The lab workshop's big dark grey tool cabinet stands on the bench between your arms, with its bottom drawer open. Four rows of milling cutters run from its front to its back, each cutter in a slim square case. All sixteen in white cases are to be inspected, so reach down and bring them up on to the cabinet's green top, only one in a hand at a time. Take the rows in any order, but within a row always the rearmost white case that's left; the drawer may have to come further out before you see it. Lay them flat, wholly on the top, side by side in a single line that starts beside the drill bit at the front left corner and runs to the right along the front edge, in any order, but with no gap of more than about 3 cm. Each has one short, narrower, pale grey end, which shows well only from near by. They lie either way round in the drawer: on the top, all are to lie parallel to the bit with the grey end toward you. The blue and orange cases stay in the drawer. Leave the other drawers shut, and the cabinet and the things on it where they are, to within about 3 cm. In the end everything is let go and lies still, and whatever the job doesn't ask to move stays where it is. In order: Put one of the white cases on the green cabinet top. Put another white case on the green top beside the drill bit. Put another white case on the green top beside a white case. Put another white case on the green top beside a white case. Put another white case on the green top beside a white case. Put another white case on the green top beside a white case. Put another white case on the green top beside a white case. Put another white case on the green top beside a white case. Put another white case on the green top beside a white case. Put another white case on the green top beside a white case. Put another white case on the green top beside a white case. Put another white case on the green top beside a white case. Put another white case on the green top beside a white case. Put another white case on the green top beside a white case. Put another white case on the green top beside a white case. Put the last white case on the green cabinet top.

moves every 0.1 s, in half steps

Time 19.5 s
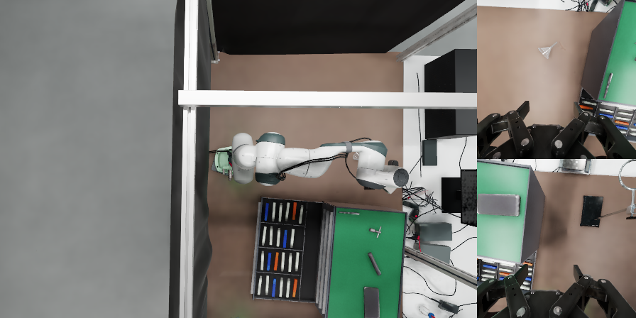C588 R649894008499600505506505400088e530834000 L658891242497600503503503400088e542835258

R484510514500498500460 L481512485500502500460
R469520526500498500460 L464524470500504500460
R453528541500492500460 L445536453500514500460
R439532554499486497460 L430540443499522497460
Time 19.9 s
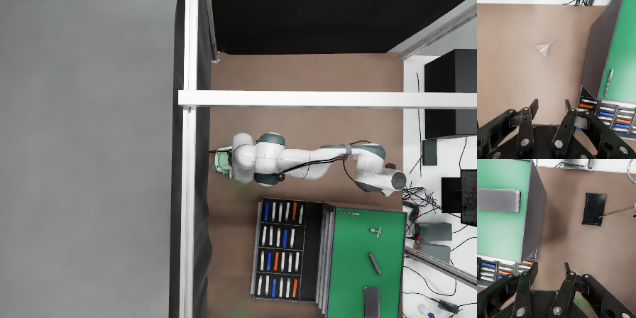C588 R646898011497600504508505400051e528834000 L656895238495600504500504400053e540834258

R434528555500484496475 L423534446498526496473
R426528557500476496484 L417530452497536493482
R422530555500466496500 L418528457496542495493
R434526543500470496500 L432520469496536495500
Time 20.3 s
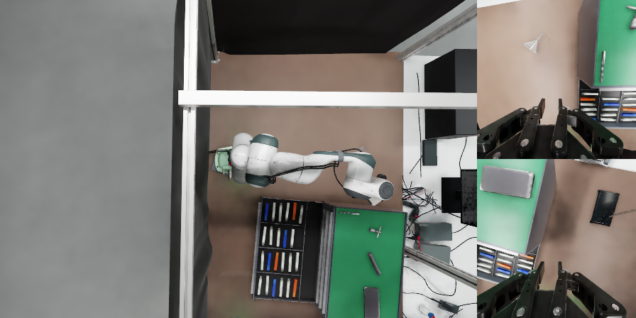C588 R639902018496600504517504402030e522833000 L648900231496600504485504401030e533832257

R432528547500466496500 L432524466496538495500
R431532548500462496500 L432528461496544495500
R444524540500468496500 L443522466496536495500
R440526545502466494500 L438524463496538495500
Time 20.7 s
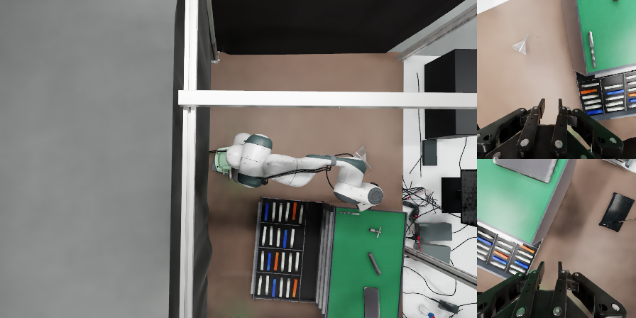C588 R630908026496600502535504407030e515832000 L639906225497600505465503406030e526831256

R435528549502464494500 L435526461494542494500
R446520539502470494500 L447518468494536494500
R439524544502468494500 L439522466496538495500
R434526548502462494500 L437524462496544495500
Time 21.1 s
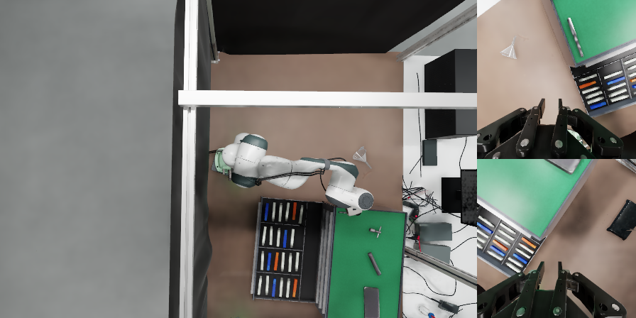C588 R623913032496600501550503414030e510832000 L632910219497600504448502415030e520831256

R445520541503470495500 L447518468495536497500
R440524545503466495500 L442522465493538496500
R435526549503464495500 L438524460493542496500
R445520541503470495500 L448518469494536494500
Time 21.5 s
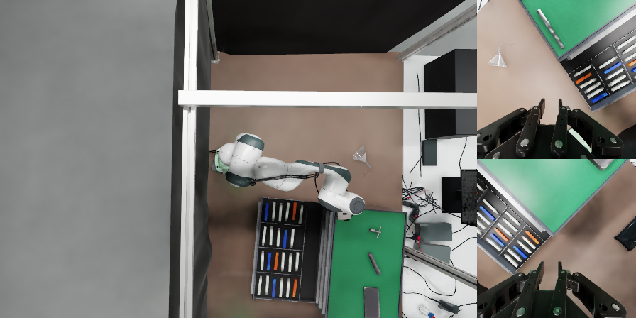C588 R616917038497600500564502423030e505832000 L625915213498600504432501426030e516831257

R439524547505468496500 L442520465496538495500
R433526552505464496500 L437524462494542494500
R444518543505470496500 L447516468493536496500
R438522548505466496500 L442520465493538496500
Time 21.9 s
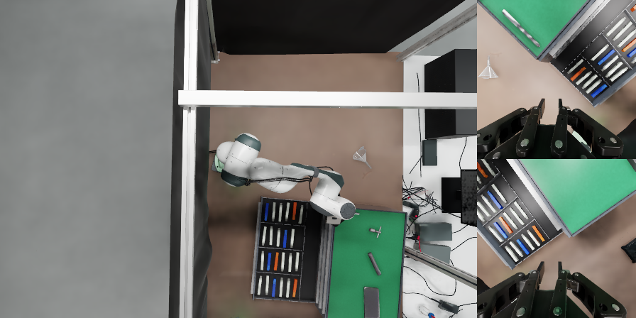C588 R608922044497600499576502435030e502832000 L618920207498600504420501440030e512831257

R436524552505464496500 L438522463495542497500
R446520544505470496500 L450518470496536495500
R441522548505468496500 L444520464494538494500
R434526551505464496500 L440524460493542496500
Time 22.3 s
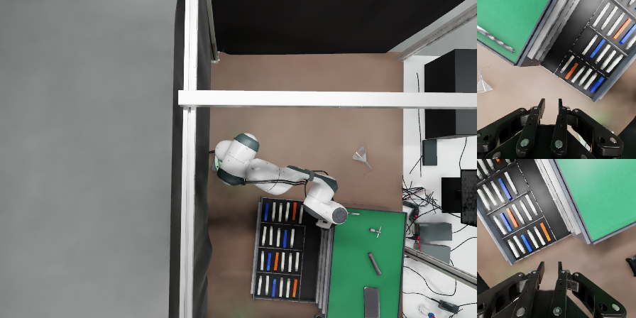C588 R601926050497600498585501448030e499833000 L611924202498600503410500456030e509831258

R444518543507470497500 L451516469493536496500
R439522547507468497500 L445520467495538497500
R435524549507464497500 L441522462493542496500
R445518541507470497500 L451516469493536496500
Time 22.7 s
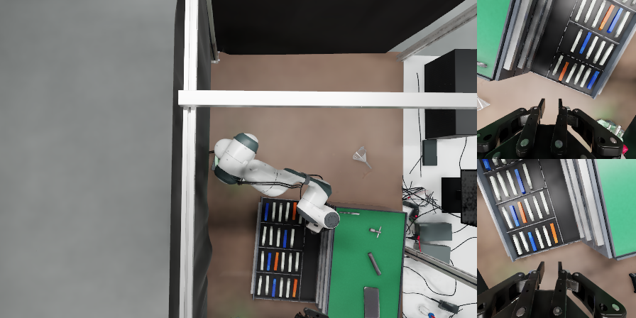C588 R595930056498600498592501461030e497833000 L605928197498600503404499472030e508831259

R440522545505468496500 L446518466493538496500
R435524549505464496500 L444520464495540497500
R443520544507470497500 L450516470495536497500
R440522545507474497500 L444520464495532497500
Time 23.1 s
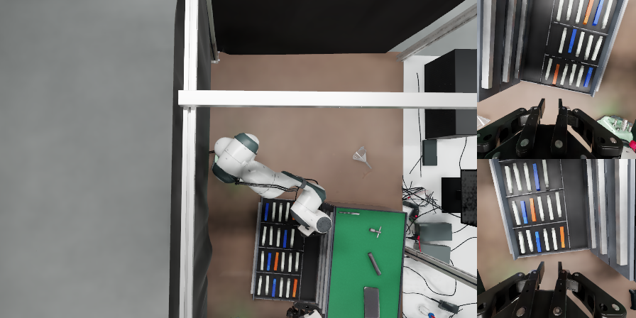C588 R587936064498600498598501478030e496833000 L598933190498600503400499492030e506831259

R443520542507478497500 L444520464493530496500
R446518539507482497500 L446520466492528497500
R452514534507484497500 L453516470493524496500
R458510528507490497500 L460512477495518497500
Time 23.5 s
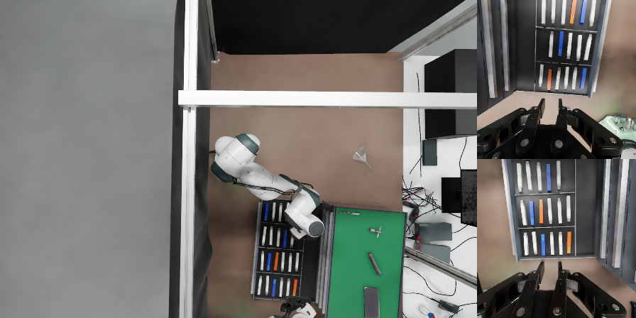C588 R580940069499600498599501487030e496833000 L591938185499600503400499505030e506832260

R464506522507492497500 L467508481495512497500
R469502518506496499500 L472504484495508497500
R473500516506496499500 L475502487494506498500
R476498515 L478502486494504498500
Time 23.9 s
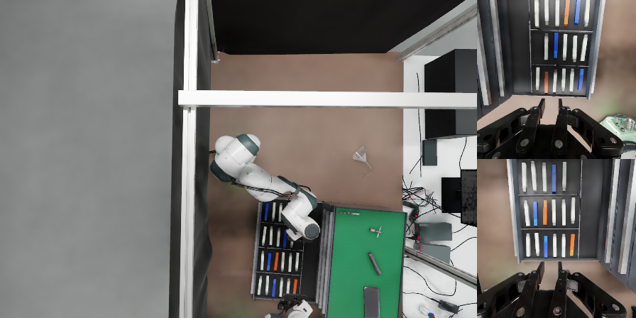C588 R578941071499600498599501489030e496833000 L587940182499600503400498508030e506832259

R476500515 L480500487494504498500
R476500515 L480502487495504497500
R476502515 L480502487495504497500
R480500513 L485500490495502497500
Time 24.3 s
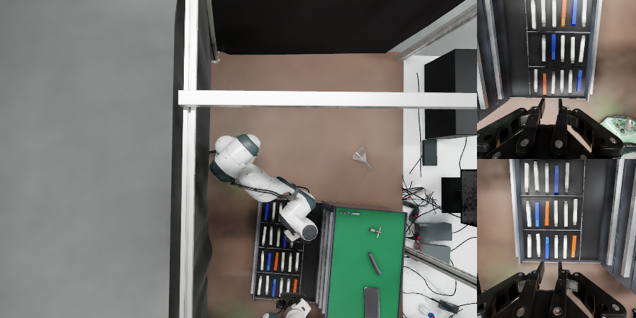C588 R576942072499600498600501491030e496833000 L585941181499600503401499510030e505832259

R484498511 L488498492495502497500
R486496510 L492496495494500498500
R487494509 L493494496494500498500
R488494507 L493494496494500498500
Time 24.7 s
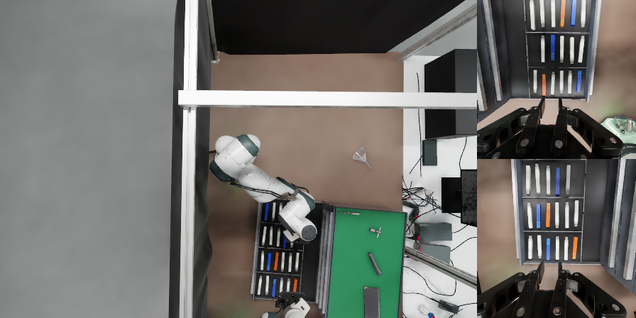C588 R575942074499600500600501490030e495833000 L585941180499600502401499510030e505832259

R492494502 L494494498
R494494498 L494494501
R497496498 L495494504
L497492505
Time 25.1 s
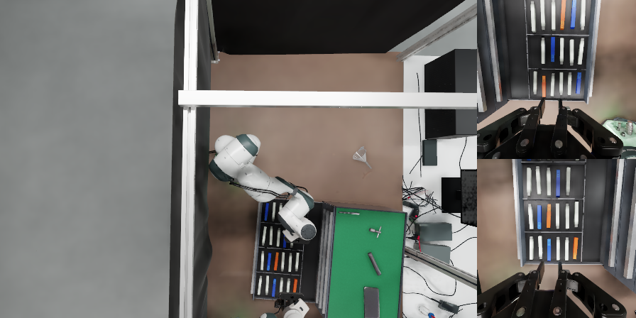C588 R574941074500600501599500490030e494834000 L584941180499600500400499510030e504832260

L498494503
L501496503
hold
hold
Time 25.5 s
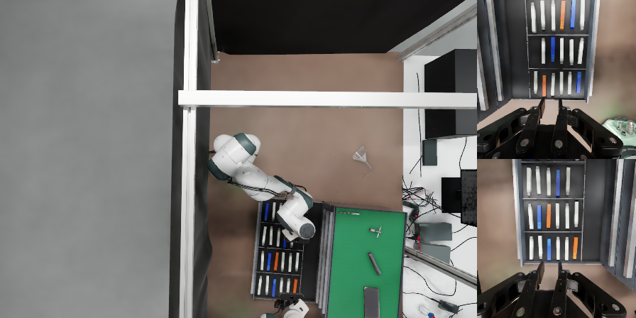C588 R574941074500600501599500490030e493834000 L584940180500600500401500510030e503832261

hold
hold
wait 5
R514516516 L512518496
R526530531 L522534495
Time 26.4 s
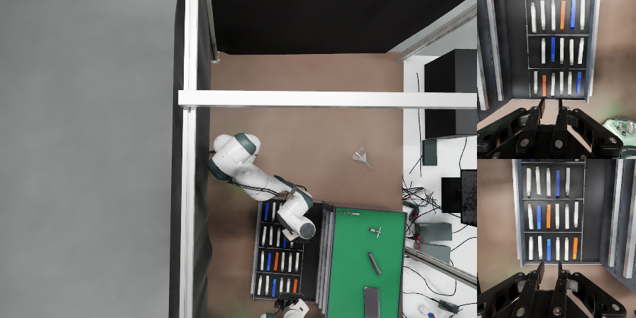C588 R574942074501600501599500490030e494833000 L584941180500600499401500510030e503832261

R539548546502500501500 L535552494
R551558558 L546568494
R554556556501498503500 L548566495503502502500
R560556558 L556572498504504500500
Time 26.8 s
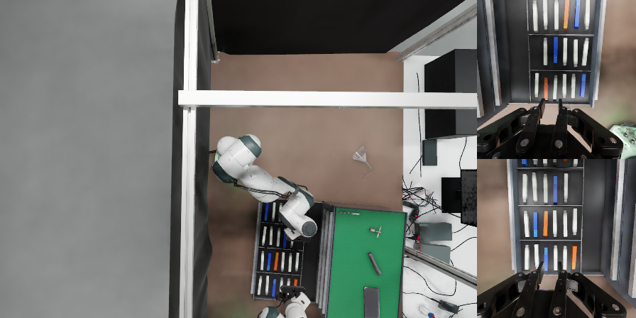C588 R577948081500600504599500490030e502832000 L587947179500600498400500510030e508831258

R568556558500498500500 L562572499506504499500
R570554554 L563570498506504499500
R570558554499498497500 L566572497506504499500
R570560557 L567572495504506500500
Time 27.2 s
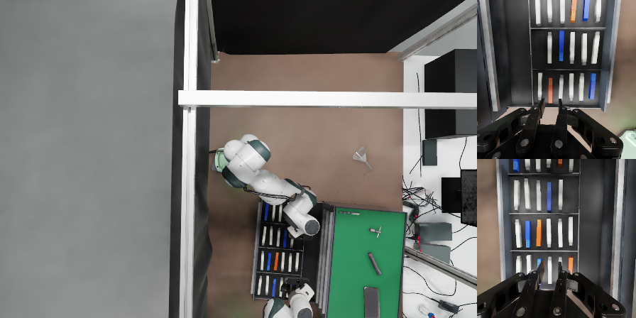C588 R584956089500600506599501490030e515832007 L593957180500600498401500511030e518831253

R567558555499496497500 L566568493504506500500
R569558556 L566572490504506500500
R570560557501496498500 L564574489504504500500
R569560556 L562574488
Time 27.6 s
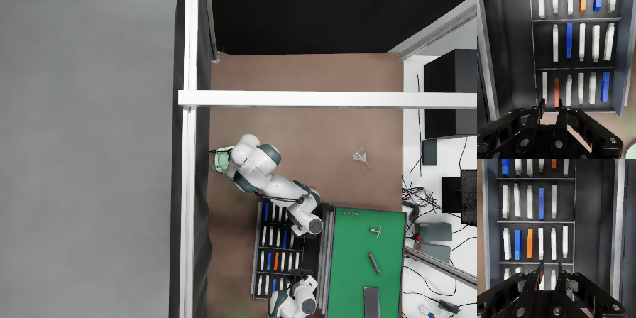C588 R592966099500600508600501491030e529836016 L601968179500600499401500513030e530833248

R565568551501498498500 L554578490
R562576544 L547578490
R556576536501498498500 L540574490503500499500
R546556520 L531554489
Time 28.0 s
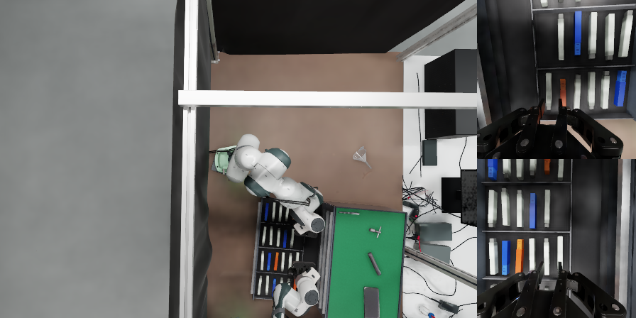C588 R597974106500600510600501491030e539841022 L605977179499600499401500515030e539835245

R540552509 L525546490
R533544500 L523538491
R528542497495498497500 L520534491
R527538496495496497500 L519534493
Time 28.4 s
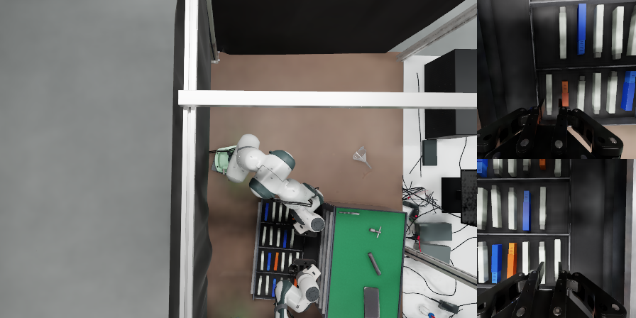C588 R599982108499599511600502490030e545845025 L606983179499600499401499515030e545838242

R524534496495496497500 L517530492
R524530496496498495500 L517528492
R522528495496498495500 L517526492
R522526495496498495500 L518524490
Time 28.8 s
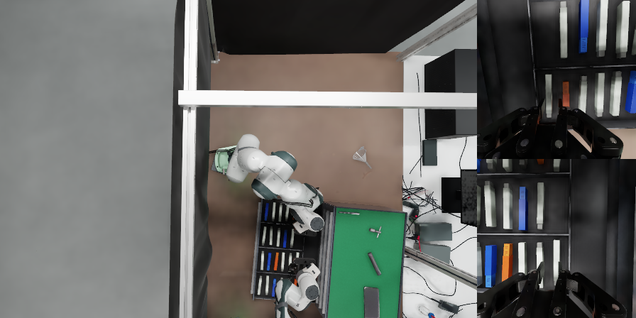C588 R599986108499599510600502490030e547846026 L606986179499600499401499515030e547839242

R519526496496496495500 L516524489
R519526496496496495500 L516524489
R519520496496496495500 L514520490
R519516496496498495500 L514516490
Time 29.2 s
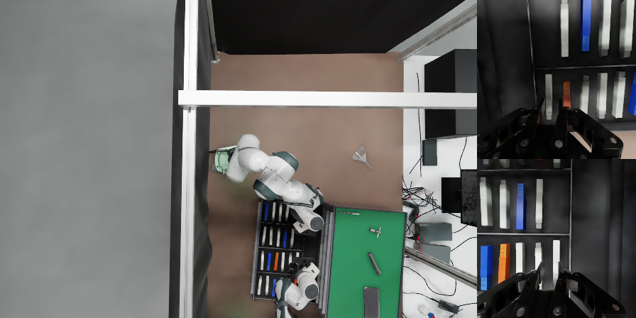C588 R599988108499599510600502491030e548847027 L606988179499600499401499515030e549840241

R519510496496498495500 L514512490
R519508496496498495500 L514510490
R518506495496496495500 L515510491
R519506493496496495500 L513510491
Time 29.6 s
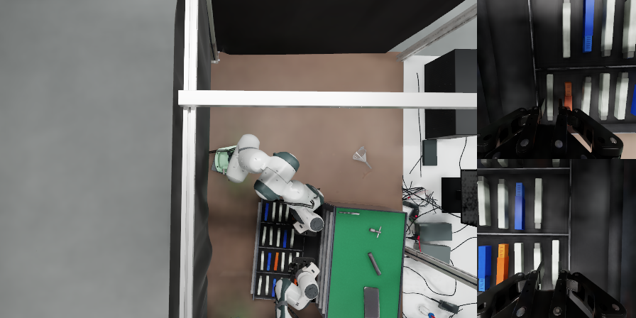C588 R600988108500599510600501491030e548848027 L607988179500600500401500515030e549840241

R515506495 L509508494
R511506498 L505506496
R504504500
hold
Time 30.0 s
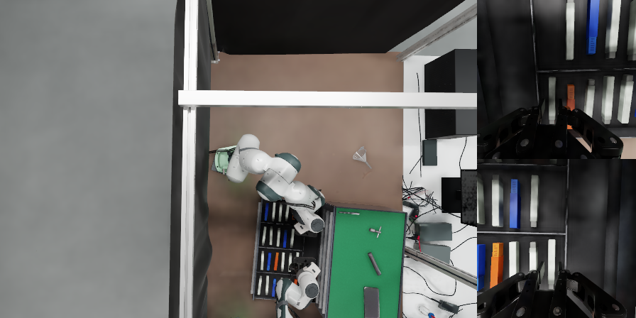C588 R602989107501600509600500492030e549848028 L608990178500600500401500514030e552841240

L501496503
L498494503
L498494503
L497496501
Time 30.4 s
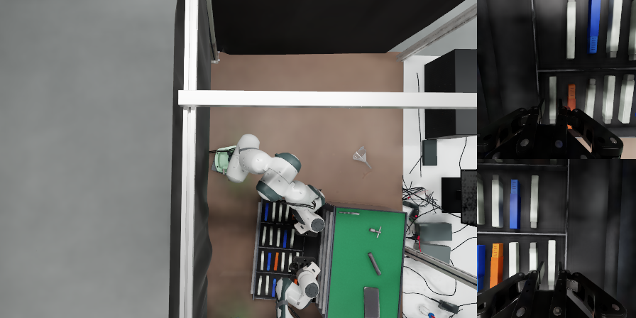C588 R602990108501600509600500492030e549849028 L608990178500600500401500514030e552841240

L497496501
L497496501
L496496502
L498496503
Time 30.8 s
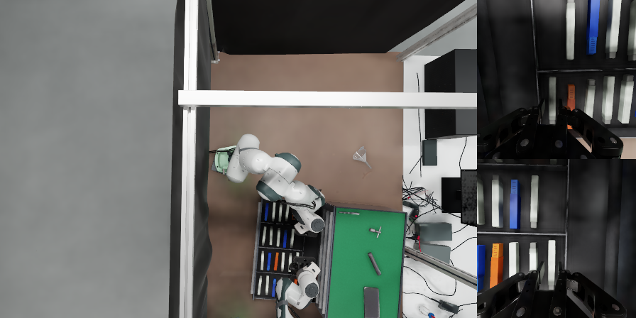C588 R602990108501600509600500492030e549849028 L608990178500600500401500514030e552841240

L498496503
L498496503
R498506496 L497502505
R498510496 L496508507
R496514495499502502500 L495512508
R496520495 L495518508
R496526495 L496524507
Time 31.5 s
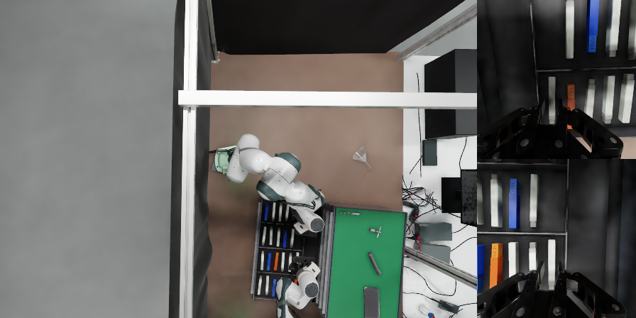C588 R602990107501600509600500491030e550849028 L608990178500600500401500515030e552841240

R498526496 L497524505
R498524499 L498524503
R499520502 L498526503
R501514506 L499524502
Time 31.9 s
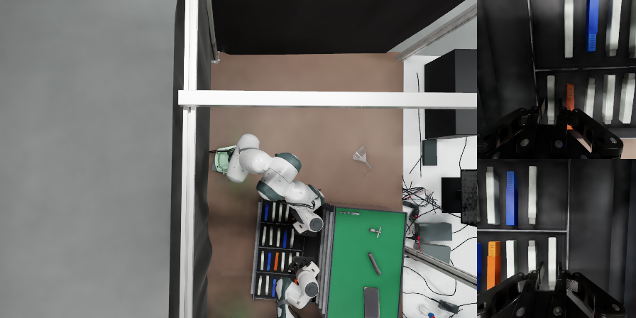C588 R601993106500600507600501491030e551850029 L607991178501600500401500515030e552841240

R503510507 L499522502
R503508507 L499520502
R503508507 L502518501
R503508507 L502518501
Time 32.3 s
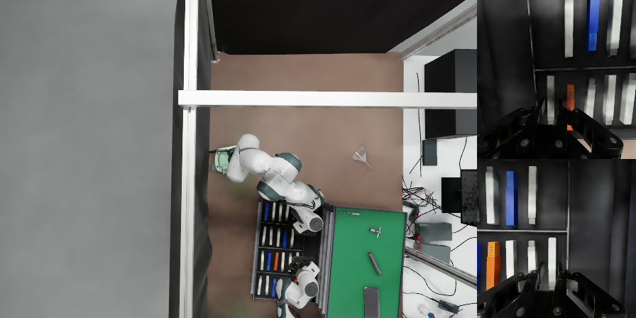C588 R601993106500600508600501491030e551850029 L607992179500600500401500515030e553842240

R501508506 L500518500
R500506504 L498514499
R501504503 L499508497
L500500496
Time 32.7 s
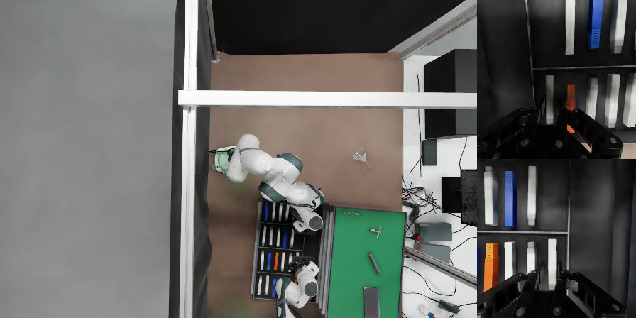C588 R601994107500600509600500491030e551851030 L607995179500600500401500514030e554843239

L500496496
L502494494
L502494497
L504494498
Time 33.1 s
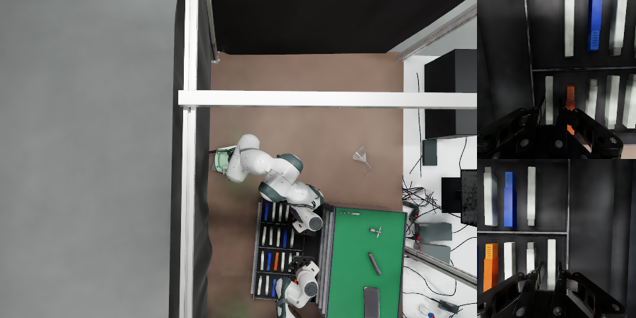C588 R602994107501600509600500491030e551851030 L607994178500600500401500514030e554843239

L504494500
L502496501
L501496503
L498498503
L498498503
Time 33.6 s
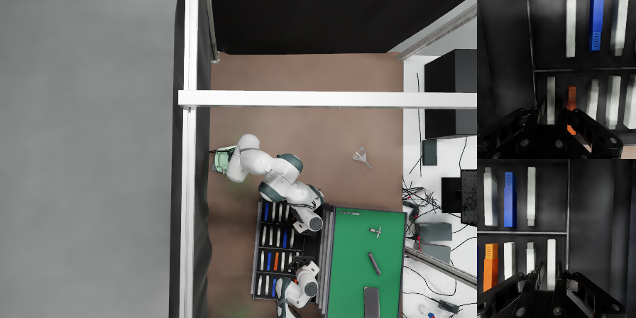C588 R602994107501600509600500491030e551851030 L608994178500600500401500514030e554843239

R498498499500500500470 L498496503502500501470
R498498499500500500470 L498496503502500501470
R498496499500500500472 L498494503502500501471
R498494499500500500484 L498492503500500500484
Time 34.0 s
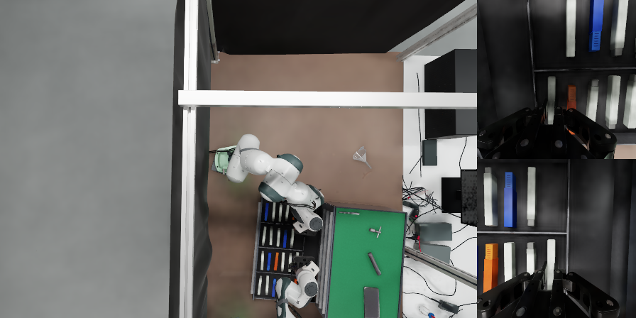C588 R602994107501600509600500491016e551851030 L608994178500600500401500514016e554843239

R498476499500500500484 L498474503500500500484
R498458499500500500484 L498456503500500500484
R498422499 L498418503
R496390495499502502490 L497388501500496500490
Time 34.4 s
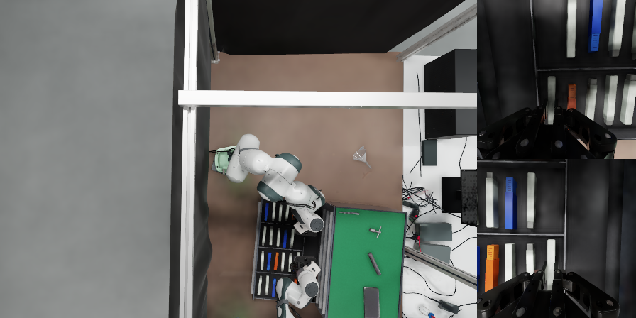C588 R603990108502600509600499491016e549849029 L608990178500600501401500513016e551841240

R493362496499516502490 L498362503497482501490
R490348496501530503490 L499350509497470501490
R490358496502544504490 L499362513497460501490
R488374497502550504490 L499378516497452501490
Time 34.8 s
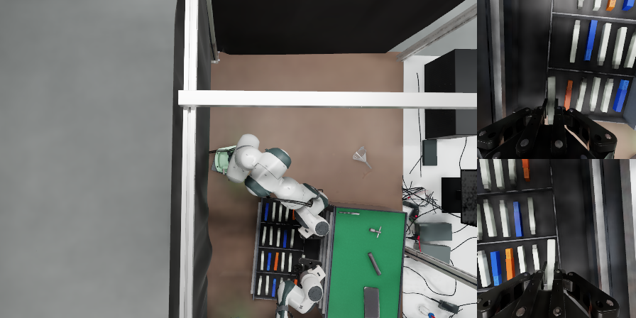C588 R605970109505600508597497477016e541842023 L609970178501600502400501499016e539835245

R488392500503552507490 L499396513497448501490
R488404504503552507490 L498408511496446502490
R489408510503552507490 L500412507496446502490
R490408512503554507490 L503410507496444502490
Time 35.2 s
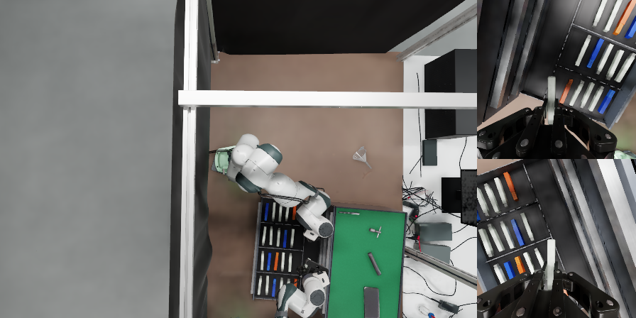C588 R606958109507600507589497454016e535839020 L610957180501600502403502475016e530833249

R491406513503554507490 L504408505496444502490
R492404512503554507490 L504406505494444501490
R495404508503552507490 L505406503494446501490
R497404508503552507490 L505406503494446501490
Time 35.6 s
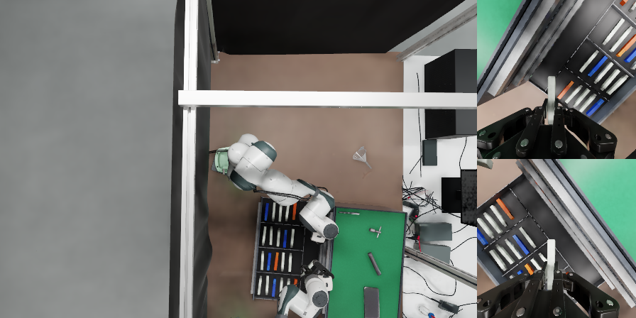C588 R607944112509599506570498429016e532838018 L612943182501600503416503446016e524832252

R505406508501552506490 L511408502494446501490
R509408508501552506490 L516410501493446503490
R521414508501552506490 L529418499493446503490
R532420506502552504490 L538424496495446504490
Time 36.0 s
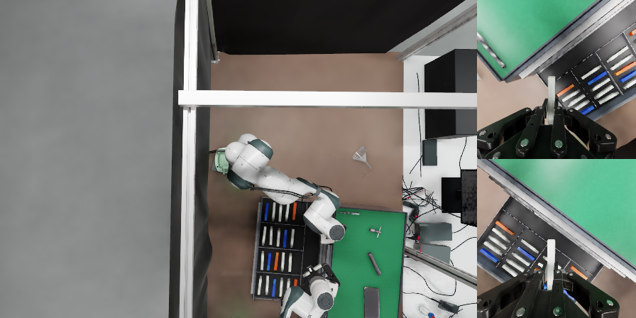C588 R610930113509599504547499412016e531837018 L616930183502600503434503425016e521831253

R547432504501552503490 L552434493495446504490
R560444503500550504490 L562446488495446504490
R573462504500550504490 L577464483495446504490
R581476507500550504490 L589482479495448504490
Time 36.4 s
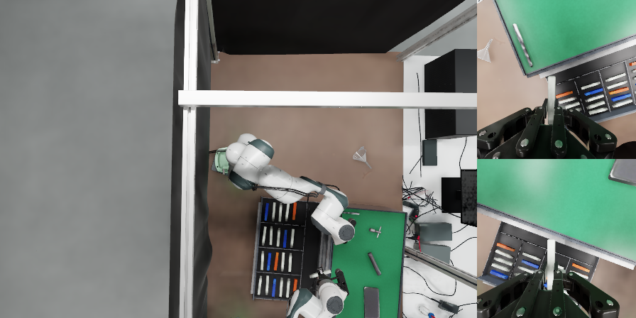C588 R618921112510599503521500402016e534838019 L623920184503600501459502409016e524832252

R591492506500550504490 L602498475497450505490
R594500505500548504490 L609508475498452506490
R574502507498534503490 L589512476498464506490
R575504505498524503490 L592514475498474506490
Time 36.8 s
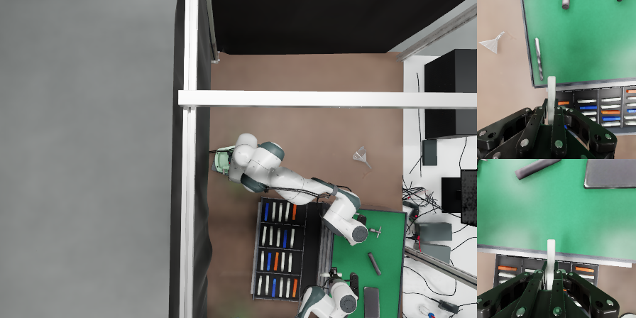C588 R630920111510599500499501400015e541842023 L634919183502600501480502402016e534833250

R576502504498516503490 L597514479498482506490
R585502500500514504490 L606512480498484503490
R565500502500508504490 L586510481498490503490
R563510502 L578522481498494503490
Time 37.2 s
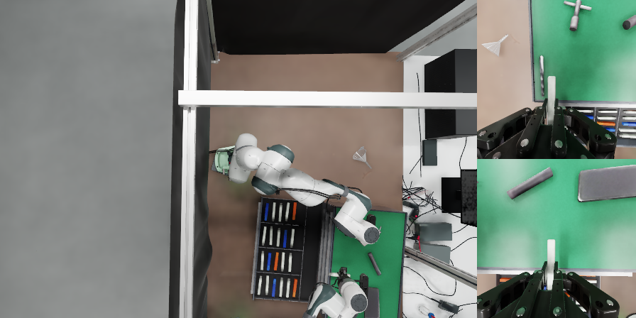C588 R642921110510599499490500400015e549848028 L647920181501600501490501401016e546837247

R556518502 L570528483
R554522501 L565532484
R546518499 L556528486
R534520498 L544532488
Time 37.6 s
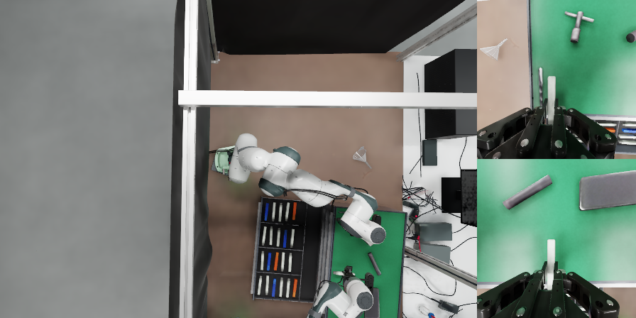C588 R649925111510599499488500401015e553852030 L654924181501600501491501400016e553841245

R522520500501494503490 L532532487
R513520499501494503490 L524530489
R510518499501494503490 L521528490
R510516499502494501490 L521526490
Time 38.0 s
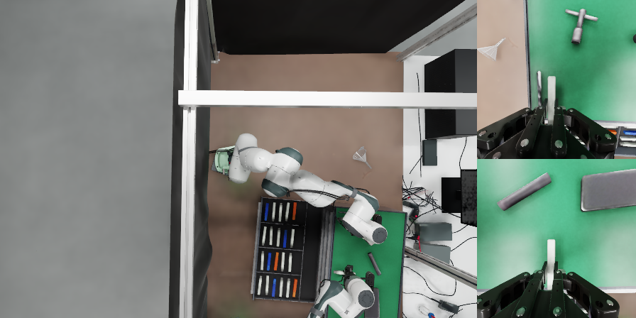C588 R651928110509600498488499401015e555854031 L656927180499600502491502400016e556842244

R512512500502494501490 L521522490
R509512501503494502490 L521522492
R509514501503494502490 L522524495
R509512501504494500490 L522524495
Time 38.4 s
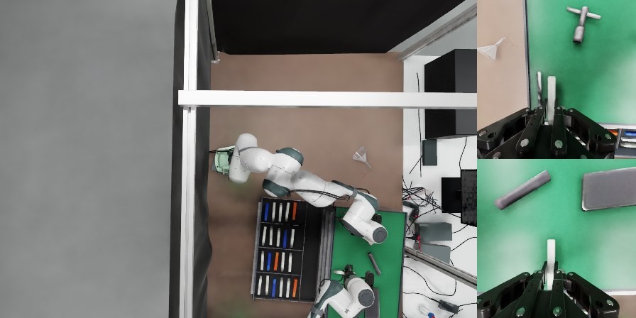C588 R651930110509600497488498401015e556855032 L656928181499600502491502400016e556843244

R509510501504494500490 L520520494
R507506500503494502490 L517518492
R504504498503494502490 L515516491
R504502498503494502490 L514514493
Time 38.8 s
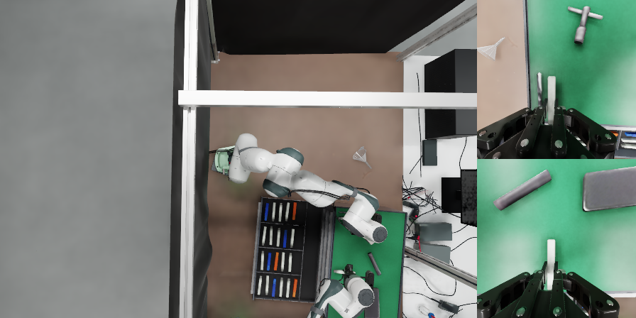C588 R651930111509600497488499401015e556855032 L657929181499600502491502400016e557843244

R503502499503494502490 L514514493
R503502499503494502490 L513514494
L509510496
R497502505 L504506498
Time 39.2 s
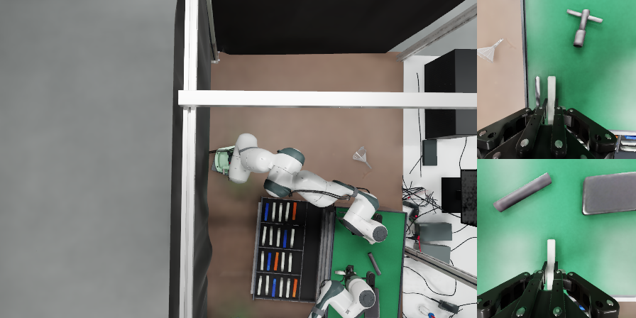C588 R653930110509600498490499400015e556855031 L658931180500600501491501400016e558844244

R493502507
R493502507 L499496497
R494502506 L498494499
R496500502 L500496500
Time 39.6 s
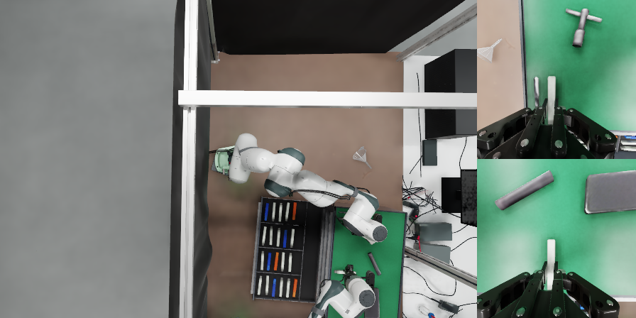C588 R652931110509600499491499400015e556855031 L658931180500600500491500400016e558844244

L499496502
L501496503
L499496502
L500496500
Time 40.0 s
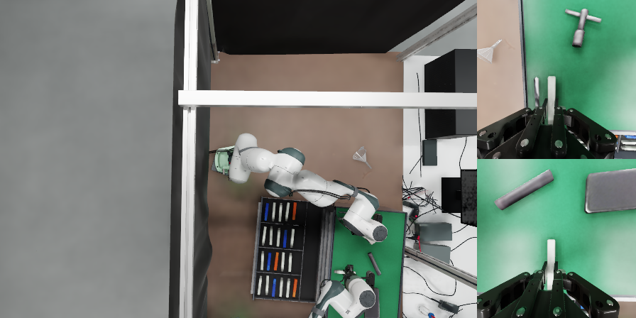C588 R652931110508600499491500400015e557855031 L659931180500600500490500400016e558844244

hold
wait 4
R500502500498500499514 L497502501500500500514
R500504500498500499508 L497504501500500500507
R500502500498500499508 L497500501500500500507
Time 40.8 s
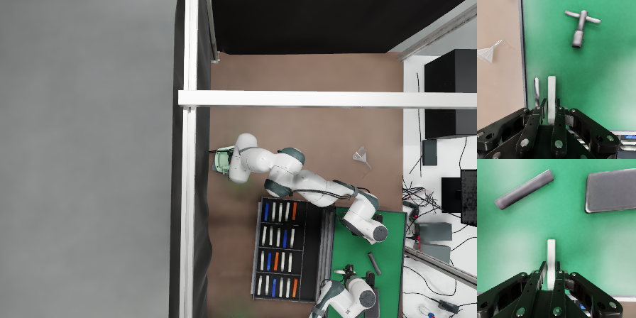C588 R652931110508600499491500400023e557855031 L659931180500600500490500400022e558844244

R500500500 L497498501
R497480501 L496478502
R497460501 L496458502
R471446501498498499507 L469444504502502501507
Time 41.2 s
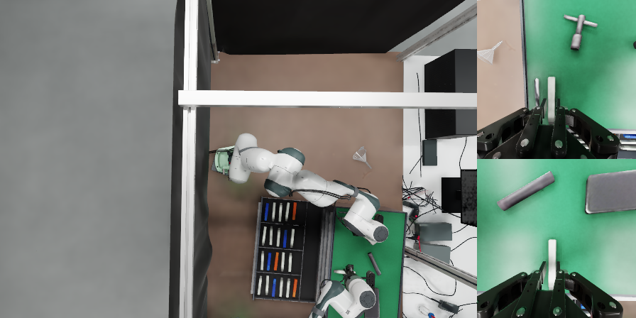C588 R652929111509600500491501400023e556855031 L659929180501600500490500401023e558843244

R445436501498496499507 L440438509501504503507
R437446498497496501506 L434450510501504503507
R419464493496488502500 L414468512500512504500
R405484489495480504500 L398490515498522506500
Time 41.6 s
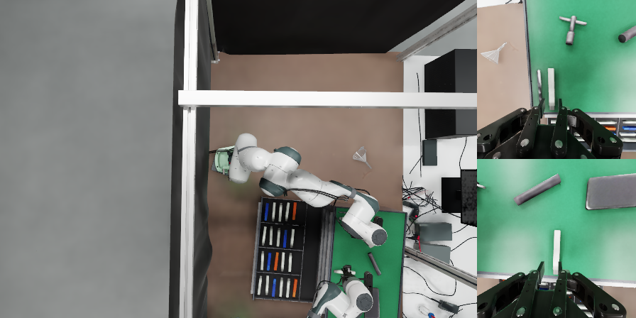C588 R647922113510600502494502400030e552851029 L655921179502600501487501401030e553841245

R404496486495474504500 L389504517498524506500
R403502488496466502500 L384510521498532506500
R405502489497458501500 L384508521497540505500
R403506488497454501500 L386512519497546505500
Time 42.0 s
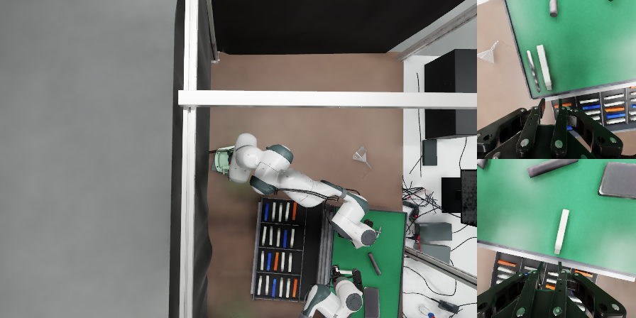C588 R632922114507600502514501401030e545845025 L639921180498600503466502406030e542836248

R404510486497452501500 L387518520496548502500
R408518484497450501500 L391526518496548502500
R411524483497450501500 L394534518496548502500
R418536481497450501500 L398544515496548502500
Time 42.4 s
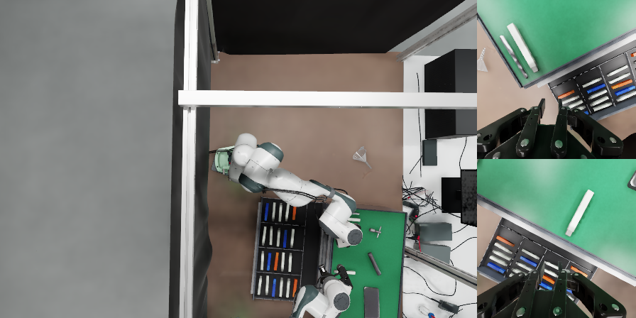C588 R618925114505600503540501408030e538840022 L625924182497600505442502419030e532833250

R423542479497450501500 L401550513496548502500
R430552479497450501500 L408558510496550502500
R437558479497450501500 L412564508496550502500
R446562477499450502500 L420570506496550502500
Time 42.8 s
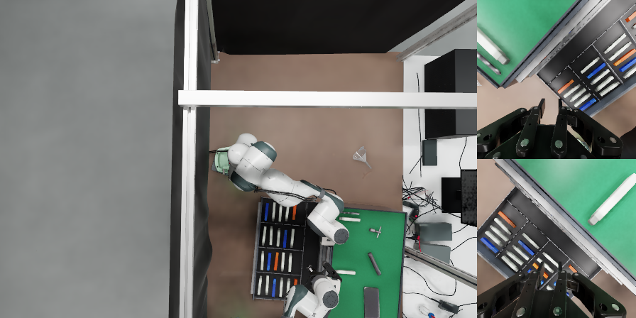C588 R608934113503600502563500423030e534838020 L614932183497600507421502438030e525832251

R453566477499450502500 L426574505494548501500
R461568475500450500500 L430578505494548501500
R466570476498448499500 L433578505496548502500
R467570477498448499500 L436578504496548502500
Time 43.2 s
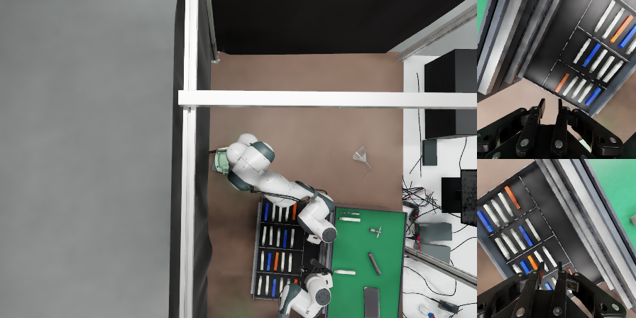C588 R603944112501600503580501440030e533838019 L606943183497600508409501459030e522831251

R466570478497448501500 L438578503497548501500
R470572481497450501500 L440578504497550501500
R472574484497450501500 L444580507497550501500
R475580487498450499500 L445584508498548499500
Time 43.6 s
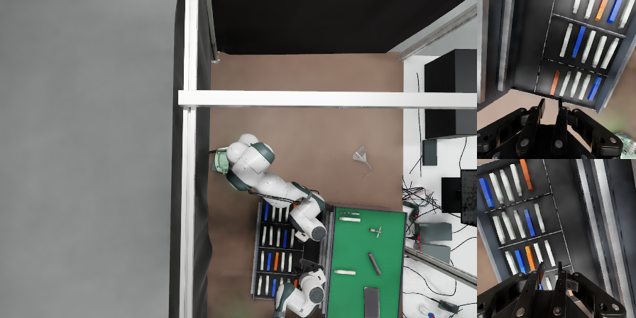C588 R597957109500600502594501466030e533838020 L597956182498600508401499488030e522832251

R477584488497450498500 L446588506500548500500
R485566490497462498500 L459572505501536498500
R488570490495472497500 L463578502500526500500
R492574490495478497500 L468584498500520500500
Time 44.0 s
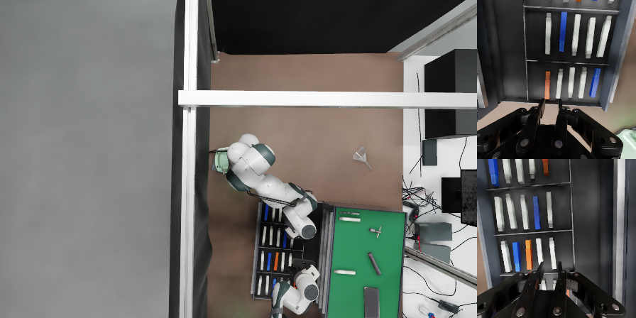C588 R593968107498600502599502484030e536840022 L591965183501600509400500507030e523832250

R492582490496480495500 L469594499499516502500
R495566492498484496500 L475578498499512502500
R499560497498488496500 L479574499
R503552499498492496500 L487566499
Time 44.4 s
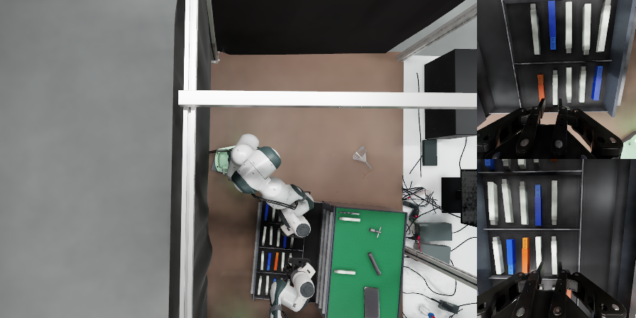C588 R591978106498600501600502490030e540842024 L588976183501600509401500515030e528833247

R506548499498494496500 L489562498
R507544497 L491558499499494502500
R509538496 L493550500499492502500
R511532498 L494544501497492501500
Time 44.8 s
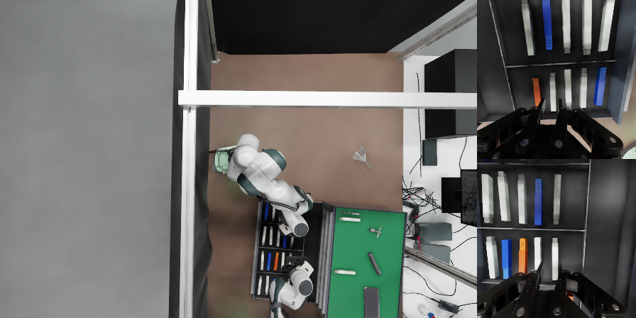C588 R590984107498600502600502492030e543844026 L587982182501600509401500517030e534834245

R512526496 L498538503498492499500
R512524496496500495500 L500536504498492499500
R512524496496502495500 L498534506500492500500
R511524498496502495500 L498534506499492502500
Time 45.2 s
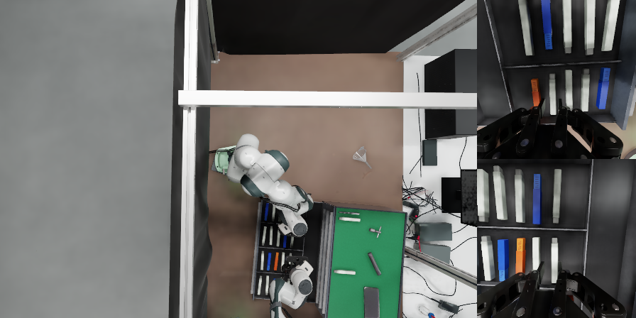C588 R590987106498600502600502493030e545845027 L587985182501600510401500517030e537835244

R511524498496502495500 L498532506497492501500
R510518499496500495500 L500528504497492501500
R512512500496500495500 L498522503498492499500
R512508500497500493500 L498518503500492500500
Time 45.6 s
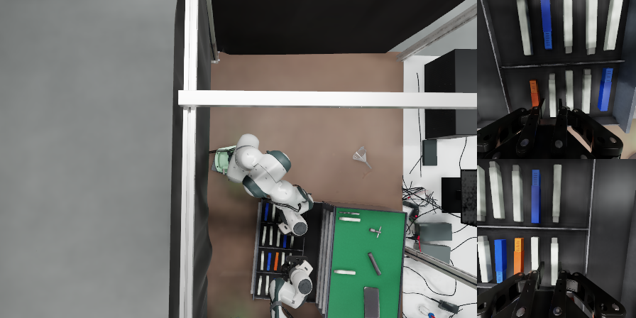C588 R590989106497600501600503493030e546846028 L587987182501600509401500517030e539836243

R512506500497502493500 L498516503500492500500
R512506500497502493500 L498514503500492500500
R510506499496502495500 L498514503498492499500
R507506500 L496514502
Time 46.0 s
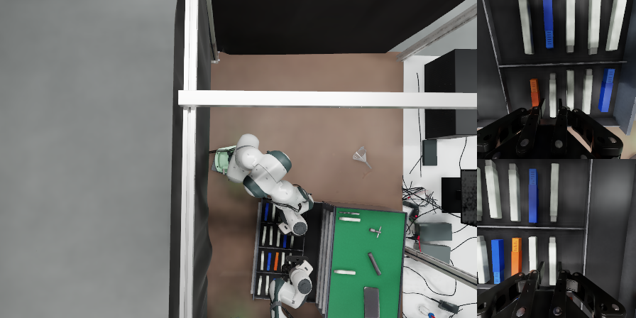C588 R591989106499600501600501492030e546846028 L587988183501600509401500514030e539836243

R505504503 L496510502
R504502505 L494506501
R503500507
R502500504
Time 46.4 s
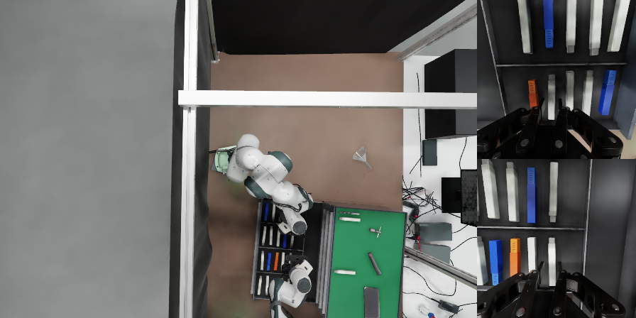C588 R591989106500600500600500492030e546847028 L587989183501600509401500513030e540836242

hold
L501496503
L501496503
L501496503
L501496503
L501496503
L501496503
L501496503
R498506499 L503504502
R498512499500498500500 L504510500500502500500
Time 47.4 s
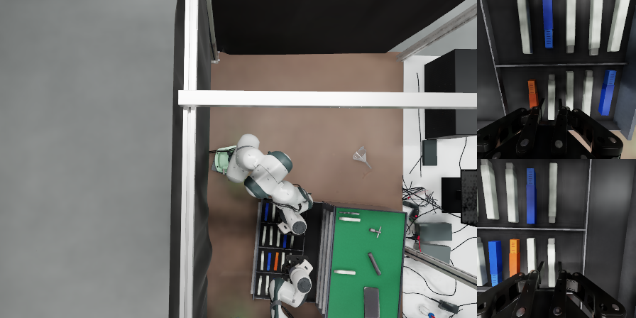C588 R591990106500600500600500492030e546847029 L587989183501600509401500513030e540836242

R498516499 L503514499
R500520500 L501520498
R502522501 L499526494
R502518504 L497526493
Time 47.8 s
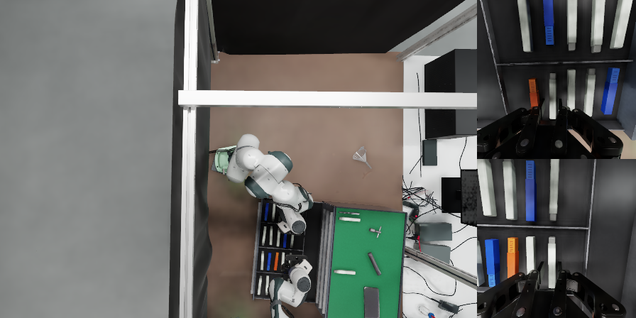C588 R591992105500600499600500493030e547848029 L588990184503600509401502514030e541836242

R503516507 L495528492
R503512507 L496526491
R502508508 L496522491
R502504508 L498518492
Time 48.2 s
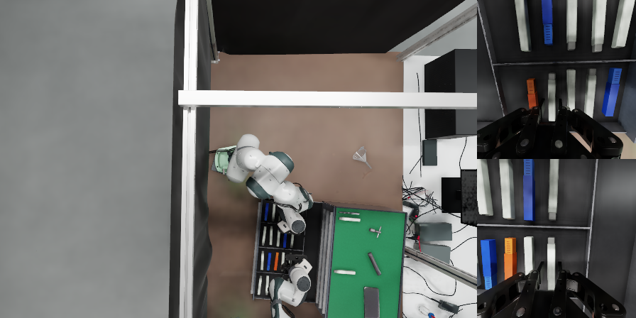C588 R591994105499600499600501493030e548849030 L587991184503600509401501514030e542837242

R501502506 L499516490
R501500506 L499514490
R501500506 L499514490
R500500504 L501510491
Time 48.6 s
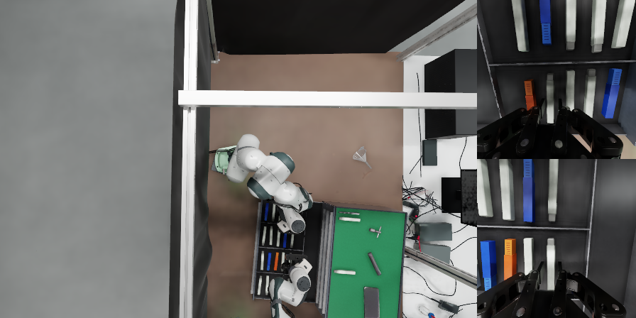C588 R591994106500600500600500492030e548849030 L586993184502600509401500514030e543838241

R499502502 L505506492
L507502493
L505498496
hold
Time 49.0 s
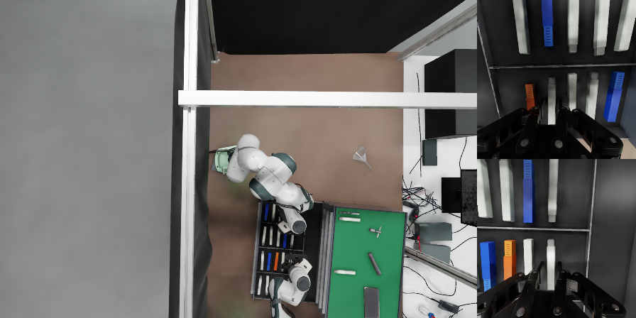C588 R591994106500600500600500492030e548849030 L587994182501600508401500514030e545838240

L499496502
L498496503
L498496503
L498496503
L498496503
L498496503
L498496503
L500496504
R500498500500498500470 L500496504503500499470
R500496500500498500470 L500494504503500499470
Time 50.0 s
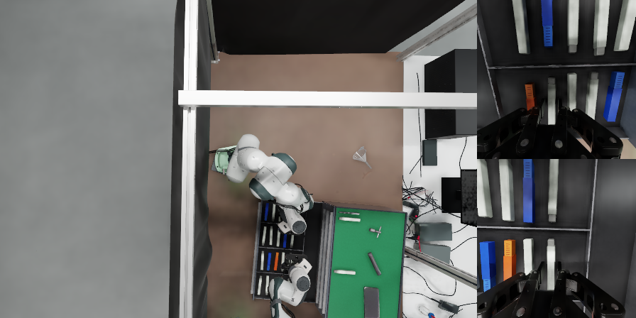C588 R591994106500600500600500492022e548849030 L587994182501600509401499514023e545838240

R500494500500498500472 L499492502501500498471
R500492500500498500484 L500490500500500500484
R500472500500498500484 L502470501500500500484
R500452500500498500484 L502450501500500500484
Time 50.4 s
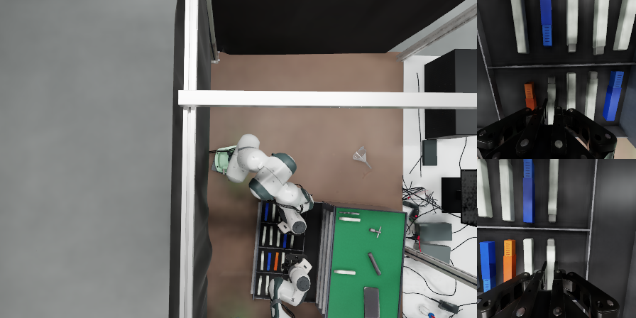C588 R592994106500600500600500493016e548849030 L587993182500600509401499514016e544838241

R501414498 L503412499498502499490
R499380497499494502490 L506380502498506499490
R502354494498480503490 L519356503499520497490
R507340493500464504490 L530344505498534496490
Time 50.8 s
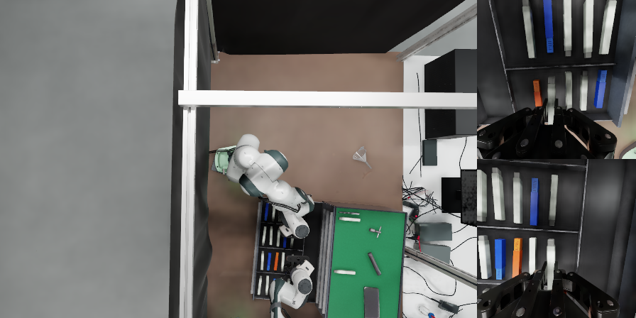C588 R593980107502600500600498498016e542844026 L588979181501599510402499518016e533834245

R513352491500454504490 L538356503497546498490
R514370493498448506490 L540374500496552500490
R515388495498446506490 L543394496496554502490
R517398499499444509490 L546406494497556505490
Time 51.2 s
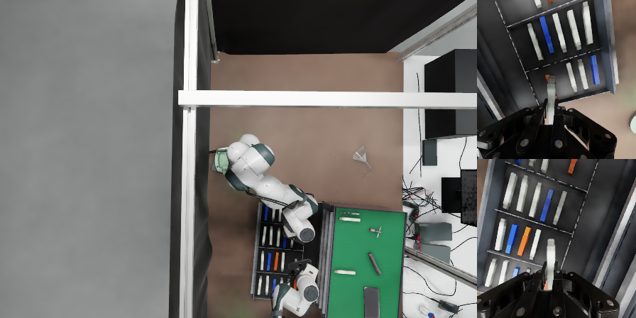C588 R597963106504600500598496520016e535839020 L593961180506599510408501540016e521832250

R518400502501444510490 L549410491497556505490
R519398503501442510490 L549410486496556507490
R518394505501442510490 L547408485496556507490
R516392505501442510490 L546406484496558507490
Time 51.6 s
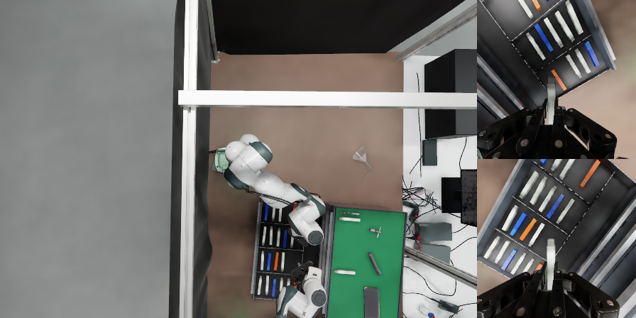C588 R602949105504600499586497551016e532837017 L602947179508599509425500567016e519831252

R516392505501442510490 L545404481494558506490
R518394505501442510490 L545406481494558506490
R526398505501442510490 L551410480494558506490
R533402504502442511490 L553414480496558507490
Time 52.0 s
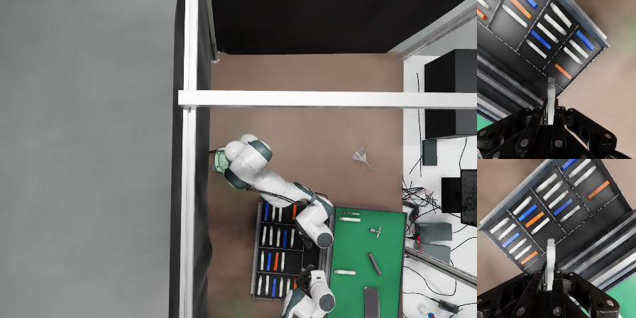C588 R608935105504600498568499573016e531837016 L610933178510599507447499585016e520831253

R544412505502442511490 L563424479496560507490
R553420506502442511490 L573434475496560507490
R564438508502442511490 L585454471495560508490
R573452509502442511490 L596470469496558510490
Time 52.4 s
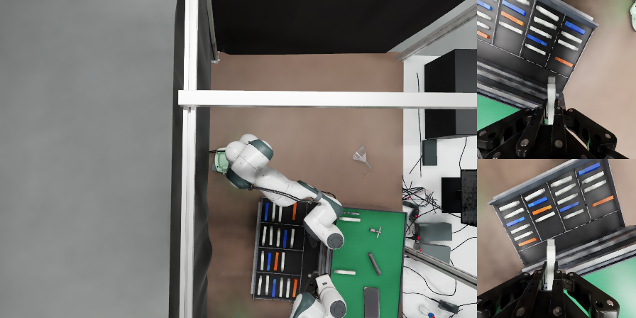C588 R616923103504600499545499589016e534837016 L619921177512599504474499596016e522831253

R557472511502458511490 L578492471496544510490
R564484508501460510490 L585502471497540508490
R571488505499456509490 L592508471497544508490
R566488504499460509490 L586506477498540506490
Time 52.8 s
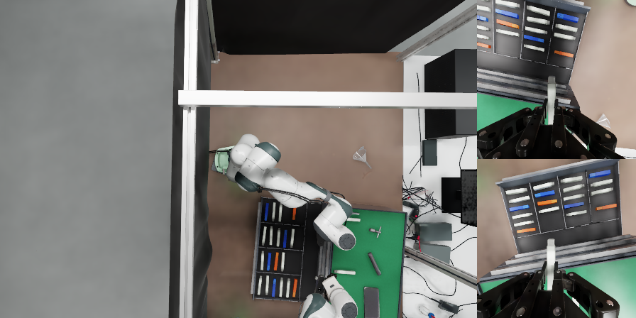C588 R624921103503600500529500596016e539840017 L627919175511599502491499600016e529832250

R577492502500466507490 L597508481498532506490
R585494500500472507490 L608510484500526504490
R595498499500476507490 L617514484500524504490
R577498499502482508490 L599514487500518504490
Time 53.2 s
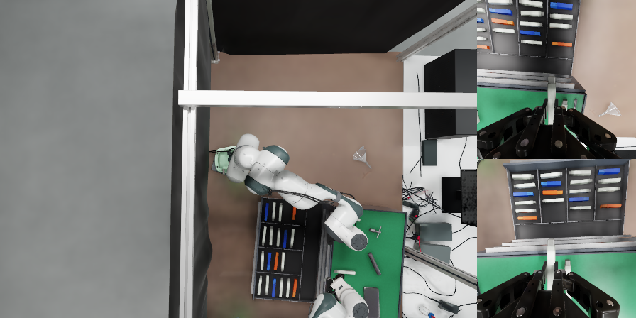C588 R636921102503600499515500599016e547844019 L639919173510599500504499600016e539835247

R573506501502486508490 L594526487500514504490
R567514500502490508490 L587532487500510504490
R560514498500492507490 L581532488501508503490
R552512500500494507490 L571530489499506502490
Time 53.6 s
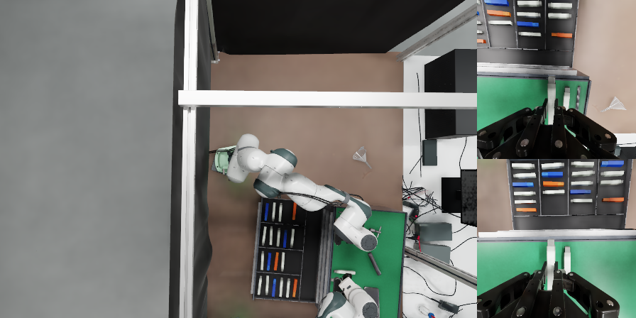C588 R646924102502600499512500599016e555850022 L649921172509600500507499600016e548839244

R538516500500494507490 L558532492499506502490
R523518501501494506490 L544534495498506503490
R513518501501494506490 L534534498499508502490
R509514501501494506490 L532532499499508502490
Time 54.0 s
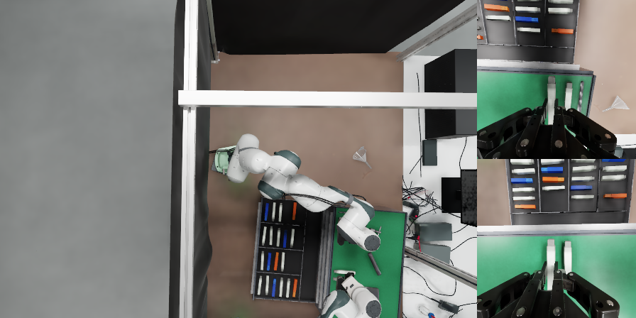C588 R650928102501600499512501599016e559853023 L654925171509600501507499600016e552841242

R511512502502494504490 L530530498497506501490
R511508502502494504490 L530526498497506501490
R511508505503494502490 L531526501496506500490
R511510509503494502490 L531526503497506498490
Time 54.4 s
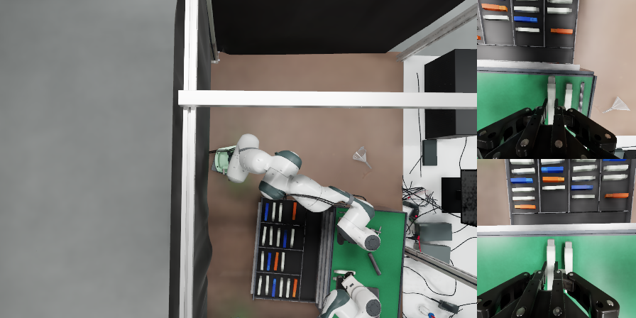C588 R650930102500600499512501599016e560854023 L654927171508600502507498600016e554842242

R511508509502494501490 L529526502497506498490
R509506508502494501490 L528524501497508498490
R509502508502494501490 L526520500496508500490
R506498509503494502490 L523518501496506500490
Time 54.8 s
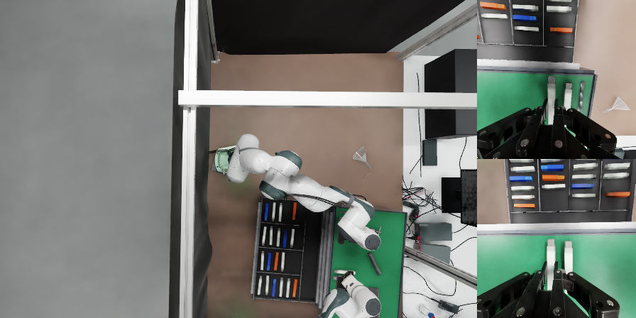C588 R650931102500600499512501599016e560854023 L654928172508600502507498600016e554842241

R506496509503494502490 L523518501496506500490
R506496509503494502490 L523516498496506500490
R506496509 L520516499496506500490
R505498508 L512512496
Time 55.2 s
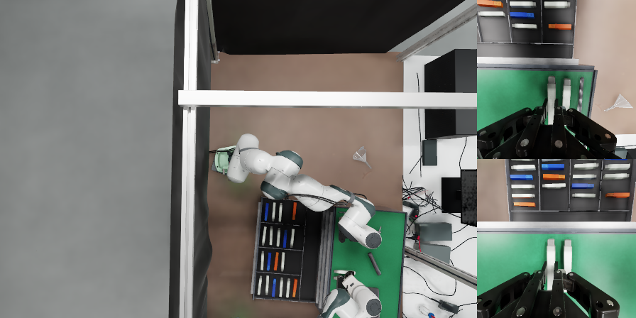C588 R651931102501600499510501600016e561855024 L657930172508600501510499600016e555843242

R501500506 L506506494
R495500504 L500498493
R492500502 L495494492
R491498499 L497492493
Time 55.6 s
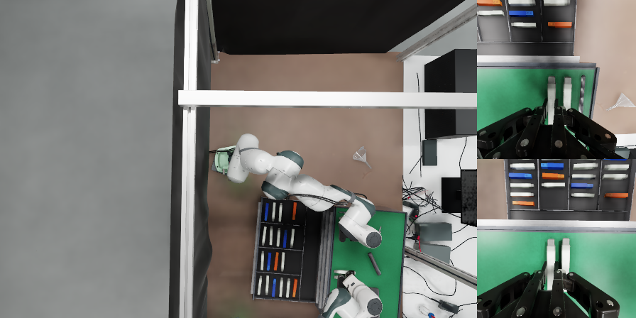C588 R652931103500600500509500600016e562856024 L658931172509600500511499599016e556843241

R492496497 L497494498
R495496497 L497498501
R497498498 L496500502
R497498498 L494500501
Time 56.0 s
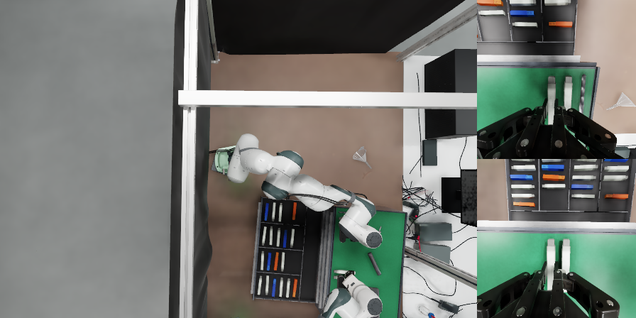C588 R652931103500600500509500600016e562856024 L658930172509600499511500599016e556843242

L494500501
L494500501
L494500501
L496500502
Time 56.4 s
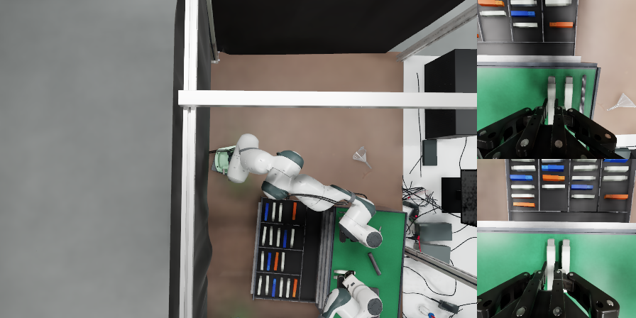C588 R651931103500600500509500600016e562856024 L658930171508600499510500599016e556843242

L496500502
hold
hold
hold
hold
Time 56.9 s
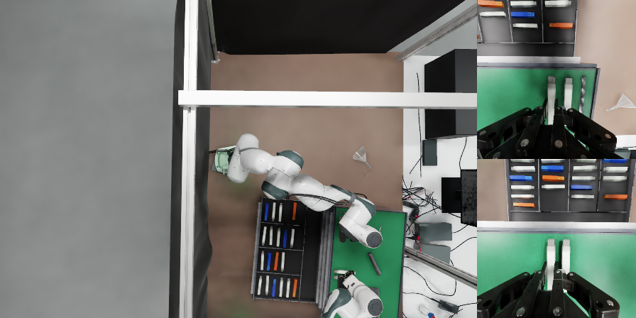C588 R651931103499600500509500600016e562856024 L657931171508600499510500599016e556843242

R498502499500500500514 L500502500501500498514
R498504499500500500507 L500504500501500498507
R499502497498500499507 L500500500501500498508
R498500499 L499498502
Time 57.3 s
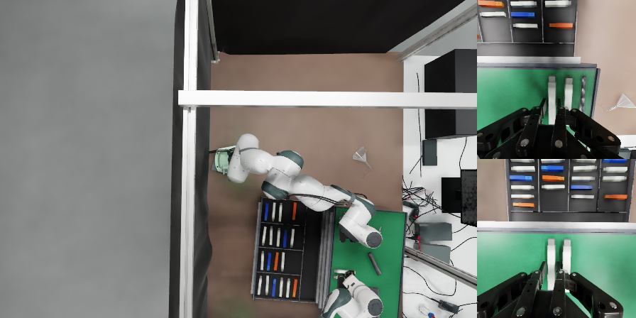C588 R651931103499600500509500600023e562856024 L657931171508600499510500599024e556843242

R498480499 L499478502
R497460498 L497458501
R474446500498502499507 L471446505501498498507
R453442503500504500507 L444442509501496498507
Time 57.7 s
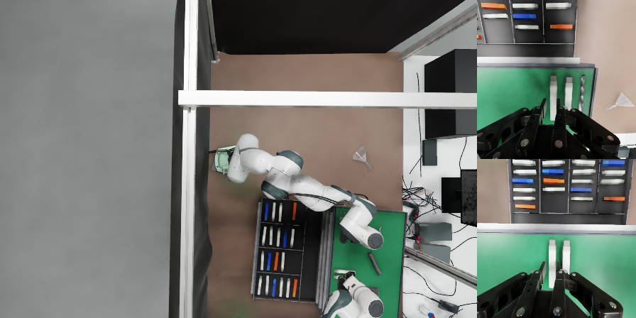C588 R650927103499600500509500600023e561855024 L657927171508600499510500599023e556843242

R450454504500504500507 L438452512501496498507
R432474502498514499500 L419470519501486498500
R420494499497524498500 L404488524503474499500
R411506498497530498500 L396500526503468499500
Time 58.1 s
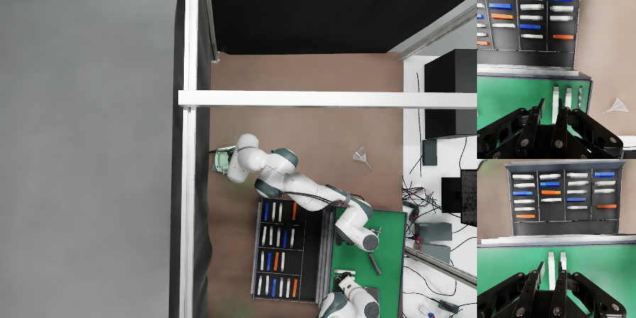C588 R642920105498600501513500599030e556850022 L649921170507600499508500600030e549839244

R408512498498538496500 L389506529504460498500
R408512498499546494500 L387506528503452495500
R435510494499536494500 L416506524502462494500
R435514494499538494500 L417510523502458494500
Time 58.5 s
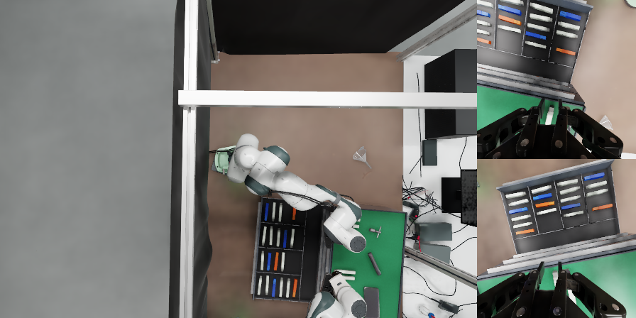C588 R628921106497600500531501595030e547844020 L634921172506600503489498599030e539835247

R433518497499544494500 L415516522500454493500
R423528501500550493500 L408528522500446493500
R417536504500554493500 L402534520500444493500
R416544501500554493500 L402542523500442493500
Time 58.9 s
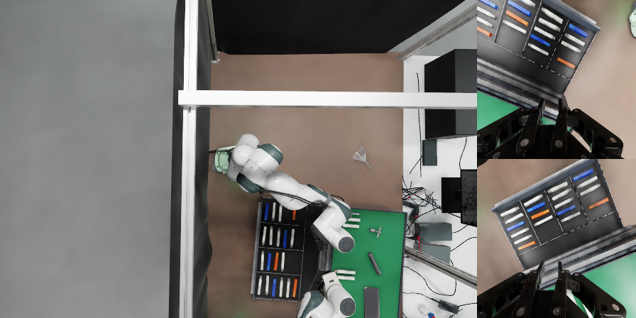C588 R618924107497600499551502586030e540840018 L623924174504600506467496594030e531833249

R420550499502554494500 L407548523500442493500
R448536495502540494500 L434536522500458493500
R454542494502540494500 L439542521500458493500
R456548495502544494500 L440548519498454492500
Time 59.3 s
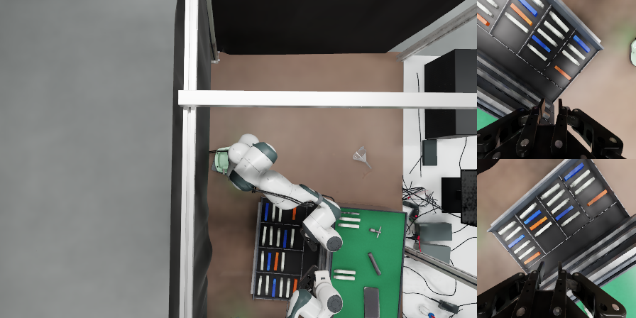C588 R606931107497600499571503570030e534838017 L610931176502600509444494582030e524832251

R451562499502550494500 L436562518498446492500
R448572500502552494500 L432570518498444492500
R462552500502538494500 L450550515498460492500
R465552499504538493500 L451552516498460492500
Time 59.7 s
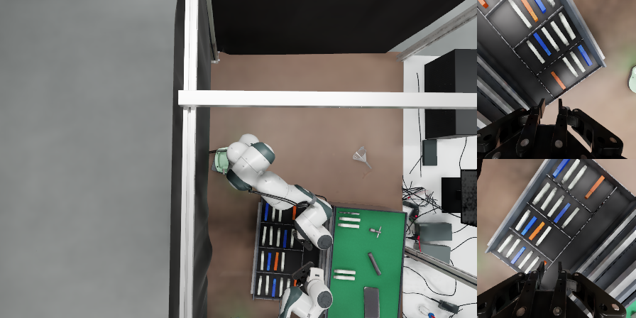C588 R599941107497600498585504553030e531837017 L602941177500599510426493567030e522831251

R468554498504544493500 L451554516498454492500
R462564500504550493500 L443564518498446492500
R455574500502552494500 L439572518500444493500
R467552500502538494500 L454552516498460492500
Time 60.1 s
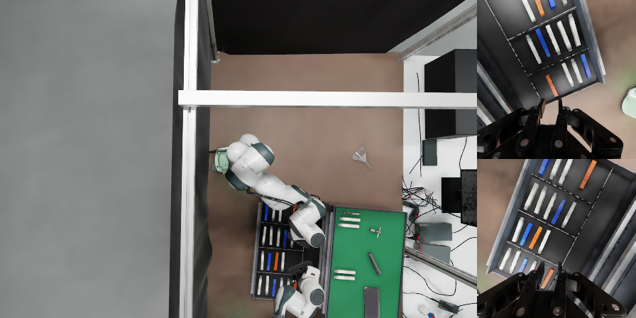C588 R593951106497600499595503531030e531837017 L594951178497599511413492548030e521832250

R468554501502538494500 L454552516497460493500
R471558505503542492500 L454556516497454493500
R466570505503546492500 L447566516497450493500
R461580506502544494500 L442574517500450493500
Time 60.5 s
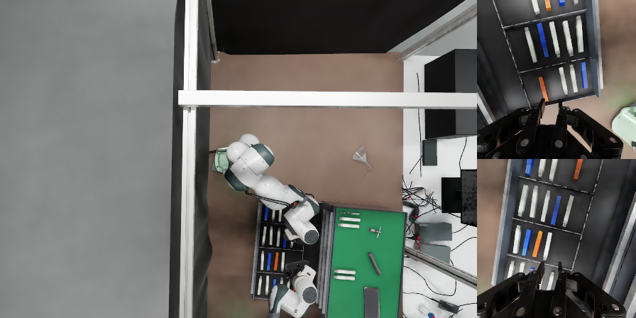C588 R587959106497600500599503510030e530837018 L587959180495599511405492529030e521832250

R470572507502534494500 L448566514500460493500
R477578507500526493500 L455572511499468494500
R483584508500520493500 L460580507496474495500
R483588508500516493500 L461586506496478495500
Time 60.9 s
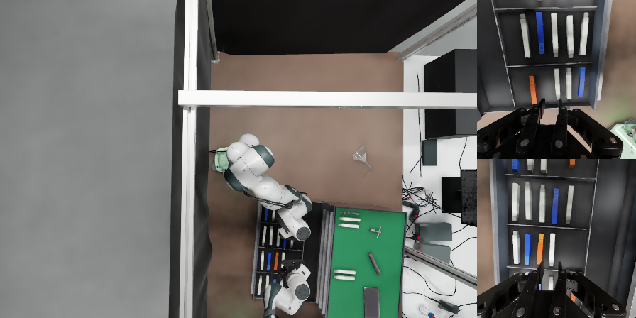C588 R582968106497600499600503496030e532838019 L581967182495599511401493515030e520832249

R489570510502510494500 L467572503497484498500
R496564510502504494500 L477568499498490499500
R504556509502502494500 L488562497499494497500
R509552508502500494500 L493560496498496496500
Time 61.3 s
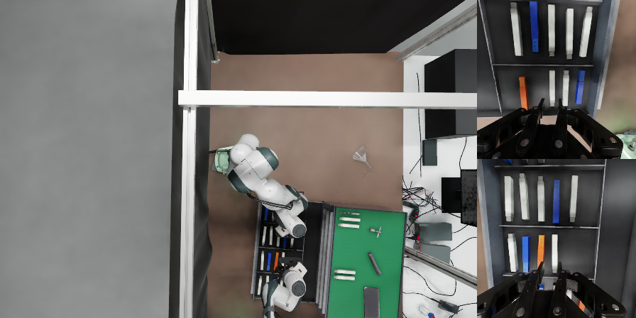C588 R579979106497600499600503492030e537841023 L577977182493599510401493510030e525832247

R507550507502500494500 L496558500499496494500
R507542507502500494500 L497550501
R506538509503498492500 L499544502
R506532509501498491500 L501538503
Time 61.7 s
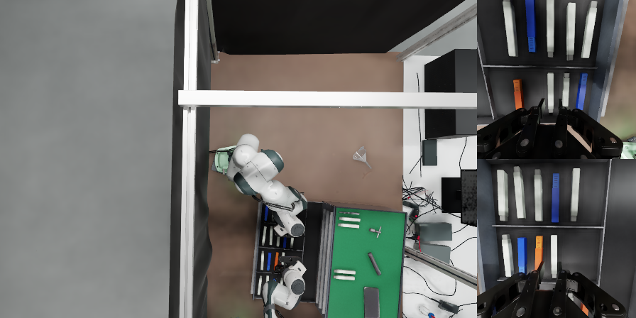C588 R579984106497600500600503491030e540843025 L576983182493599510401492509030e530833245

R506530509501498491500 L502534504
R506528506500500493500 L504534505
R507528507502500494500 L504534505
R507526507502498494500 L506532506
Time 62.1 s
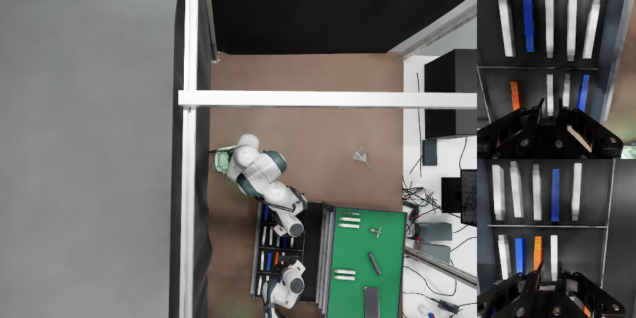C588 R579987106497600499600503491030e542844026 L576986182494599510401493509030e533834244

R509522508502498494500 L506526506
R509516508502498494500 L506522506
R508512510503498492500 L506516506
R508510510503498492500 L506514506
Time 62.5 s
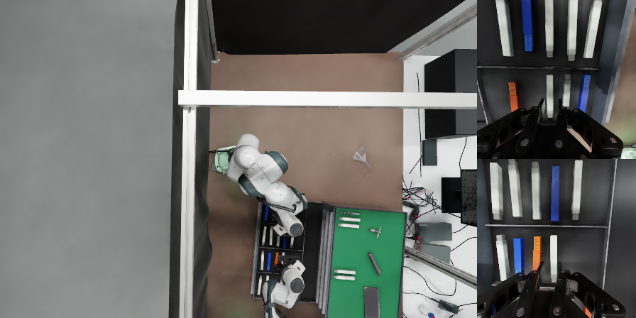C588 R579988106497600500600503491030e542844026 L576987182493599510401492509030e535835243

R508510510503498492500 L506514506
R504510505 L506514506
R501508503 L502512504
L500510504
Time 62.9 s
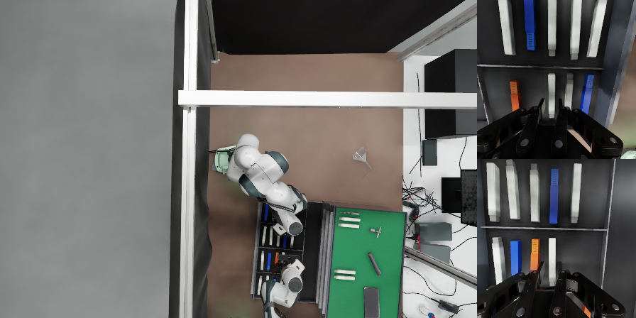C588 R580989107500600500600500492030e543845028 L577988182495599509400494508030e535835243

L497506501
hold
hold
L499496497
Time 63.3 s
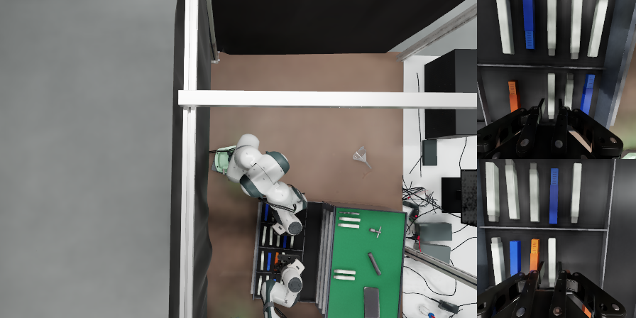C588 R580989107500600501600500492030e543845028 L576989183495599509400495508030e536835243

hold
hold
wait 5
R503504499 L504504498
R504510498 L504510498
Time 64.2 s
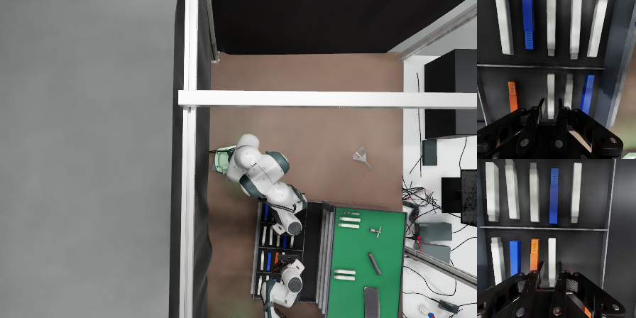C588 R580990107500600501600500492030e543845028 L576989183496599509400495508030e536835243

R506514499 L505514496
R504520500 L503520495
R503524502 L499526494
R500526504 L497528493
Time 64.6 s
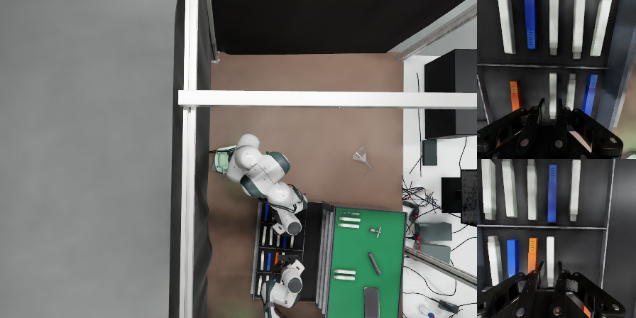C588 R581990106501600501600499492030e543845028 L577989183497599510400496508030e537835242

R500524504 L497528493
R498522506 L497524493
R500518507 L497520493
R500514507 L498514492
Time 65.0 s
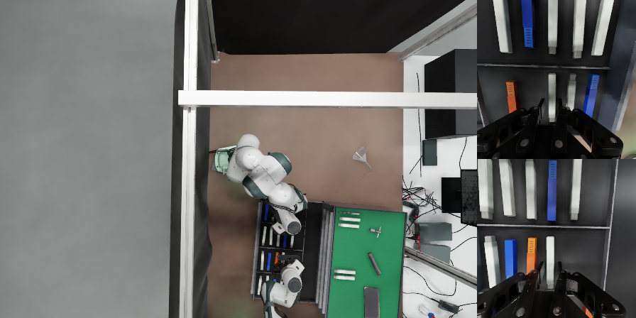C588 R581992106500600501600500492030e544846028 L577992183497599510400496508030e539836242

R500512507 L498512492
R500510507 L500510493
R500510507 L500510493
R500508507 L500510493
R502506508 L500508493
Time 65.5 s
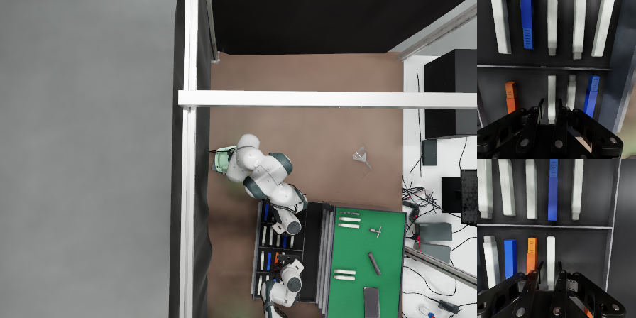C588 R580993106500600501600500492030e544846029 L577993182496599509400495508030e540837241

R503504507 L500506496
R506502506
R504500505
hold
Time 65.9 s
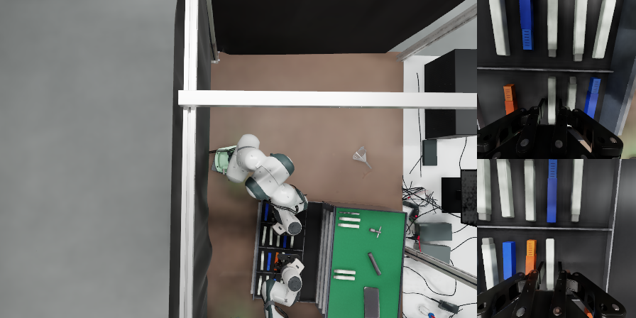C588 R581994107500600501600500492030e545847030 L577994182495599509400494508030e542837240

L501496503
L501496503
L501496503
L501496503
L501496503
L501496503
L501496503
L501496503
L501496503
R499498497497500501470 L501496503500502500470
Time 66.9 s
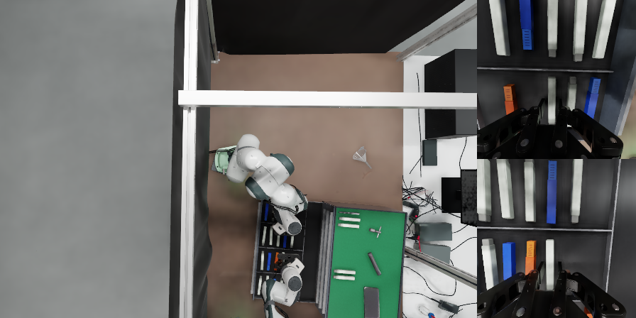C588 R581994107500600501600500492029e545847030 L577994182495599509400494508030e542837240

R499496497497500501470 L501494503500502500470
R499494497498500499472 L501492503500502500471
R500492500500500500484 L501490503500502500484
R500474500500500500484 L501472503500502500484
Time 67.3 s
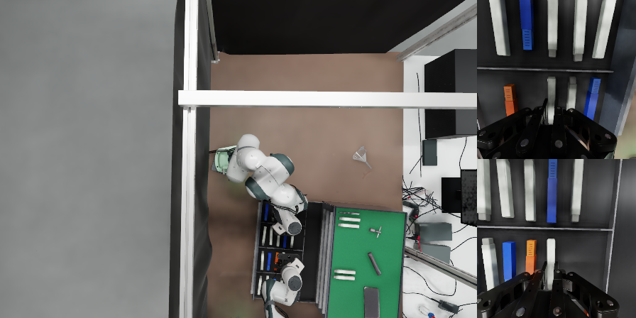C588 R581994107500600500600500492015e545847030 L577994182495599509400495508016e541837241

R500456500500500500484 L501454503500502500484
R501420498 L501420503
R499388497500502500490 L500392507502500501490
R505360492502516501490 L512364503503488499490
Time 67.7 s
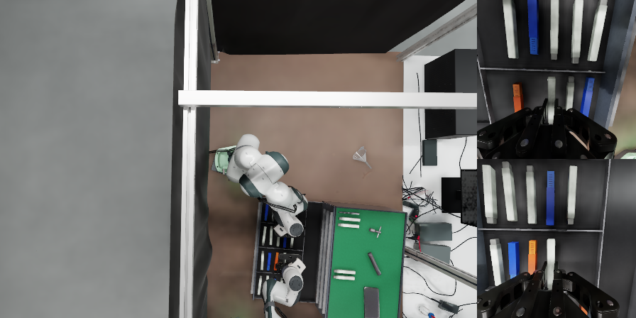C588 R582986108501600499600499490016e541844027 L578985180495600509400495507016e534835243

R514346485502528501490 L524348499501476498490
R523356479503540502490 L535358494501464498490
R527376477503548502490 L541376488500456500490
R528396478503552502490 L544398483501448503490
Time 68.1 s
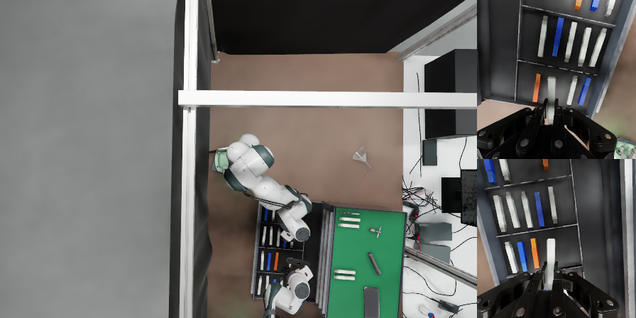C588 R586967106502600498597498475016e532838020 L583966180498600509400499493016e520832249

R531408482505554503490 L546412477498446506490
R534414484504554505490 L546418472497444508490
R537412483504556505490 L547418471497444508490
R539410484504556505490 L547418468497444508490
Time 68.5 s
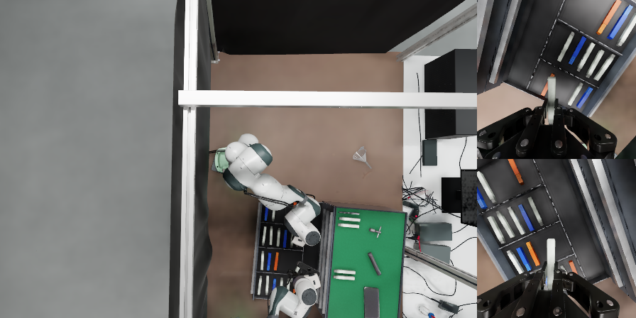C588 R592953103502600497584497446016e527836016 L593952177498600508407501463016e519831250

R537408486507556504490 L548416466497444508490
R535408487507554504490 L546418465496444510490
R536408485507554504490 L549420465496446510490
R537410486507554504490 L553426462498446511490
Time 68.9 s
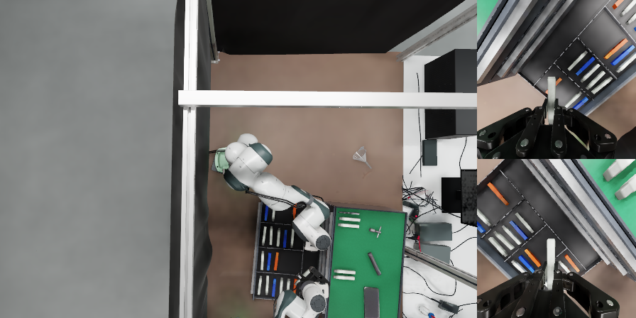C588 R599940101503600497566496425016e525835014 L601938174499600507422503438016e520831250

R542412486507554504490 L556430460497446512490
R548420488507554504490 L565438458497446512490
R554424490506554506490 L574444459497446512490
R563436490507554507490 L584454461500448512490
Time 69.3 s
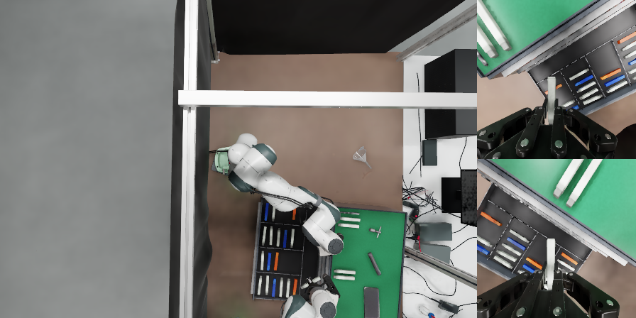C588 R606929098503600497545496411016e525835012 L608927171497600504439501420016e524832249

R571444493507554507490 L589462464501448510490
R556466502507538507490 L569480470501464510490
R561480505506538506490 L573488471500464512490
R568486508506540506490 L579490472501460510490
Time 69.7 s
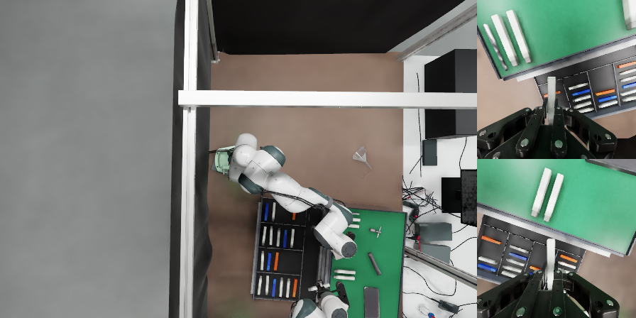C588 R615921095503600498520497402016e529835013 L620921168496600502462501408016e535834247

R557492508506532506490 L564494477501468510490
R571494505504530505490 L574498476501470510490
R580498501504532505490 L583504477501470510490
R581498500502532504490 L583506477501470510490
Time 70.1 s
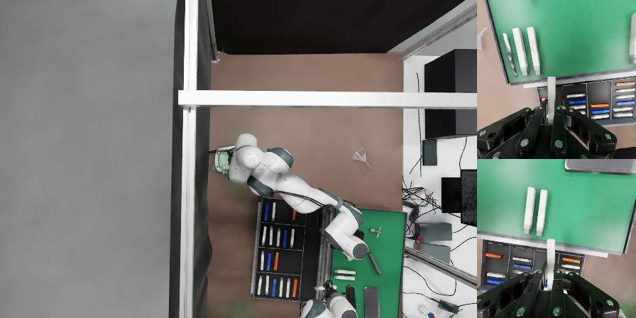C588 R624920095501600499502499400016e535838015 L630919166496600502479501402016e544837245

R593502500502526504490 L591510477501476510490
R600504500501518503490 L596516476501482510490
R607508500502514501490 L600518474501486510490
R582508502503508502490 L574518474501492510490
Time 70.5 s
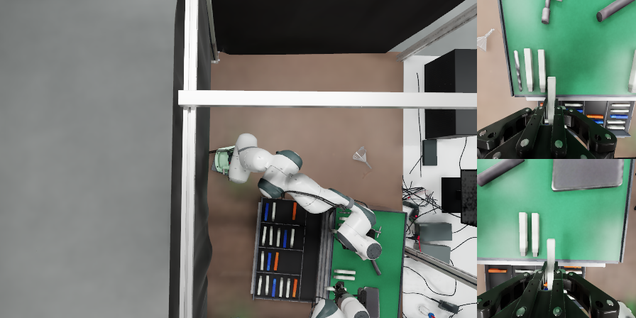C588 R637920093502600498492498400016e543841018 L643918166495600501489501401016e554842242

R573516504503504502490 L568528472501496510490
R564522503 L559534474500498507490
R561522501 L556536476500500507490
R554520501 L546534480500500507490
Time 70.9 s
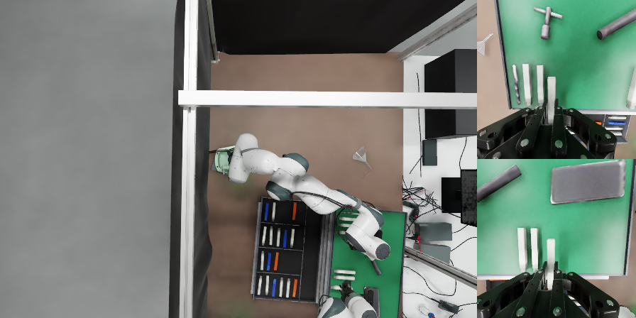C588 R644923093501600498489499401016e549845020 L651921164494600501490500400016e562847240

R542524501 L532536483502502508490
R532526502 L521538485503502507490
R523526501 L513538487501502506490
R521524501 L508536488501502506490
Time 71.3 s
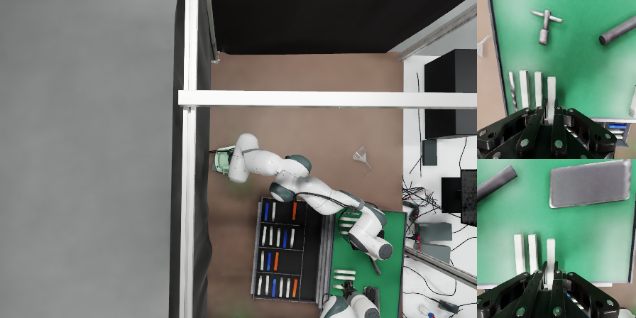C588 R648926093501600498488498401016e552847021 L655925163493600501490500400016e566851238

R519520503 L509534489
R519514503504496500490 L509528489
R519514507506496499490 L508530491
R521516511506496499490 L509532494
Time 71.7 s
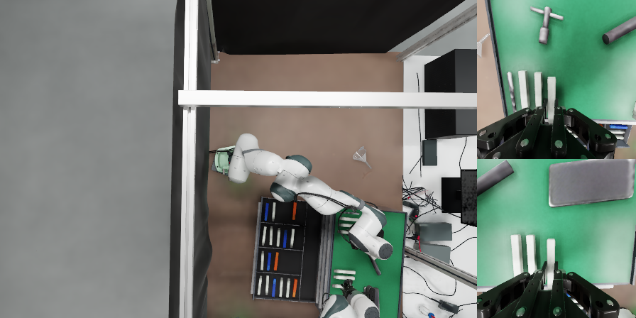C588 R648929093500600497488497401016e553848022 L655927164492600502491501400016e567852238

R520516513506496499490 L509532494
R520514510506496499490 L509530494
R520510510506496499490 L504528493
R518506509504496498490 L504524493
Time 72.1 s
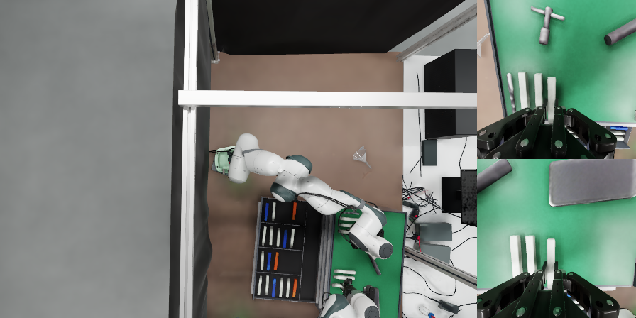C588 R648930093499600497488497401016e554849022 L656927164492600501491501400016e567852238

R518504509504496498490 L503524492
R518502509504496498490 L503522492
R515504510506496499490 L503522492
R510504506 L502516494
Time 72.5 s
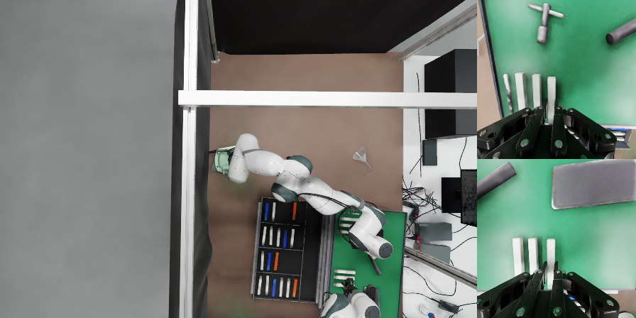C588 R650930094500600498489498401016e554849022 L656930163492600501491501400016e568853237

R506502502 L502508497
hold
L503492499
R495498504 L503492499
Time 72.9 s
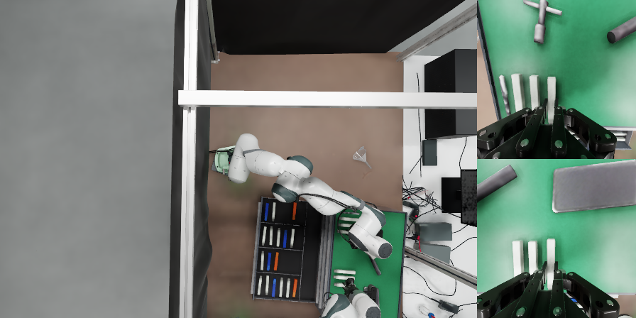C588 R651931094501600499490499400016e555850022 L656931163491600501490500401016e568853237

R494498506 L502492501
R493500503 L502494501
R494500501 L499496502
hold
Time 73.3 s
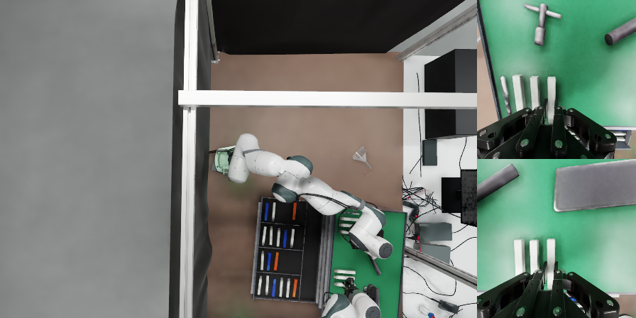C588 R651931094501600499490499400016e555850022 L657930163492600501490500401016e568853237

hold
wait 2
R496502500500500500514 L496502502502500501514
R496504500500500500507 L498504503502500501508
R496502500500500500507 L496500502502500501507
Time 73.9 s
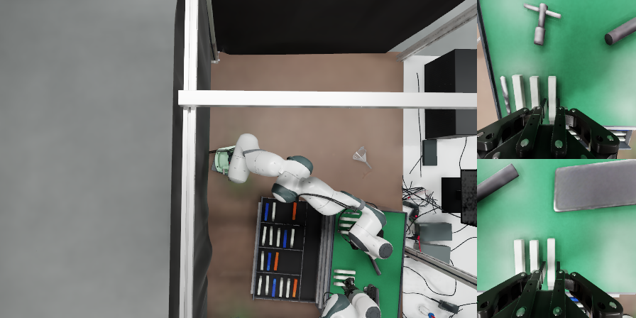C588 R651931094500600500490500400023e555850022 L657931163492600501490500401023e568853237

R496500500 L499498502
R496478500 L496478502
R496458500 L496458502
R468446501500498500507 L471448505500500500507
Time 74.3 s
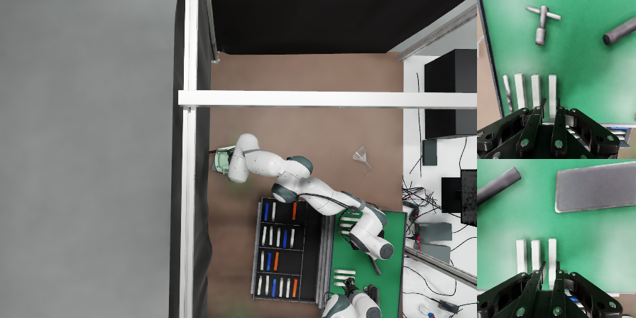C588 R651929095501600500490500400023e554849022 L656928163492600502490501401023e568853237

R440440502499498502507 L445446508500502500507
R429450500498496503507 L436456511499502502507
R411468498497490501500 L412472515500510504500
R399486495497482501500 L394488520500516504500
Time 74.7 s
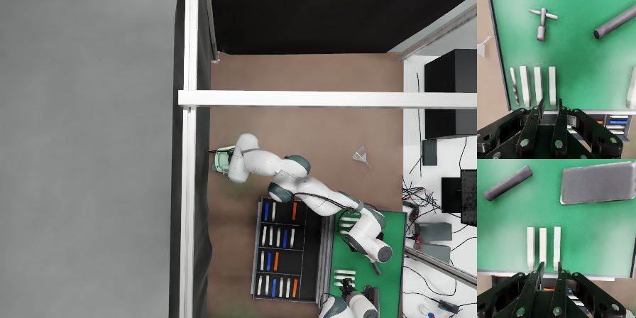C588 R645922097501600502493502400029e551846021 L652921163493600502487501401030e564850238

R390498494497476501500 L381500523498522506500
R415502491497482498500 L405506522497516505500
R417504489500476496500 L407510523495522504500
R414506493502468494500 L407512526493530503500
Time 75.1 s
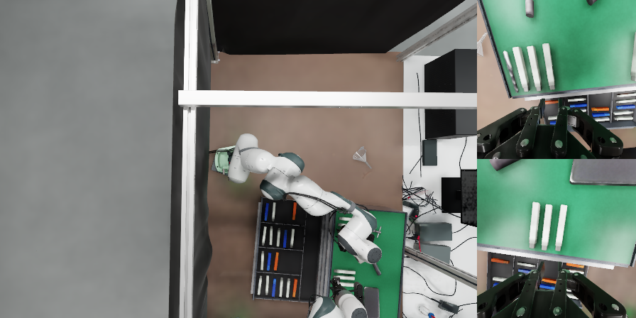C588 R630921099500600502506502400029e541841018 L638920164491599505474502404030e555843241

R423506491502468497500 L417514523493528503500
R414510493502464497500 L408518525493532503500
R409514494503460495500 L403520526495534504500
R423514494503466495500 L416520524493528503500
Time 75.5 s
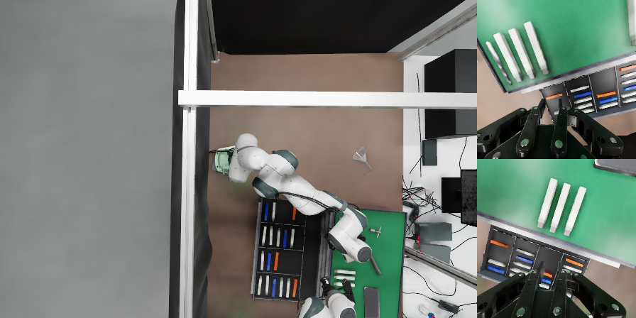C588 R620922100499600503522503403029e535837015 L629921166490599506458501409030e548839243

R419520493503464495500 L413528525494530501500
R415524496503462495500 L411534528494534501500
R428522494502468497500 L422532526494530501500
R424528496502464497500 L421540528496532502500
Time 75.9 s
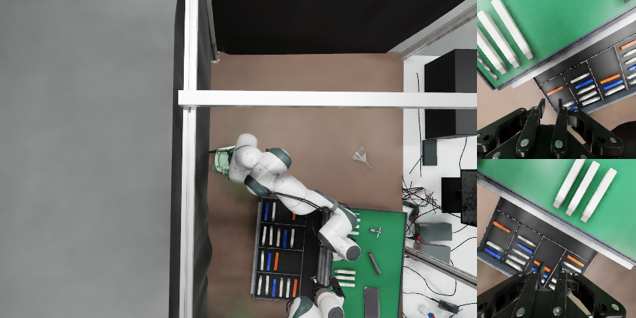C588 R608927102499600505542505409029e527835013 L617925168489599508440500420030e539835245

R421534497505460496500 L418544528496534502500
R434530496505466496500 L429542526494528501500
R431538496505464496500 L428548527494530501500
R428544497505462496500 L425554528494534501500
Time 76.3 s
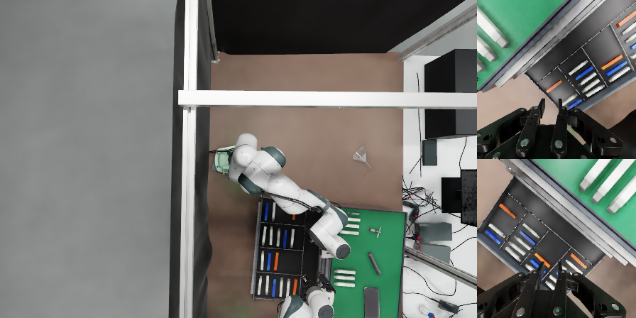C588 R600932103498600507556506417029e523834011 L609930170489599510428499430030e534834246

R438536496504466498500 L435548527494528501500
R436542497504464498500 L432554528497530501500
R433546500504460498500 L431560527497534501500
R443538499504466498500 L438552522496528500500
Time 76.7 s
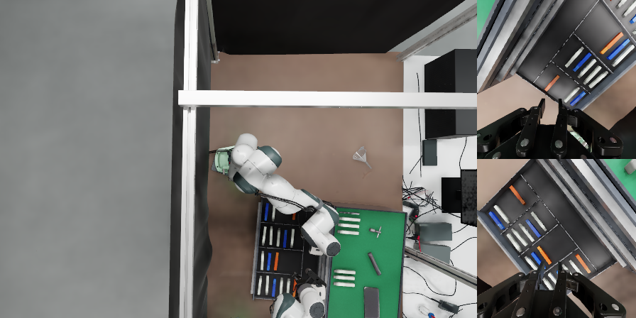C588 R590940104496600508572508432029e520834011 L600938173489599513415497447030e528833247

R438544501506464499500 L434558525496530500500
R433546500506460499500 L431560527496534500500
R443538499506466499500 L439552525496528500500
R439542499506464499500 L435556527497530501500
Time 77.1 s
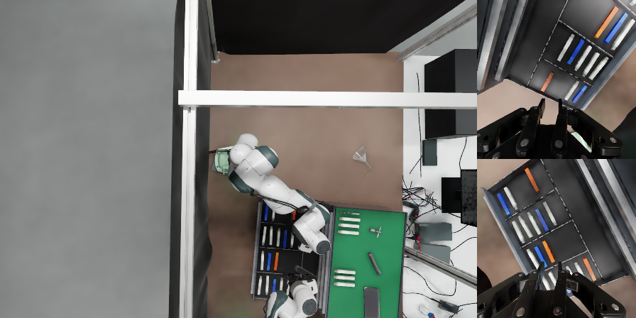C588 R581948106493599509584511446029e519834012 L593946175490598515407496463030e525832248

R435546501506460499500 L434558529497534501500
R442538501506466499500 L443550526496528500500
R438544503506464499500 L440554528497530498500
R435550506506460499500 L436558530497534498500
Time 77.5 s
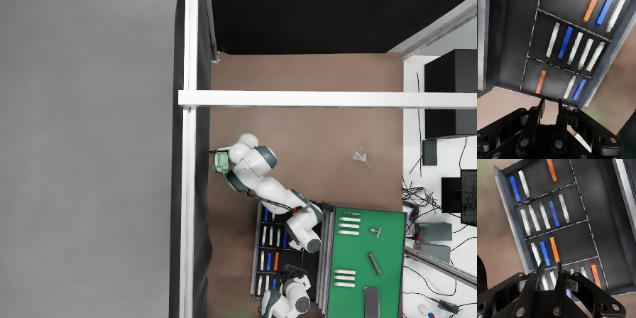C588 R573955106491599510592512463029e519834012 L586954176491598517402495481030e523832248

R445544505504466500500 L442550527497528498500
R440552509504466500500 L439554532498528499500
R438556512503466502500 L438558534498528499500
R436560514503466502500 L438558534498528496500
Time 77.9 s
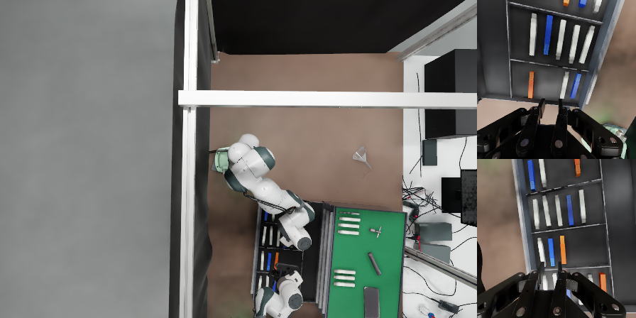C588 R566961107489599510597513478029e519834013 L579961178492598518400493495030e521832248

R434568515503472502500 L441568533498522496500
R436576514503478502500 L444574535498518496500
R438578512503482502500 L451576535498514496500
R452562508502486501500 L466560531498508496500
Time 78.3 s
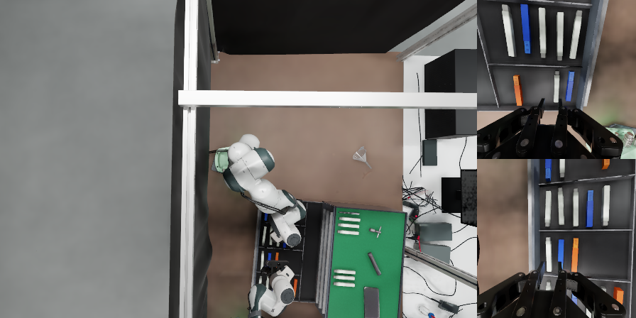C588 R555972109487599510599514491029e523835018 L569972181495598518401493508030e520832247

R465558506502490501500 L477562525
R475552505 L486560517
R482550503 L490564512
R483548501 L489562510
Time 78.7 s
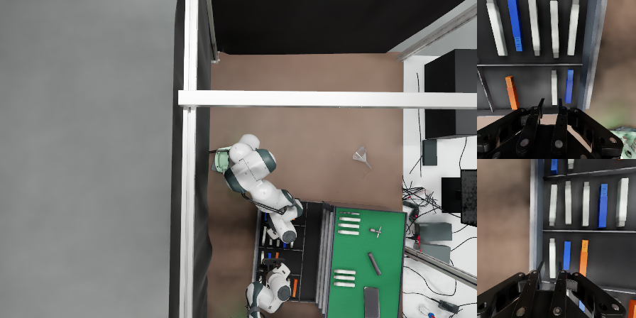C588 R552979110485598510598516492029e526837021 L568977183497598518401495511030e521832247

R486540500 L487556509
R488534500498496496500 L490550508500494500500
R491528499498496496500 L494544510500492500500
R494526498499498494500 L496540510500492500500
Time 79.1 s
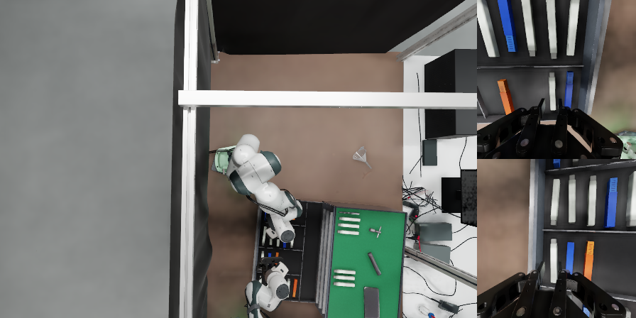C588 R550984110484598511598516493029e530839024 L567983183496598519401494512030e527833244

R494526498 L498538511498492499500
R495526497 L499536509498492499500
R496526495 L499536509498492499500
R496520495 L498530511498492499500
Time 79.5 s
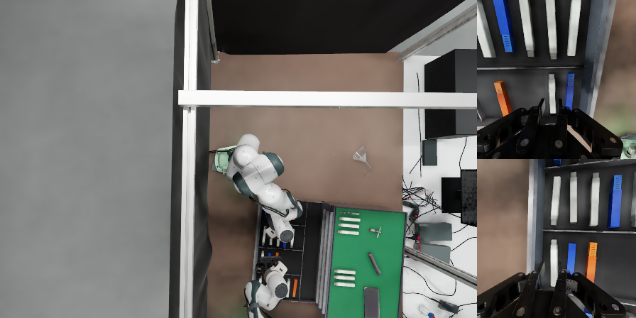C588 R550986110485598511598516494029e531840025 L567985182497598519401494512030e530834243

R499514494 L498526511498492499500
R500510496 L500520512498492499500
R500508496496498495500 L501518510498492499500
R500506496496498495500 L501516510498492499500
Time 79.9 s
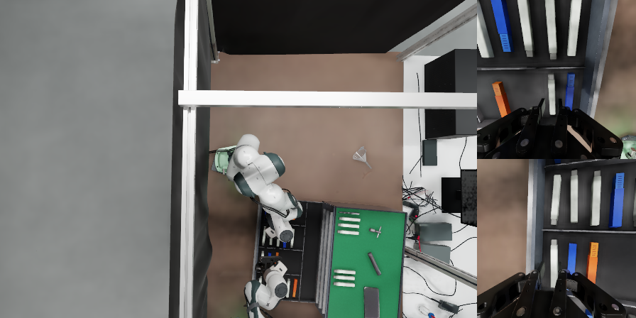C588 R549987110485598511599516494029e532840026 L567986182497598519401495512030e531834243

R500506496 L501516510498492499500
R499506497 L498516511499494502500
R499504497 L496512510
L495508504
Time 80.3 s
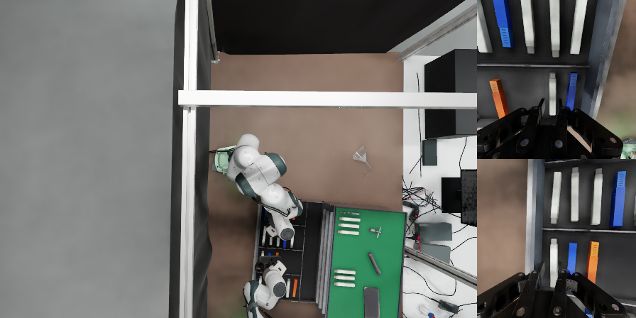C588 R549988110486599509599514494029e531840026 L567988184496598518401494509030e532834242

L496502500
L497498498
L498496499
L500496500
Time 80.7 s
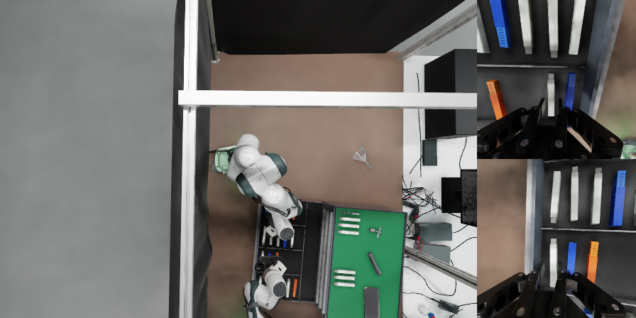C588 R549988110486599509599514494029e531840027 L566989184495598518401494509030e533835242

L502496501
L503496502
L503496502
L502496501
L502496501
L502496501
R500508500 L504504498
R500514500 L502510497
R499520502 L503514495499502497500
R500522500 L502520494
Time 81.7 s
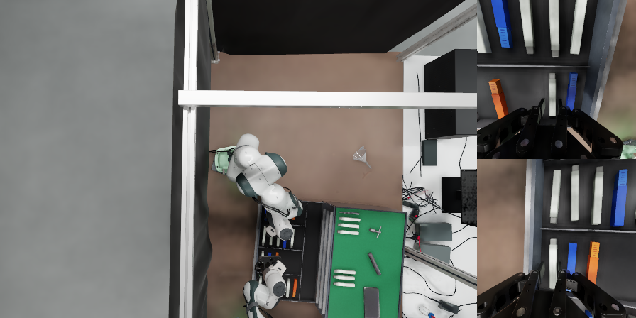C588 R549989110487599509599514494029e532841027 L567989184497598518401495509030e533835242

R500524500 L499526494
R500518500 L495530497
R500514500 L493530496
R499510502 L495528497
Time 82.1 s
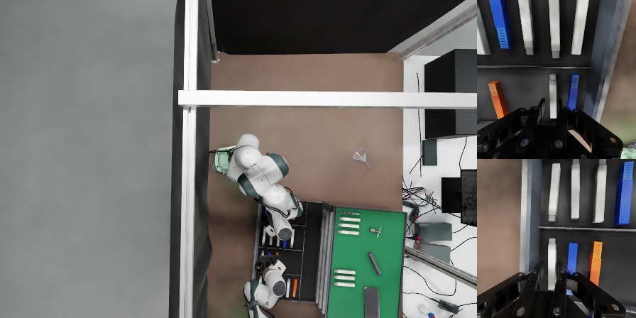C588 R549992110486599509599514494029e534842029 L567990183499598518401497510030e535835241

R501506503 L495522497
L495518497
L498514496
L498512496
L498512496
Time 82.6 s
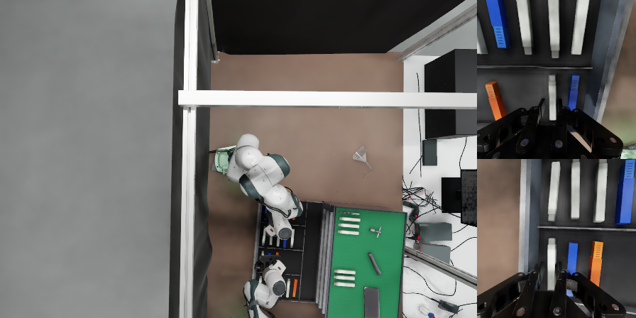C588 R549993110486599509599514494029e535842029 L567992184498598518401496510030e536836241

L498512496
L496510495
L496506495
L497502493
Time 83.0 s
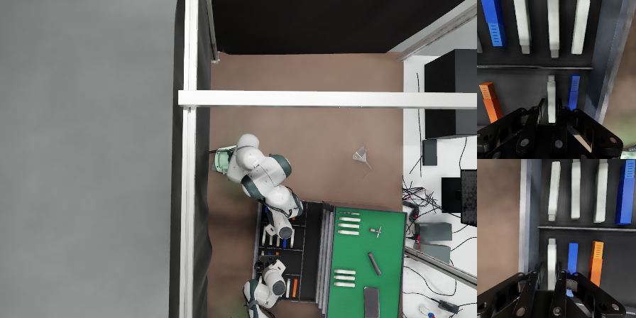C588 R549993110487599509599514494029e534842029 L567993184497598518401495509030e538836240

L500498493
L502494494
L502496497
L502496501
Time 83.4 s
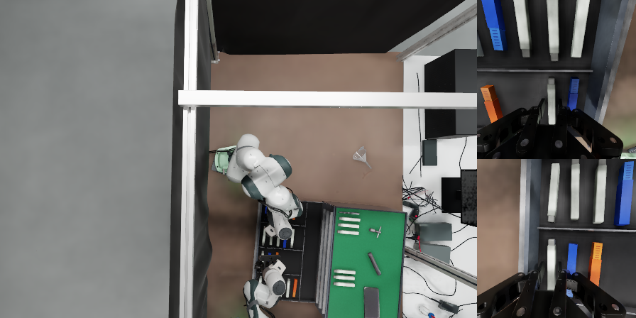C588 R549993110487599509599514494029e534842029 L567993182497598517401495510030e538836240

L502498504
L501498506
L500498504
L500498504
L500498504
L500498504
L500498504
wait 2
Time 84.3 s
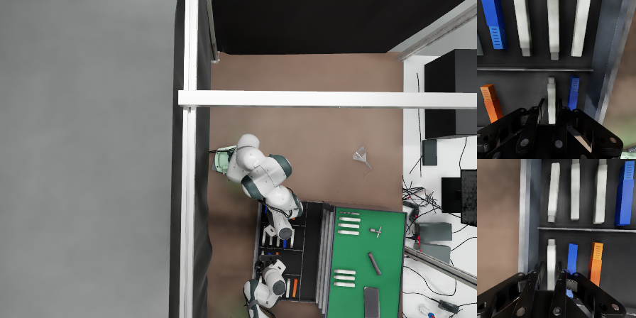C588 R549993110487599509599514494029e535842030 L567993183497598518401495509030e538836240

hold
hold
R498498499500498500470 L500496500500500500470
R498496499500498500470 L500494500500500500470
R498494499500500500472 L500494500500500500471
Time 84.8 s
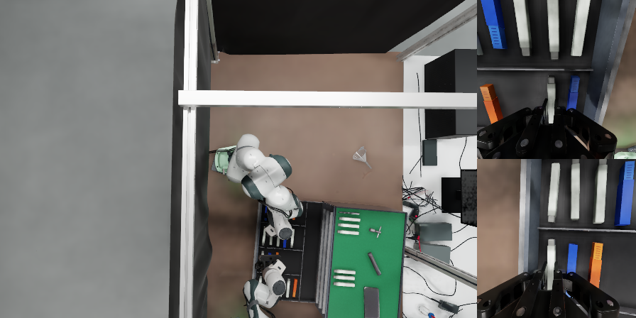C588 R549993110487599509599514494016e535842030 L567993183497598518401495509016e538836240

R498494499500500500484 L500492500500500500484
R501474498500500500484 L501472498500500500485
R504456498500500500484 L501454498500500500485
R512420496500498500490 L504416498
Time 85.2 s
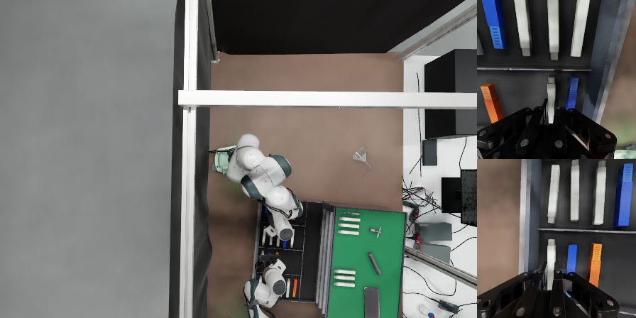C588 R550993110486599509599514494016e534842029 L566992183496598519401494509015e538836240

R517388492 L508384498498504499490
R534360484503488499490 L528358494498516496490
R548344474504476498490 L543344489497528493490
R561354463502464497490 L555356481495540492490
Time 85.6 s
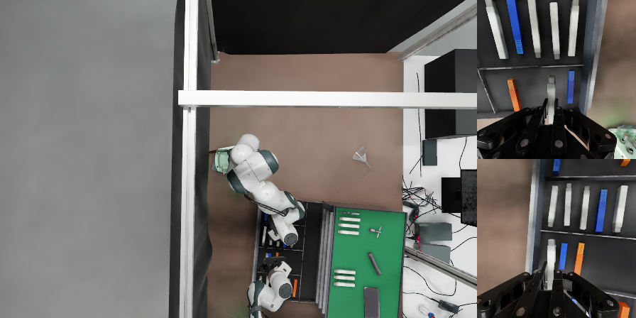C588 R556975110487599507599513501016e526837021 L571974181497598520402494517015e523832246

R569372459502456497490 L559376471496548495490
R571392460504450498490 L559398467496552500490
R571406463506448499490 L561412463496554502490
R575414465504446500490 L567418462498556503490
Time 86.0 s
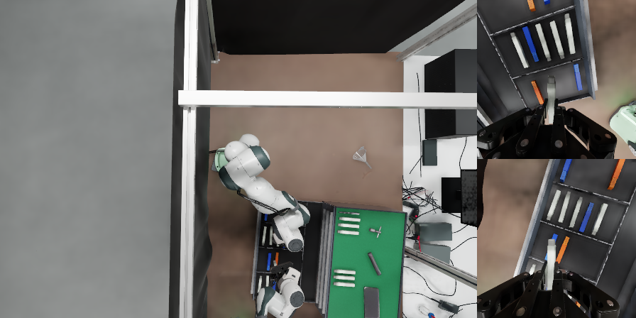C588 R568959105489599504596510526016e520834014 L579958176504598518409497541015e516832250

R574414466504446500490 L573418464499556502490
R576412466504444498490 L573418464500558500490
R578410464504444498490 L572418461500558500490
R578410464505444496490 L572420461500558500490
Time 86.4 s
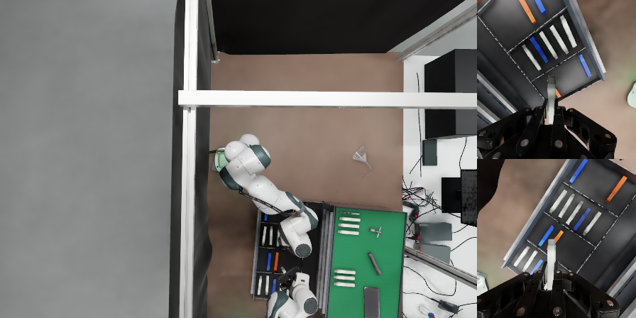C588 R580947100488599503586509551016e520833011 L590945171510598515424498565015e516831250

R578408464505444496490 L574422459499558502490
R578410464505442496490 L575426458499558502490
R578410464504442498490 L578428455501558503490
R581414466504442498490 L582436453500558504490
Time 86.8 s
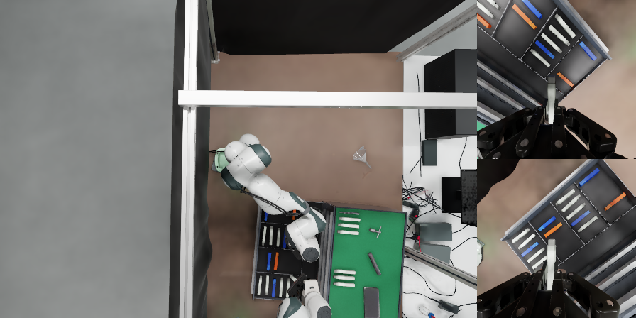C588 R592935095490599502568506573016e521833010 L600932166516598511445499584015e518831250

R584420468504442498490 L588442452500558504490
R587432472506446499490 L593454455500556504490
R588446478504448500490 L595464459500552504490
R572464487503458502490 L579478465501542506490
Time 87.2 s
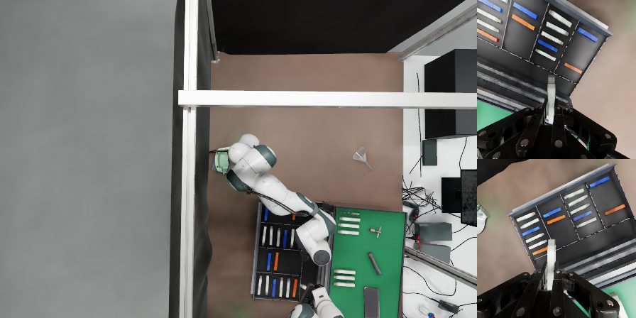C588 R605924090492600501548503588016e523834009 L611923161518598506469500595015e524832249

R576476492503458502490 L583484467501542506490
R581480495503456502490 L589486469500544504490
R573484497503460502490 L581490473500538504490
R580486497504462505490 L591494477501536503490
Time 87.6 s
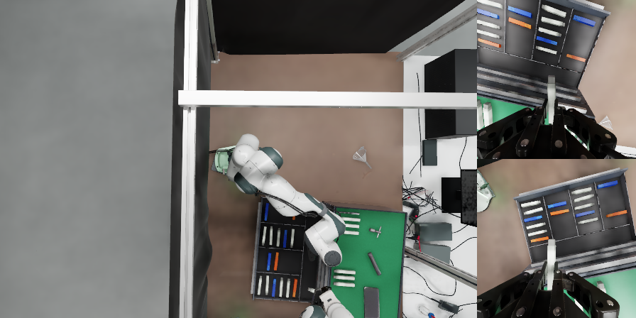C588 R616921088493600500531502595016e530835011 L621920158518598503488499599015e531833246

R586490496504464505490 L597498479501536503490
R593490495504464505490 L601500476499538502490
R599496497505470503490 L609506477498530503490
R601500498503476502490 L614510478498524503490
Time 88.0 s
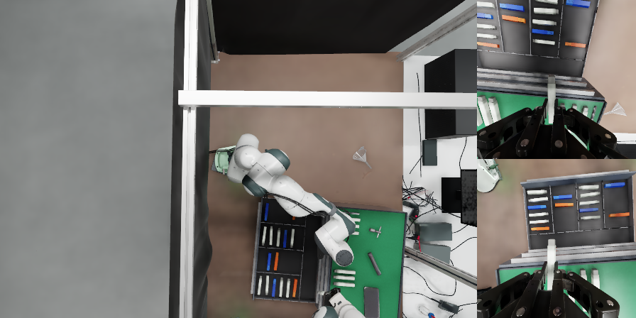C588 R629920086493600500517501599016e539839014 L633919157519598500503499600015e539836244

R601502498502480504490 L618514476498520503490
R574502502502486504490 L592514478500514504490
R568508505504490505490 L584520480500510504490
R562512504502492504490 L576524482501508503490
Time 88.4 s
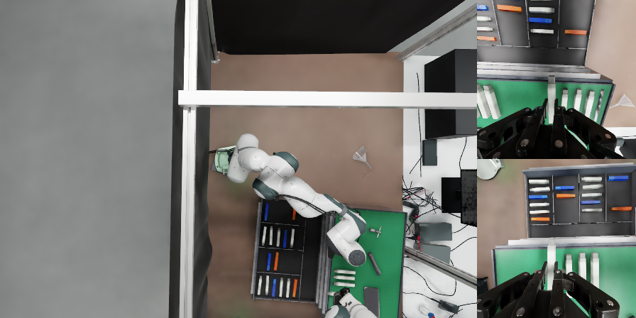C588 R641922085492600500513501599016e548844017 L645920155518598499508499600015e549840241

R558514502502492504490 L572524484499506502490
R549512501502492504490 L564522486499506502490
R537516502503492502490 L551528487
R524518503503492502490 L538530489
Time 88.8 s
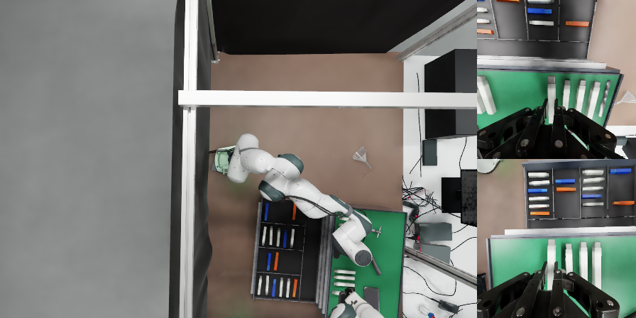C588 R647925085492600499513502599016e553847019 L652923154518598499508499600015e555843239

R515518502503492502490 L529530492
R512516503503492502490 L524528492
R512514503504494500490 L524526492
R514508504504494500490 L523518491
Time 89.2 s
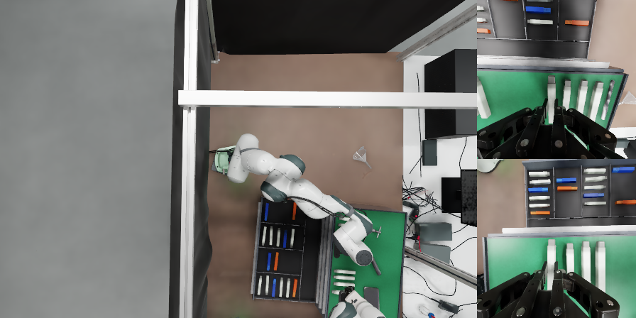C588 R648928084491600498512503599016e555848019 L653927155517599500508498600015e557845238

R513508509506494499490 L523518493
R513510513506494499490 L524520496497504498490
R512510515506494499490 L524520496497504498490
R510508514506494499490 L522518495497506498490
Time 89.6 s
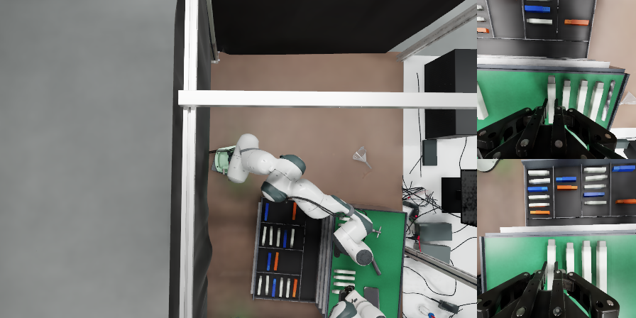C588 R648929085490600498513503599016e555849019 L653928155516599501508498600015e557845238

R510504511506494499490 L520516494497506498490
R510500511506494499490 L519514493497506498490
R508498510506494499490 L519512493497506498490
R508498510506494499490 L519512493497506498490
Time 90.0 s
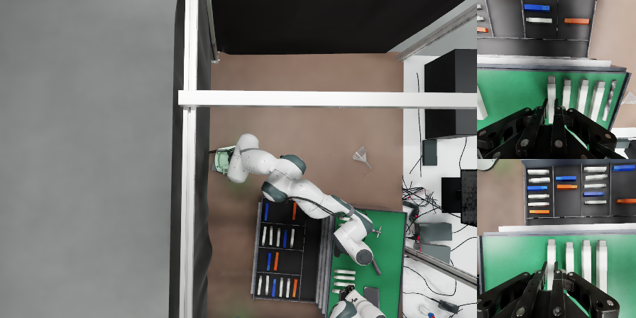C588 R649930085491600499512502599016e556849020 L654929155517599500509498600015e558845238

R506498509506494499490 L517512496
R505500508504496500490 L511508498
R501500506 L507504497
R500500504
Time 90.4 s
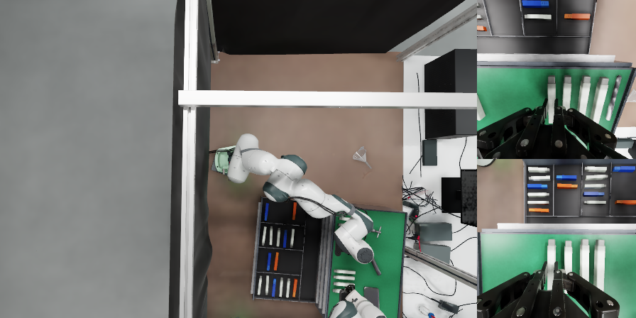C588 R650930086492600500510501600016e556849020 L656930155517599499510499599015e559846238

L498494496
L498494496
R496500502 L498496499
R496500502 L498498499
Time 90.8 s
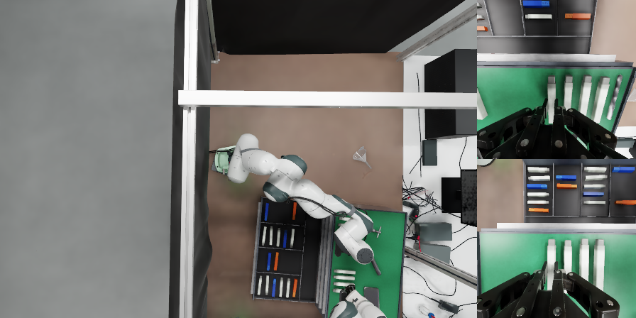C588 R650930086491600500510501600016e556850019 L656930154518598498511500599015e559846238

R496500502 L499498502
hold
hold
hold
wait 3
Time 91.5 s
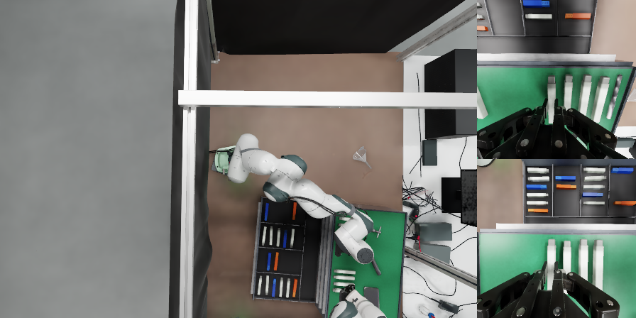C588 R650930086491600501510500600016e556850019 L656930154518598498511500599015e559846238

hold
R498502499500500500514 L499502502500498500514
R499504497500500500507 L499504502500498500508
R499502497500500500507 L499502502500498500508
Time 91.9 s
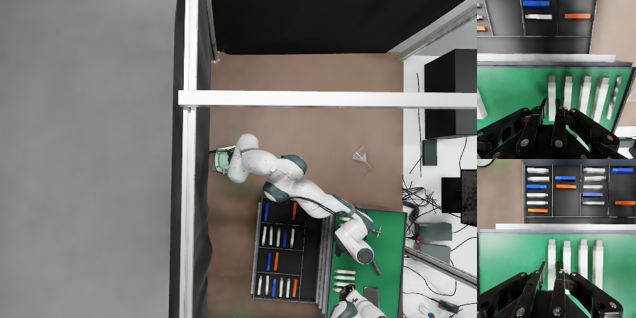C588 R650930086491600501510500600023e556850019 L656930154517598498511500599023e559846238

R499500497 L499500502
R497478498 L497478501
R494456498 L493458500
R465448499500502500507 L466450502500496500507
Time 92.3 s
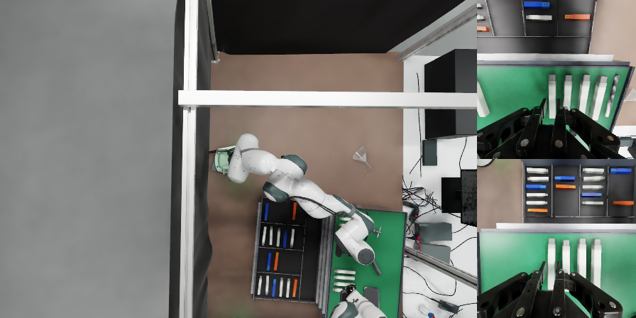C588 R650929087491600501510499600022e556850019 L656928154517598499510500599023e559846238

R436446497499504502507 L436452504499494502507
R421454494497506501507 L424460508499492502507
R402470490496518500500 L403474514499480502500
R388486486494530498500 L388488519498470503500
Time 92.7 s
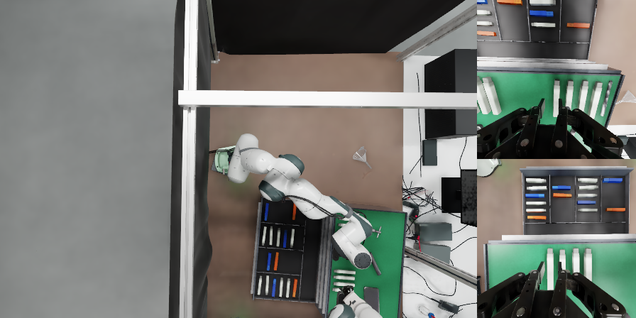C588 R642921089490599503513498599029e550845017 L649921152518598500507499600030e554843239

R392496483494534498500 L388498523498466503500
R392504483496542495500 L383504523500458504500
R393508482497550493500 L383506523498450503500
R393516479497556493500 L381514519498444503500
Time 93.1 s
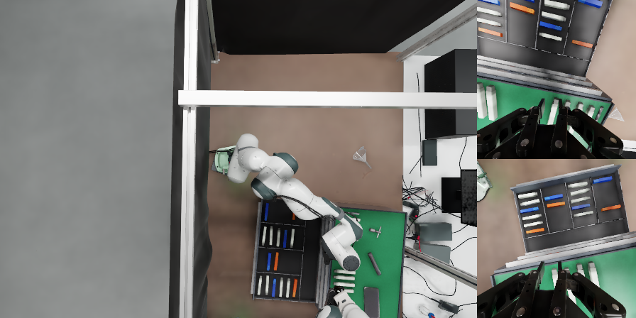C588 R628921089491600503533500594029e539839014 L636921153516599503487499599030e546839241

R389522477495558492500 L380520516497440505500
R392532472495558492500 L383530516497440505500
R395540468495558492500 L389538514495440504500
R404550465497560493500 L398550511495440504500
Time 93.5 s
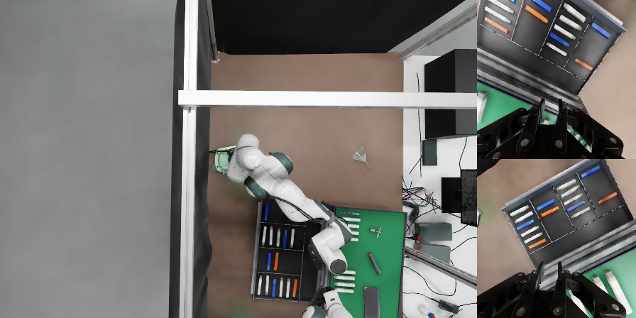C588 R614926087493600504559501581029e528835010 L622926152513599508459498591030e540837241

R412558460497560493500 L405558508495440504500
R423568458497560493500 L416566501493440503500
R430572458497558493500 L425574495492440502500
R440578457497558493500 L437580491492440502500
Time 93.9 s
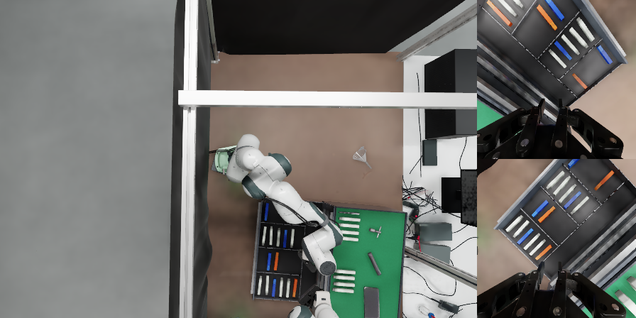C588 R605935084495600503577502563029e520833008 L612934152510599511438498578030e539836241

R444578457497558493500 L444586488492438502500
R450580456497558493500 L451592483492438502500
R453578458497558493500 L456598476491440504500
R454578456497558493500 L460602474491440504500
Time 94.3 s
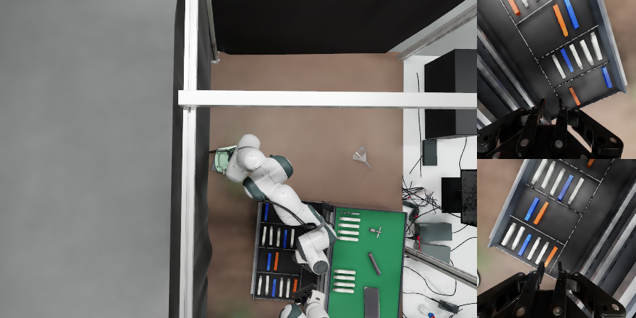C588 R598950079497600502594502535029e517833007 L604946150506599512416499554030e541837239

R456576458497558493500 L461602475492440502500
R458578454496558495500 L463602476493442500500
R459578453496556495500 L465602477493444500500
R470556462496542495500 L476578485496458500500
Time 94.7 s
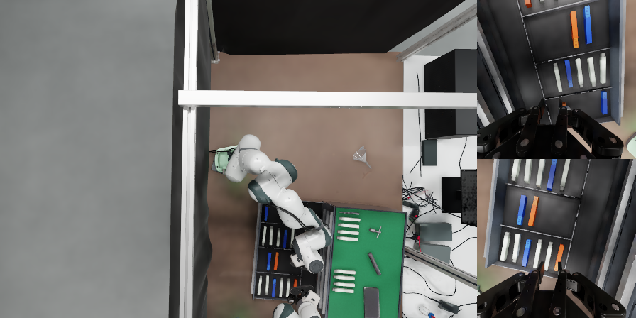C588 R593962074497600502600502507029e517833007 L598960146501599510404498529030e546840235

R474562467496532495500 L480578490497466498500
R476570470499526494500 L482582491498472496500
R476582470498522496500 L480592490496474495500
R481570474498516496500 L483578494498480496500
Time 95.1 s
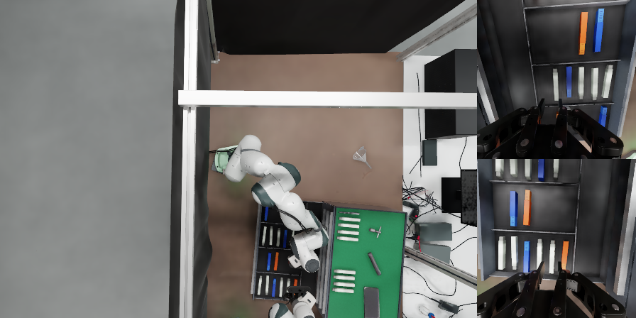C588 R589971071498600502600502493029e519833008 L596970143500600510401499516030e550844231

R488568478497510498500 L486576496497486498500
R495560485496504495500 L493568500497490498500
R499556487496502495500 L496562502498494496500
R496552491 L497558505498494496500
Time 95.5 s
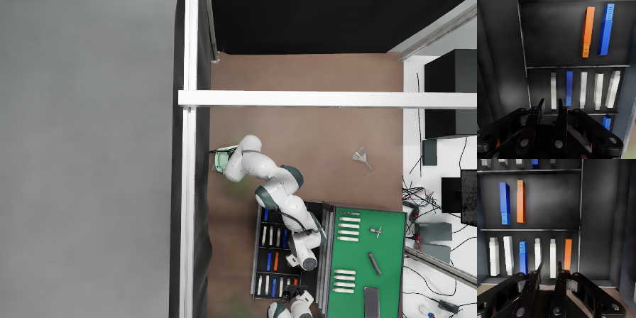C588 R588980070498600502599502490029e525834010 L595979142499600510401498513030e553847228

R495542490 L495548504498494496500
R496534491 L495542504498496496500
R496528491 L497536505498496496500
R499524490 L498532506498496496500
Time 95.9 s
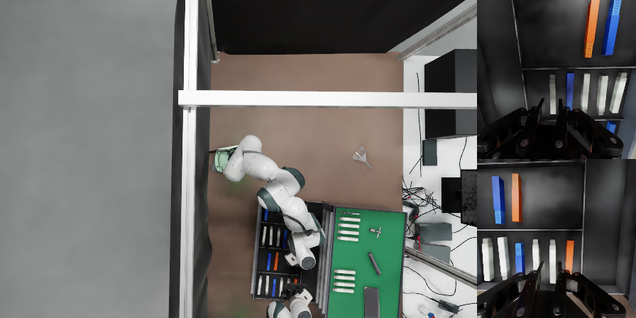C588 R588985070498600501599502490029e530836012 L594984142499600510401498513030e555849226

R498524492 L498532506498494496500
R498524489 L498532506498494496500
R498524489 L498532506498496496500
R498518489 L497526505
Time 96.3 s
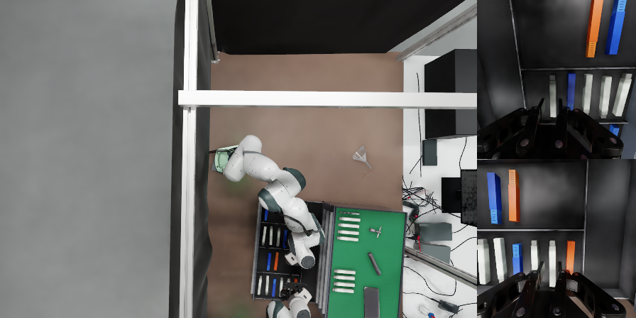C588 R588988070498600501599502490029e532836013 L594987142499600509401498513030e556850226

R499512490 L497520505
R499508490 L497516505498496496500
R500504488 L498512506498494496500
R500502488 L497510508
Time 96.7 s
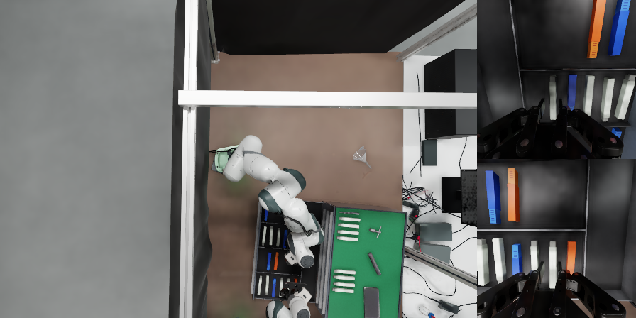C588 R587989070498600501599502490029e533837013 L594988142500600509401499512030e556850225

R500502488 L497506508
R499502490 L498502506
R498502492 L500496504
R499500494 L501494503
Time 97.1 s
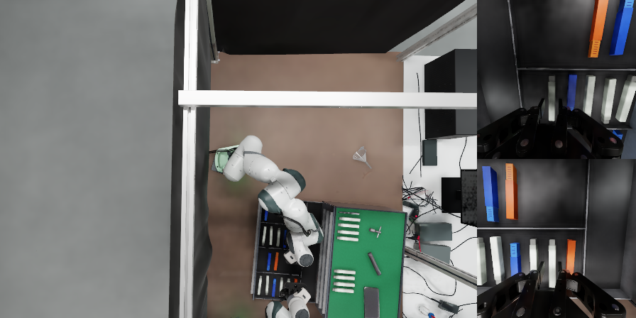C588 R587989069499600500599501490029e533837013 L594990143500600508401499511030e556850225

R500498496 L501494503
L501494503
L501494503
L501494503
L501494503
L501494503
L501494503
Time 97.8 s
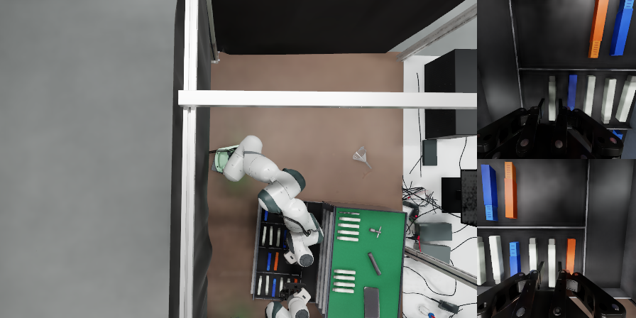C588 R588989068499600500599501490029e534837013 L594989143501600508401500511030e556850225

L498496503
L498498503
L498500503
hold
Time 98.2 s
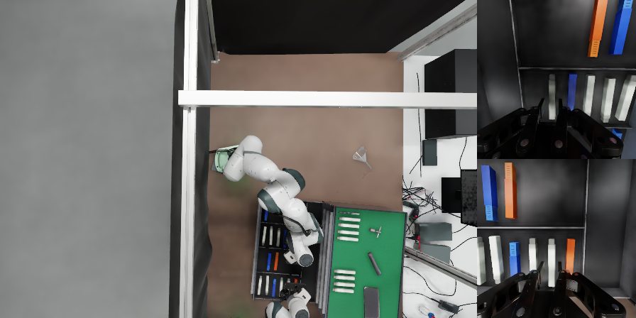C588 R588989069500600500599500490029e533837013 L594989143501600508401500511030e556850225

hold
hold
R496502500
R496502500
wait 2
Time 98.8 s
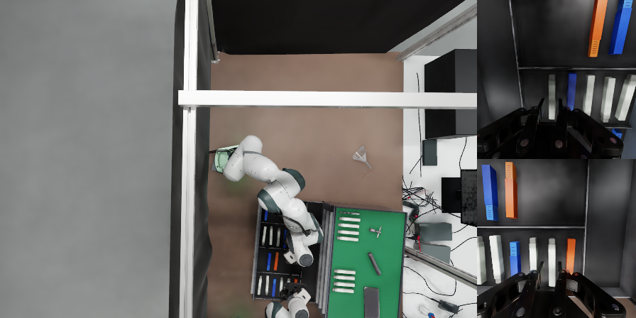C588 R588989068500600500599500490029e533837013 L594989143501600508401500511030e556850225

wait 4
R500508500 L500508500
R499514497 L501514498
R498520499 L501520498
R497518501 L501520498
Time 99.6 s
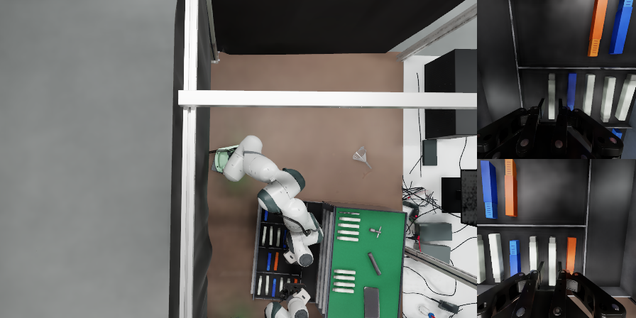C588 R587989068500600500600500491029e533837013 L594989143501600509401500510030e556850225

R500522504 L502526497
R500526507 L502530494
R502528508 L503530492
R501528510 L502532489
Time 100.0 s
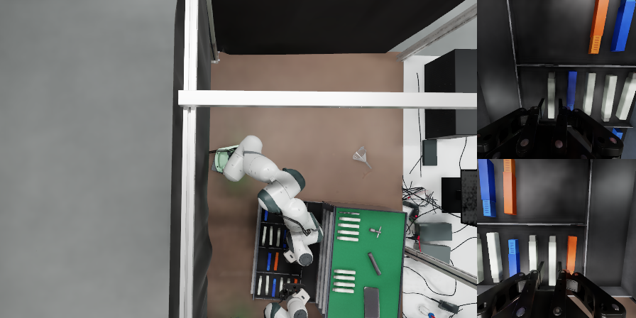C588 R587990067501600499600499491029e534837013 L594990145501600509401500510030e556850225

R501528510 L501532487
R501524510 L502528485
R501522510 L502526485
R501518510 L504524483
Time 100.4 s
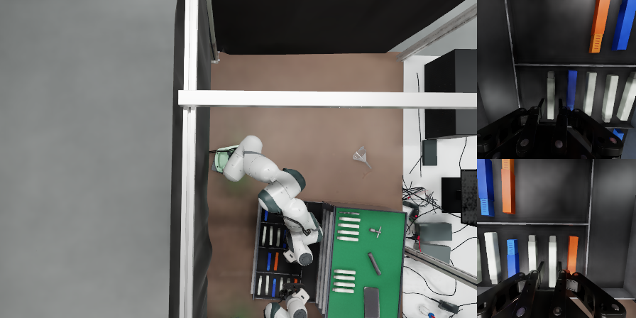C588 R587992067501600499600499491029e535837014 L594991145500600510401499510030e556850225

R502518511 L504522483
R502516511 L504522483
R502516511 L502522485
R501516510 L503516488
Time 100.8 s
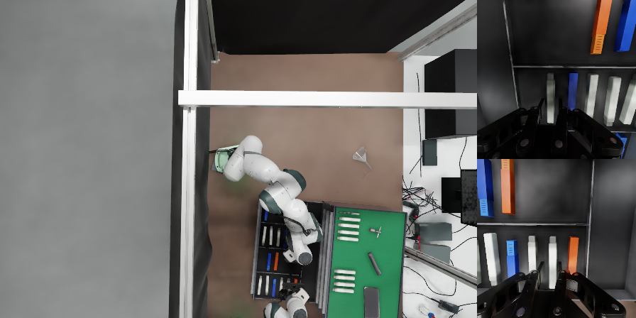C588 R587993067500600500600500490029e536838014 L594993144501600509401500511030e557851224

R502512508 L502508489
R505508508 L504500490
R506502506 L504496493
R505498503 L504494498
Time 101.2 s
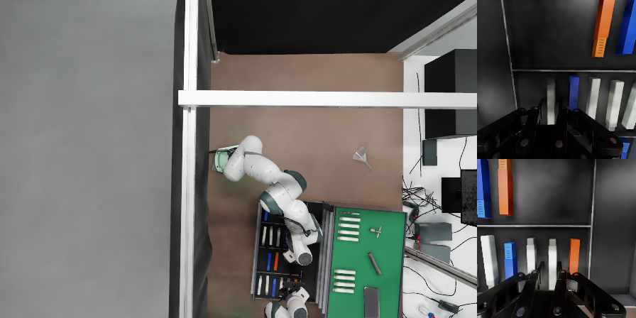C588 R587994068499600500599501490029e538839015 L594994143501600508401500511030e558853223

R502496501 L502496501
R501496498 L500498504
R499496497 L498498506
R498496496 L498498506
R498496496 L498498506
R498496496 L498498506
R498496496 L498498506
R498496496 L500498504
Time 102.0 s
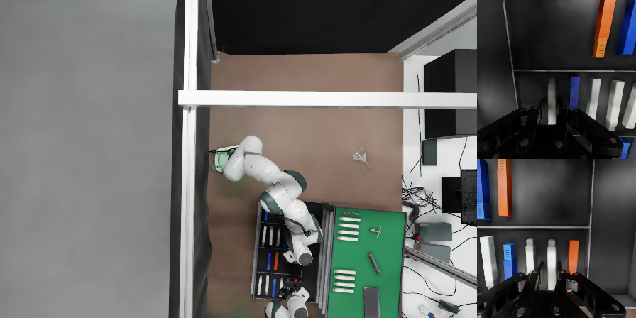C588 R587994069500600501599500490029e538839015 L594994143501600508401500511030e558853223

R498496496
R498496496
R498496496
R498496496
R498496496498498499470 L499496502500500500470
R498494496500498500470 L499494502500500500470
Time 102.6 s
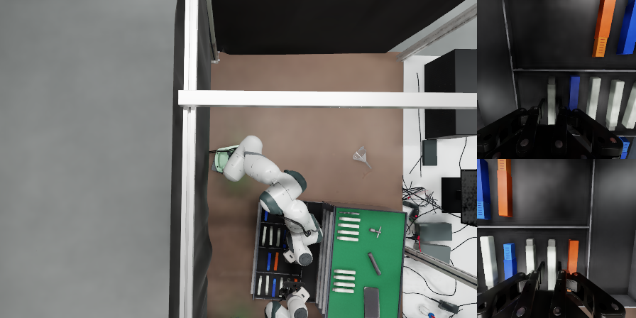C588 R587994068500600500599500490028e538839015 L594994143501600508401500510030e558853223

R498494499500498500472 L499494502500500500470
R498494499500500500484 L499492502500500500484
R498476499500500500484 L499474502500500500484
R496460500500500500484 L499456502500500500484
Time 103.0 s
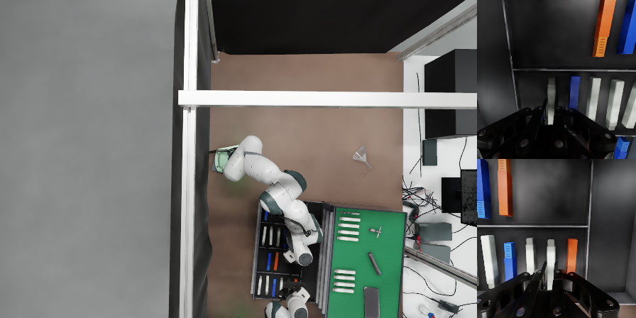C588 R588993068500600500599500490016e536838014 L594994143501600509401500510016e557852223

R496426502500498500490 L500420500
R498398503 L500390500500502500490
R505374508503482499490 L502364504499516502490
R514360511503470499490 L505350508498530503490
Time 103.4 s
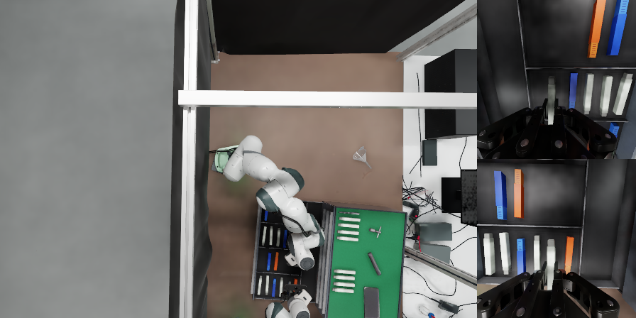C588 R588980068500600498600500494016e525834010 L596981142503599510401502514016e553848227

R521370516504458500490 L509362513497542505490
R524386522504452500490 L512378515498548506490
R525404528505450503490 L515396514498552506490
R527416532506448506490 L514408511497554508490
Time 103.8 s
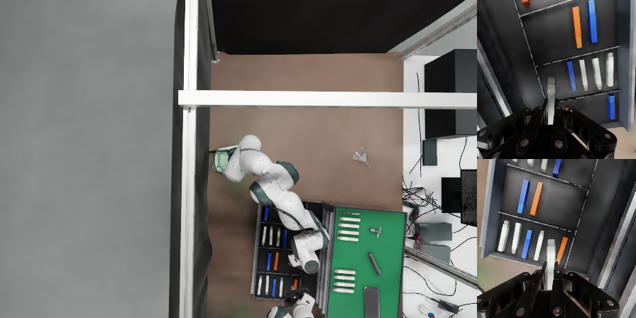C588 R591963068502600497599498515016e512832006 L599964144506599510406502534016e547842233

R531420537506448506490 L516412508497554508490
R535420539506448506490 L516412508497554508490
R535418539506446506490 L516408508497554508490
R535418539506446506490 L516406508496556507490
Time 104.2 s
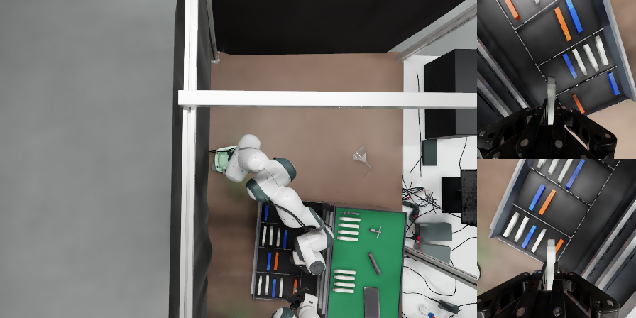C588 R595949072502600497590499544016e510832004 L604950146508599509420501561016e543839237

R536416537506446506490 L516404508496556507490
R537416535506446506490 L516406508496556507490
R541418533506446506490 L520408506497554508490
R546420532504446505490 L524410503497554508490
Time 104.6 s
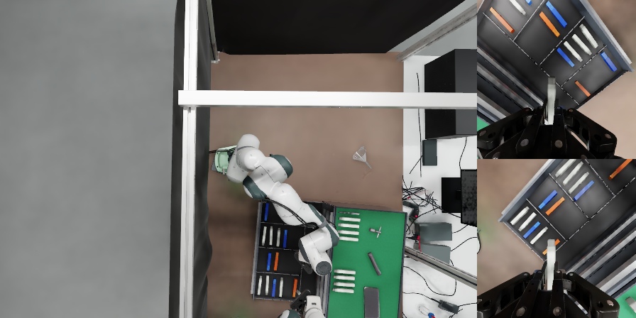C588 R599938075502600498576500564016e510832003 L608939147510599508437500578016e540837240

R556426531504446505490 L532416502496556507490
R564434529504444505490 L540422500495556508490
R580446527502444504490 L550432496495556508490
R593458526501444506490 L558438494495556508490
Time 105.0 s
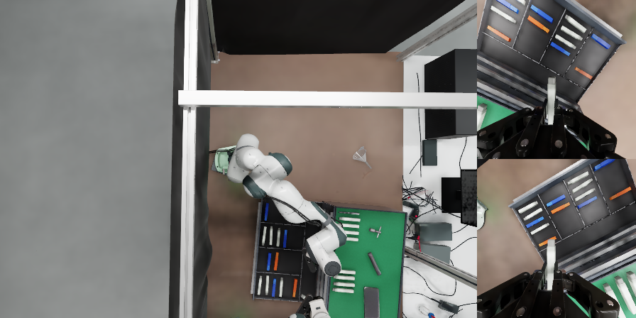C588 R604924076502600500556499583016e511832003 L616928149511599506461499592016e539836241

R604476524501444506490 L565450487495556508490
R612488522498444506490 L571464481496556510490
R621502518498446506490 L583484475495556511490
R626510514498450506490 L593498469495554511490
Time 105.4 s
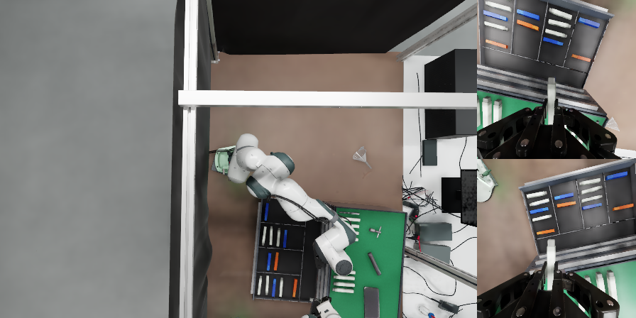C588 R617918077502600500528500596016e520833006 L626919150512599503490498599016e544838241

R610514513500460504490 L583506470496542510490
R613520508500472504490 L589512472496532507490
R615522505500478504490 L595512470497524505490
R620522501500482504490 L601510472497522505490
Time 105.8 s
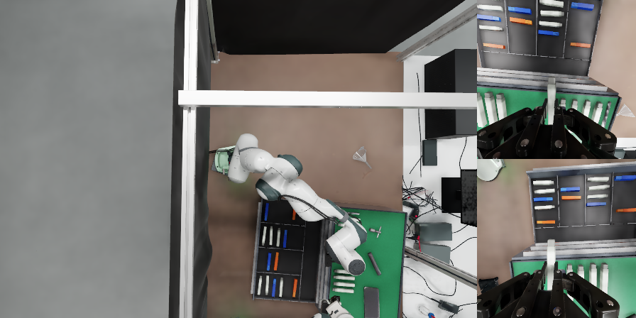C588 R630918077501600499514500599016e530835010 L639920148511599502504498600016e553843239

R599522501500486504490 L576506475497516505490
R593536503501492506490 L571518474496512507490
R585544504501494503490 L561526475497510505490
R582548502 L558528476498508503490
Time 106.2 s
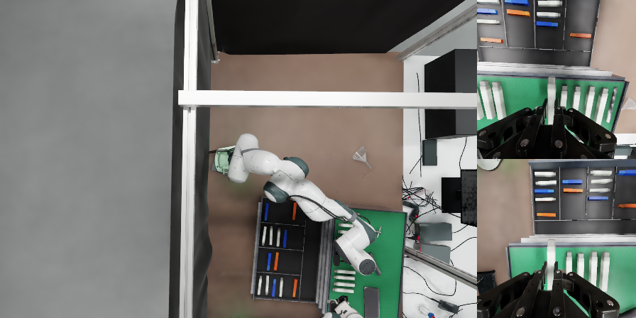C588 R638919077501600499512500599016e538838012 L647922148510600501507498600016e561848236

R573546501 L550526477498508503490
R562548504 L536528478496508502490
R552548505 L526528478496508502490
R544548505 L517526480496508502490
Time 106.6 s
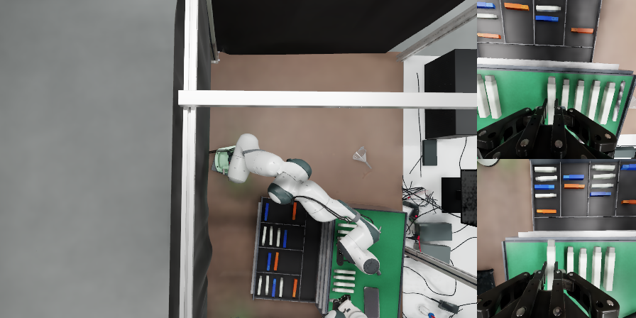C588 R643923076500600498511502599016e542840013 L653926147508600501507498600016e565852234

R542546505 L516524482497508501490
R543546504 L517522480496508500490
R540540504 L517516480496508500490
R539540506 L516518482496506500490
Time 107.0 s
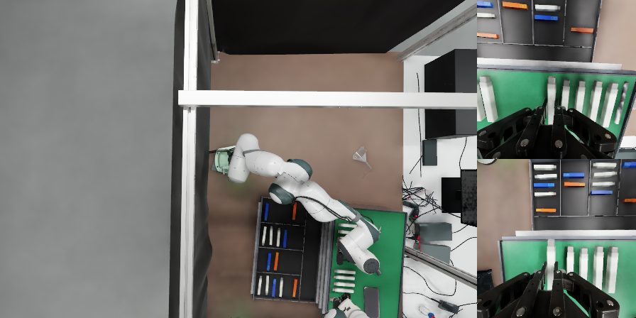C588 R644926077499600498511502599016e544841014 L653928147508600502507498600016e566853234

R537542509 L516518486496506500490
R537540509 L516518486494508498490
R535538508 L514516485494508498490
R533534507 L512514484494508498490
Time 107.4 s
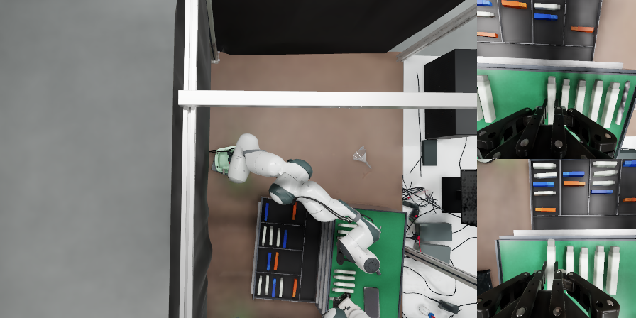C588 R644927077499600498511502599016e544841014 L654929147508600502507498600016e567853234

R533532507 L510512485496508500490
R533530507 L509510487496508500490
R532530506 L509510487496508500490
R527528506 L508510488496506500490
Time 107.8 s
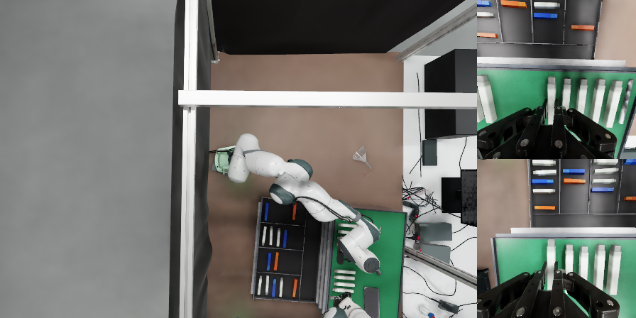C588 R646929077500600499510501599016e546842015 L654930147508600501509499600016e567853234

R521518504 L505508492
R515506502 L503504495
R507496504
R501492503 L500496500
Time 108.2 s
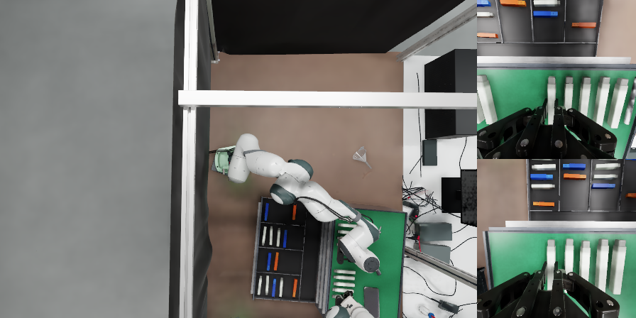C588 R649932078500600500510500600016e548843015 L655932146508600500511500599016e568854234

R494492501 L500494500
R491496499 L500494500
R490498496 L500494500
R492500495 L498496499
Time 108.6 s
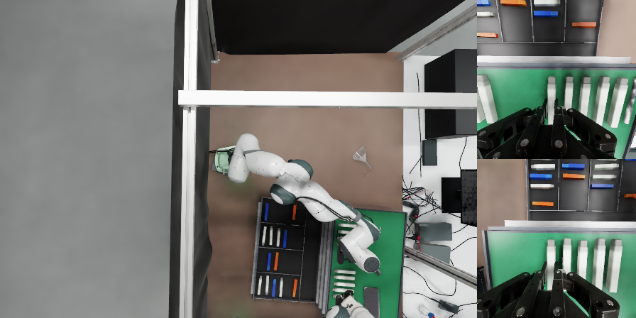C588 R649931079501600500509500600016e549843016 L655931146508600499510500599016e568854234

R492500495
R492500495
R492500495
R493498496
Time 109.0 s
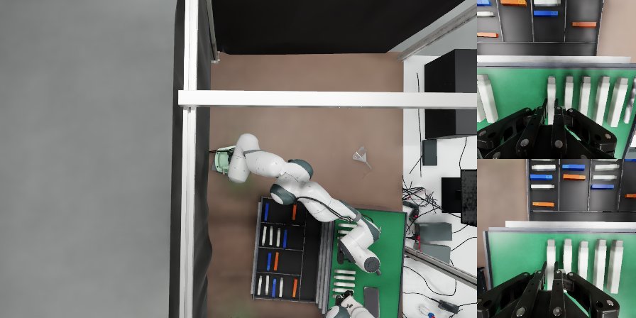C588 R649931078500600500509500600016e548843015 L655931146509600499510500599016e568854234

R495498497
R495498497
R495498497
R497502498500500500514 L497502501500500500514
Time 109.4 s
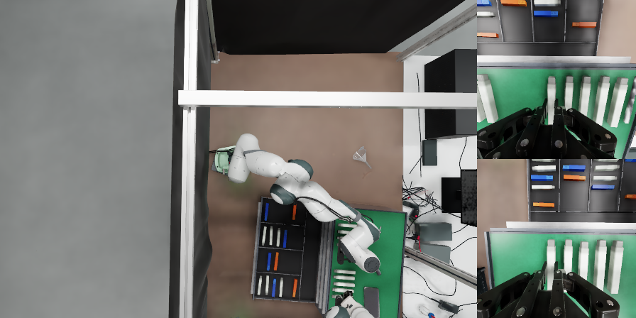C588 R649931078500600500509500600016e548843015 L655931146508600499510500599016e568854234

R497504498500500500507 L497504501500500500507
R498502499500500500507 L497500501500500500508
R500500500 L497498501
R502480501 L497478501
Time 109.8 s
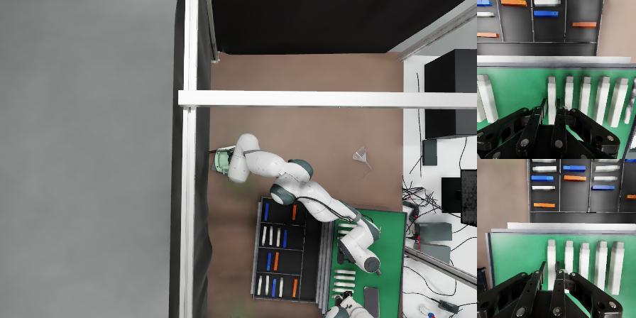C588 R648931078500600499509501600022e547843015 L655931145508600499510500599023e567854234

R502460501 L494458501
R477446502500502500507 L469446504502498501507
R456438505502504501507 L441440507502496501507
R454450509502504501507 L434452510503496499507
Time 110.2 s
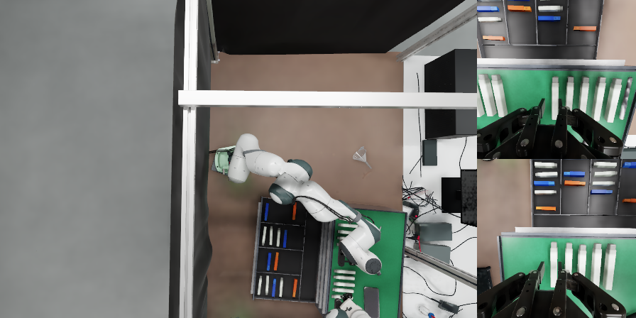C588 R646925077500600499509501600029e545841014 L654925144508600498510502599029e566853234

R435470508502514501500 L418468517504486500500
R421492509502524501500 L403488526506476502500
R411504509502530501500 L393502529506470502500
R405508511503538499500 L390508532506460502500
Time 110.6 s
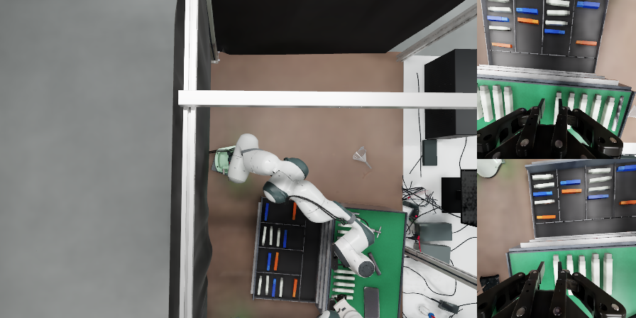C588 R636921077500600497517503598029e538838012 L643921143506600498504502600030e560848236

R403506514504544498500 L389510533504452500500
R429506514507534497500 L420508529503462499500
R429510514507538497500 L422514529503460499500
R426514515508544495500 L419520527501454498500
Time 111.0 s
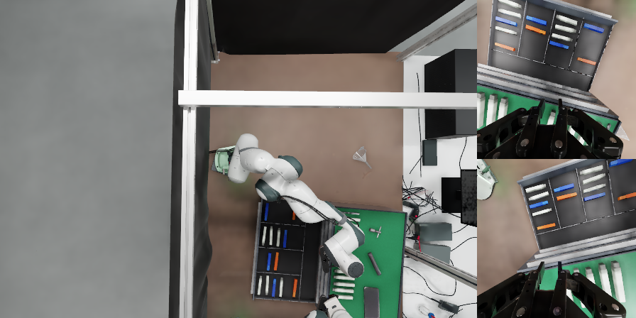C588 R623921077500600494537506593029e528834009 L628921145502600501482500598030e551842238

R444514517508534498500 L438520522501462498500
R437520517508536498500 L429528521501460498500
R431524515508542498500 L422532521501454498500
R447520516508534498500 L438526520500462496500
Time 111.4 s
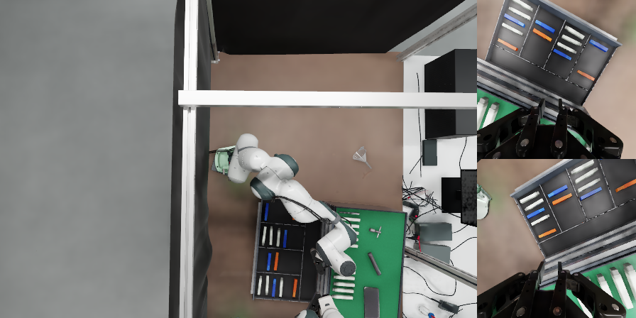C588 R614925076501600492554506584029e521833007 L618924145500600501464499593030e546839240

R443528516508538498500 L433534519500460496500
R436534514508544498500 L426542519499454497500
R451526516510534499500 L443534518499462497500
R448536514510538499500 L440544519499460497500
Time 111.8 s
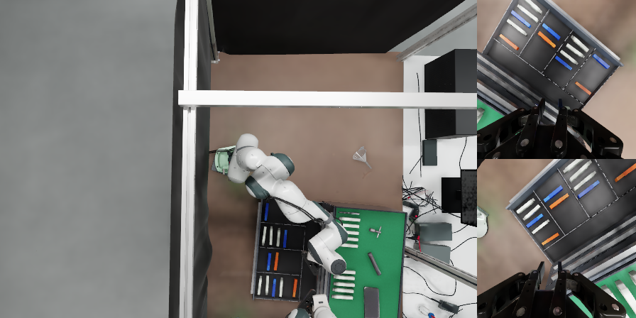C588 R606930075501600491568507573029e516832006 L609929145498600500448499585030e542837241

R445542512508542498500 L437552517499454497500
R457534515510534499500 L450542518500464496500
R455542514508538498500 L447552516500460496500
R454550513508542498500 L444558514499454497500
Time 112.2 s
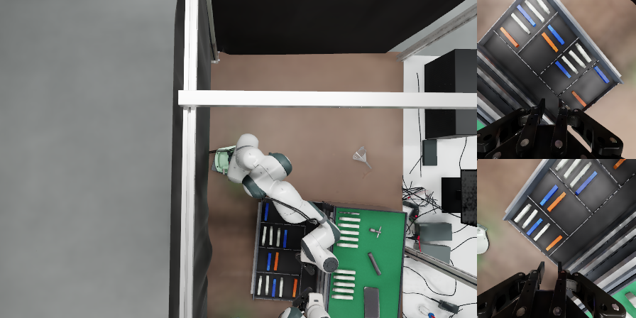C588 R599937074500599489580506559029e513832005 L602936145496600500433498574030e539836241

R465538513510534499500 L455546514498462496500
R463546514510538499500 L451554516498460496500
R460552510510544499500 L449560517498454496500
R470538514510536499500 L458546518499464494500
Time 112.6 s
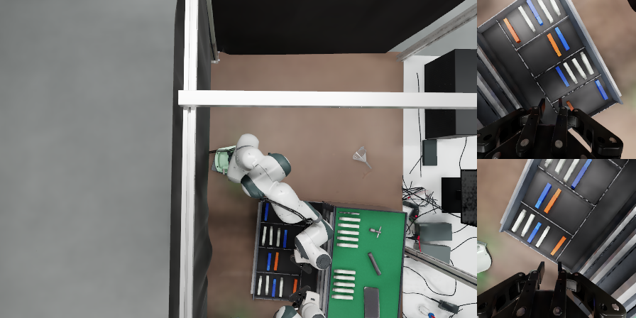C588 R594945072499599489590506543029e512832005 L596945144495600498420498560030e538836241

R464546512508538498500 L451552516498460496500
R462550511508544498500 L448558514498454496500
R470536514510534499500 L459544516499464494500
R466544512509538501500 L451552516499460494500
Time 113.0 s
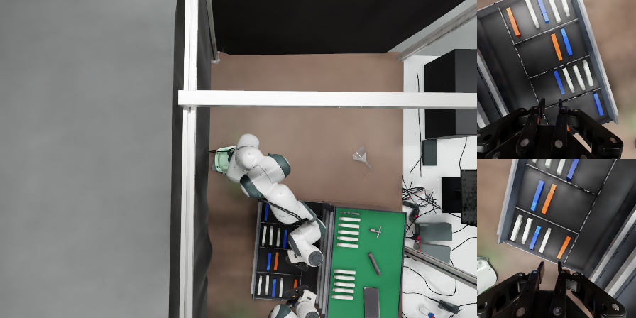C588 R590952071498599488596506529029e512832005 L591952144495600496411498546030e537836241

R465550511509544501500 L448558514498456496500
R474538514508536498500 L458544514498464496500
R470548514507536500500 L453552515498464496500
R467556515509538501500 L450560511496460495500
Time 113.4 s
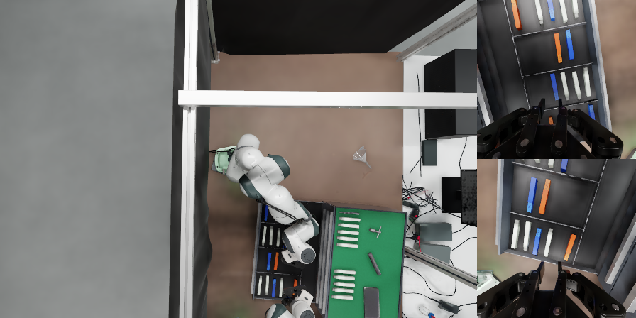C588 R584960068496599487599505510029e512832006 L584960144496600494404498528030e536836240

R469554516509536501500 L451558509496464495500
R471568515509530501500 L450572511498470496500
R473578516508526503500 L454582509498478496500
R474584519510524504500 L458590506499480497500
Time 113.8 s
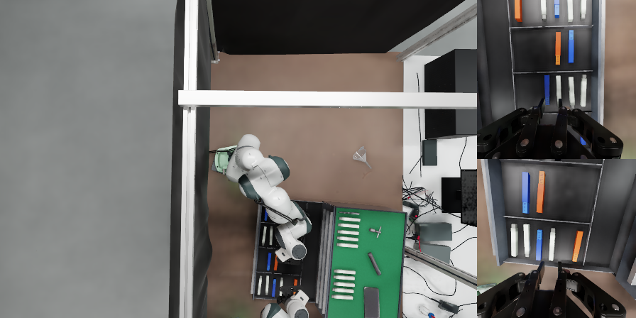C588 R579968067496599488600504498029e512832007 L578967144497600492401499514030e536836239

R483566520508518503500 L469576504499486497500
R492560523508512503500 L479572503501492498500
R501552524508508503500 L491566504
R507550523507506500500 L495564504
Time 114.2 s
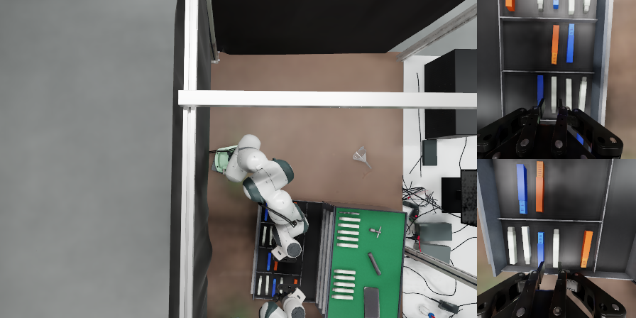C588 R576977066494599489600505493029e518833009 L574976144497600492400498509030e540838236

R508548521506504499500 L493560503
R509540520506504499500 L492550502
R509534520504504500500 L492544502
R510528521504504500500 L493536503
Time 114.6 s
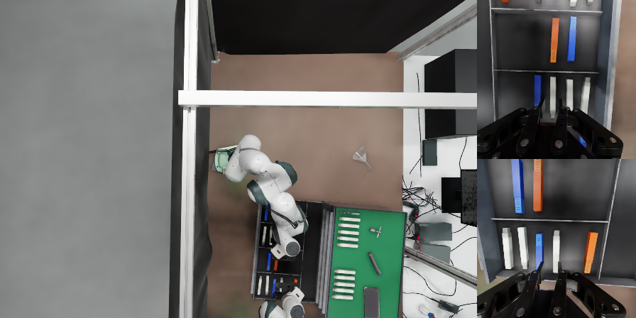C588 R575984066493599490600506492029e523834011 L573983144497600492400498509030e545841233

R511526519506504499500 L496532502
R513526520506504499500 L496532502
R513526520504504498500 L496532502
R511524519504504498500 L496532502
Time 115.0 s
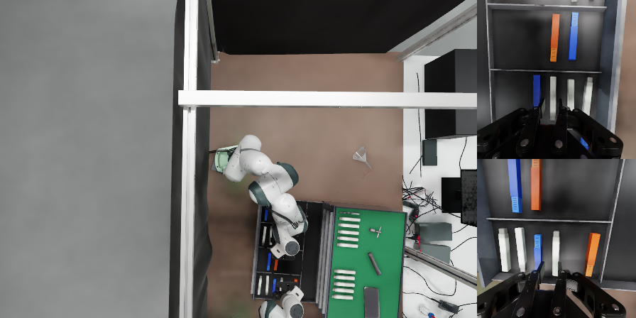C588 R575986067493599490600506492029e526835012 L574986144497600492400498509030e546842232

R511520519506504499500 L494526501
R511514519506504499500 L494520501
R513510518506504499500 L496516500
R513506518506504499500 L496514500
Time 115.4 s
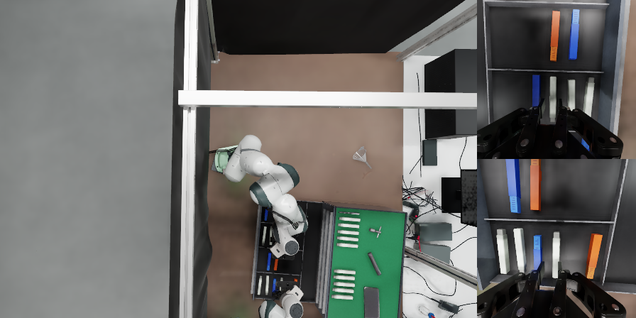C588 R575988067493599490600506492029e527835013 L574988144498600492400499509030e547842231

R513506518504504498500 L494512501
R513506518504504498500 L494510501
R512506515 L497506505
R509506513 L500502504
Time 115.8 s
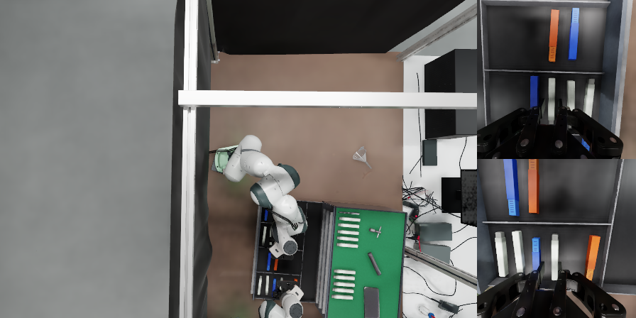C588 R576988068494599491599505491029e528835013 L573989144499600492400499509030e548843230

R508504510 L501498506
R506502506 L501496503
R505500503 L501496503
L501496503
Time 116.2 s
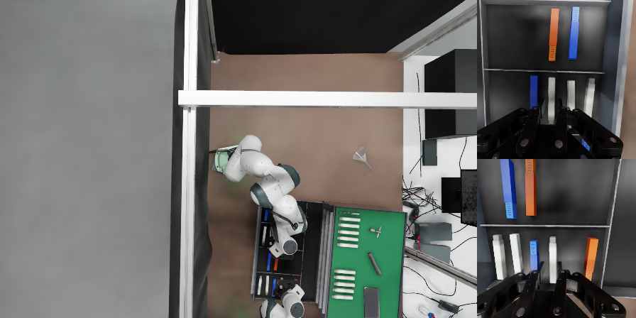C588 R577989069494600492599505490029e530836014 L573989144498600492400499508030e548843230

L501496503
R497498498 L501496503
R497498498 L501496503
R497498498 L501496503
R497498498 L501496503
R497498498 L501496503
R497498498 L501496503
R497498498 L501496503
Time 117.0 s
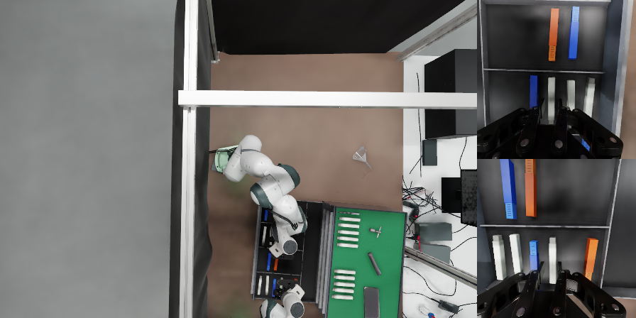C588 R577989069494600492599505491029e530836014 L573989144498600492400499508030e548843230

R498498496 L501496503
R498498496 L502496501
R499504497 L501502503
R498510499 L502508504
R500516500 L501514506
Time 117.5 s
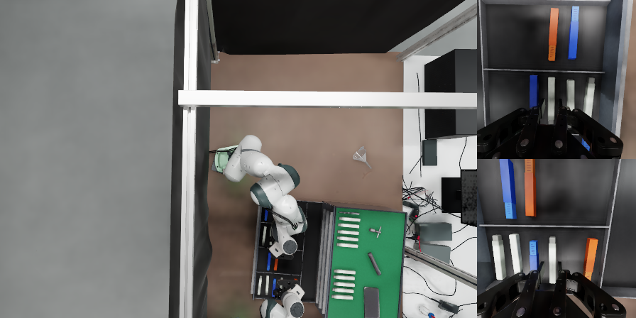C588 R577989069494600492599505491029e530836014 L573989144499600492400499509030e548843230

R499522502 L502518504
R498528503 L503524502
R498526506 L503524499
R500524507 L500524496
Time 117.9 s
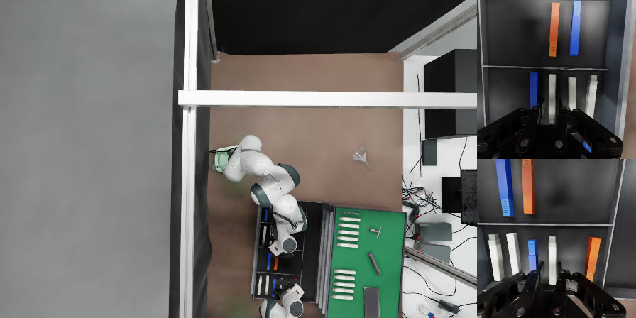C588 R577991068494599490599505491029e532837015 L574991146500600492400500509030e548843231

R502520508 L497524493
R502514508 L496522491
R504512509 L495522490
R502508511 L496520488
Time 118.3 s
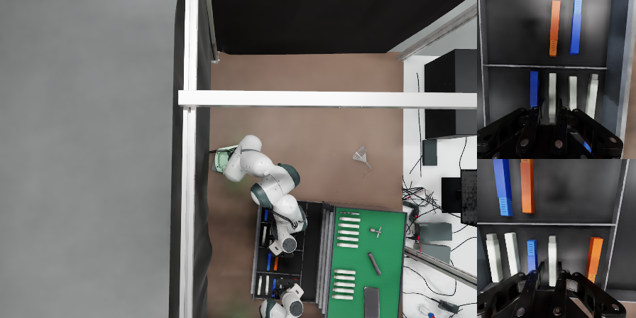C588 R577992068494599490599505491029e533837015 L574991146500600492400501508030e548843231

R502508511 L496520488
R502508511 L496520488
R502508508 L496520488
R501506506 L498516489
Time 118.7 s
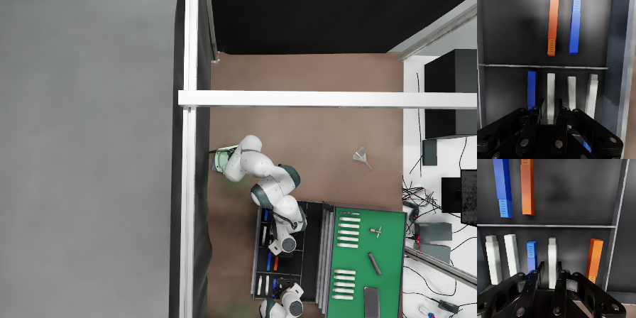C588 R577993069494599492599505491029e534837016 L573993146499600492400500509030e549844230

R502504504 L500510488
L505502489
L505498492
L505496496
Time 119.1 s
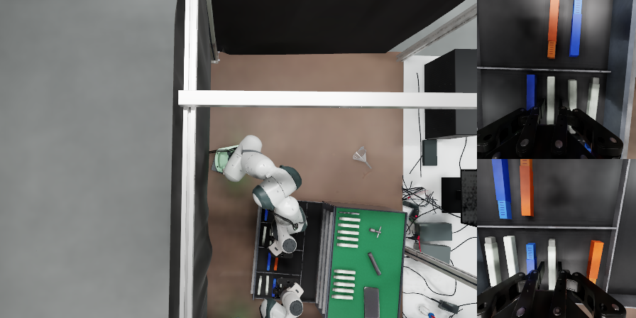C588 R577993070494599492599505491029e535838016 L573994144499600491400499508030e550845228

L502496501
L500496504
L498498506
L498498506
L498498506
L498498506
L498498506
L500498504
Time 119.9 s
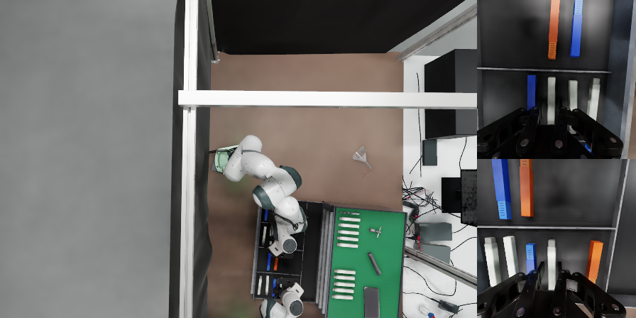C588 R577993070494600492599505491029e535838016 L573994144499600492400499508030e550845228

L500498504
L501496503
L501496503
R499498497500500500470 L499496502499500497470
R499496497500500500470 L499494502499500497470
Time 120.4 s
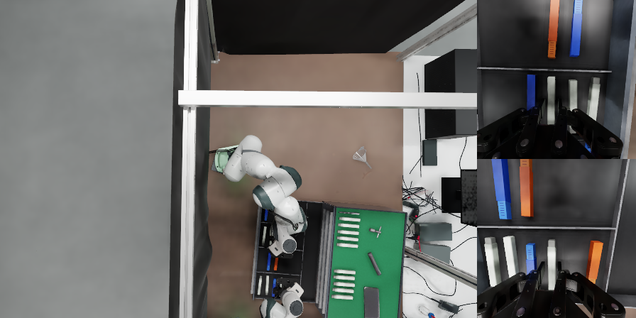C588 R577993070494600492599505491022e534838016 L573994145499600492400499509022e550845228

R499496497500500500472 L499492502498500499471
R499494497500500500484 L501490503498500499484
R499476497500500500485 L501472503498500499484
R499456497500500500485 L501454503498500499484
R501422498 L501418503
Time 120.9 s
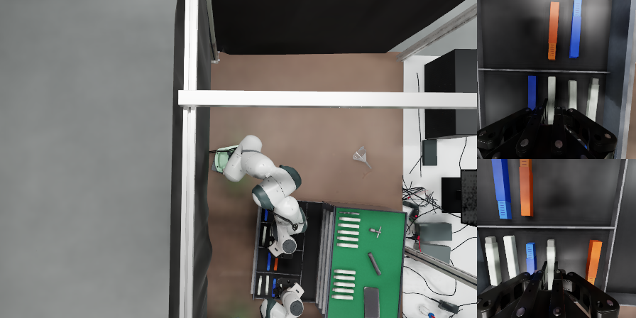C588 R577993070494599492599505490015e534837016 L573993144499600492400500509016e550845229

R500388500502496501490 L504390505500496500490
R508362503502482501490 L519364507500486500490
R515346502501468498490 L532350509498476499490
R522356502504458498490 L545358507498464499490
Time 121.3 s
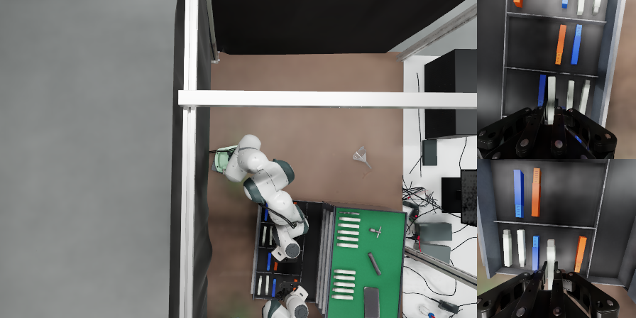C588 R581975069495599490600505499015e521833010 L576975144500600492400500499016e540838236

R523374505504452498490 L552374505498458499490
R526392507504448500490 L555394499497452501490
R528406508505448503490 L554406494496448502490
R534410510504446505490 L556414491497446505490
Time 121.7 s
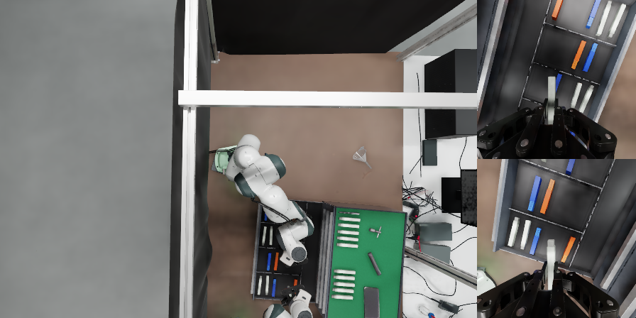C588 R586959069500599489597503525015e511832005 L584958144505600493403503476016e531834242

R536410511504446505490 L558414487496444507490
R536408514504444505490 L561412487496444507490
R536408514503444502490 L559408486494444506490
R537406512503444502490 L558408487495446504490
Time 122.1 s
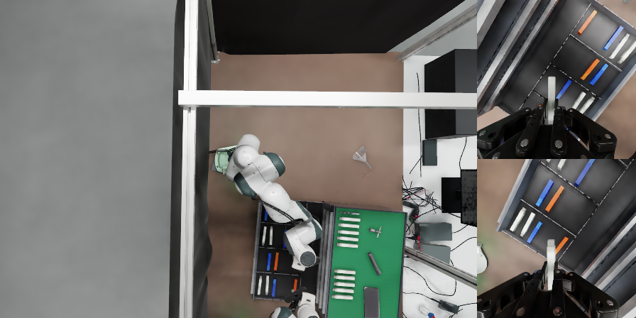C588 R592948070501600490589503546015e509832004 L592948144506600494412503452016e531834243

R536406511502444501490 L558408487495446504490
R540408509502442501490 L561410489495446504490
R544410509503442499490 L566412490495446504490
R552416507503442499490 L574418488496446502490
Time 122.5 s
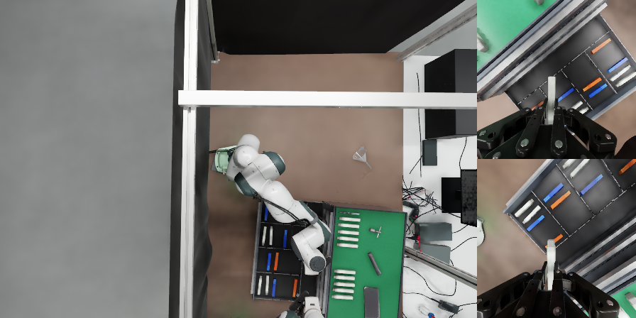C588 R600934071505600492570502571015e508832002 L601933143508600495432502427016e532834243

R558422506502442501490 L582426486498448503490
R563432505502442501490 L590440482498448503490
R569442506501442503490 L596454476497450505490
R552464512501458503490 L577480473497464505490
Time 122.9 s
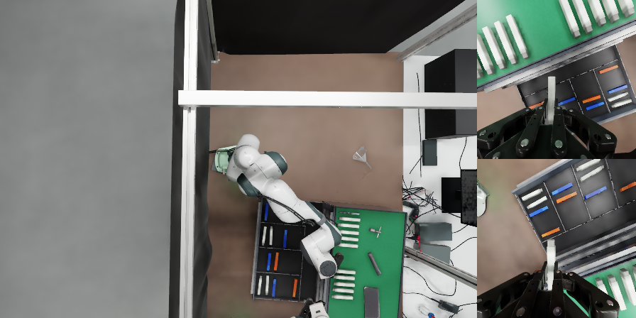C588 R609923070508600495549500587015e510832002 L612921144511599497454502411016e535835242

R560478514500458504490 L582492469497466508490
R569484515500454504490 L589496469497462508490
R557490515500462504490 L573498471498470506490
R567492510500462504490 L583500470497470505490
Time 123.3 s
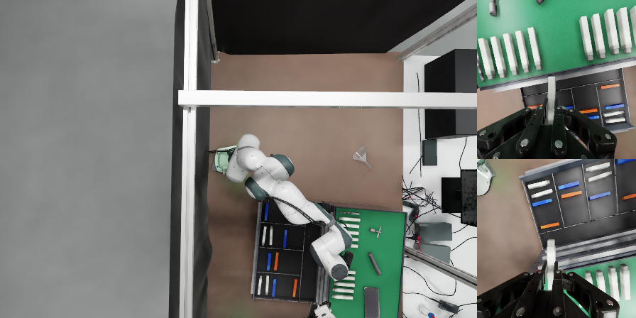C588 R618921070509600497533500595015e515832003 L622919143511599499471502404016e543838239

R576496508500462504490 L589504469497470505490
R576496508501462503490 L589506469497470505490
R586500507501468503490 L595510466497476505490
R594504505501474503490 L601516465497484505490
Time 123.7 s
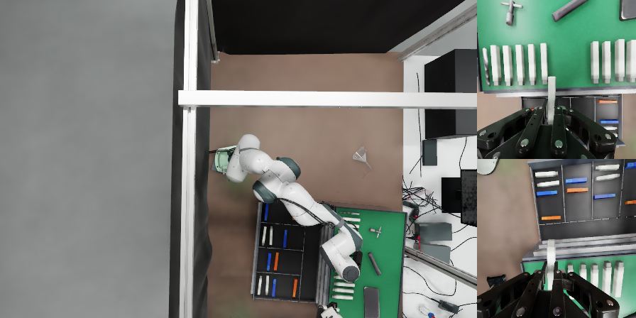C588 R628920069509600498518500598015e522833005 L634918142511599500486501401016e551842236

R602506504501478503490 L606520464497488505490
R579506506501484503490 L581520466498492506490
R574514507500490504490 L574528466498496506490
R565520506500492504490 L566534467
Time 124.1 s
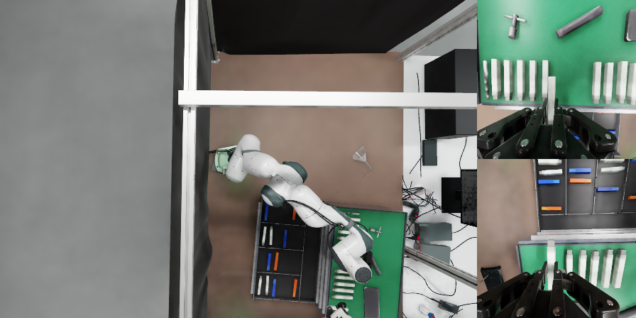C588 R638921068509600499513500599015e530835008 L644919141510599500491501400016e558848232

R561520505501494503490 L563536469
R553518506501494503490 L553534472
R542522505499494502490 L541536476
R531524508499492502490 L530538479
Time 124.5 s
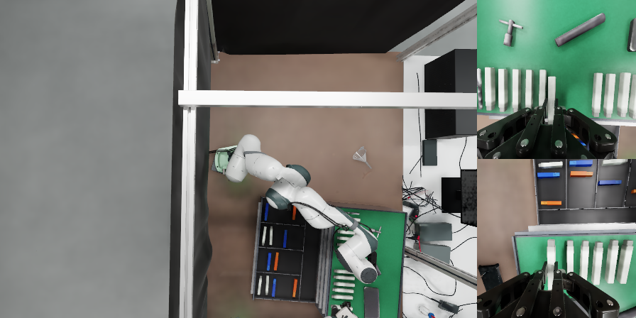C588 R645924067508600498513501599015e536837010 L651923139509600500492501400016e564854228

R521524508500492500490 L522536481
R518522509502494501490 L518534483
R518520509503494499490 L518532483
R518516509503494499490 L519526481497506501490
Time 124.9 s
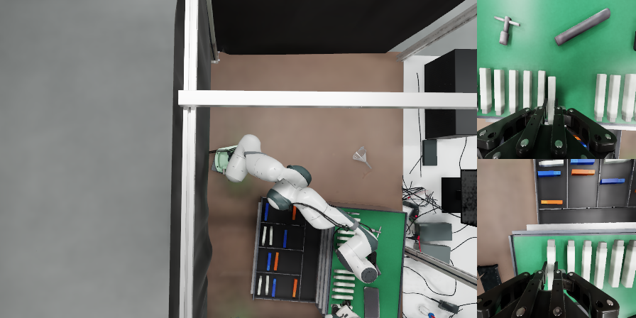C588 R646927067507600498513501599015e538838011 L652926139508600501492502400016e565855228

R517516514503494499490 L519526486497506498490
R516518515503494499490 L519528489497506498490
R515516517503494499490 L519528489496506500490
R514512516503494499490 L516528489496506500490
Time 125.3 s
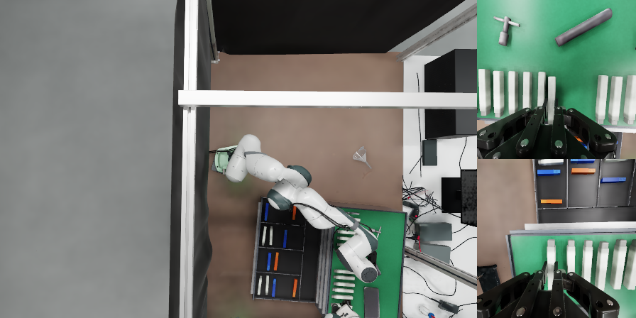C588 R647929068507600498512501599015e539838011 L652927139509600501492502400016e565855227

R514508516504494498490 L515526488496506500490
R512506515504494498490 L512524489496506500490
R512504515504494498490 L510522488496506500490
R509504513 L510520488496506500490
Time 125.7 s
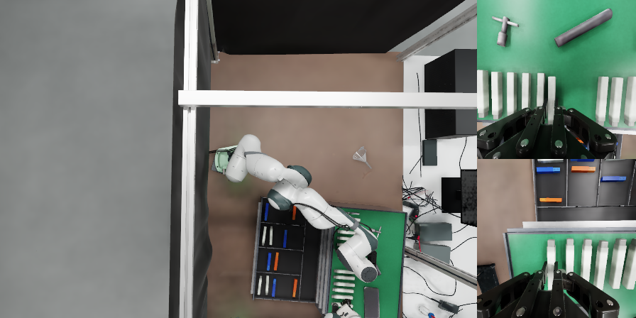C588 R648930068508600498511501599015e540838011 L653928139509600501492501400016e566856227

R505504510 L509518489497506501490
R502502508 L506514494
R501500506 L505506496
R500498504
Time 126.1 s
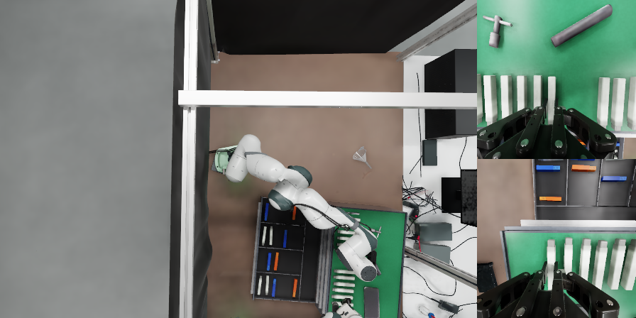C588 R648930069508600499510500600015e540839012 L654931138509600500490501401016e566857227

L501494498
L499492497
L499494497
L498494499
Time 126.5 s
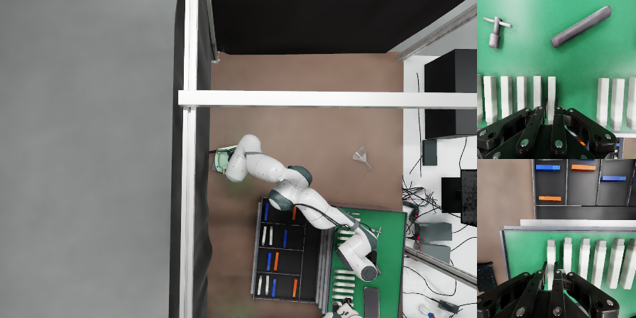C588 R649930070509600499510500600015e540839012 L654931138509600500490501401016e566857227

L498496499
hold
hold
L496500500
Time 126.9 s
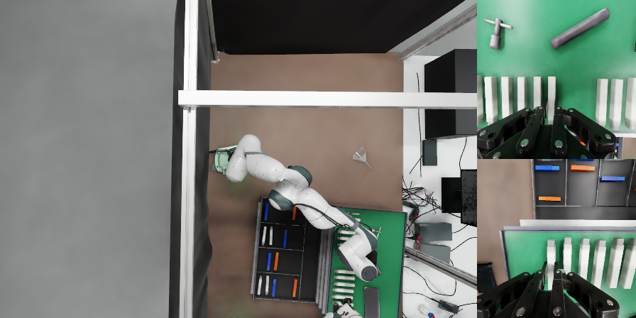C588 R649930070508600500510500600015e540839012 L655930138510600499490500401016e566857227

L496500500
R498502499499500502514 L496498500501500503514
R498504499499500502508 L496494500501500503508
R498502499499500502508 L496492500499500502508
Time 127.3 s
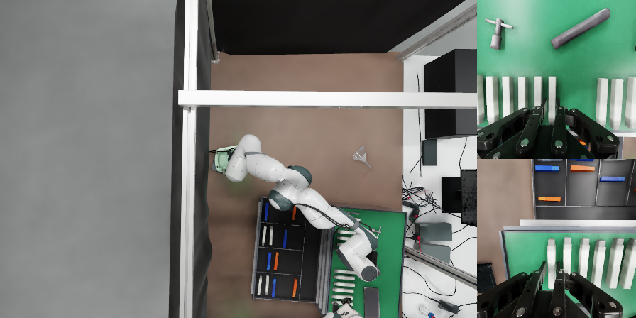C588 R648930070508600500510500600023e540839012 L655930138509600499490500401023e566857227

R498500499 L497492498
R497480498 L491478499
R494460498 L488460500
R467448500497502501507 L459454505502500501507
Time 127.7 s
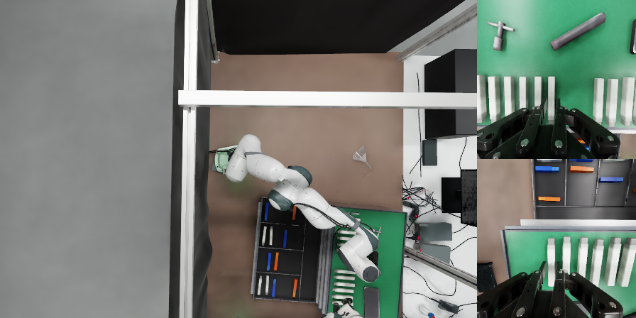C588 R649928070508600500510500600023e540839012 L654927137509600499490500401023e566856227

R440444502497502501507 L434452507502502501507
R432454499497504501506 L429464511502502501507
R411470498498514499500 L412478522503508499500
R397486494498522499500 L400492531504514498500
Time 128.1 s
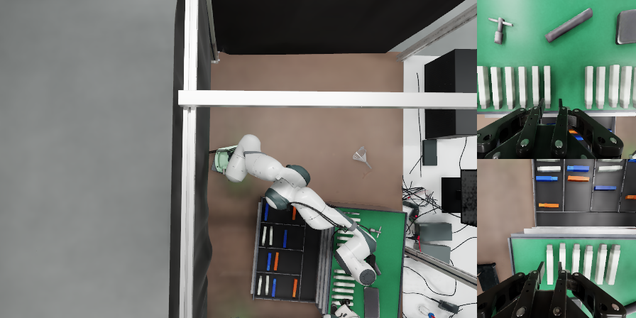C588 R643921072508600500510499600030e536837010 L648921136508600497487498401030e563853228

R385498491497528498500 L392500535502520497500
R378504491497536498500 L388506538500530496500
R377504492495544497500 L389510543499536494500
R402504490498538496500 L414510545500530493500
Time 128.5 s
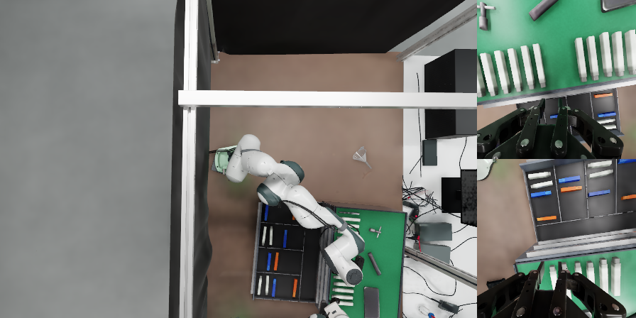C588 R627921073507600497527501596030e525834007 L631921135507600496471498404030e553844233

R406510487496540495500 L416518546500532493500
R404514486496544495500 L413524544499536494500
R423514486496536495500 L428524539499530494500
R418520488496538495500 L425530540499532494500
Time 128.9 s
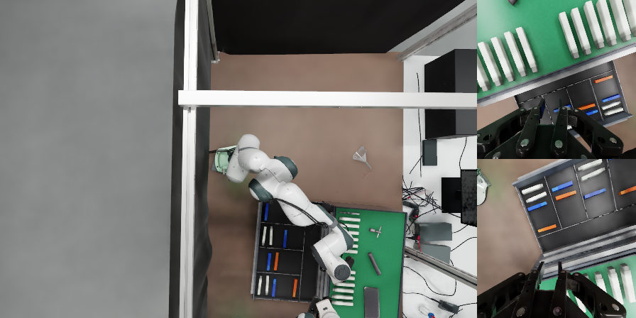C588 R616923074506600494544502590030e518833005 L620923137507600494454498411030e545839238

R413526487497542493500 L419534541497536493500
R428522487497536493500 L433530538497528493500
R422530488497538493500 L431536541497530493500
R419536489497542493500 L428542542498534492500
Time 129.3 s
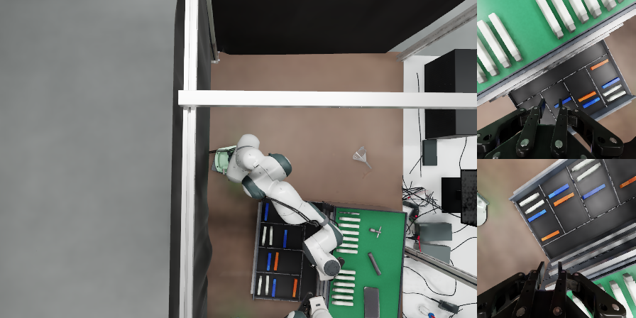C588 R605927074505599491560505580030e513832004 L610927138506599491438496421030e538836241

R433532490500536493500 L442538539497528493500
R430540491500540493500 L439546539497530493500
R427546489500544493500 L436554540497536493500
R438538489500536493500 L450546537497528493500
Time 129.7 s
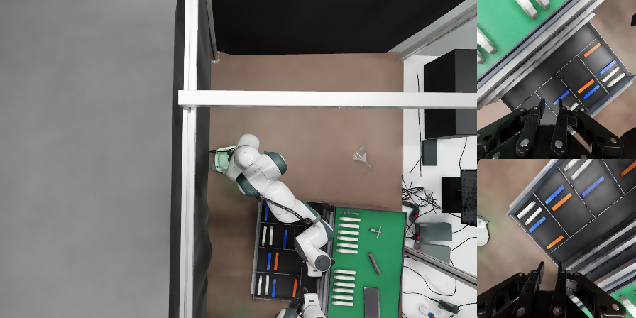C588 R596934074504599488574505567030e509832003 L601933139504599488425495434030e533834243

R435546490499538494500 L446552539498530492500
R434552489499542494500 L443558537497534493500
R445542489500536493500 L451548535497528493500
R440548490500538493500 L449554536497530493500
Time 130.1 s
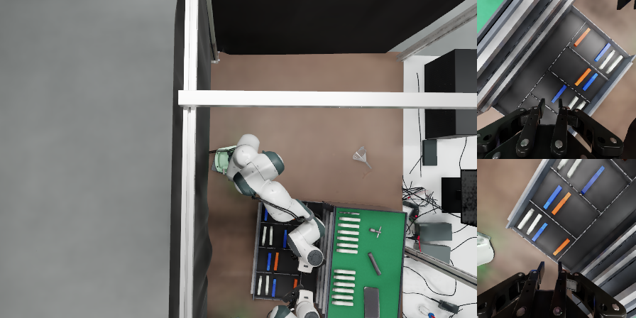C588 R588941074501599486585507553030e508832004 L593941140501599486414494449030e530834244

R435552490500542493500 L442556534497534493500
R445542489500536493500 L451546533497528493500
R441546488497538493500 L445552534497532493500
R435552490499542494500 L442556534497536493500
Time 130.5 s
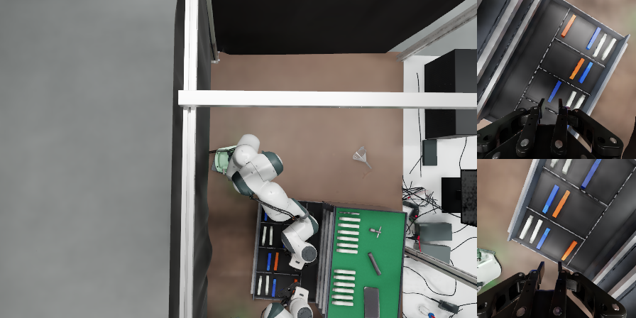C588 R582948074499599484592507539030e507832004 L587948141499599485407493463030e529833244

R444542491499536494500 L452546534497528493500
R442548491499538494500 L448552533497530493500
R437554491499542494500 L445556534497534493500
R448546493499536494500 L453546532497528493500
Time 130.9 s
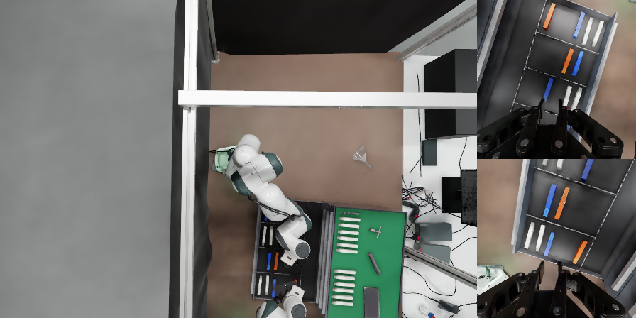C588 R573956073496598483598507518030e506832005 L578957142496599484402493483030e528833243

R443554492499534494500 L449554531496528495500
R439560495499536494500 L446560529496528495500
R438562496499536497500 L444562528496528495500
R438572496499528497500 L445574527498522496500
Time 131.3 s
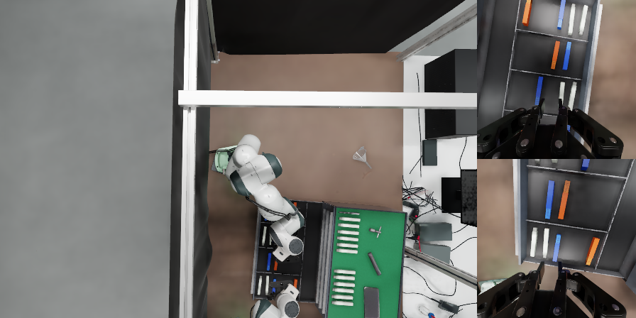C588 R565964073494598483600507502030e506832006 L570964144494598484400494499030e528834243

R443580497499522497500 L449584524498516496500
R446584496499518497500 L454592520498512499500
R457566496499514497500 L468576517498508499500
R469560497501510498500 L480572516
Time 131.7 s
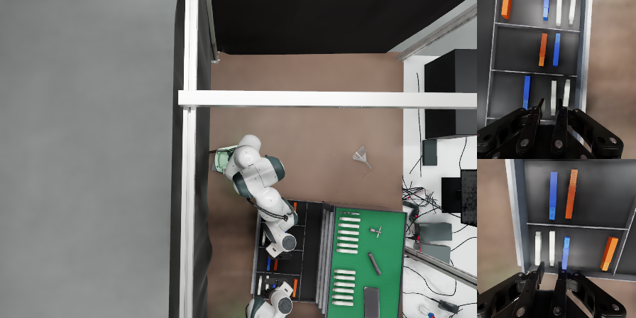C588 R559974073492598483600507495030e510833009 L563972145493598483400493505030e530834240

R482554495499506497500 L491566513
R489552495 L496562514
R490550494 L496558517
R493542493 L496550517
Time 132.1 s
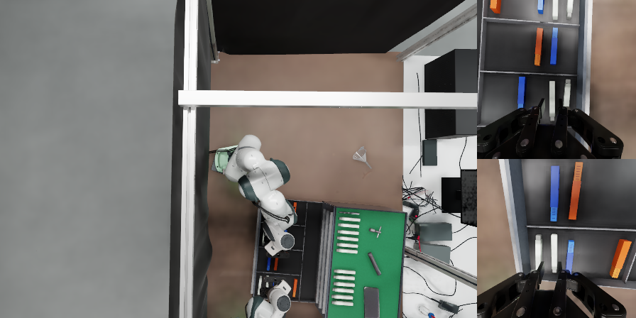C588 R556980073491598484599508492030e515833011 L562979145492598483401493508030e536837237

R496536491499500494500 L496544517
R499530490499500494500 L498538515500496496500
R500528488498500492500 L498534515500496496500
R503528488498500492500 L498534515500496496500
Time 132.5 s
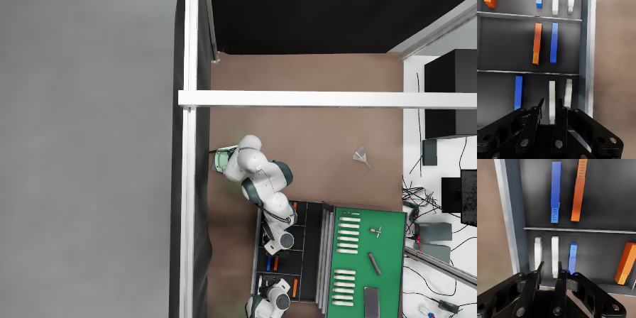C588 R555984074490598484599509492030e519834014 L562984145492598483401493508030e539838235

R504528486497500493500 L498534515
R502526485497500493500 L498532515
R504520486497500493500 L498526515
R504514486499500494500 L498520515
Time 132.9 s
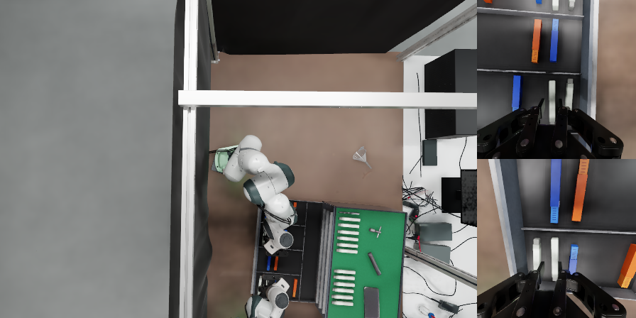C588 R555987074490598484599509492030e522835015 L562987145492598483401493508030e541839233

R506510487499500494500 L498514515
R506506487499500494500 L498512515
R506506487497500493500 L499512513
R506506487497500493500 L496510514
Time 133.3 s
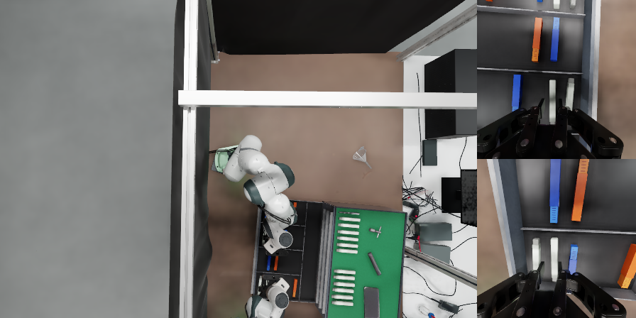C588 R555987074491598484599508492030e522835015 L562987145493598483400494507030e541840233

R503506488499500494500 L495508511
R501506491 L497504508
R502502494
R502500497
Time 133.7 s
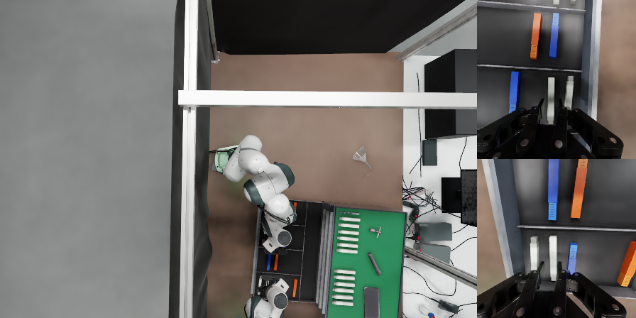C588 R556988072492598483599506492030e522835015 L562988147494598483400495506030e541840233

hold
hold
hold
hold
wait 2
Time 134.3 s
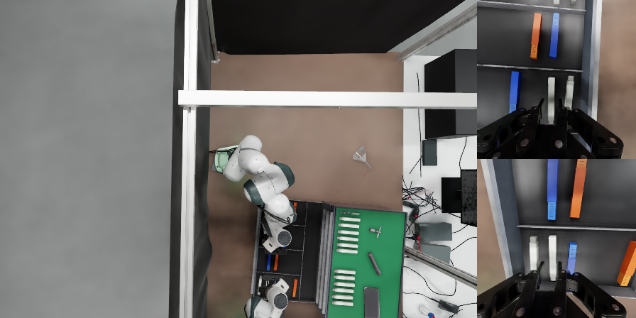C588 R556988072493598483599506492030e522835015 L562988147494598483400495506030e541840233

hold
hold
hold
hold
R502504501 L503506499
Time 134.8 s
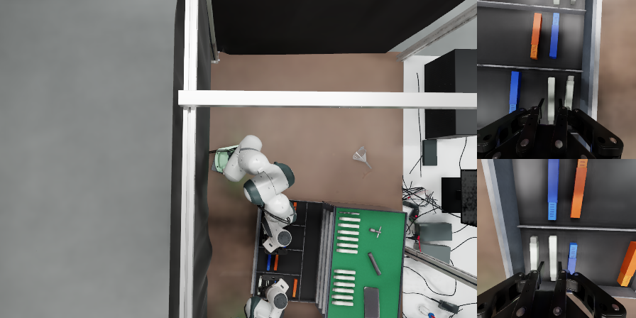C588 R556988072493598483600506492030e522835015 L562988147494598483400495506030e541840233

R501510503 L504512500
R502516504 L504518500
R498522503 L500522500
R496528502 L497528498
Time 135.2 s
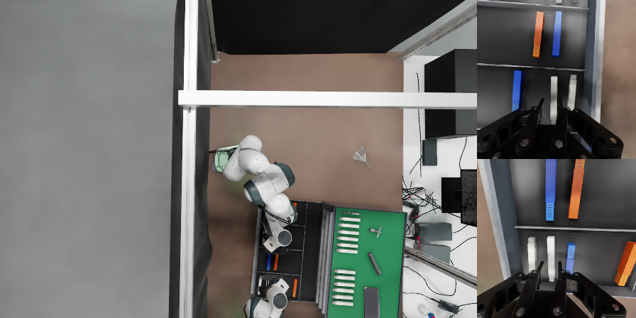C588 R557989073495598483600504492030e523835015 L563989147495598483400496506030e542840233

R493528503 L492530497
R493526503 L492528497
R493522503 L492526497
R495518504 L495520497
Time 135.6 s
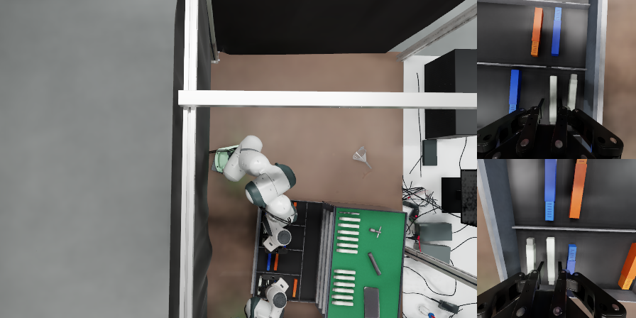C588 R557991072494598483600505492030e525835016 L563991148495598483400496506030e543841231

R495514504 L495516497
R495512504 L496514495
R495510504 L496512495
R497510505 L496512495
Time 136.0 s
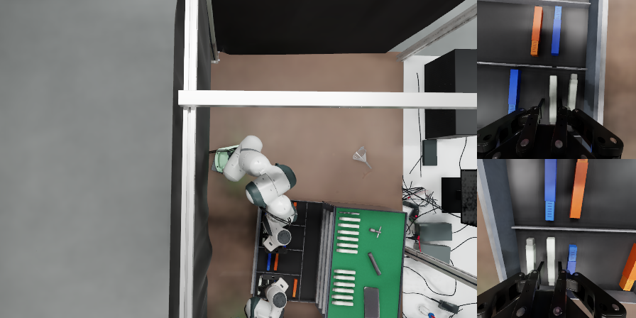C588 R556992072494598483600505492030e526836017 L563992148495598483400496506030e543841231

R497508505 L496512495
R498506503 L498508496
R500504504 L499504494
R502500504 L500500496
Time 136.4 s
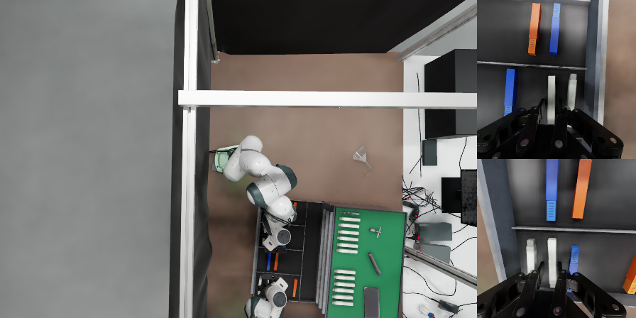C588 R556993073493598483600506492030e527836017 L562993148494598483400495506030e544842230

R502498504 L503498495
L502498497
hold
hold
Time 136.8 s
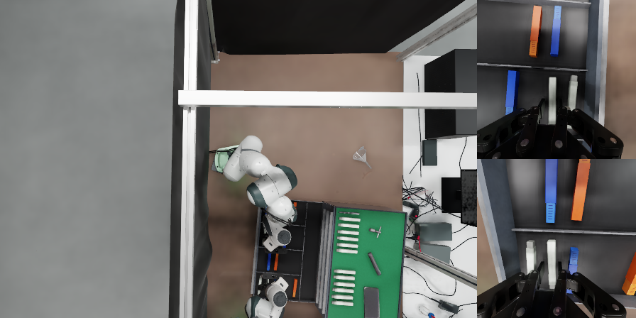C588 R556993073493598483600506492030e528836018 L562993147494598483400495506030e545842230

hold
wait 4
R499498497498498499470 L499498502502498501470
R499496497498498499470 L499498502502498501470
R499496497500498500472 L499496502502500501470
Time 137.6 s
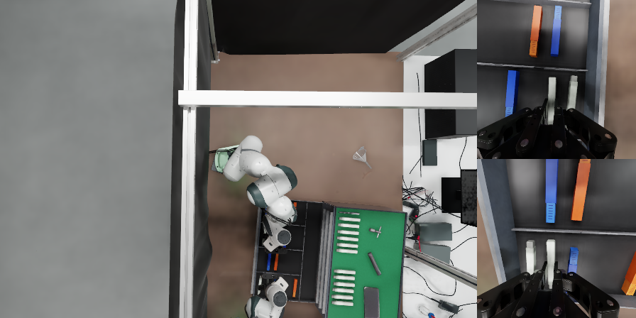C588 R556993073493598483600506492015e528836018 L562993147494598483400495506016e545842230

R499494497500500500485 L499494502502500501484
R499474497500500500485 L499476502500500500485
R499456497500500500485 L499458502500500500485
R502418497 L502422501
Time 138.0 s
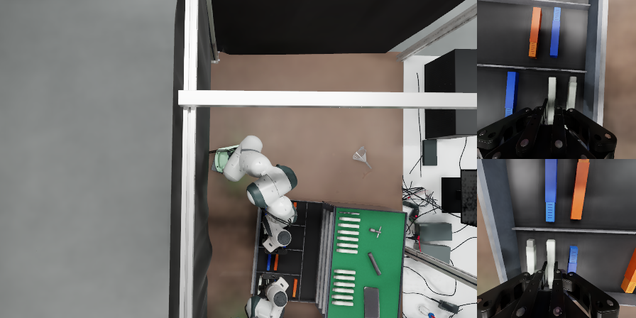C588 R556992073493598483599506492015e527836017 L562993146494598483400495506015e545842230

R504386500501500498490 L507388504
R521358497502512497490 L528356508499488497490
R533344493503524495490 L545338512502478494490
R548356488503536495490 L559346512503466492490
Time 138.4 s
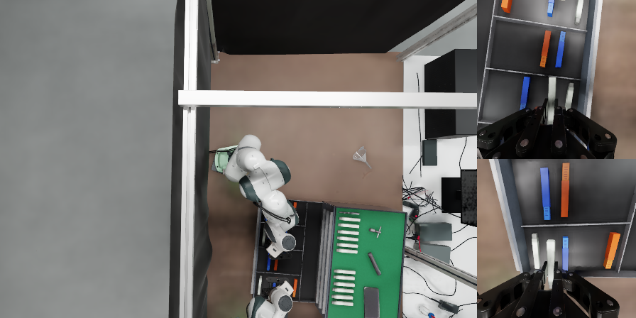C588 R560974073492598482599505484015e512833010 L566976143494598482400493498015e536836237

R557374484505544496490 L567364507503458492490
R565396484506552499490 L568384501500450496490
R568410486504556500490 L569400496499448497490
R569418489505558503490 L573410494501446498490
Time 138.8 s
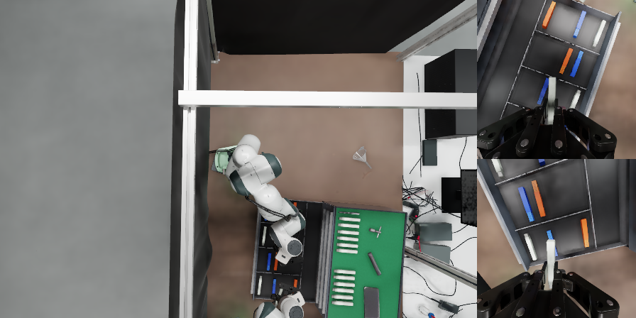C588 R570958069492598483592501460015e504832004 L576959141500598482404496473015e527833243

R568418494505558503490 L575410494501446498490
R567416495505558503490 L578408493502446497490
R566414497505558503490 L578406493502448497490
R563412498506558502490 L576404492502448497490
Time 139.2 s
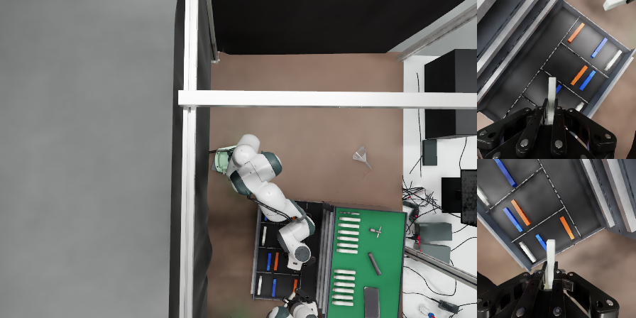C588 R581946067489598486577500436015e504832004 L587947138506598483415496447015e527833244

R565412499506556502490 L575406491504448498490
R566414497505556503490 L576408489504448498490
R568416498507556504490 L576412485503448499490
R575422501507556504490 L581420478502448501490
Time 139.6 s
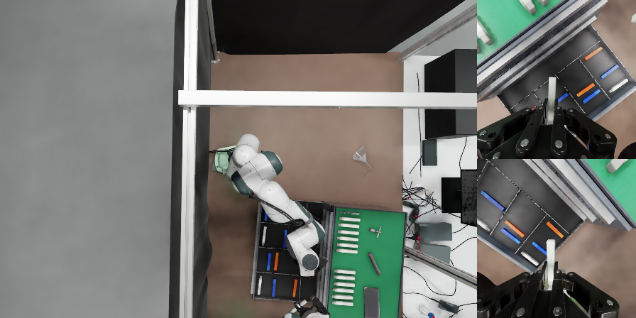C588 R591933064488599489555498417015e506832004 L598933137513598488433500426015e529833244

R582430502507558504490 L585430474501448503490
R587444506506556506490 L589444472500450504490
R590454508506552506490 L592454471500452504490
R573470509506540509490 L572470473500466504490
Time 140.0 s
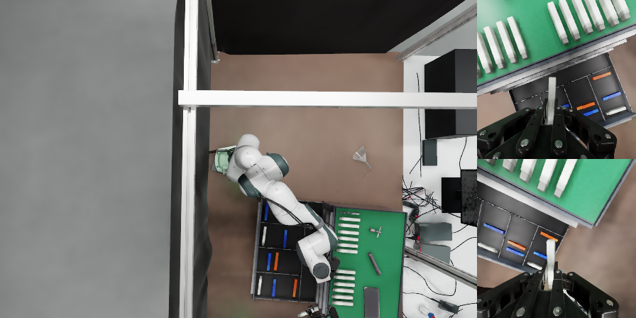C588 R602923062487599494530498405015e511832005 L611924136517598492456500410015e536836241

R578478507505538508490 L572476473500466504490
R585480504503540507490 L572478473500464504490
R573484504504534505490 L558480476500470504490
R583488501502532504490 L565482473500472504490
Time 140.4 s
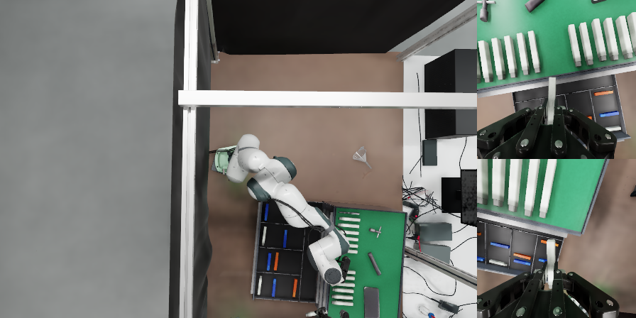C588 R611921062485599497513499401015e519833005 L621922134518598495471500404015e544839238

R589494498502532504490 L572486473501472503490
R595496497501532503490 L577488473501472503490
R602500496502526504490 L583494470501480503490
R608504495502520504490 L586498469498486503490
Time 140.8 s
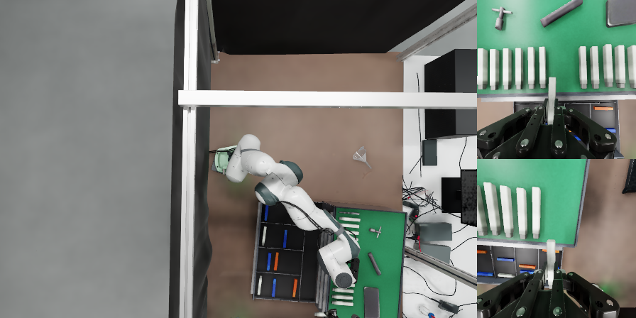C588 R624919061485599500496499400015e529834006 L635921133519598499487501401015e553845232

R612506496501516506490 L590498470498490503490
R588506499501510506490 L565496473498494503490
R583514501502506504490 L559502474
R575520501 L549504475
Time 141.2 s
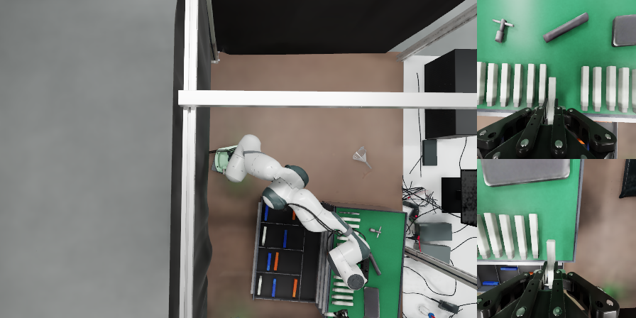C588 R636921060484599501491499400015e540838007 L647923132518598500492501400015e561852228

R569520499 L546506477
R560518498 L539504480
R548522500 L526506481498506503490
R535526501 L515508484499508502490
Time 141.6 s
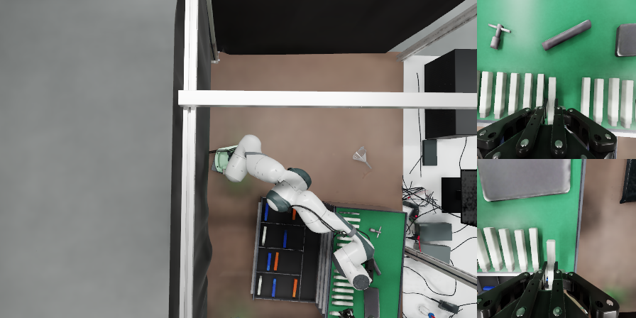C588 R643924060484599501490499401015e546841008 L653927131518598500494501400015e565857225

R526526500 L509508487499508502490
R522526500 L504506486499510502490
R522524500 L504502486499510502490
R523518501 L504496486497510501490
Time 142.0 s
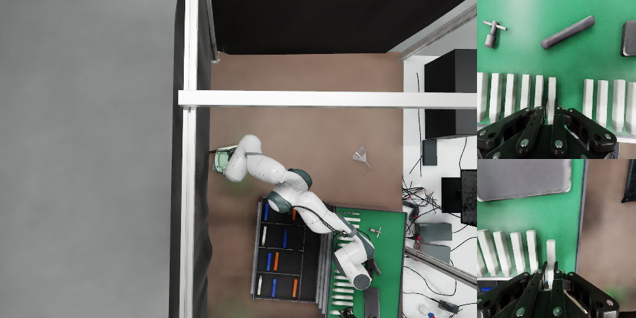C588 R644927060482598501490499401015e548842008 L653930131517599501494502400015e566858224

R523518505 L503496488497510501490
R522520510 L503498492497510501490
R521520511 L503498492497510501490
R520516510 L503496492496510500490
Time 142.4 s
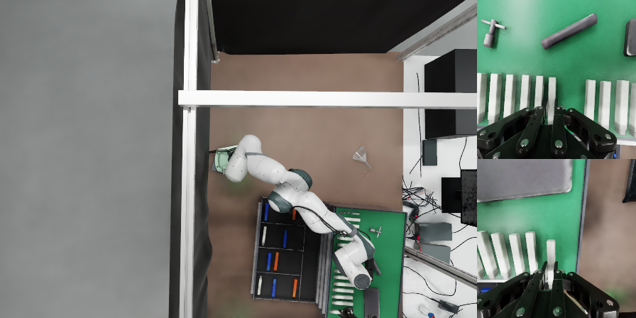C588 R644928060482598501490499401015e549842008 L654931131517599501494502400015e567859224

R518514509 L501494491496510500490
R518510509 L499492490496510500490
R518508509 L499492490496510500490
R518508509 L498492489496510500490
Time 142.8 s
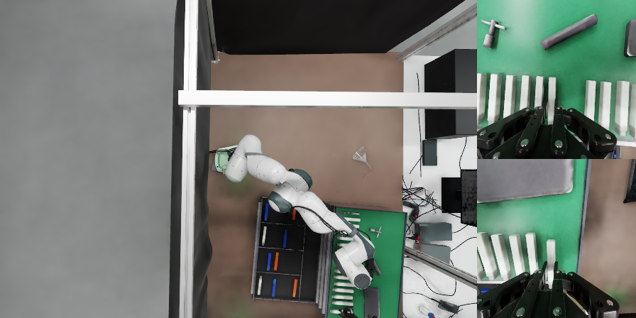C588 R645929060482598501490499401015e549842008 L654931131517599501494502400015e567859224

R515508507 L498492489496510500490
R511506505 L495494492497508501490
R507504504 L495494497
R503500502 L494496498
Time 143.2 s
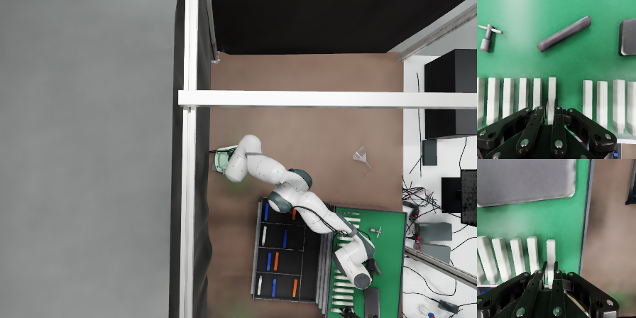C588 R646930061483599502490500401015e551843008 L655931130518598499490501400015e567859224

L494496498
L493496500
L494496501
L496498502
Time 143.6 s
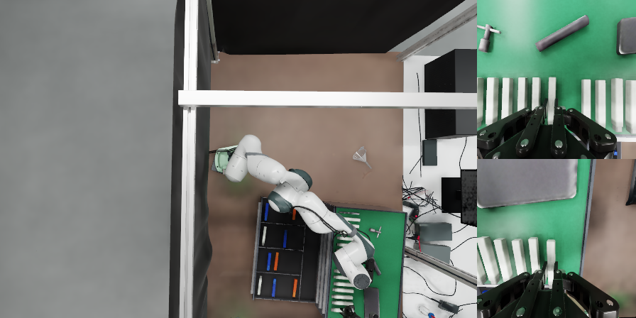C588 R647930061483599502490500401015e551843009 L654930129518598499490501401015e567859224

L498498503
L496498502
L496498502
L496498502
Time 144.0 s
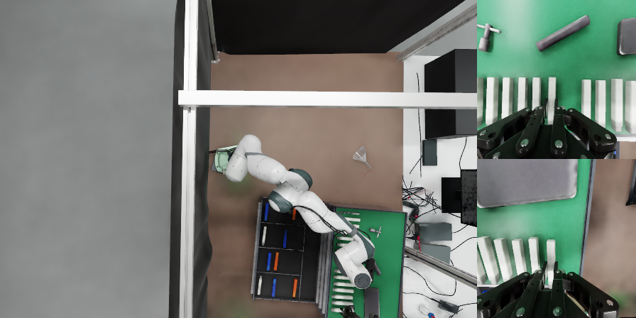C588 R647930061483599502490500401015e551843009 L654930130517599498490500400015e567859224

L496498502
L498498503
L498498503
L498498503
L498500503
L498500503
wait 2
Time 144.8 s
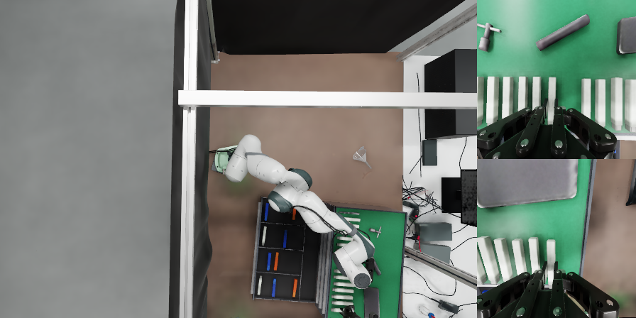C588 R647930061483599502490500400015e551843009 L654930130517599499490500401015e567859224

hold
hold
hold
R497502498499500502514 L500502500500500500514
R497504498499500502508 L500504500500500500508
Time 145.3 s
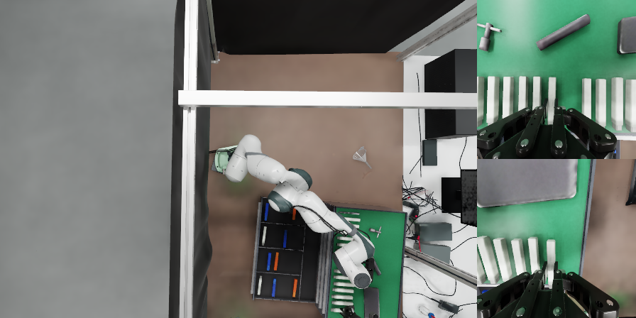C588 R646930061483599502490500400019e551843009 L654930130517599499490500401019e567858224

R498500499500500500508 L500502500500500500508
R500498500 L500498500
R500478500 L500478500
R497460501 L497458501
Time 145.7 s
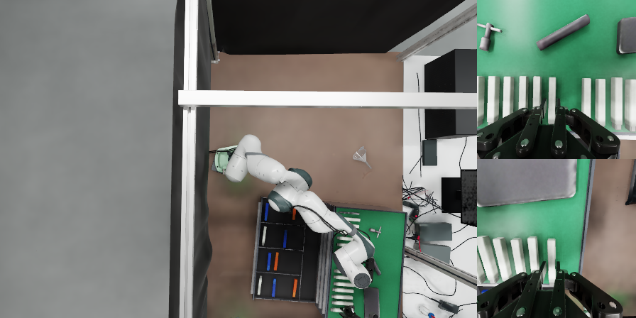C588 R646929061483599502490500400023e550843008 L654929130517599498490500401023e566858225

R472448503500500500507 L469450504500500500507
R450444508500502500507 L444448507502502501507
R445456512500502500506 L438460508502502501507
R426474515501510498500 L422478514502510504500
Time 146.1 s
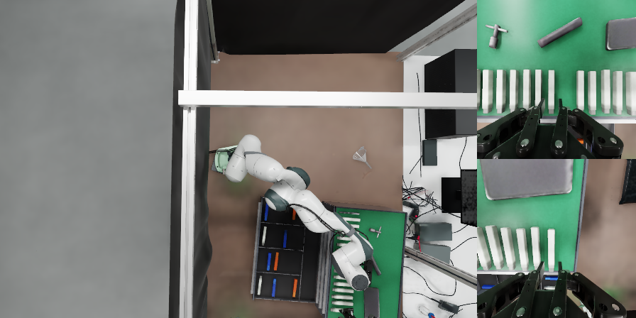C588 R642922060484599500492498400030e545840008 L647922129517599497488499401030e562853227

R411490517501520498500 L412494519501516506500
R398500518501526498500 L406502521501522506500
R393506519502536497500 L406506521500530507500
R392506521500542496500 L406506521500536507500
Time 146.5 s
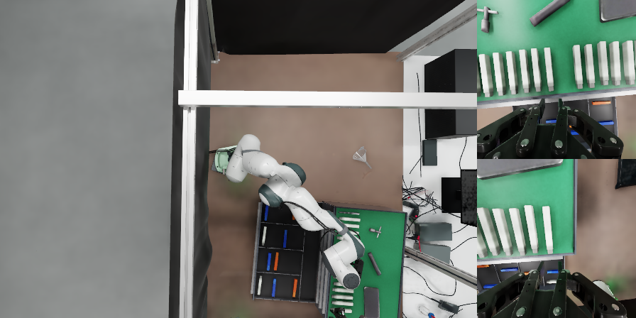C588 R628921061483599499481495402030e535836007 L633921131511599497477499403030e555846232

R412506519502538494500 L427506517498532506500
R413510521502542494500 L428508516498534506500
R412514522502546494500 L426512515497538508500
R432514521503538495500 L442510508498532506500
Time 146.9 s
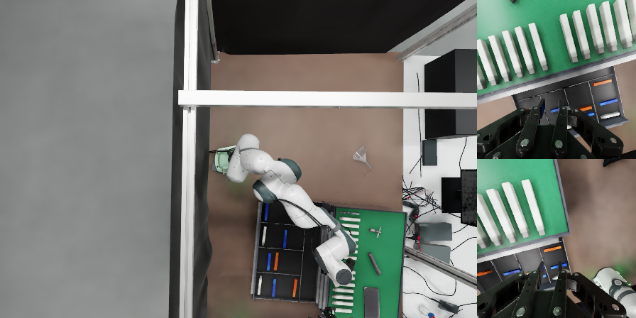C588 R617922062484599498466493406030e524833006 L622923134506600496461498408030e550842236

R427518522502540494500 L440514509498534506500
R423522524502544494500 L434518507498538506500
R436518523503538495500 L448514503498530503500
R430526524503540495500 L445520505500534504500
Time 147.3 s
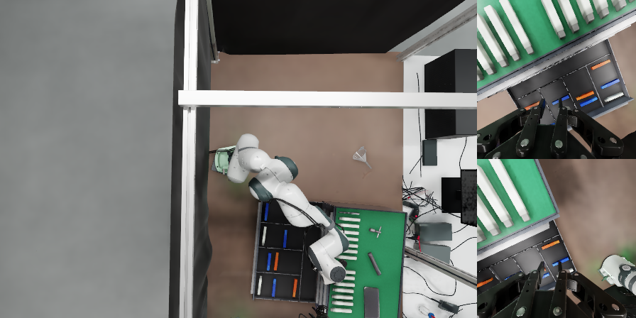C588 R606926063485599497448490415030e515832005 L610927136499600496444496417030e546839238

R426530524503546495500 L439524506500538507500
R440524523503538495500 L453518503498532506500
R436532523503540495500 L450526504498534506500
R432538525503544495500 L446532506501538506500
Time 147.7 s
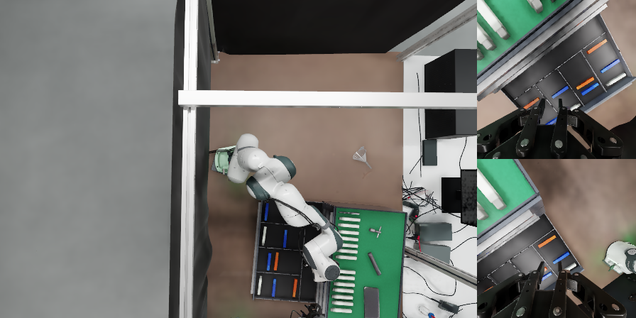C588 R596931065486599497434488426030e508832005 L601932138494600499430495428030e543838239

R444530524503538495500 L457524501500532504500
R440538523502540497500 L452530500500534504500
R437542524502544497500 L450534501501538506500
R449534524505538496500 L462526500500530504500
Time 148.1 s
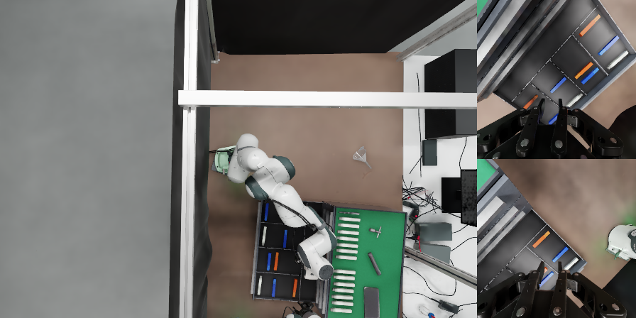C588 R588938066485599496422486439030e503832005 L593939140489599503419493442030e542838239

R444540524502542497500 L457532501500534504500
R439544525502546497500 L452538498501538506500
R450534523505538496500 L461528494500532504500
R444538524503540495500 L457534494502534504500
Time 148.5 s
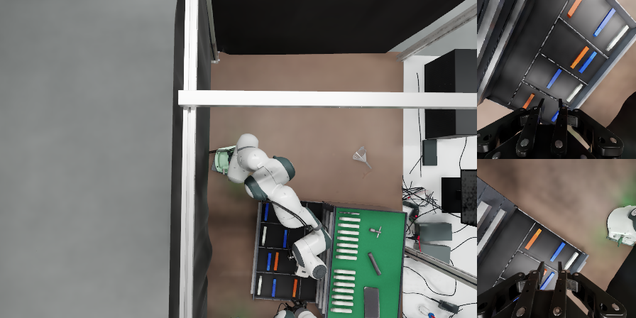C588 R580945067484599496413484454030e500833005 L585945143486599508411491456030e542838238

R440542523502544497500 L452540493502540504500
R450532523504538498500 L464534489501534503500
R444536524504540498500 L460542489503536502500
R441540526504546498500 L458548487503542502500
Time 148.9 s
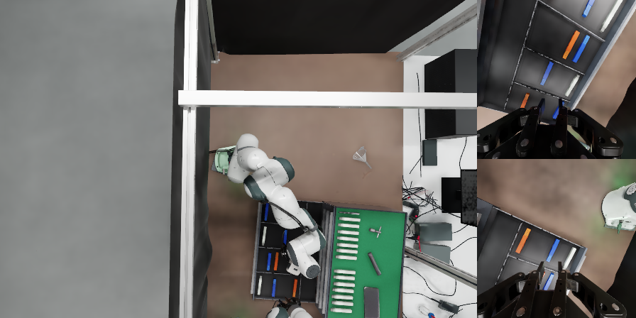C588 R572952068483598496406482471030e497833006 L577951146484598513405489471030e541838238

R452532524504538498500 L469540482502536501500
R444538524502540497500 L462548481504538500500
R440542523502544497500 L458554480506542502500
R452532524504538498500 L467546477504536500500
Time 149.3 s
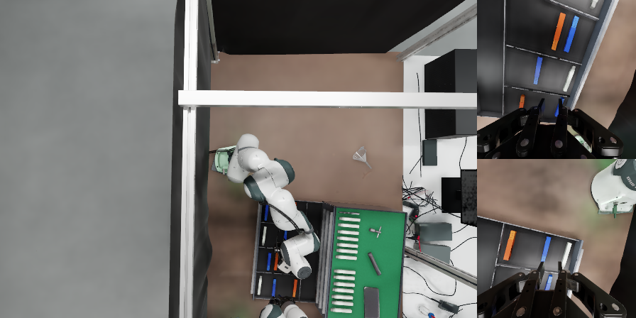C588 R564960069481598496403481488030e496834006 L570957148485597520401488488030e541838236

R446536522504538498500 L460552477503536502500
R442540524504538498500 L457556478503536502500
R439544525504538498500 L456558479503536502500
R440554523505530496500 L453568477502532501500
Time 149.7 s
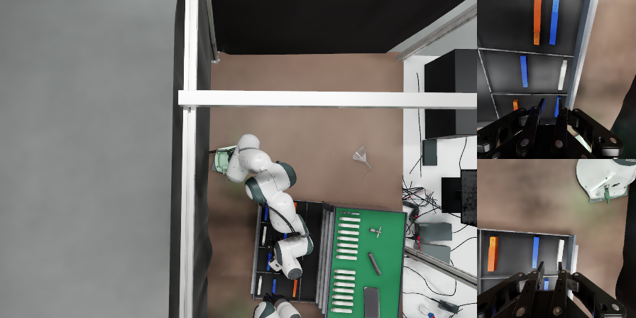C588 R555967070480598498402480503030e495834007 L562965150487596526401486503030e543840234

R444562524505524496500 L452576474500526500500
R449564524505520496500 L454580475498520499500
R462550523506516499500 L468562472498514499500
R469548526506512502500 L479560470497508498500
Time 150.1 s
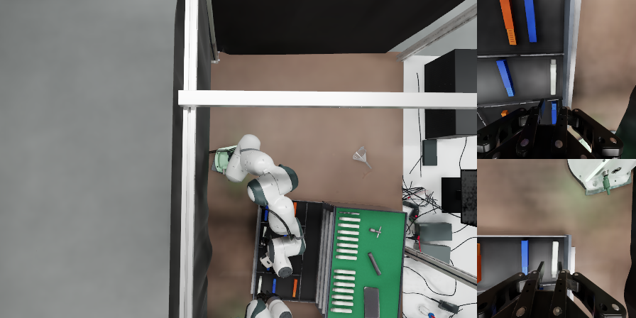C588 R549976070482598498402482509030e496834008 L555974151488595529402484512030e546842231

R477544528508512503500 L490556467497504498500
R481544530508510503500 L494554468
R480542528508510503500 L494552468
R483534527506510502500 L495546466
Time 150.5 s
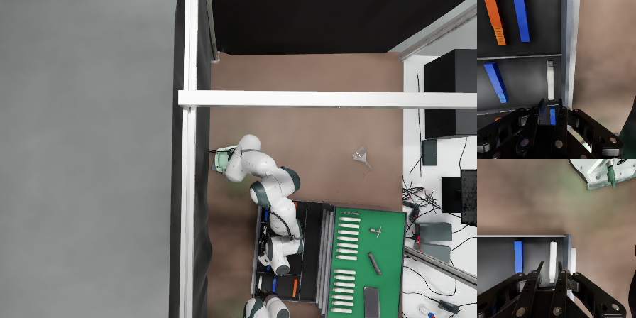C588 R547982070482598499402482509030e501833010 L553980152488595529402483514030e548844229

R487528525506510502500 L497540465496500495500
R489524524506510502500 L498536466496500495500
R492522521504508500500 L498534466496500495500
R493520519504508500500 L500532467496500495500
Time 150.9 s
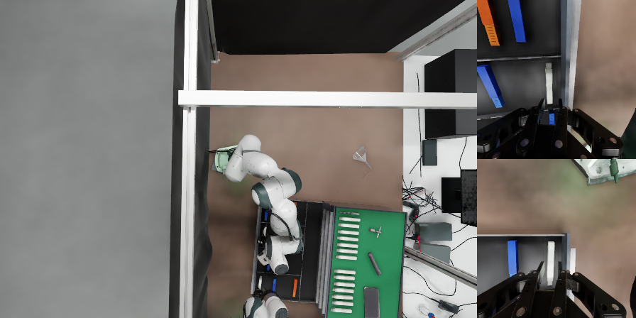C588 R545985071481598500402481510030e506833012 L552984152488595529402483514030e550846227

R495522518503508499500 L500534467496500495500
R498518515503508499500 L501532465496500495500
R500514514503508499500 L501526465496500495500
R503510514503508499500 L503522466496500495500
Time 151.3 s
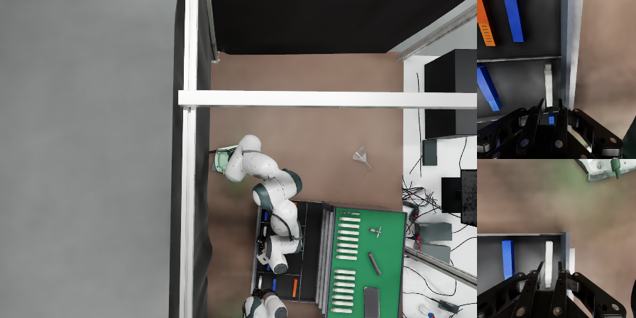C588 R544987072480598501403480510030e509833013 L551986152488595529402483514030e551847226

R504506512501508498500 L503516466496500495500
R504504512501508498500 L503514466496500495500
R506502513502506497500 L503514466496500495500
R504502512 L503514466496500495500
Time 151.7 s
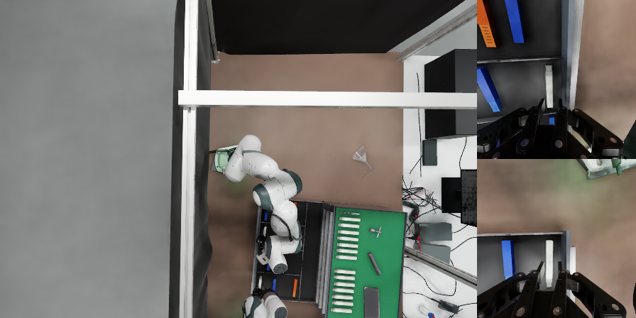C588 R544988072481598501403481512030e510833013 L552986151489595529402484514030e551847226

R502502508 L502512468
R500502504 L502510475
L503506481
L505502489
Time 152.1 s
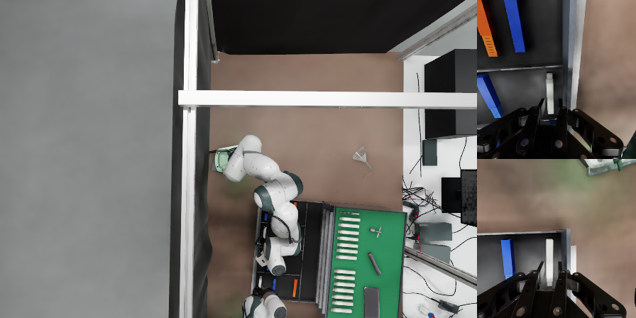C588 R545988073481598502403481513030e511833013 L551988148490596528402486514030e552849224

L504498498
L503496502
L501494506
L500494507
L500494507
L500494507
L500494507
L500494507
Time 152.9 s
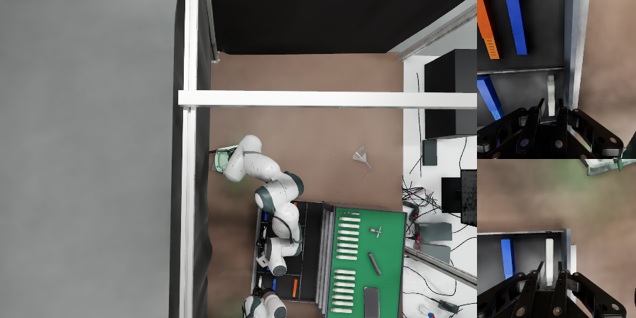C588 R545988073481598502403481513030e511833013 L552989147490596527402485514030e553849223

L501494506
L500494504
L501494503
L501494503
L502494504
R501506498 L505502503
R502512497 L505508503
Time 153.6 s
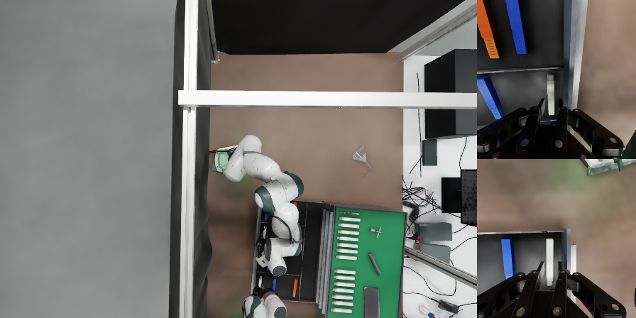C588 R545988073482598502403481512030e511833013 L552988147490596528402486514030e553849223

R503518495 L505514503
R503518495 L505514503
R502522494 L505520503
R503524492 L502526504
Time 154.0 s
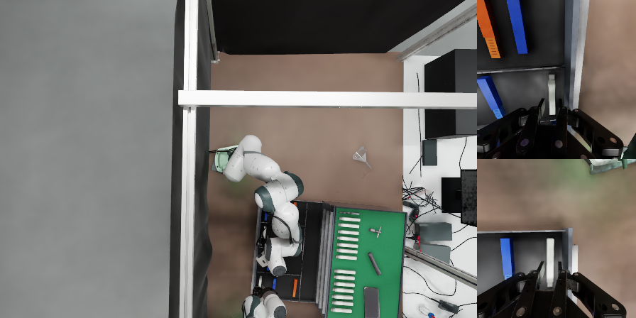C588 R545990074482598502402482512030e514834014 L553988147491596528402486514030e553849223

R503522492 L501528503
R503520492 L499530502
R503516492 L496530500
R503512492 L495528497
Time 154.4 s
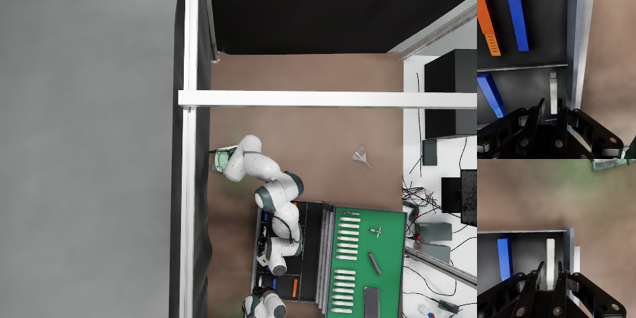C588 R545992074481598502402481512030e518834015 L553989148491595529402487515030e553849223

R503508492 L493528496
R504506493 L493528493
R504506493 L493526493
R504506493 L493526493
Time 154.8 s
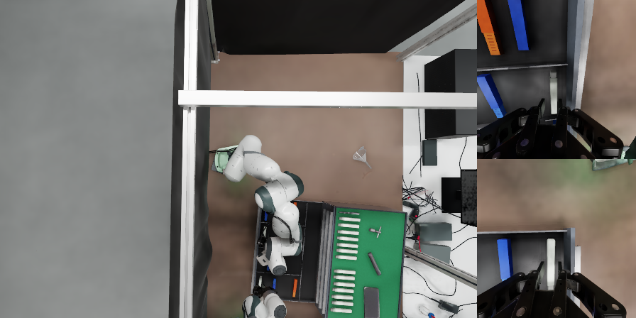C588 R545992074481598502403481512030e519834015 L553990148491595529402487515030e553850223

R502506494 L493526493
R499504494 L493520493
R499502494 L494512494
L499504494
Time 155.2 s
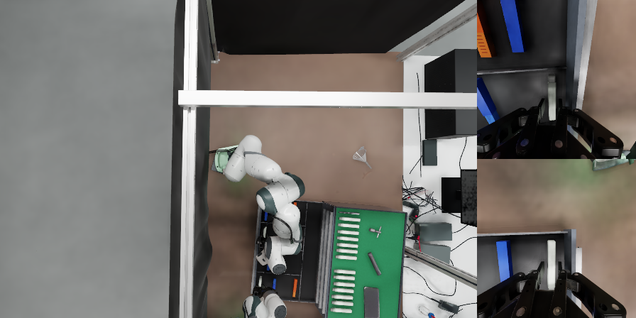C588 R545993073481598502403481513030e520834015 L552993148490595528402485514030e555851222

L503496495
L505492496
L505492496
L504492498
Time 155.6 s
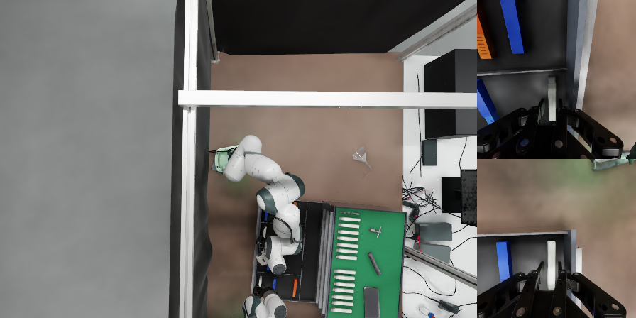C588 R545993073481598502403481513030e520834015 L552993147490596527402485514030e555852222

L503494499
L502494501
L501496503
L501496503
L501496503
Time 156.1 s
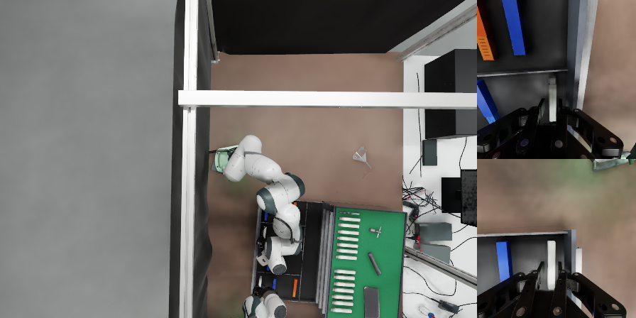C588 R545993073481598502403481513030e520834015 L552993147490596527402486514030e555852222

R502496501500500500470 L502494504501500498470
R502496501500500500470 L502494504501500498470
R502494501500500500472 L502492504501500498470
R502492501500500500484 L501490506501500498484
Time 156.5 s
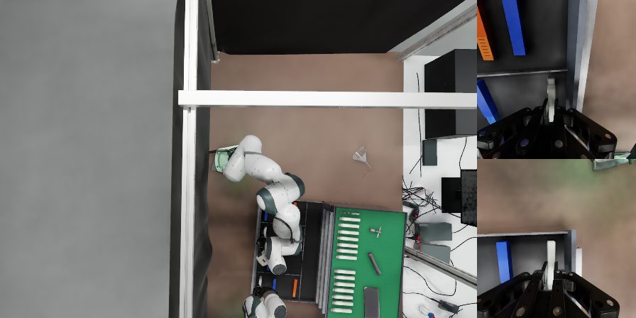C588 R545993073481598502403481513016e520834015 L552993147490596527402486514016e555852222

R504474500500500500484 L504472505501500498484
R507454500500500500484 L507454504501500498484
R513416499 L513418501
R520384499500496500490 L516390501500502500490
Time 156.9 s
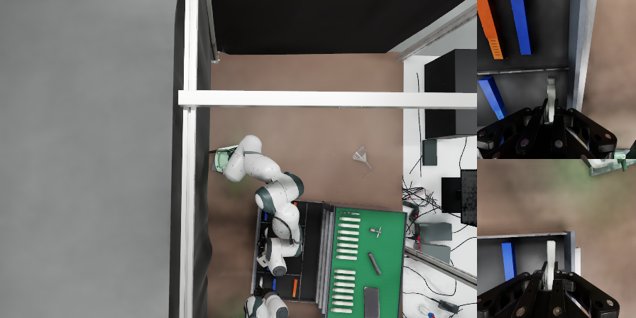C588 R547988072480598502403480514016e513834013 L554988146492596528402488514016e553849223

R539358499500484496490 L531366496499512502490
R553346496502472494490 L546356494499524502490
R561358489503460492490 L562366488499536502490
R568376482502452494490 L568384482500544504490
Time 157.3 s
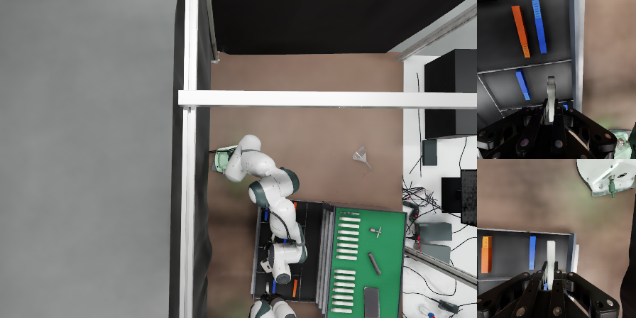C588 R554971071482598500402482503016e494834007 L561970144498596529403491523016e547844228

R571396479502446494490 L569402478498550506490
R573410478499444497490 L572416473498554506490
R576416477499444497490 L578424471500556504490
R579416477498444499490 L580424471499556502490
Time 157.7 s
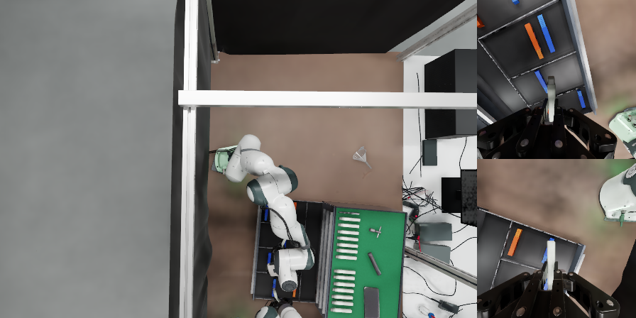C588 R566955067488599497405488472016e490835004 L573954140507596527414492550016e545842230

R582414476501444498490 L582424469499556502490
R583412475501444498490 L582422469499556502490
R583410475501444498490 L583422470498558503490
R583410475499444497490 L583422470498558503490
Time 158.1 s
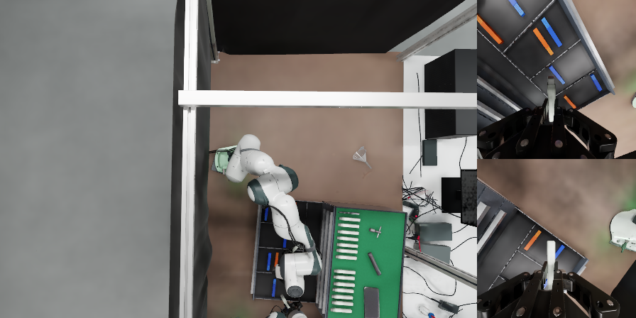C588 R579944064493600496416491446016e491834003 L586942134516596523430494572016e546842231

R583412475499444497490 L583422470498558503490
R584414473499444497490 L585424471499558502490
R588420473500444500490 L587428472499558502490
R593426474502444501490 L589432472498558503490
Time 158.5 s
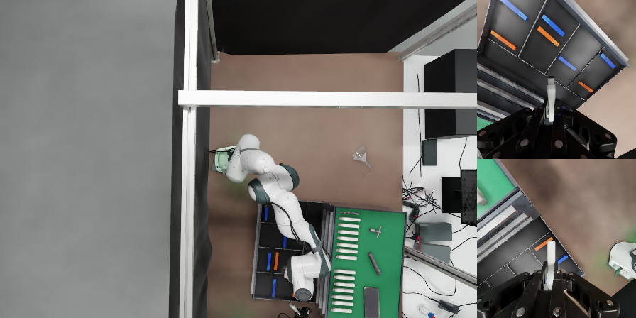C588 R591931060498600496435496424016e493834001 L598930130524596516453497588016e547842232

R595438478501446503490 L591444473500554504490
R597450481500448504490 L591456473498552506490
R582468486498460506490 L576476475497542508490
R586478488498460506490 L578488471497542508490
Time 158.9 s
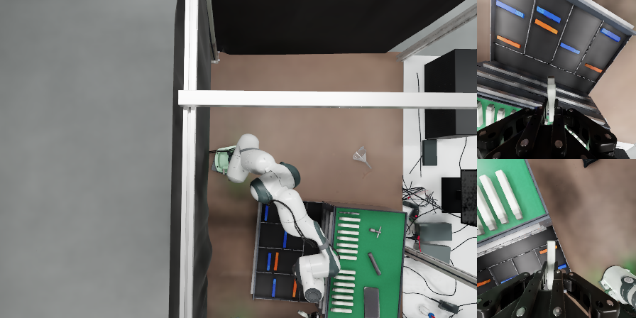C588 R601923057502600497453498412016e497833001 L609921128528595511473497596016e548842233

R592484490498458506490 L585496467495544508490
R583486489498464506490 L576502466495540508490
R590492489501466506490 L586506465492538509490
R597496489501466506490 L593510467492536509490
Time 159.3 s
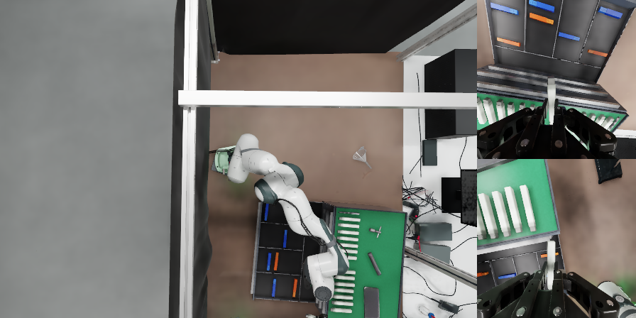C588 R613920055502600499473500404016e506832002 L621918126529595506492496600016e553845233

R605498489500466504490 L598510465492538509490
R614504489500472504490 L604514467493530507490
R617510492498478506490 L607518466493524507490
R621514492498482506490 L609522467493518507490
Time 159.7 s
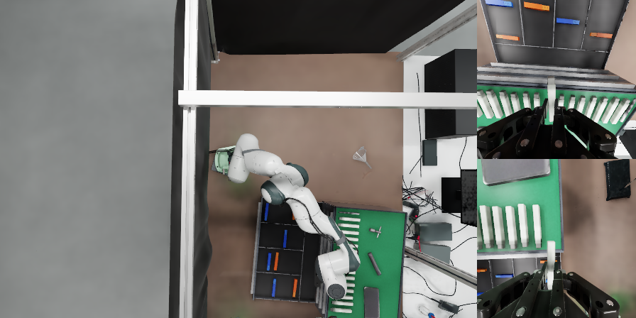C588 R626919053502600501486501401016e516832003 L634917124529596501505497600016e560850231

R597516493498488506490 L585524471495514508490
R591522494497492505490 L578532474496510507490
R581526492497496505490 L567536477498508506490
R575526494497498505490 L562536478498508506490
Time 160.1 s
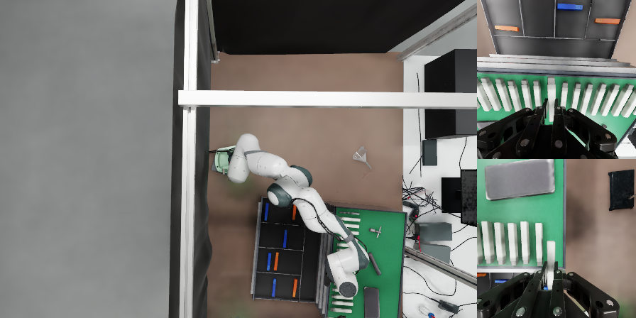C588 R637921053502600501489501401016e527834005 L645919123528596498507499600016e566856228

R569524492 L555534481500506507490
R555530492 L543538485501506506490
R543534492 L534540488500506504490
R533536493 L524540489500506504490
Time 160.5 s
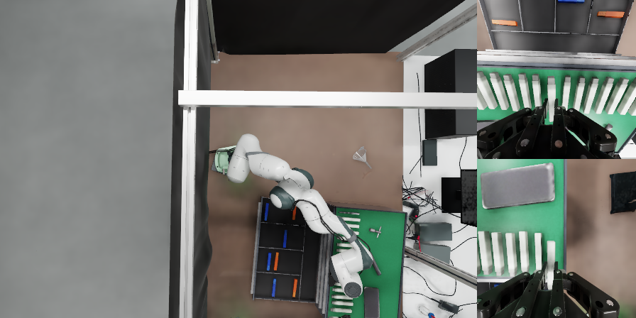C588 R643923052501600501489501401016e532835005 L650923121528596499508499600016e569860226

R529534495 L520538491500506504490
R529532495 L521534490498506503490
R528528494 L521530490498506503490
R527528496 L519532489498506503490
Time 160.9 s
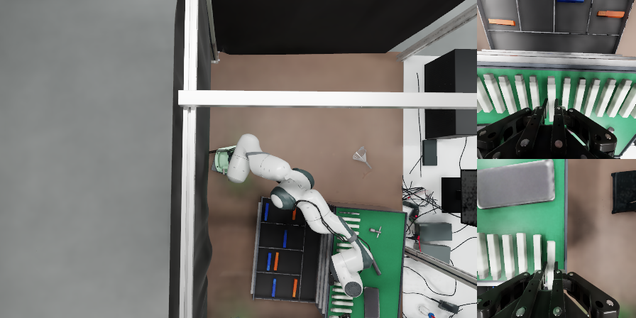C588 R643926052500600501489501401016e534836006 L650925122527596500507498600016e570861225

R523530498 L519534486496506502490
R523528498 L519532486496506502490
R521524497 L517528485496506502490
R519522496 L516524486497506501490
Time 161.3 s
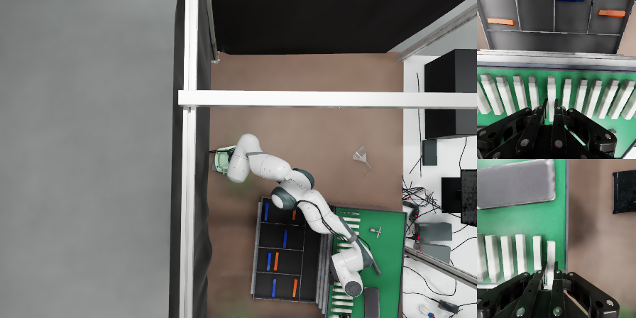C588 R644927053500600501489501401016e535836006 L651927122527596500507498600016e570862225

R519518496 L515520488497506501490
R518516495 L515520488497506501490
R517516496 L515520488496506502490
R514510500 L514518490496504502490
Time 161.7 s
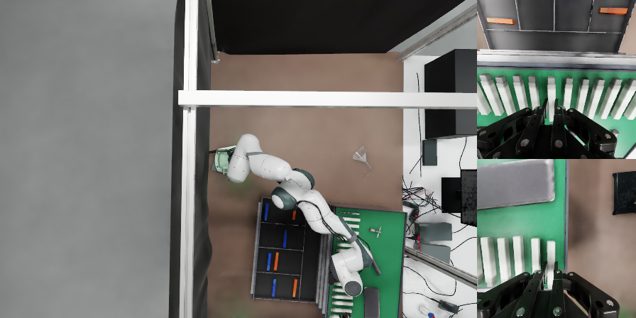C588 R645930052500600500490500401016e537837006 L651928121527596499509499600016e571862225

R510504499 L512514493
R506498502 L508506495
R500496500
R496496500 L500494500
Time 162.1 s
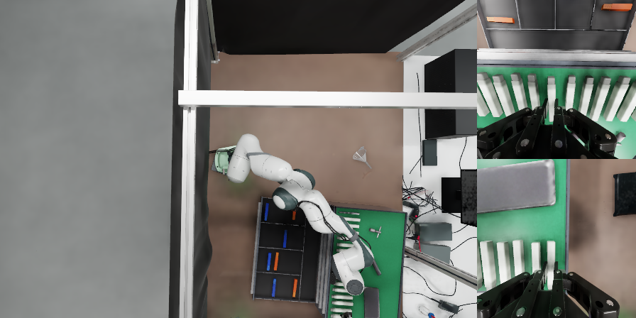C588 R647930052500600500490500401016e539837006 L653930120526597497510500600016e572864224

R494496498 L497494501
R494498498 L494496501
R494498498 L493498500
R494498498 L494498501
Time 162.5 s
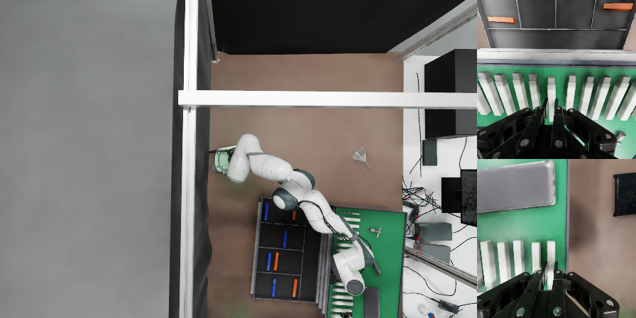C588 R647930052500600500490500401016e539837006 L653929120526597497510501600016e572864224

R494498498 L496498502
R494498498 L497500505
R494498498 L497500505
R494498498 L497500505
R494500498500500500514 L497496505502500501514
R496502500500500500507 L497494505502500501507
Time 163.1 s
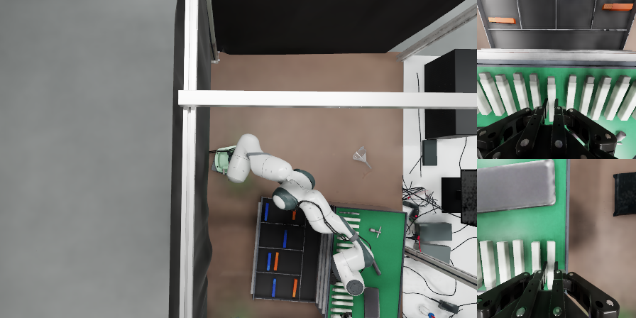C588 R647930052500600500490500401016e538837006 L653929120526597497510501600016e572864224

R496500500500500500507 L497492505502500501507
R496498500 L497490505
R496480500 L497474508
R496462500 L498456511
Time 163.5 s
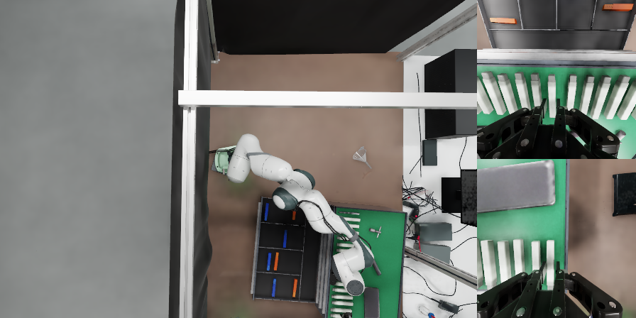C588 R647929052500600500490500401022e538837006 L653928119526597496510501600023e572864224

R486430510500500500540 L495430523504500505540
R478406519500500500540 L492408535505500510540
R460392541501500498540 L487394558505500522540
R443390556503500499540 L480388573503500533540
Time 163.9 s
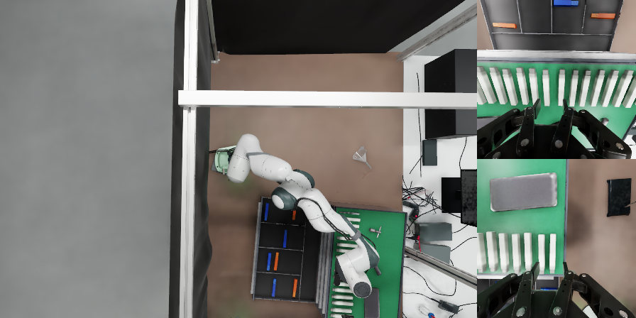C588 R643915054500600498491498400055e533836006 L653916126521598500509498600054e571863224

R434396567503502499539 L477390578502502537540
R430402572503504502527 L480400573500502538528
R450436556505506503515 L481434540498502529516
R460450551505506503500 L484456521494502525500
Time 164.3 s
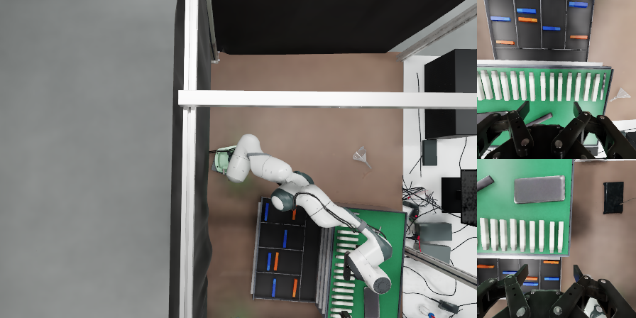C588 R633900061502600497492497400088e527834006 L651898140508600504509496599088e571865221

R468458546507506504500 L485472509494502520500e503564436
R478474538507506504500 L487490499492502516500
R486484534508506503500 L493496496494500510500
R493496526508506503500 L500504493496500507500
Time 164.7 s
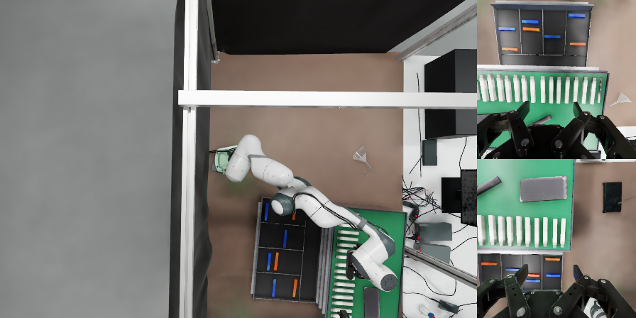C588 R631896064502600496492496400088e525834006 L650895141502600501509499600088e571870216

R493502522508504505500 L498506492
R494504520508504505500 L496506491
R494504520507504504500 L495506492
R499502516505504503500 L497504493
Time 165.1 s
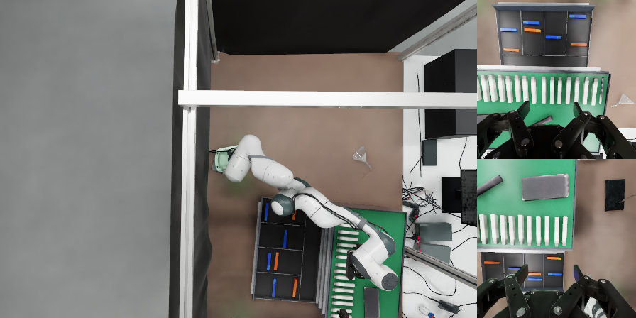C588 R630896065501600498491498400088e525834006 L649896141501600500509500600088e571872215

R502502511 L499504497
R503502507
R505502503
R505502503
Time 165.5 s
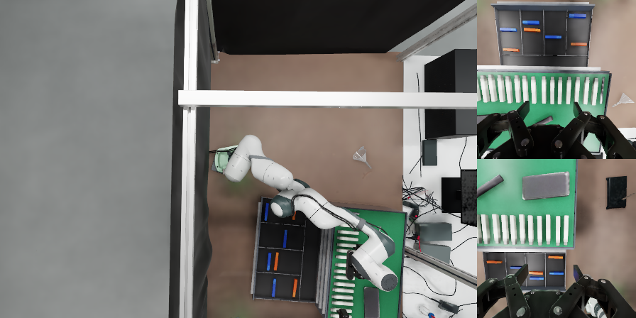C588 R629896066500600499490499400088e526834006 L650896140501600500510499600088e571873213

R505502503
R505502503
hold
hold
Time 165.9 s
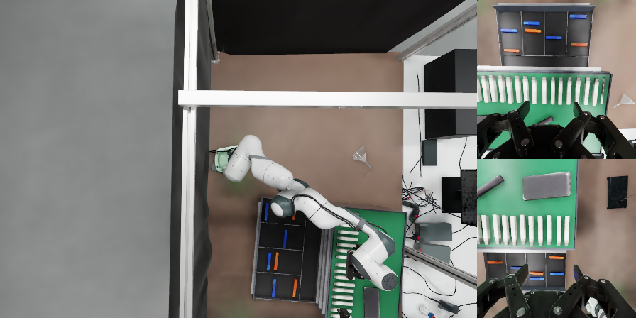C588 R630896067500600500490500400088e526834007 L649896140500600500510500600088e571873213

hold
hold
hold
hold
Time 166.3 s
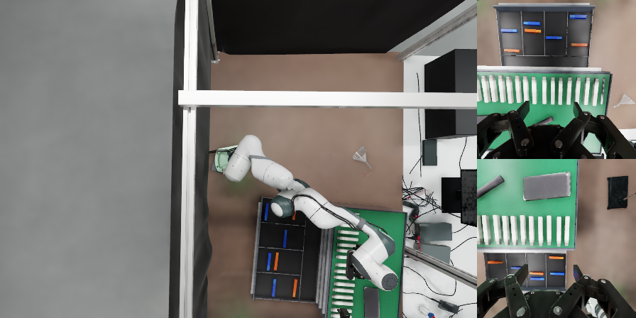C588 R630896067500600500490500400088e527834007 L649896140500600500510500600088e571873213

hold
hold
hold
hold
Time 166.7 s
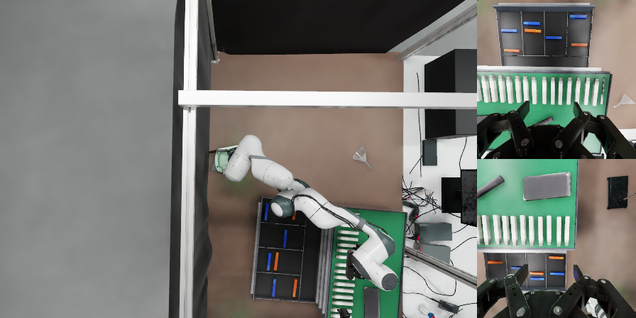C588 R630896067500600500490500400088e527834007 L649896140500600500510500600088e571873213

hold
hold
hold
hold
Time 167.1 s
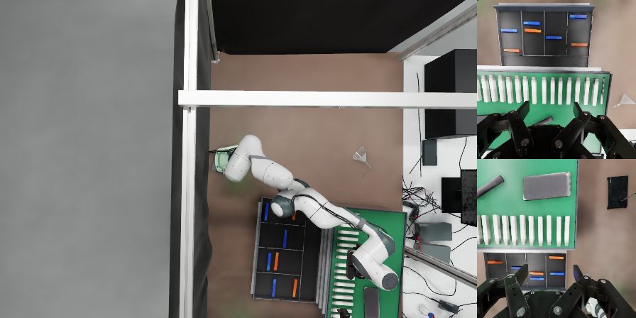C588 R630896067500600500490500400088e527834007 L649896141500600500510500600088e571873213

done
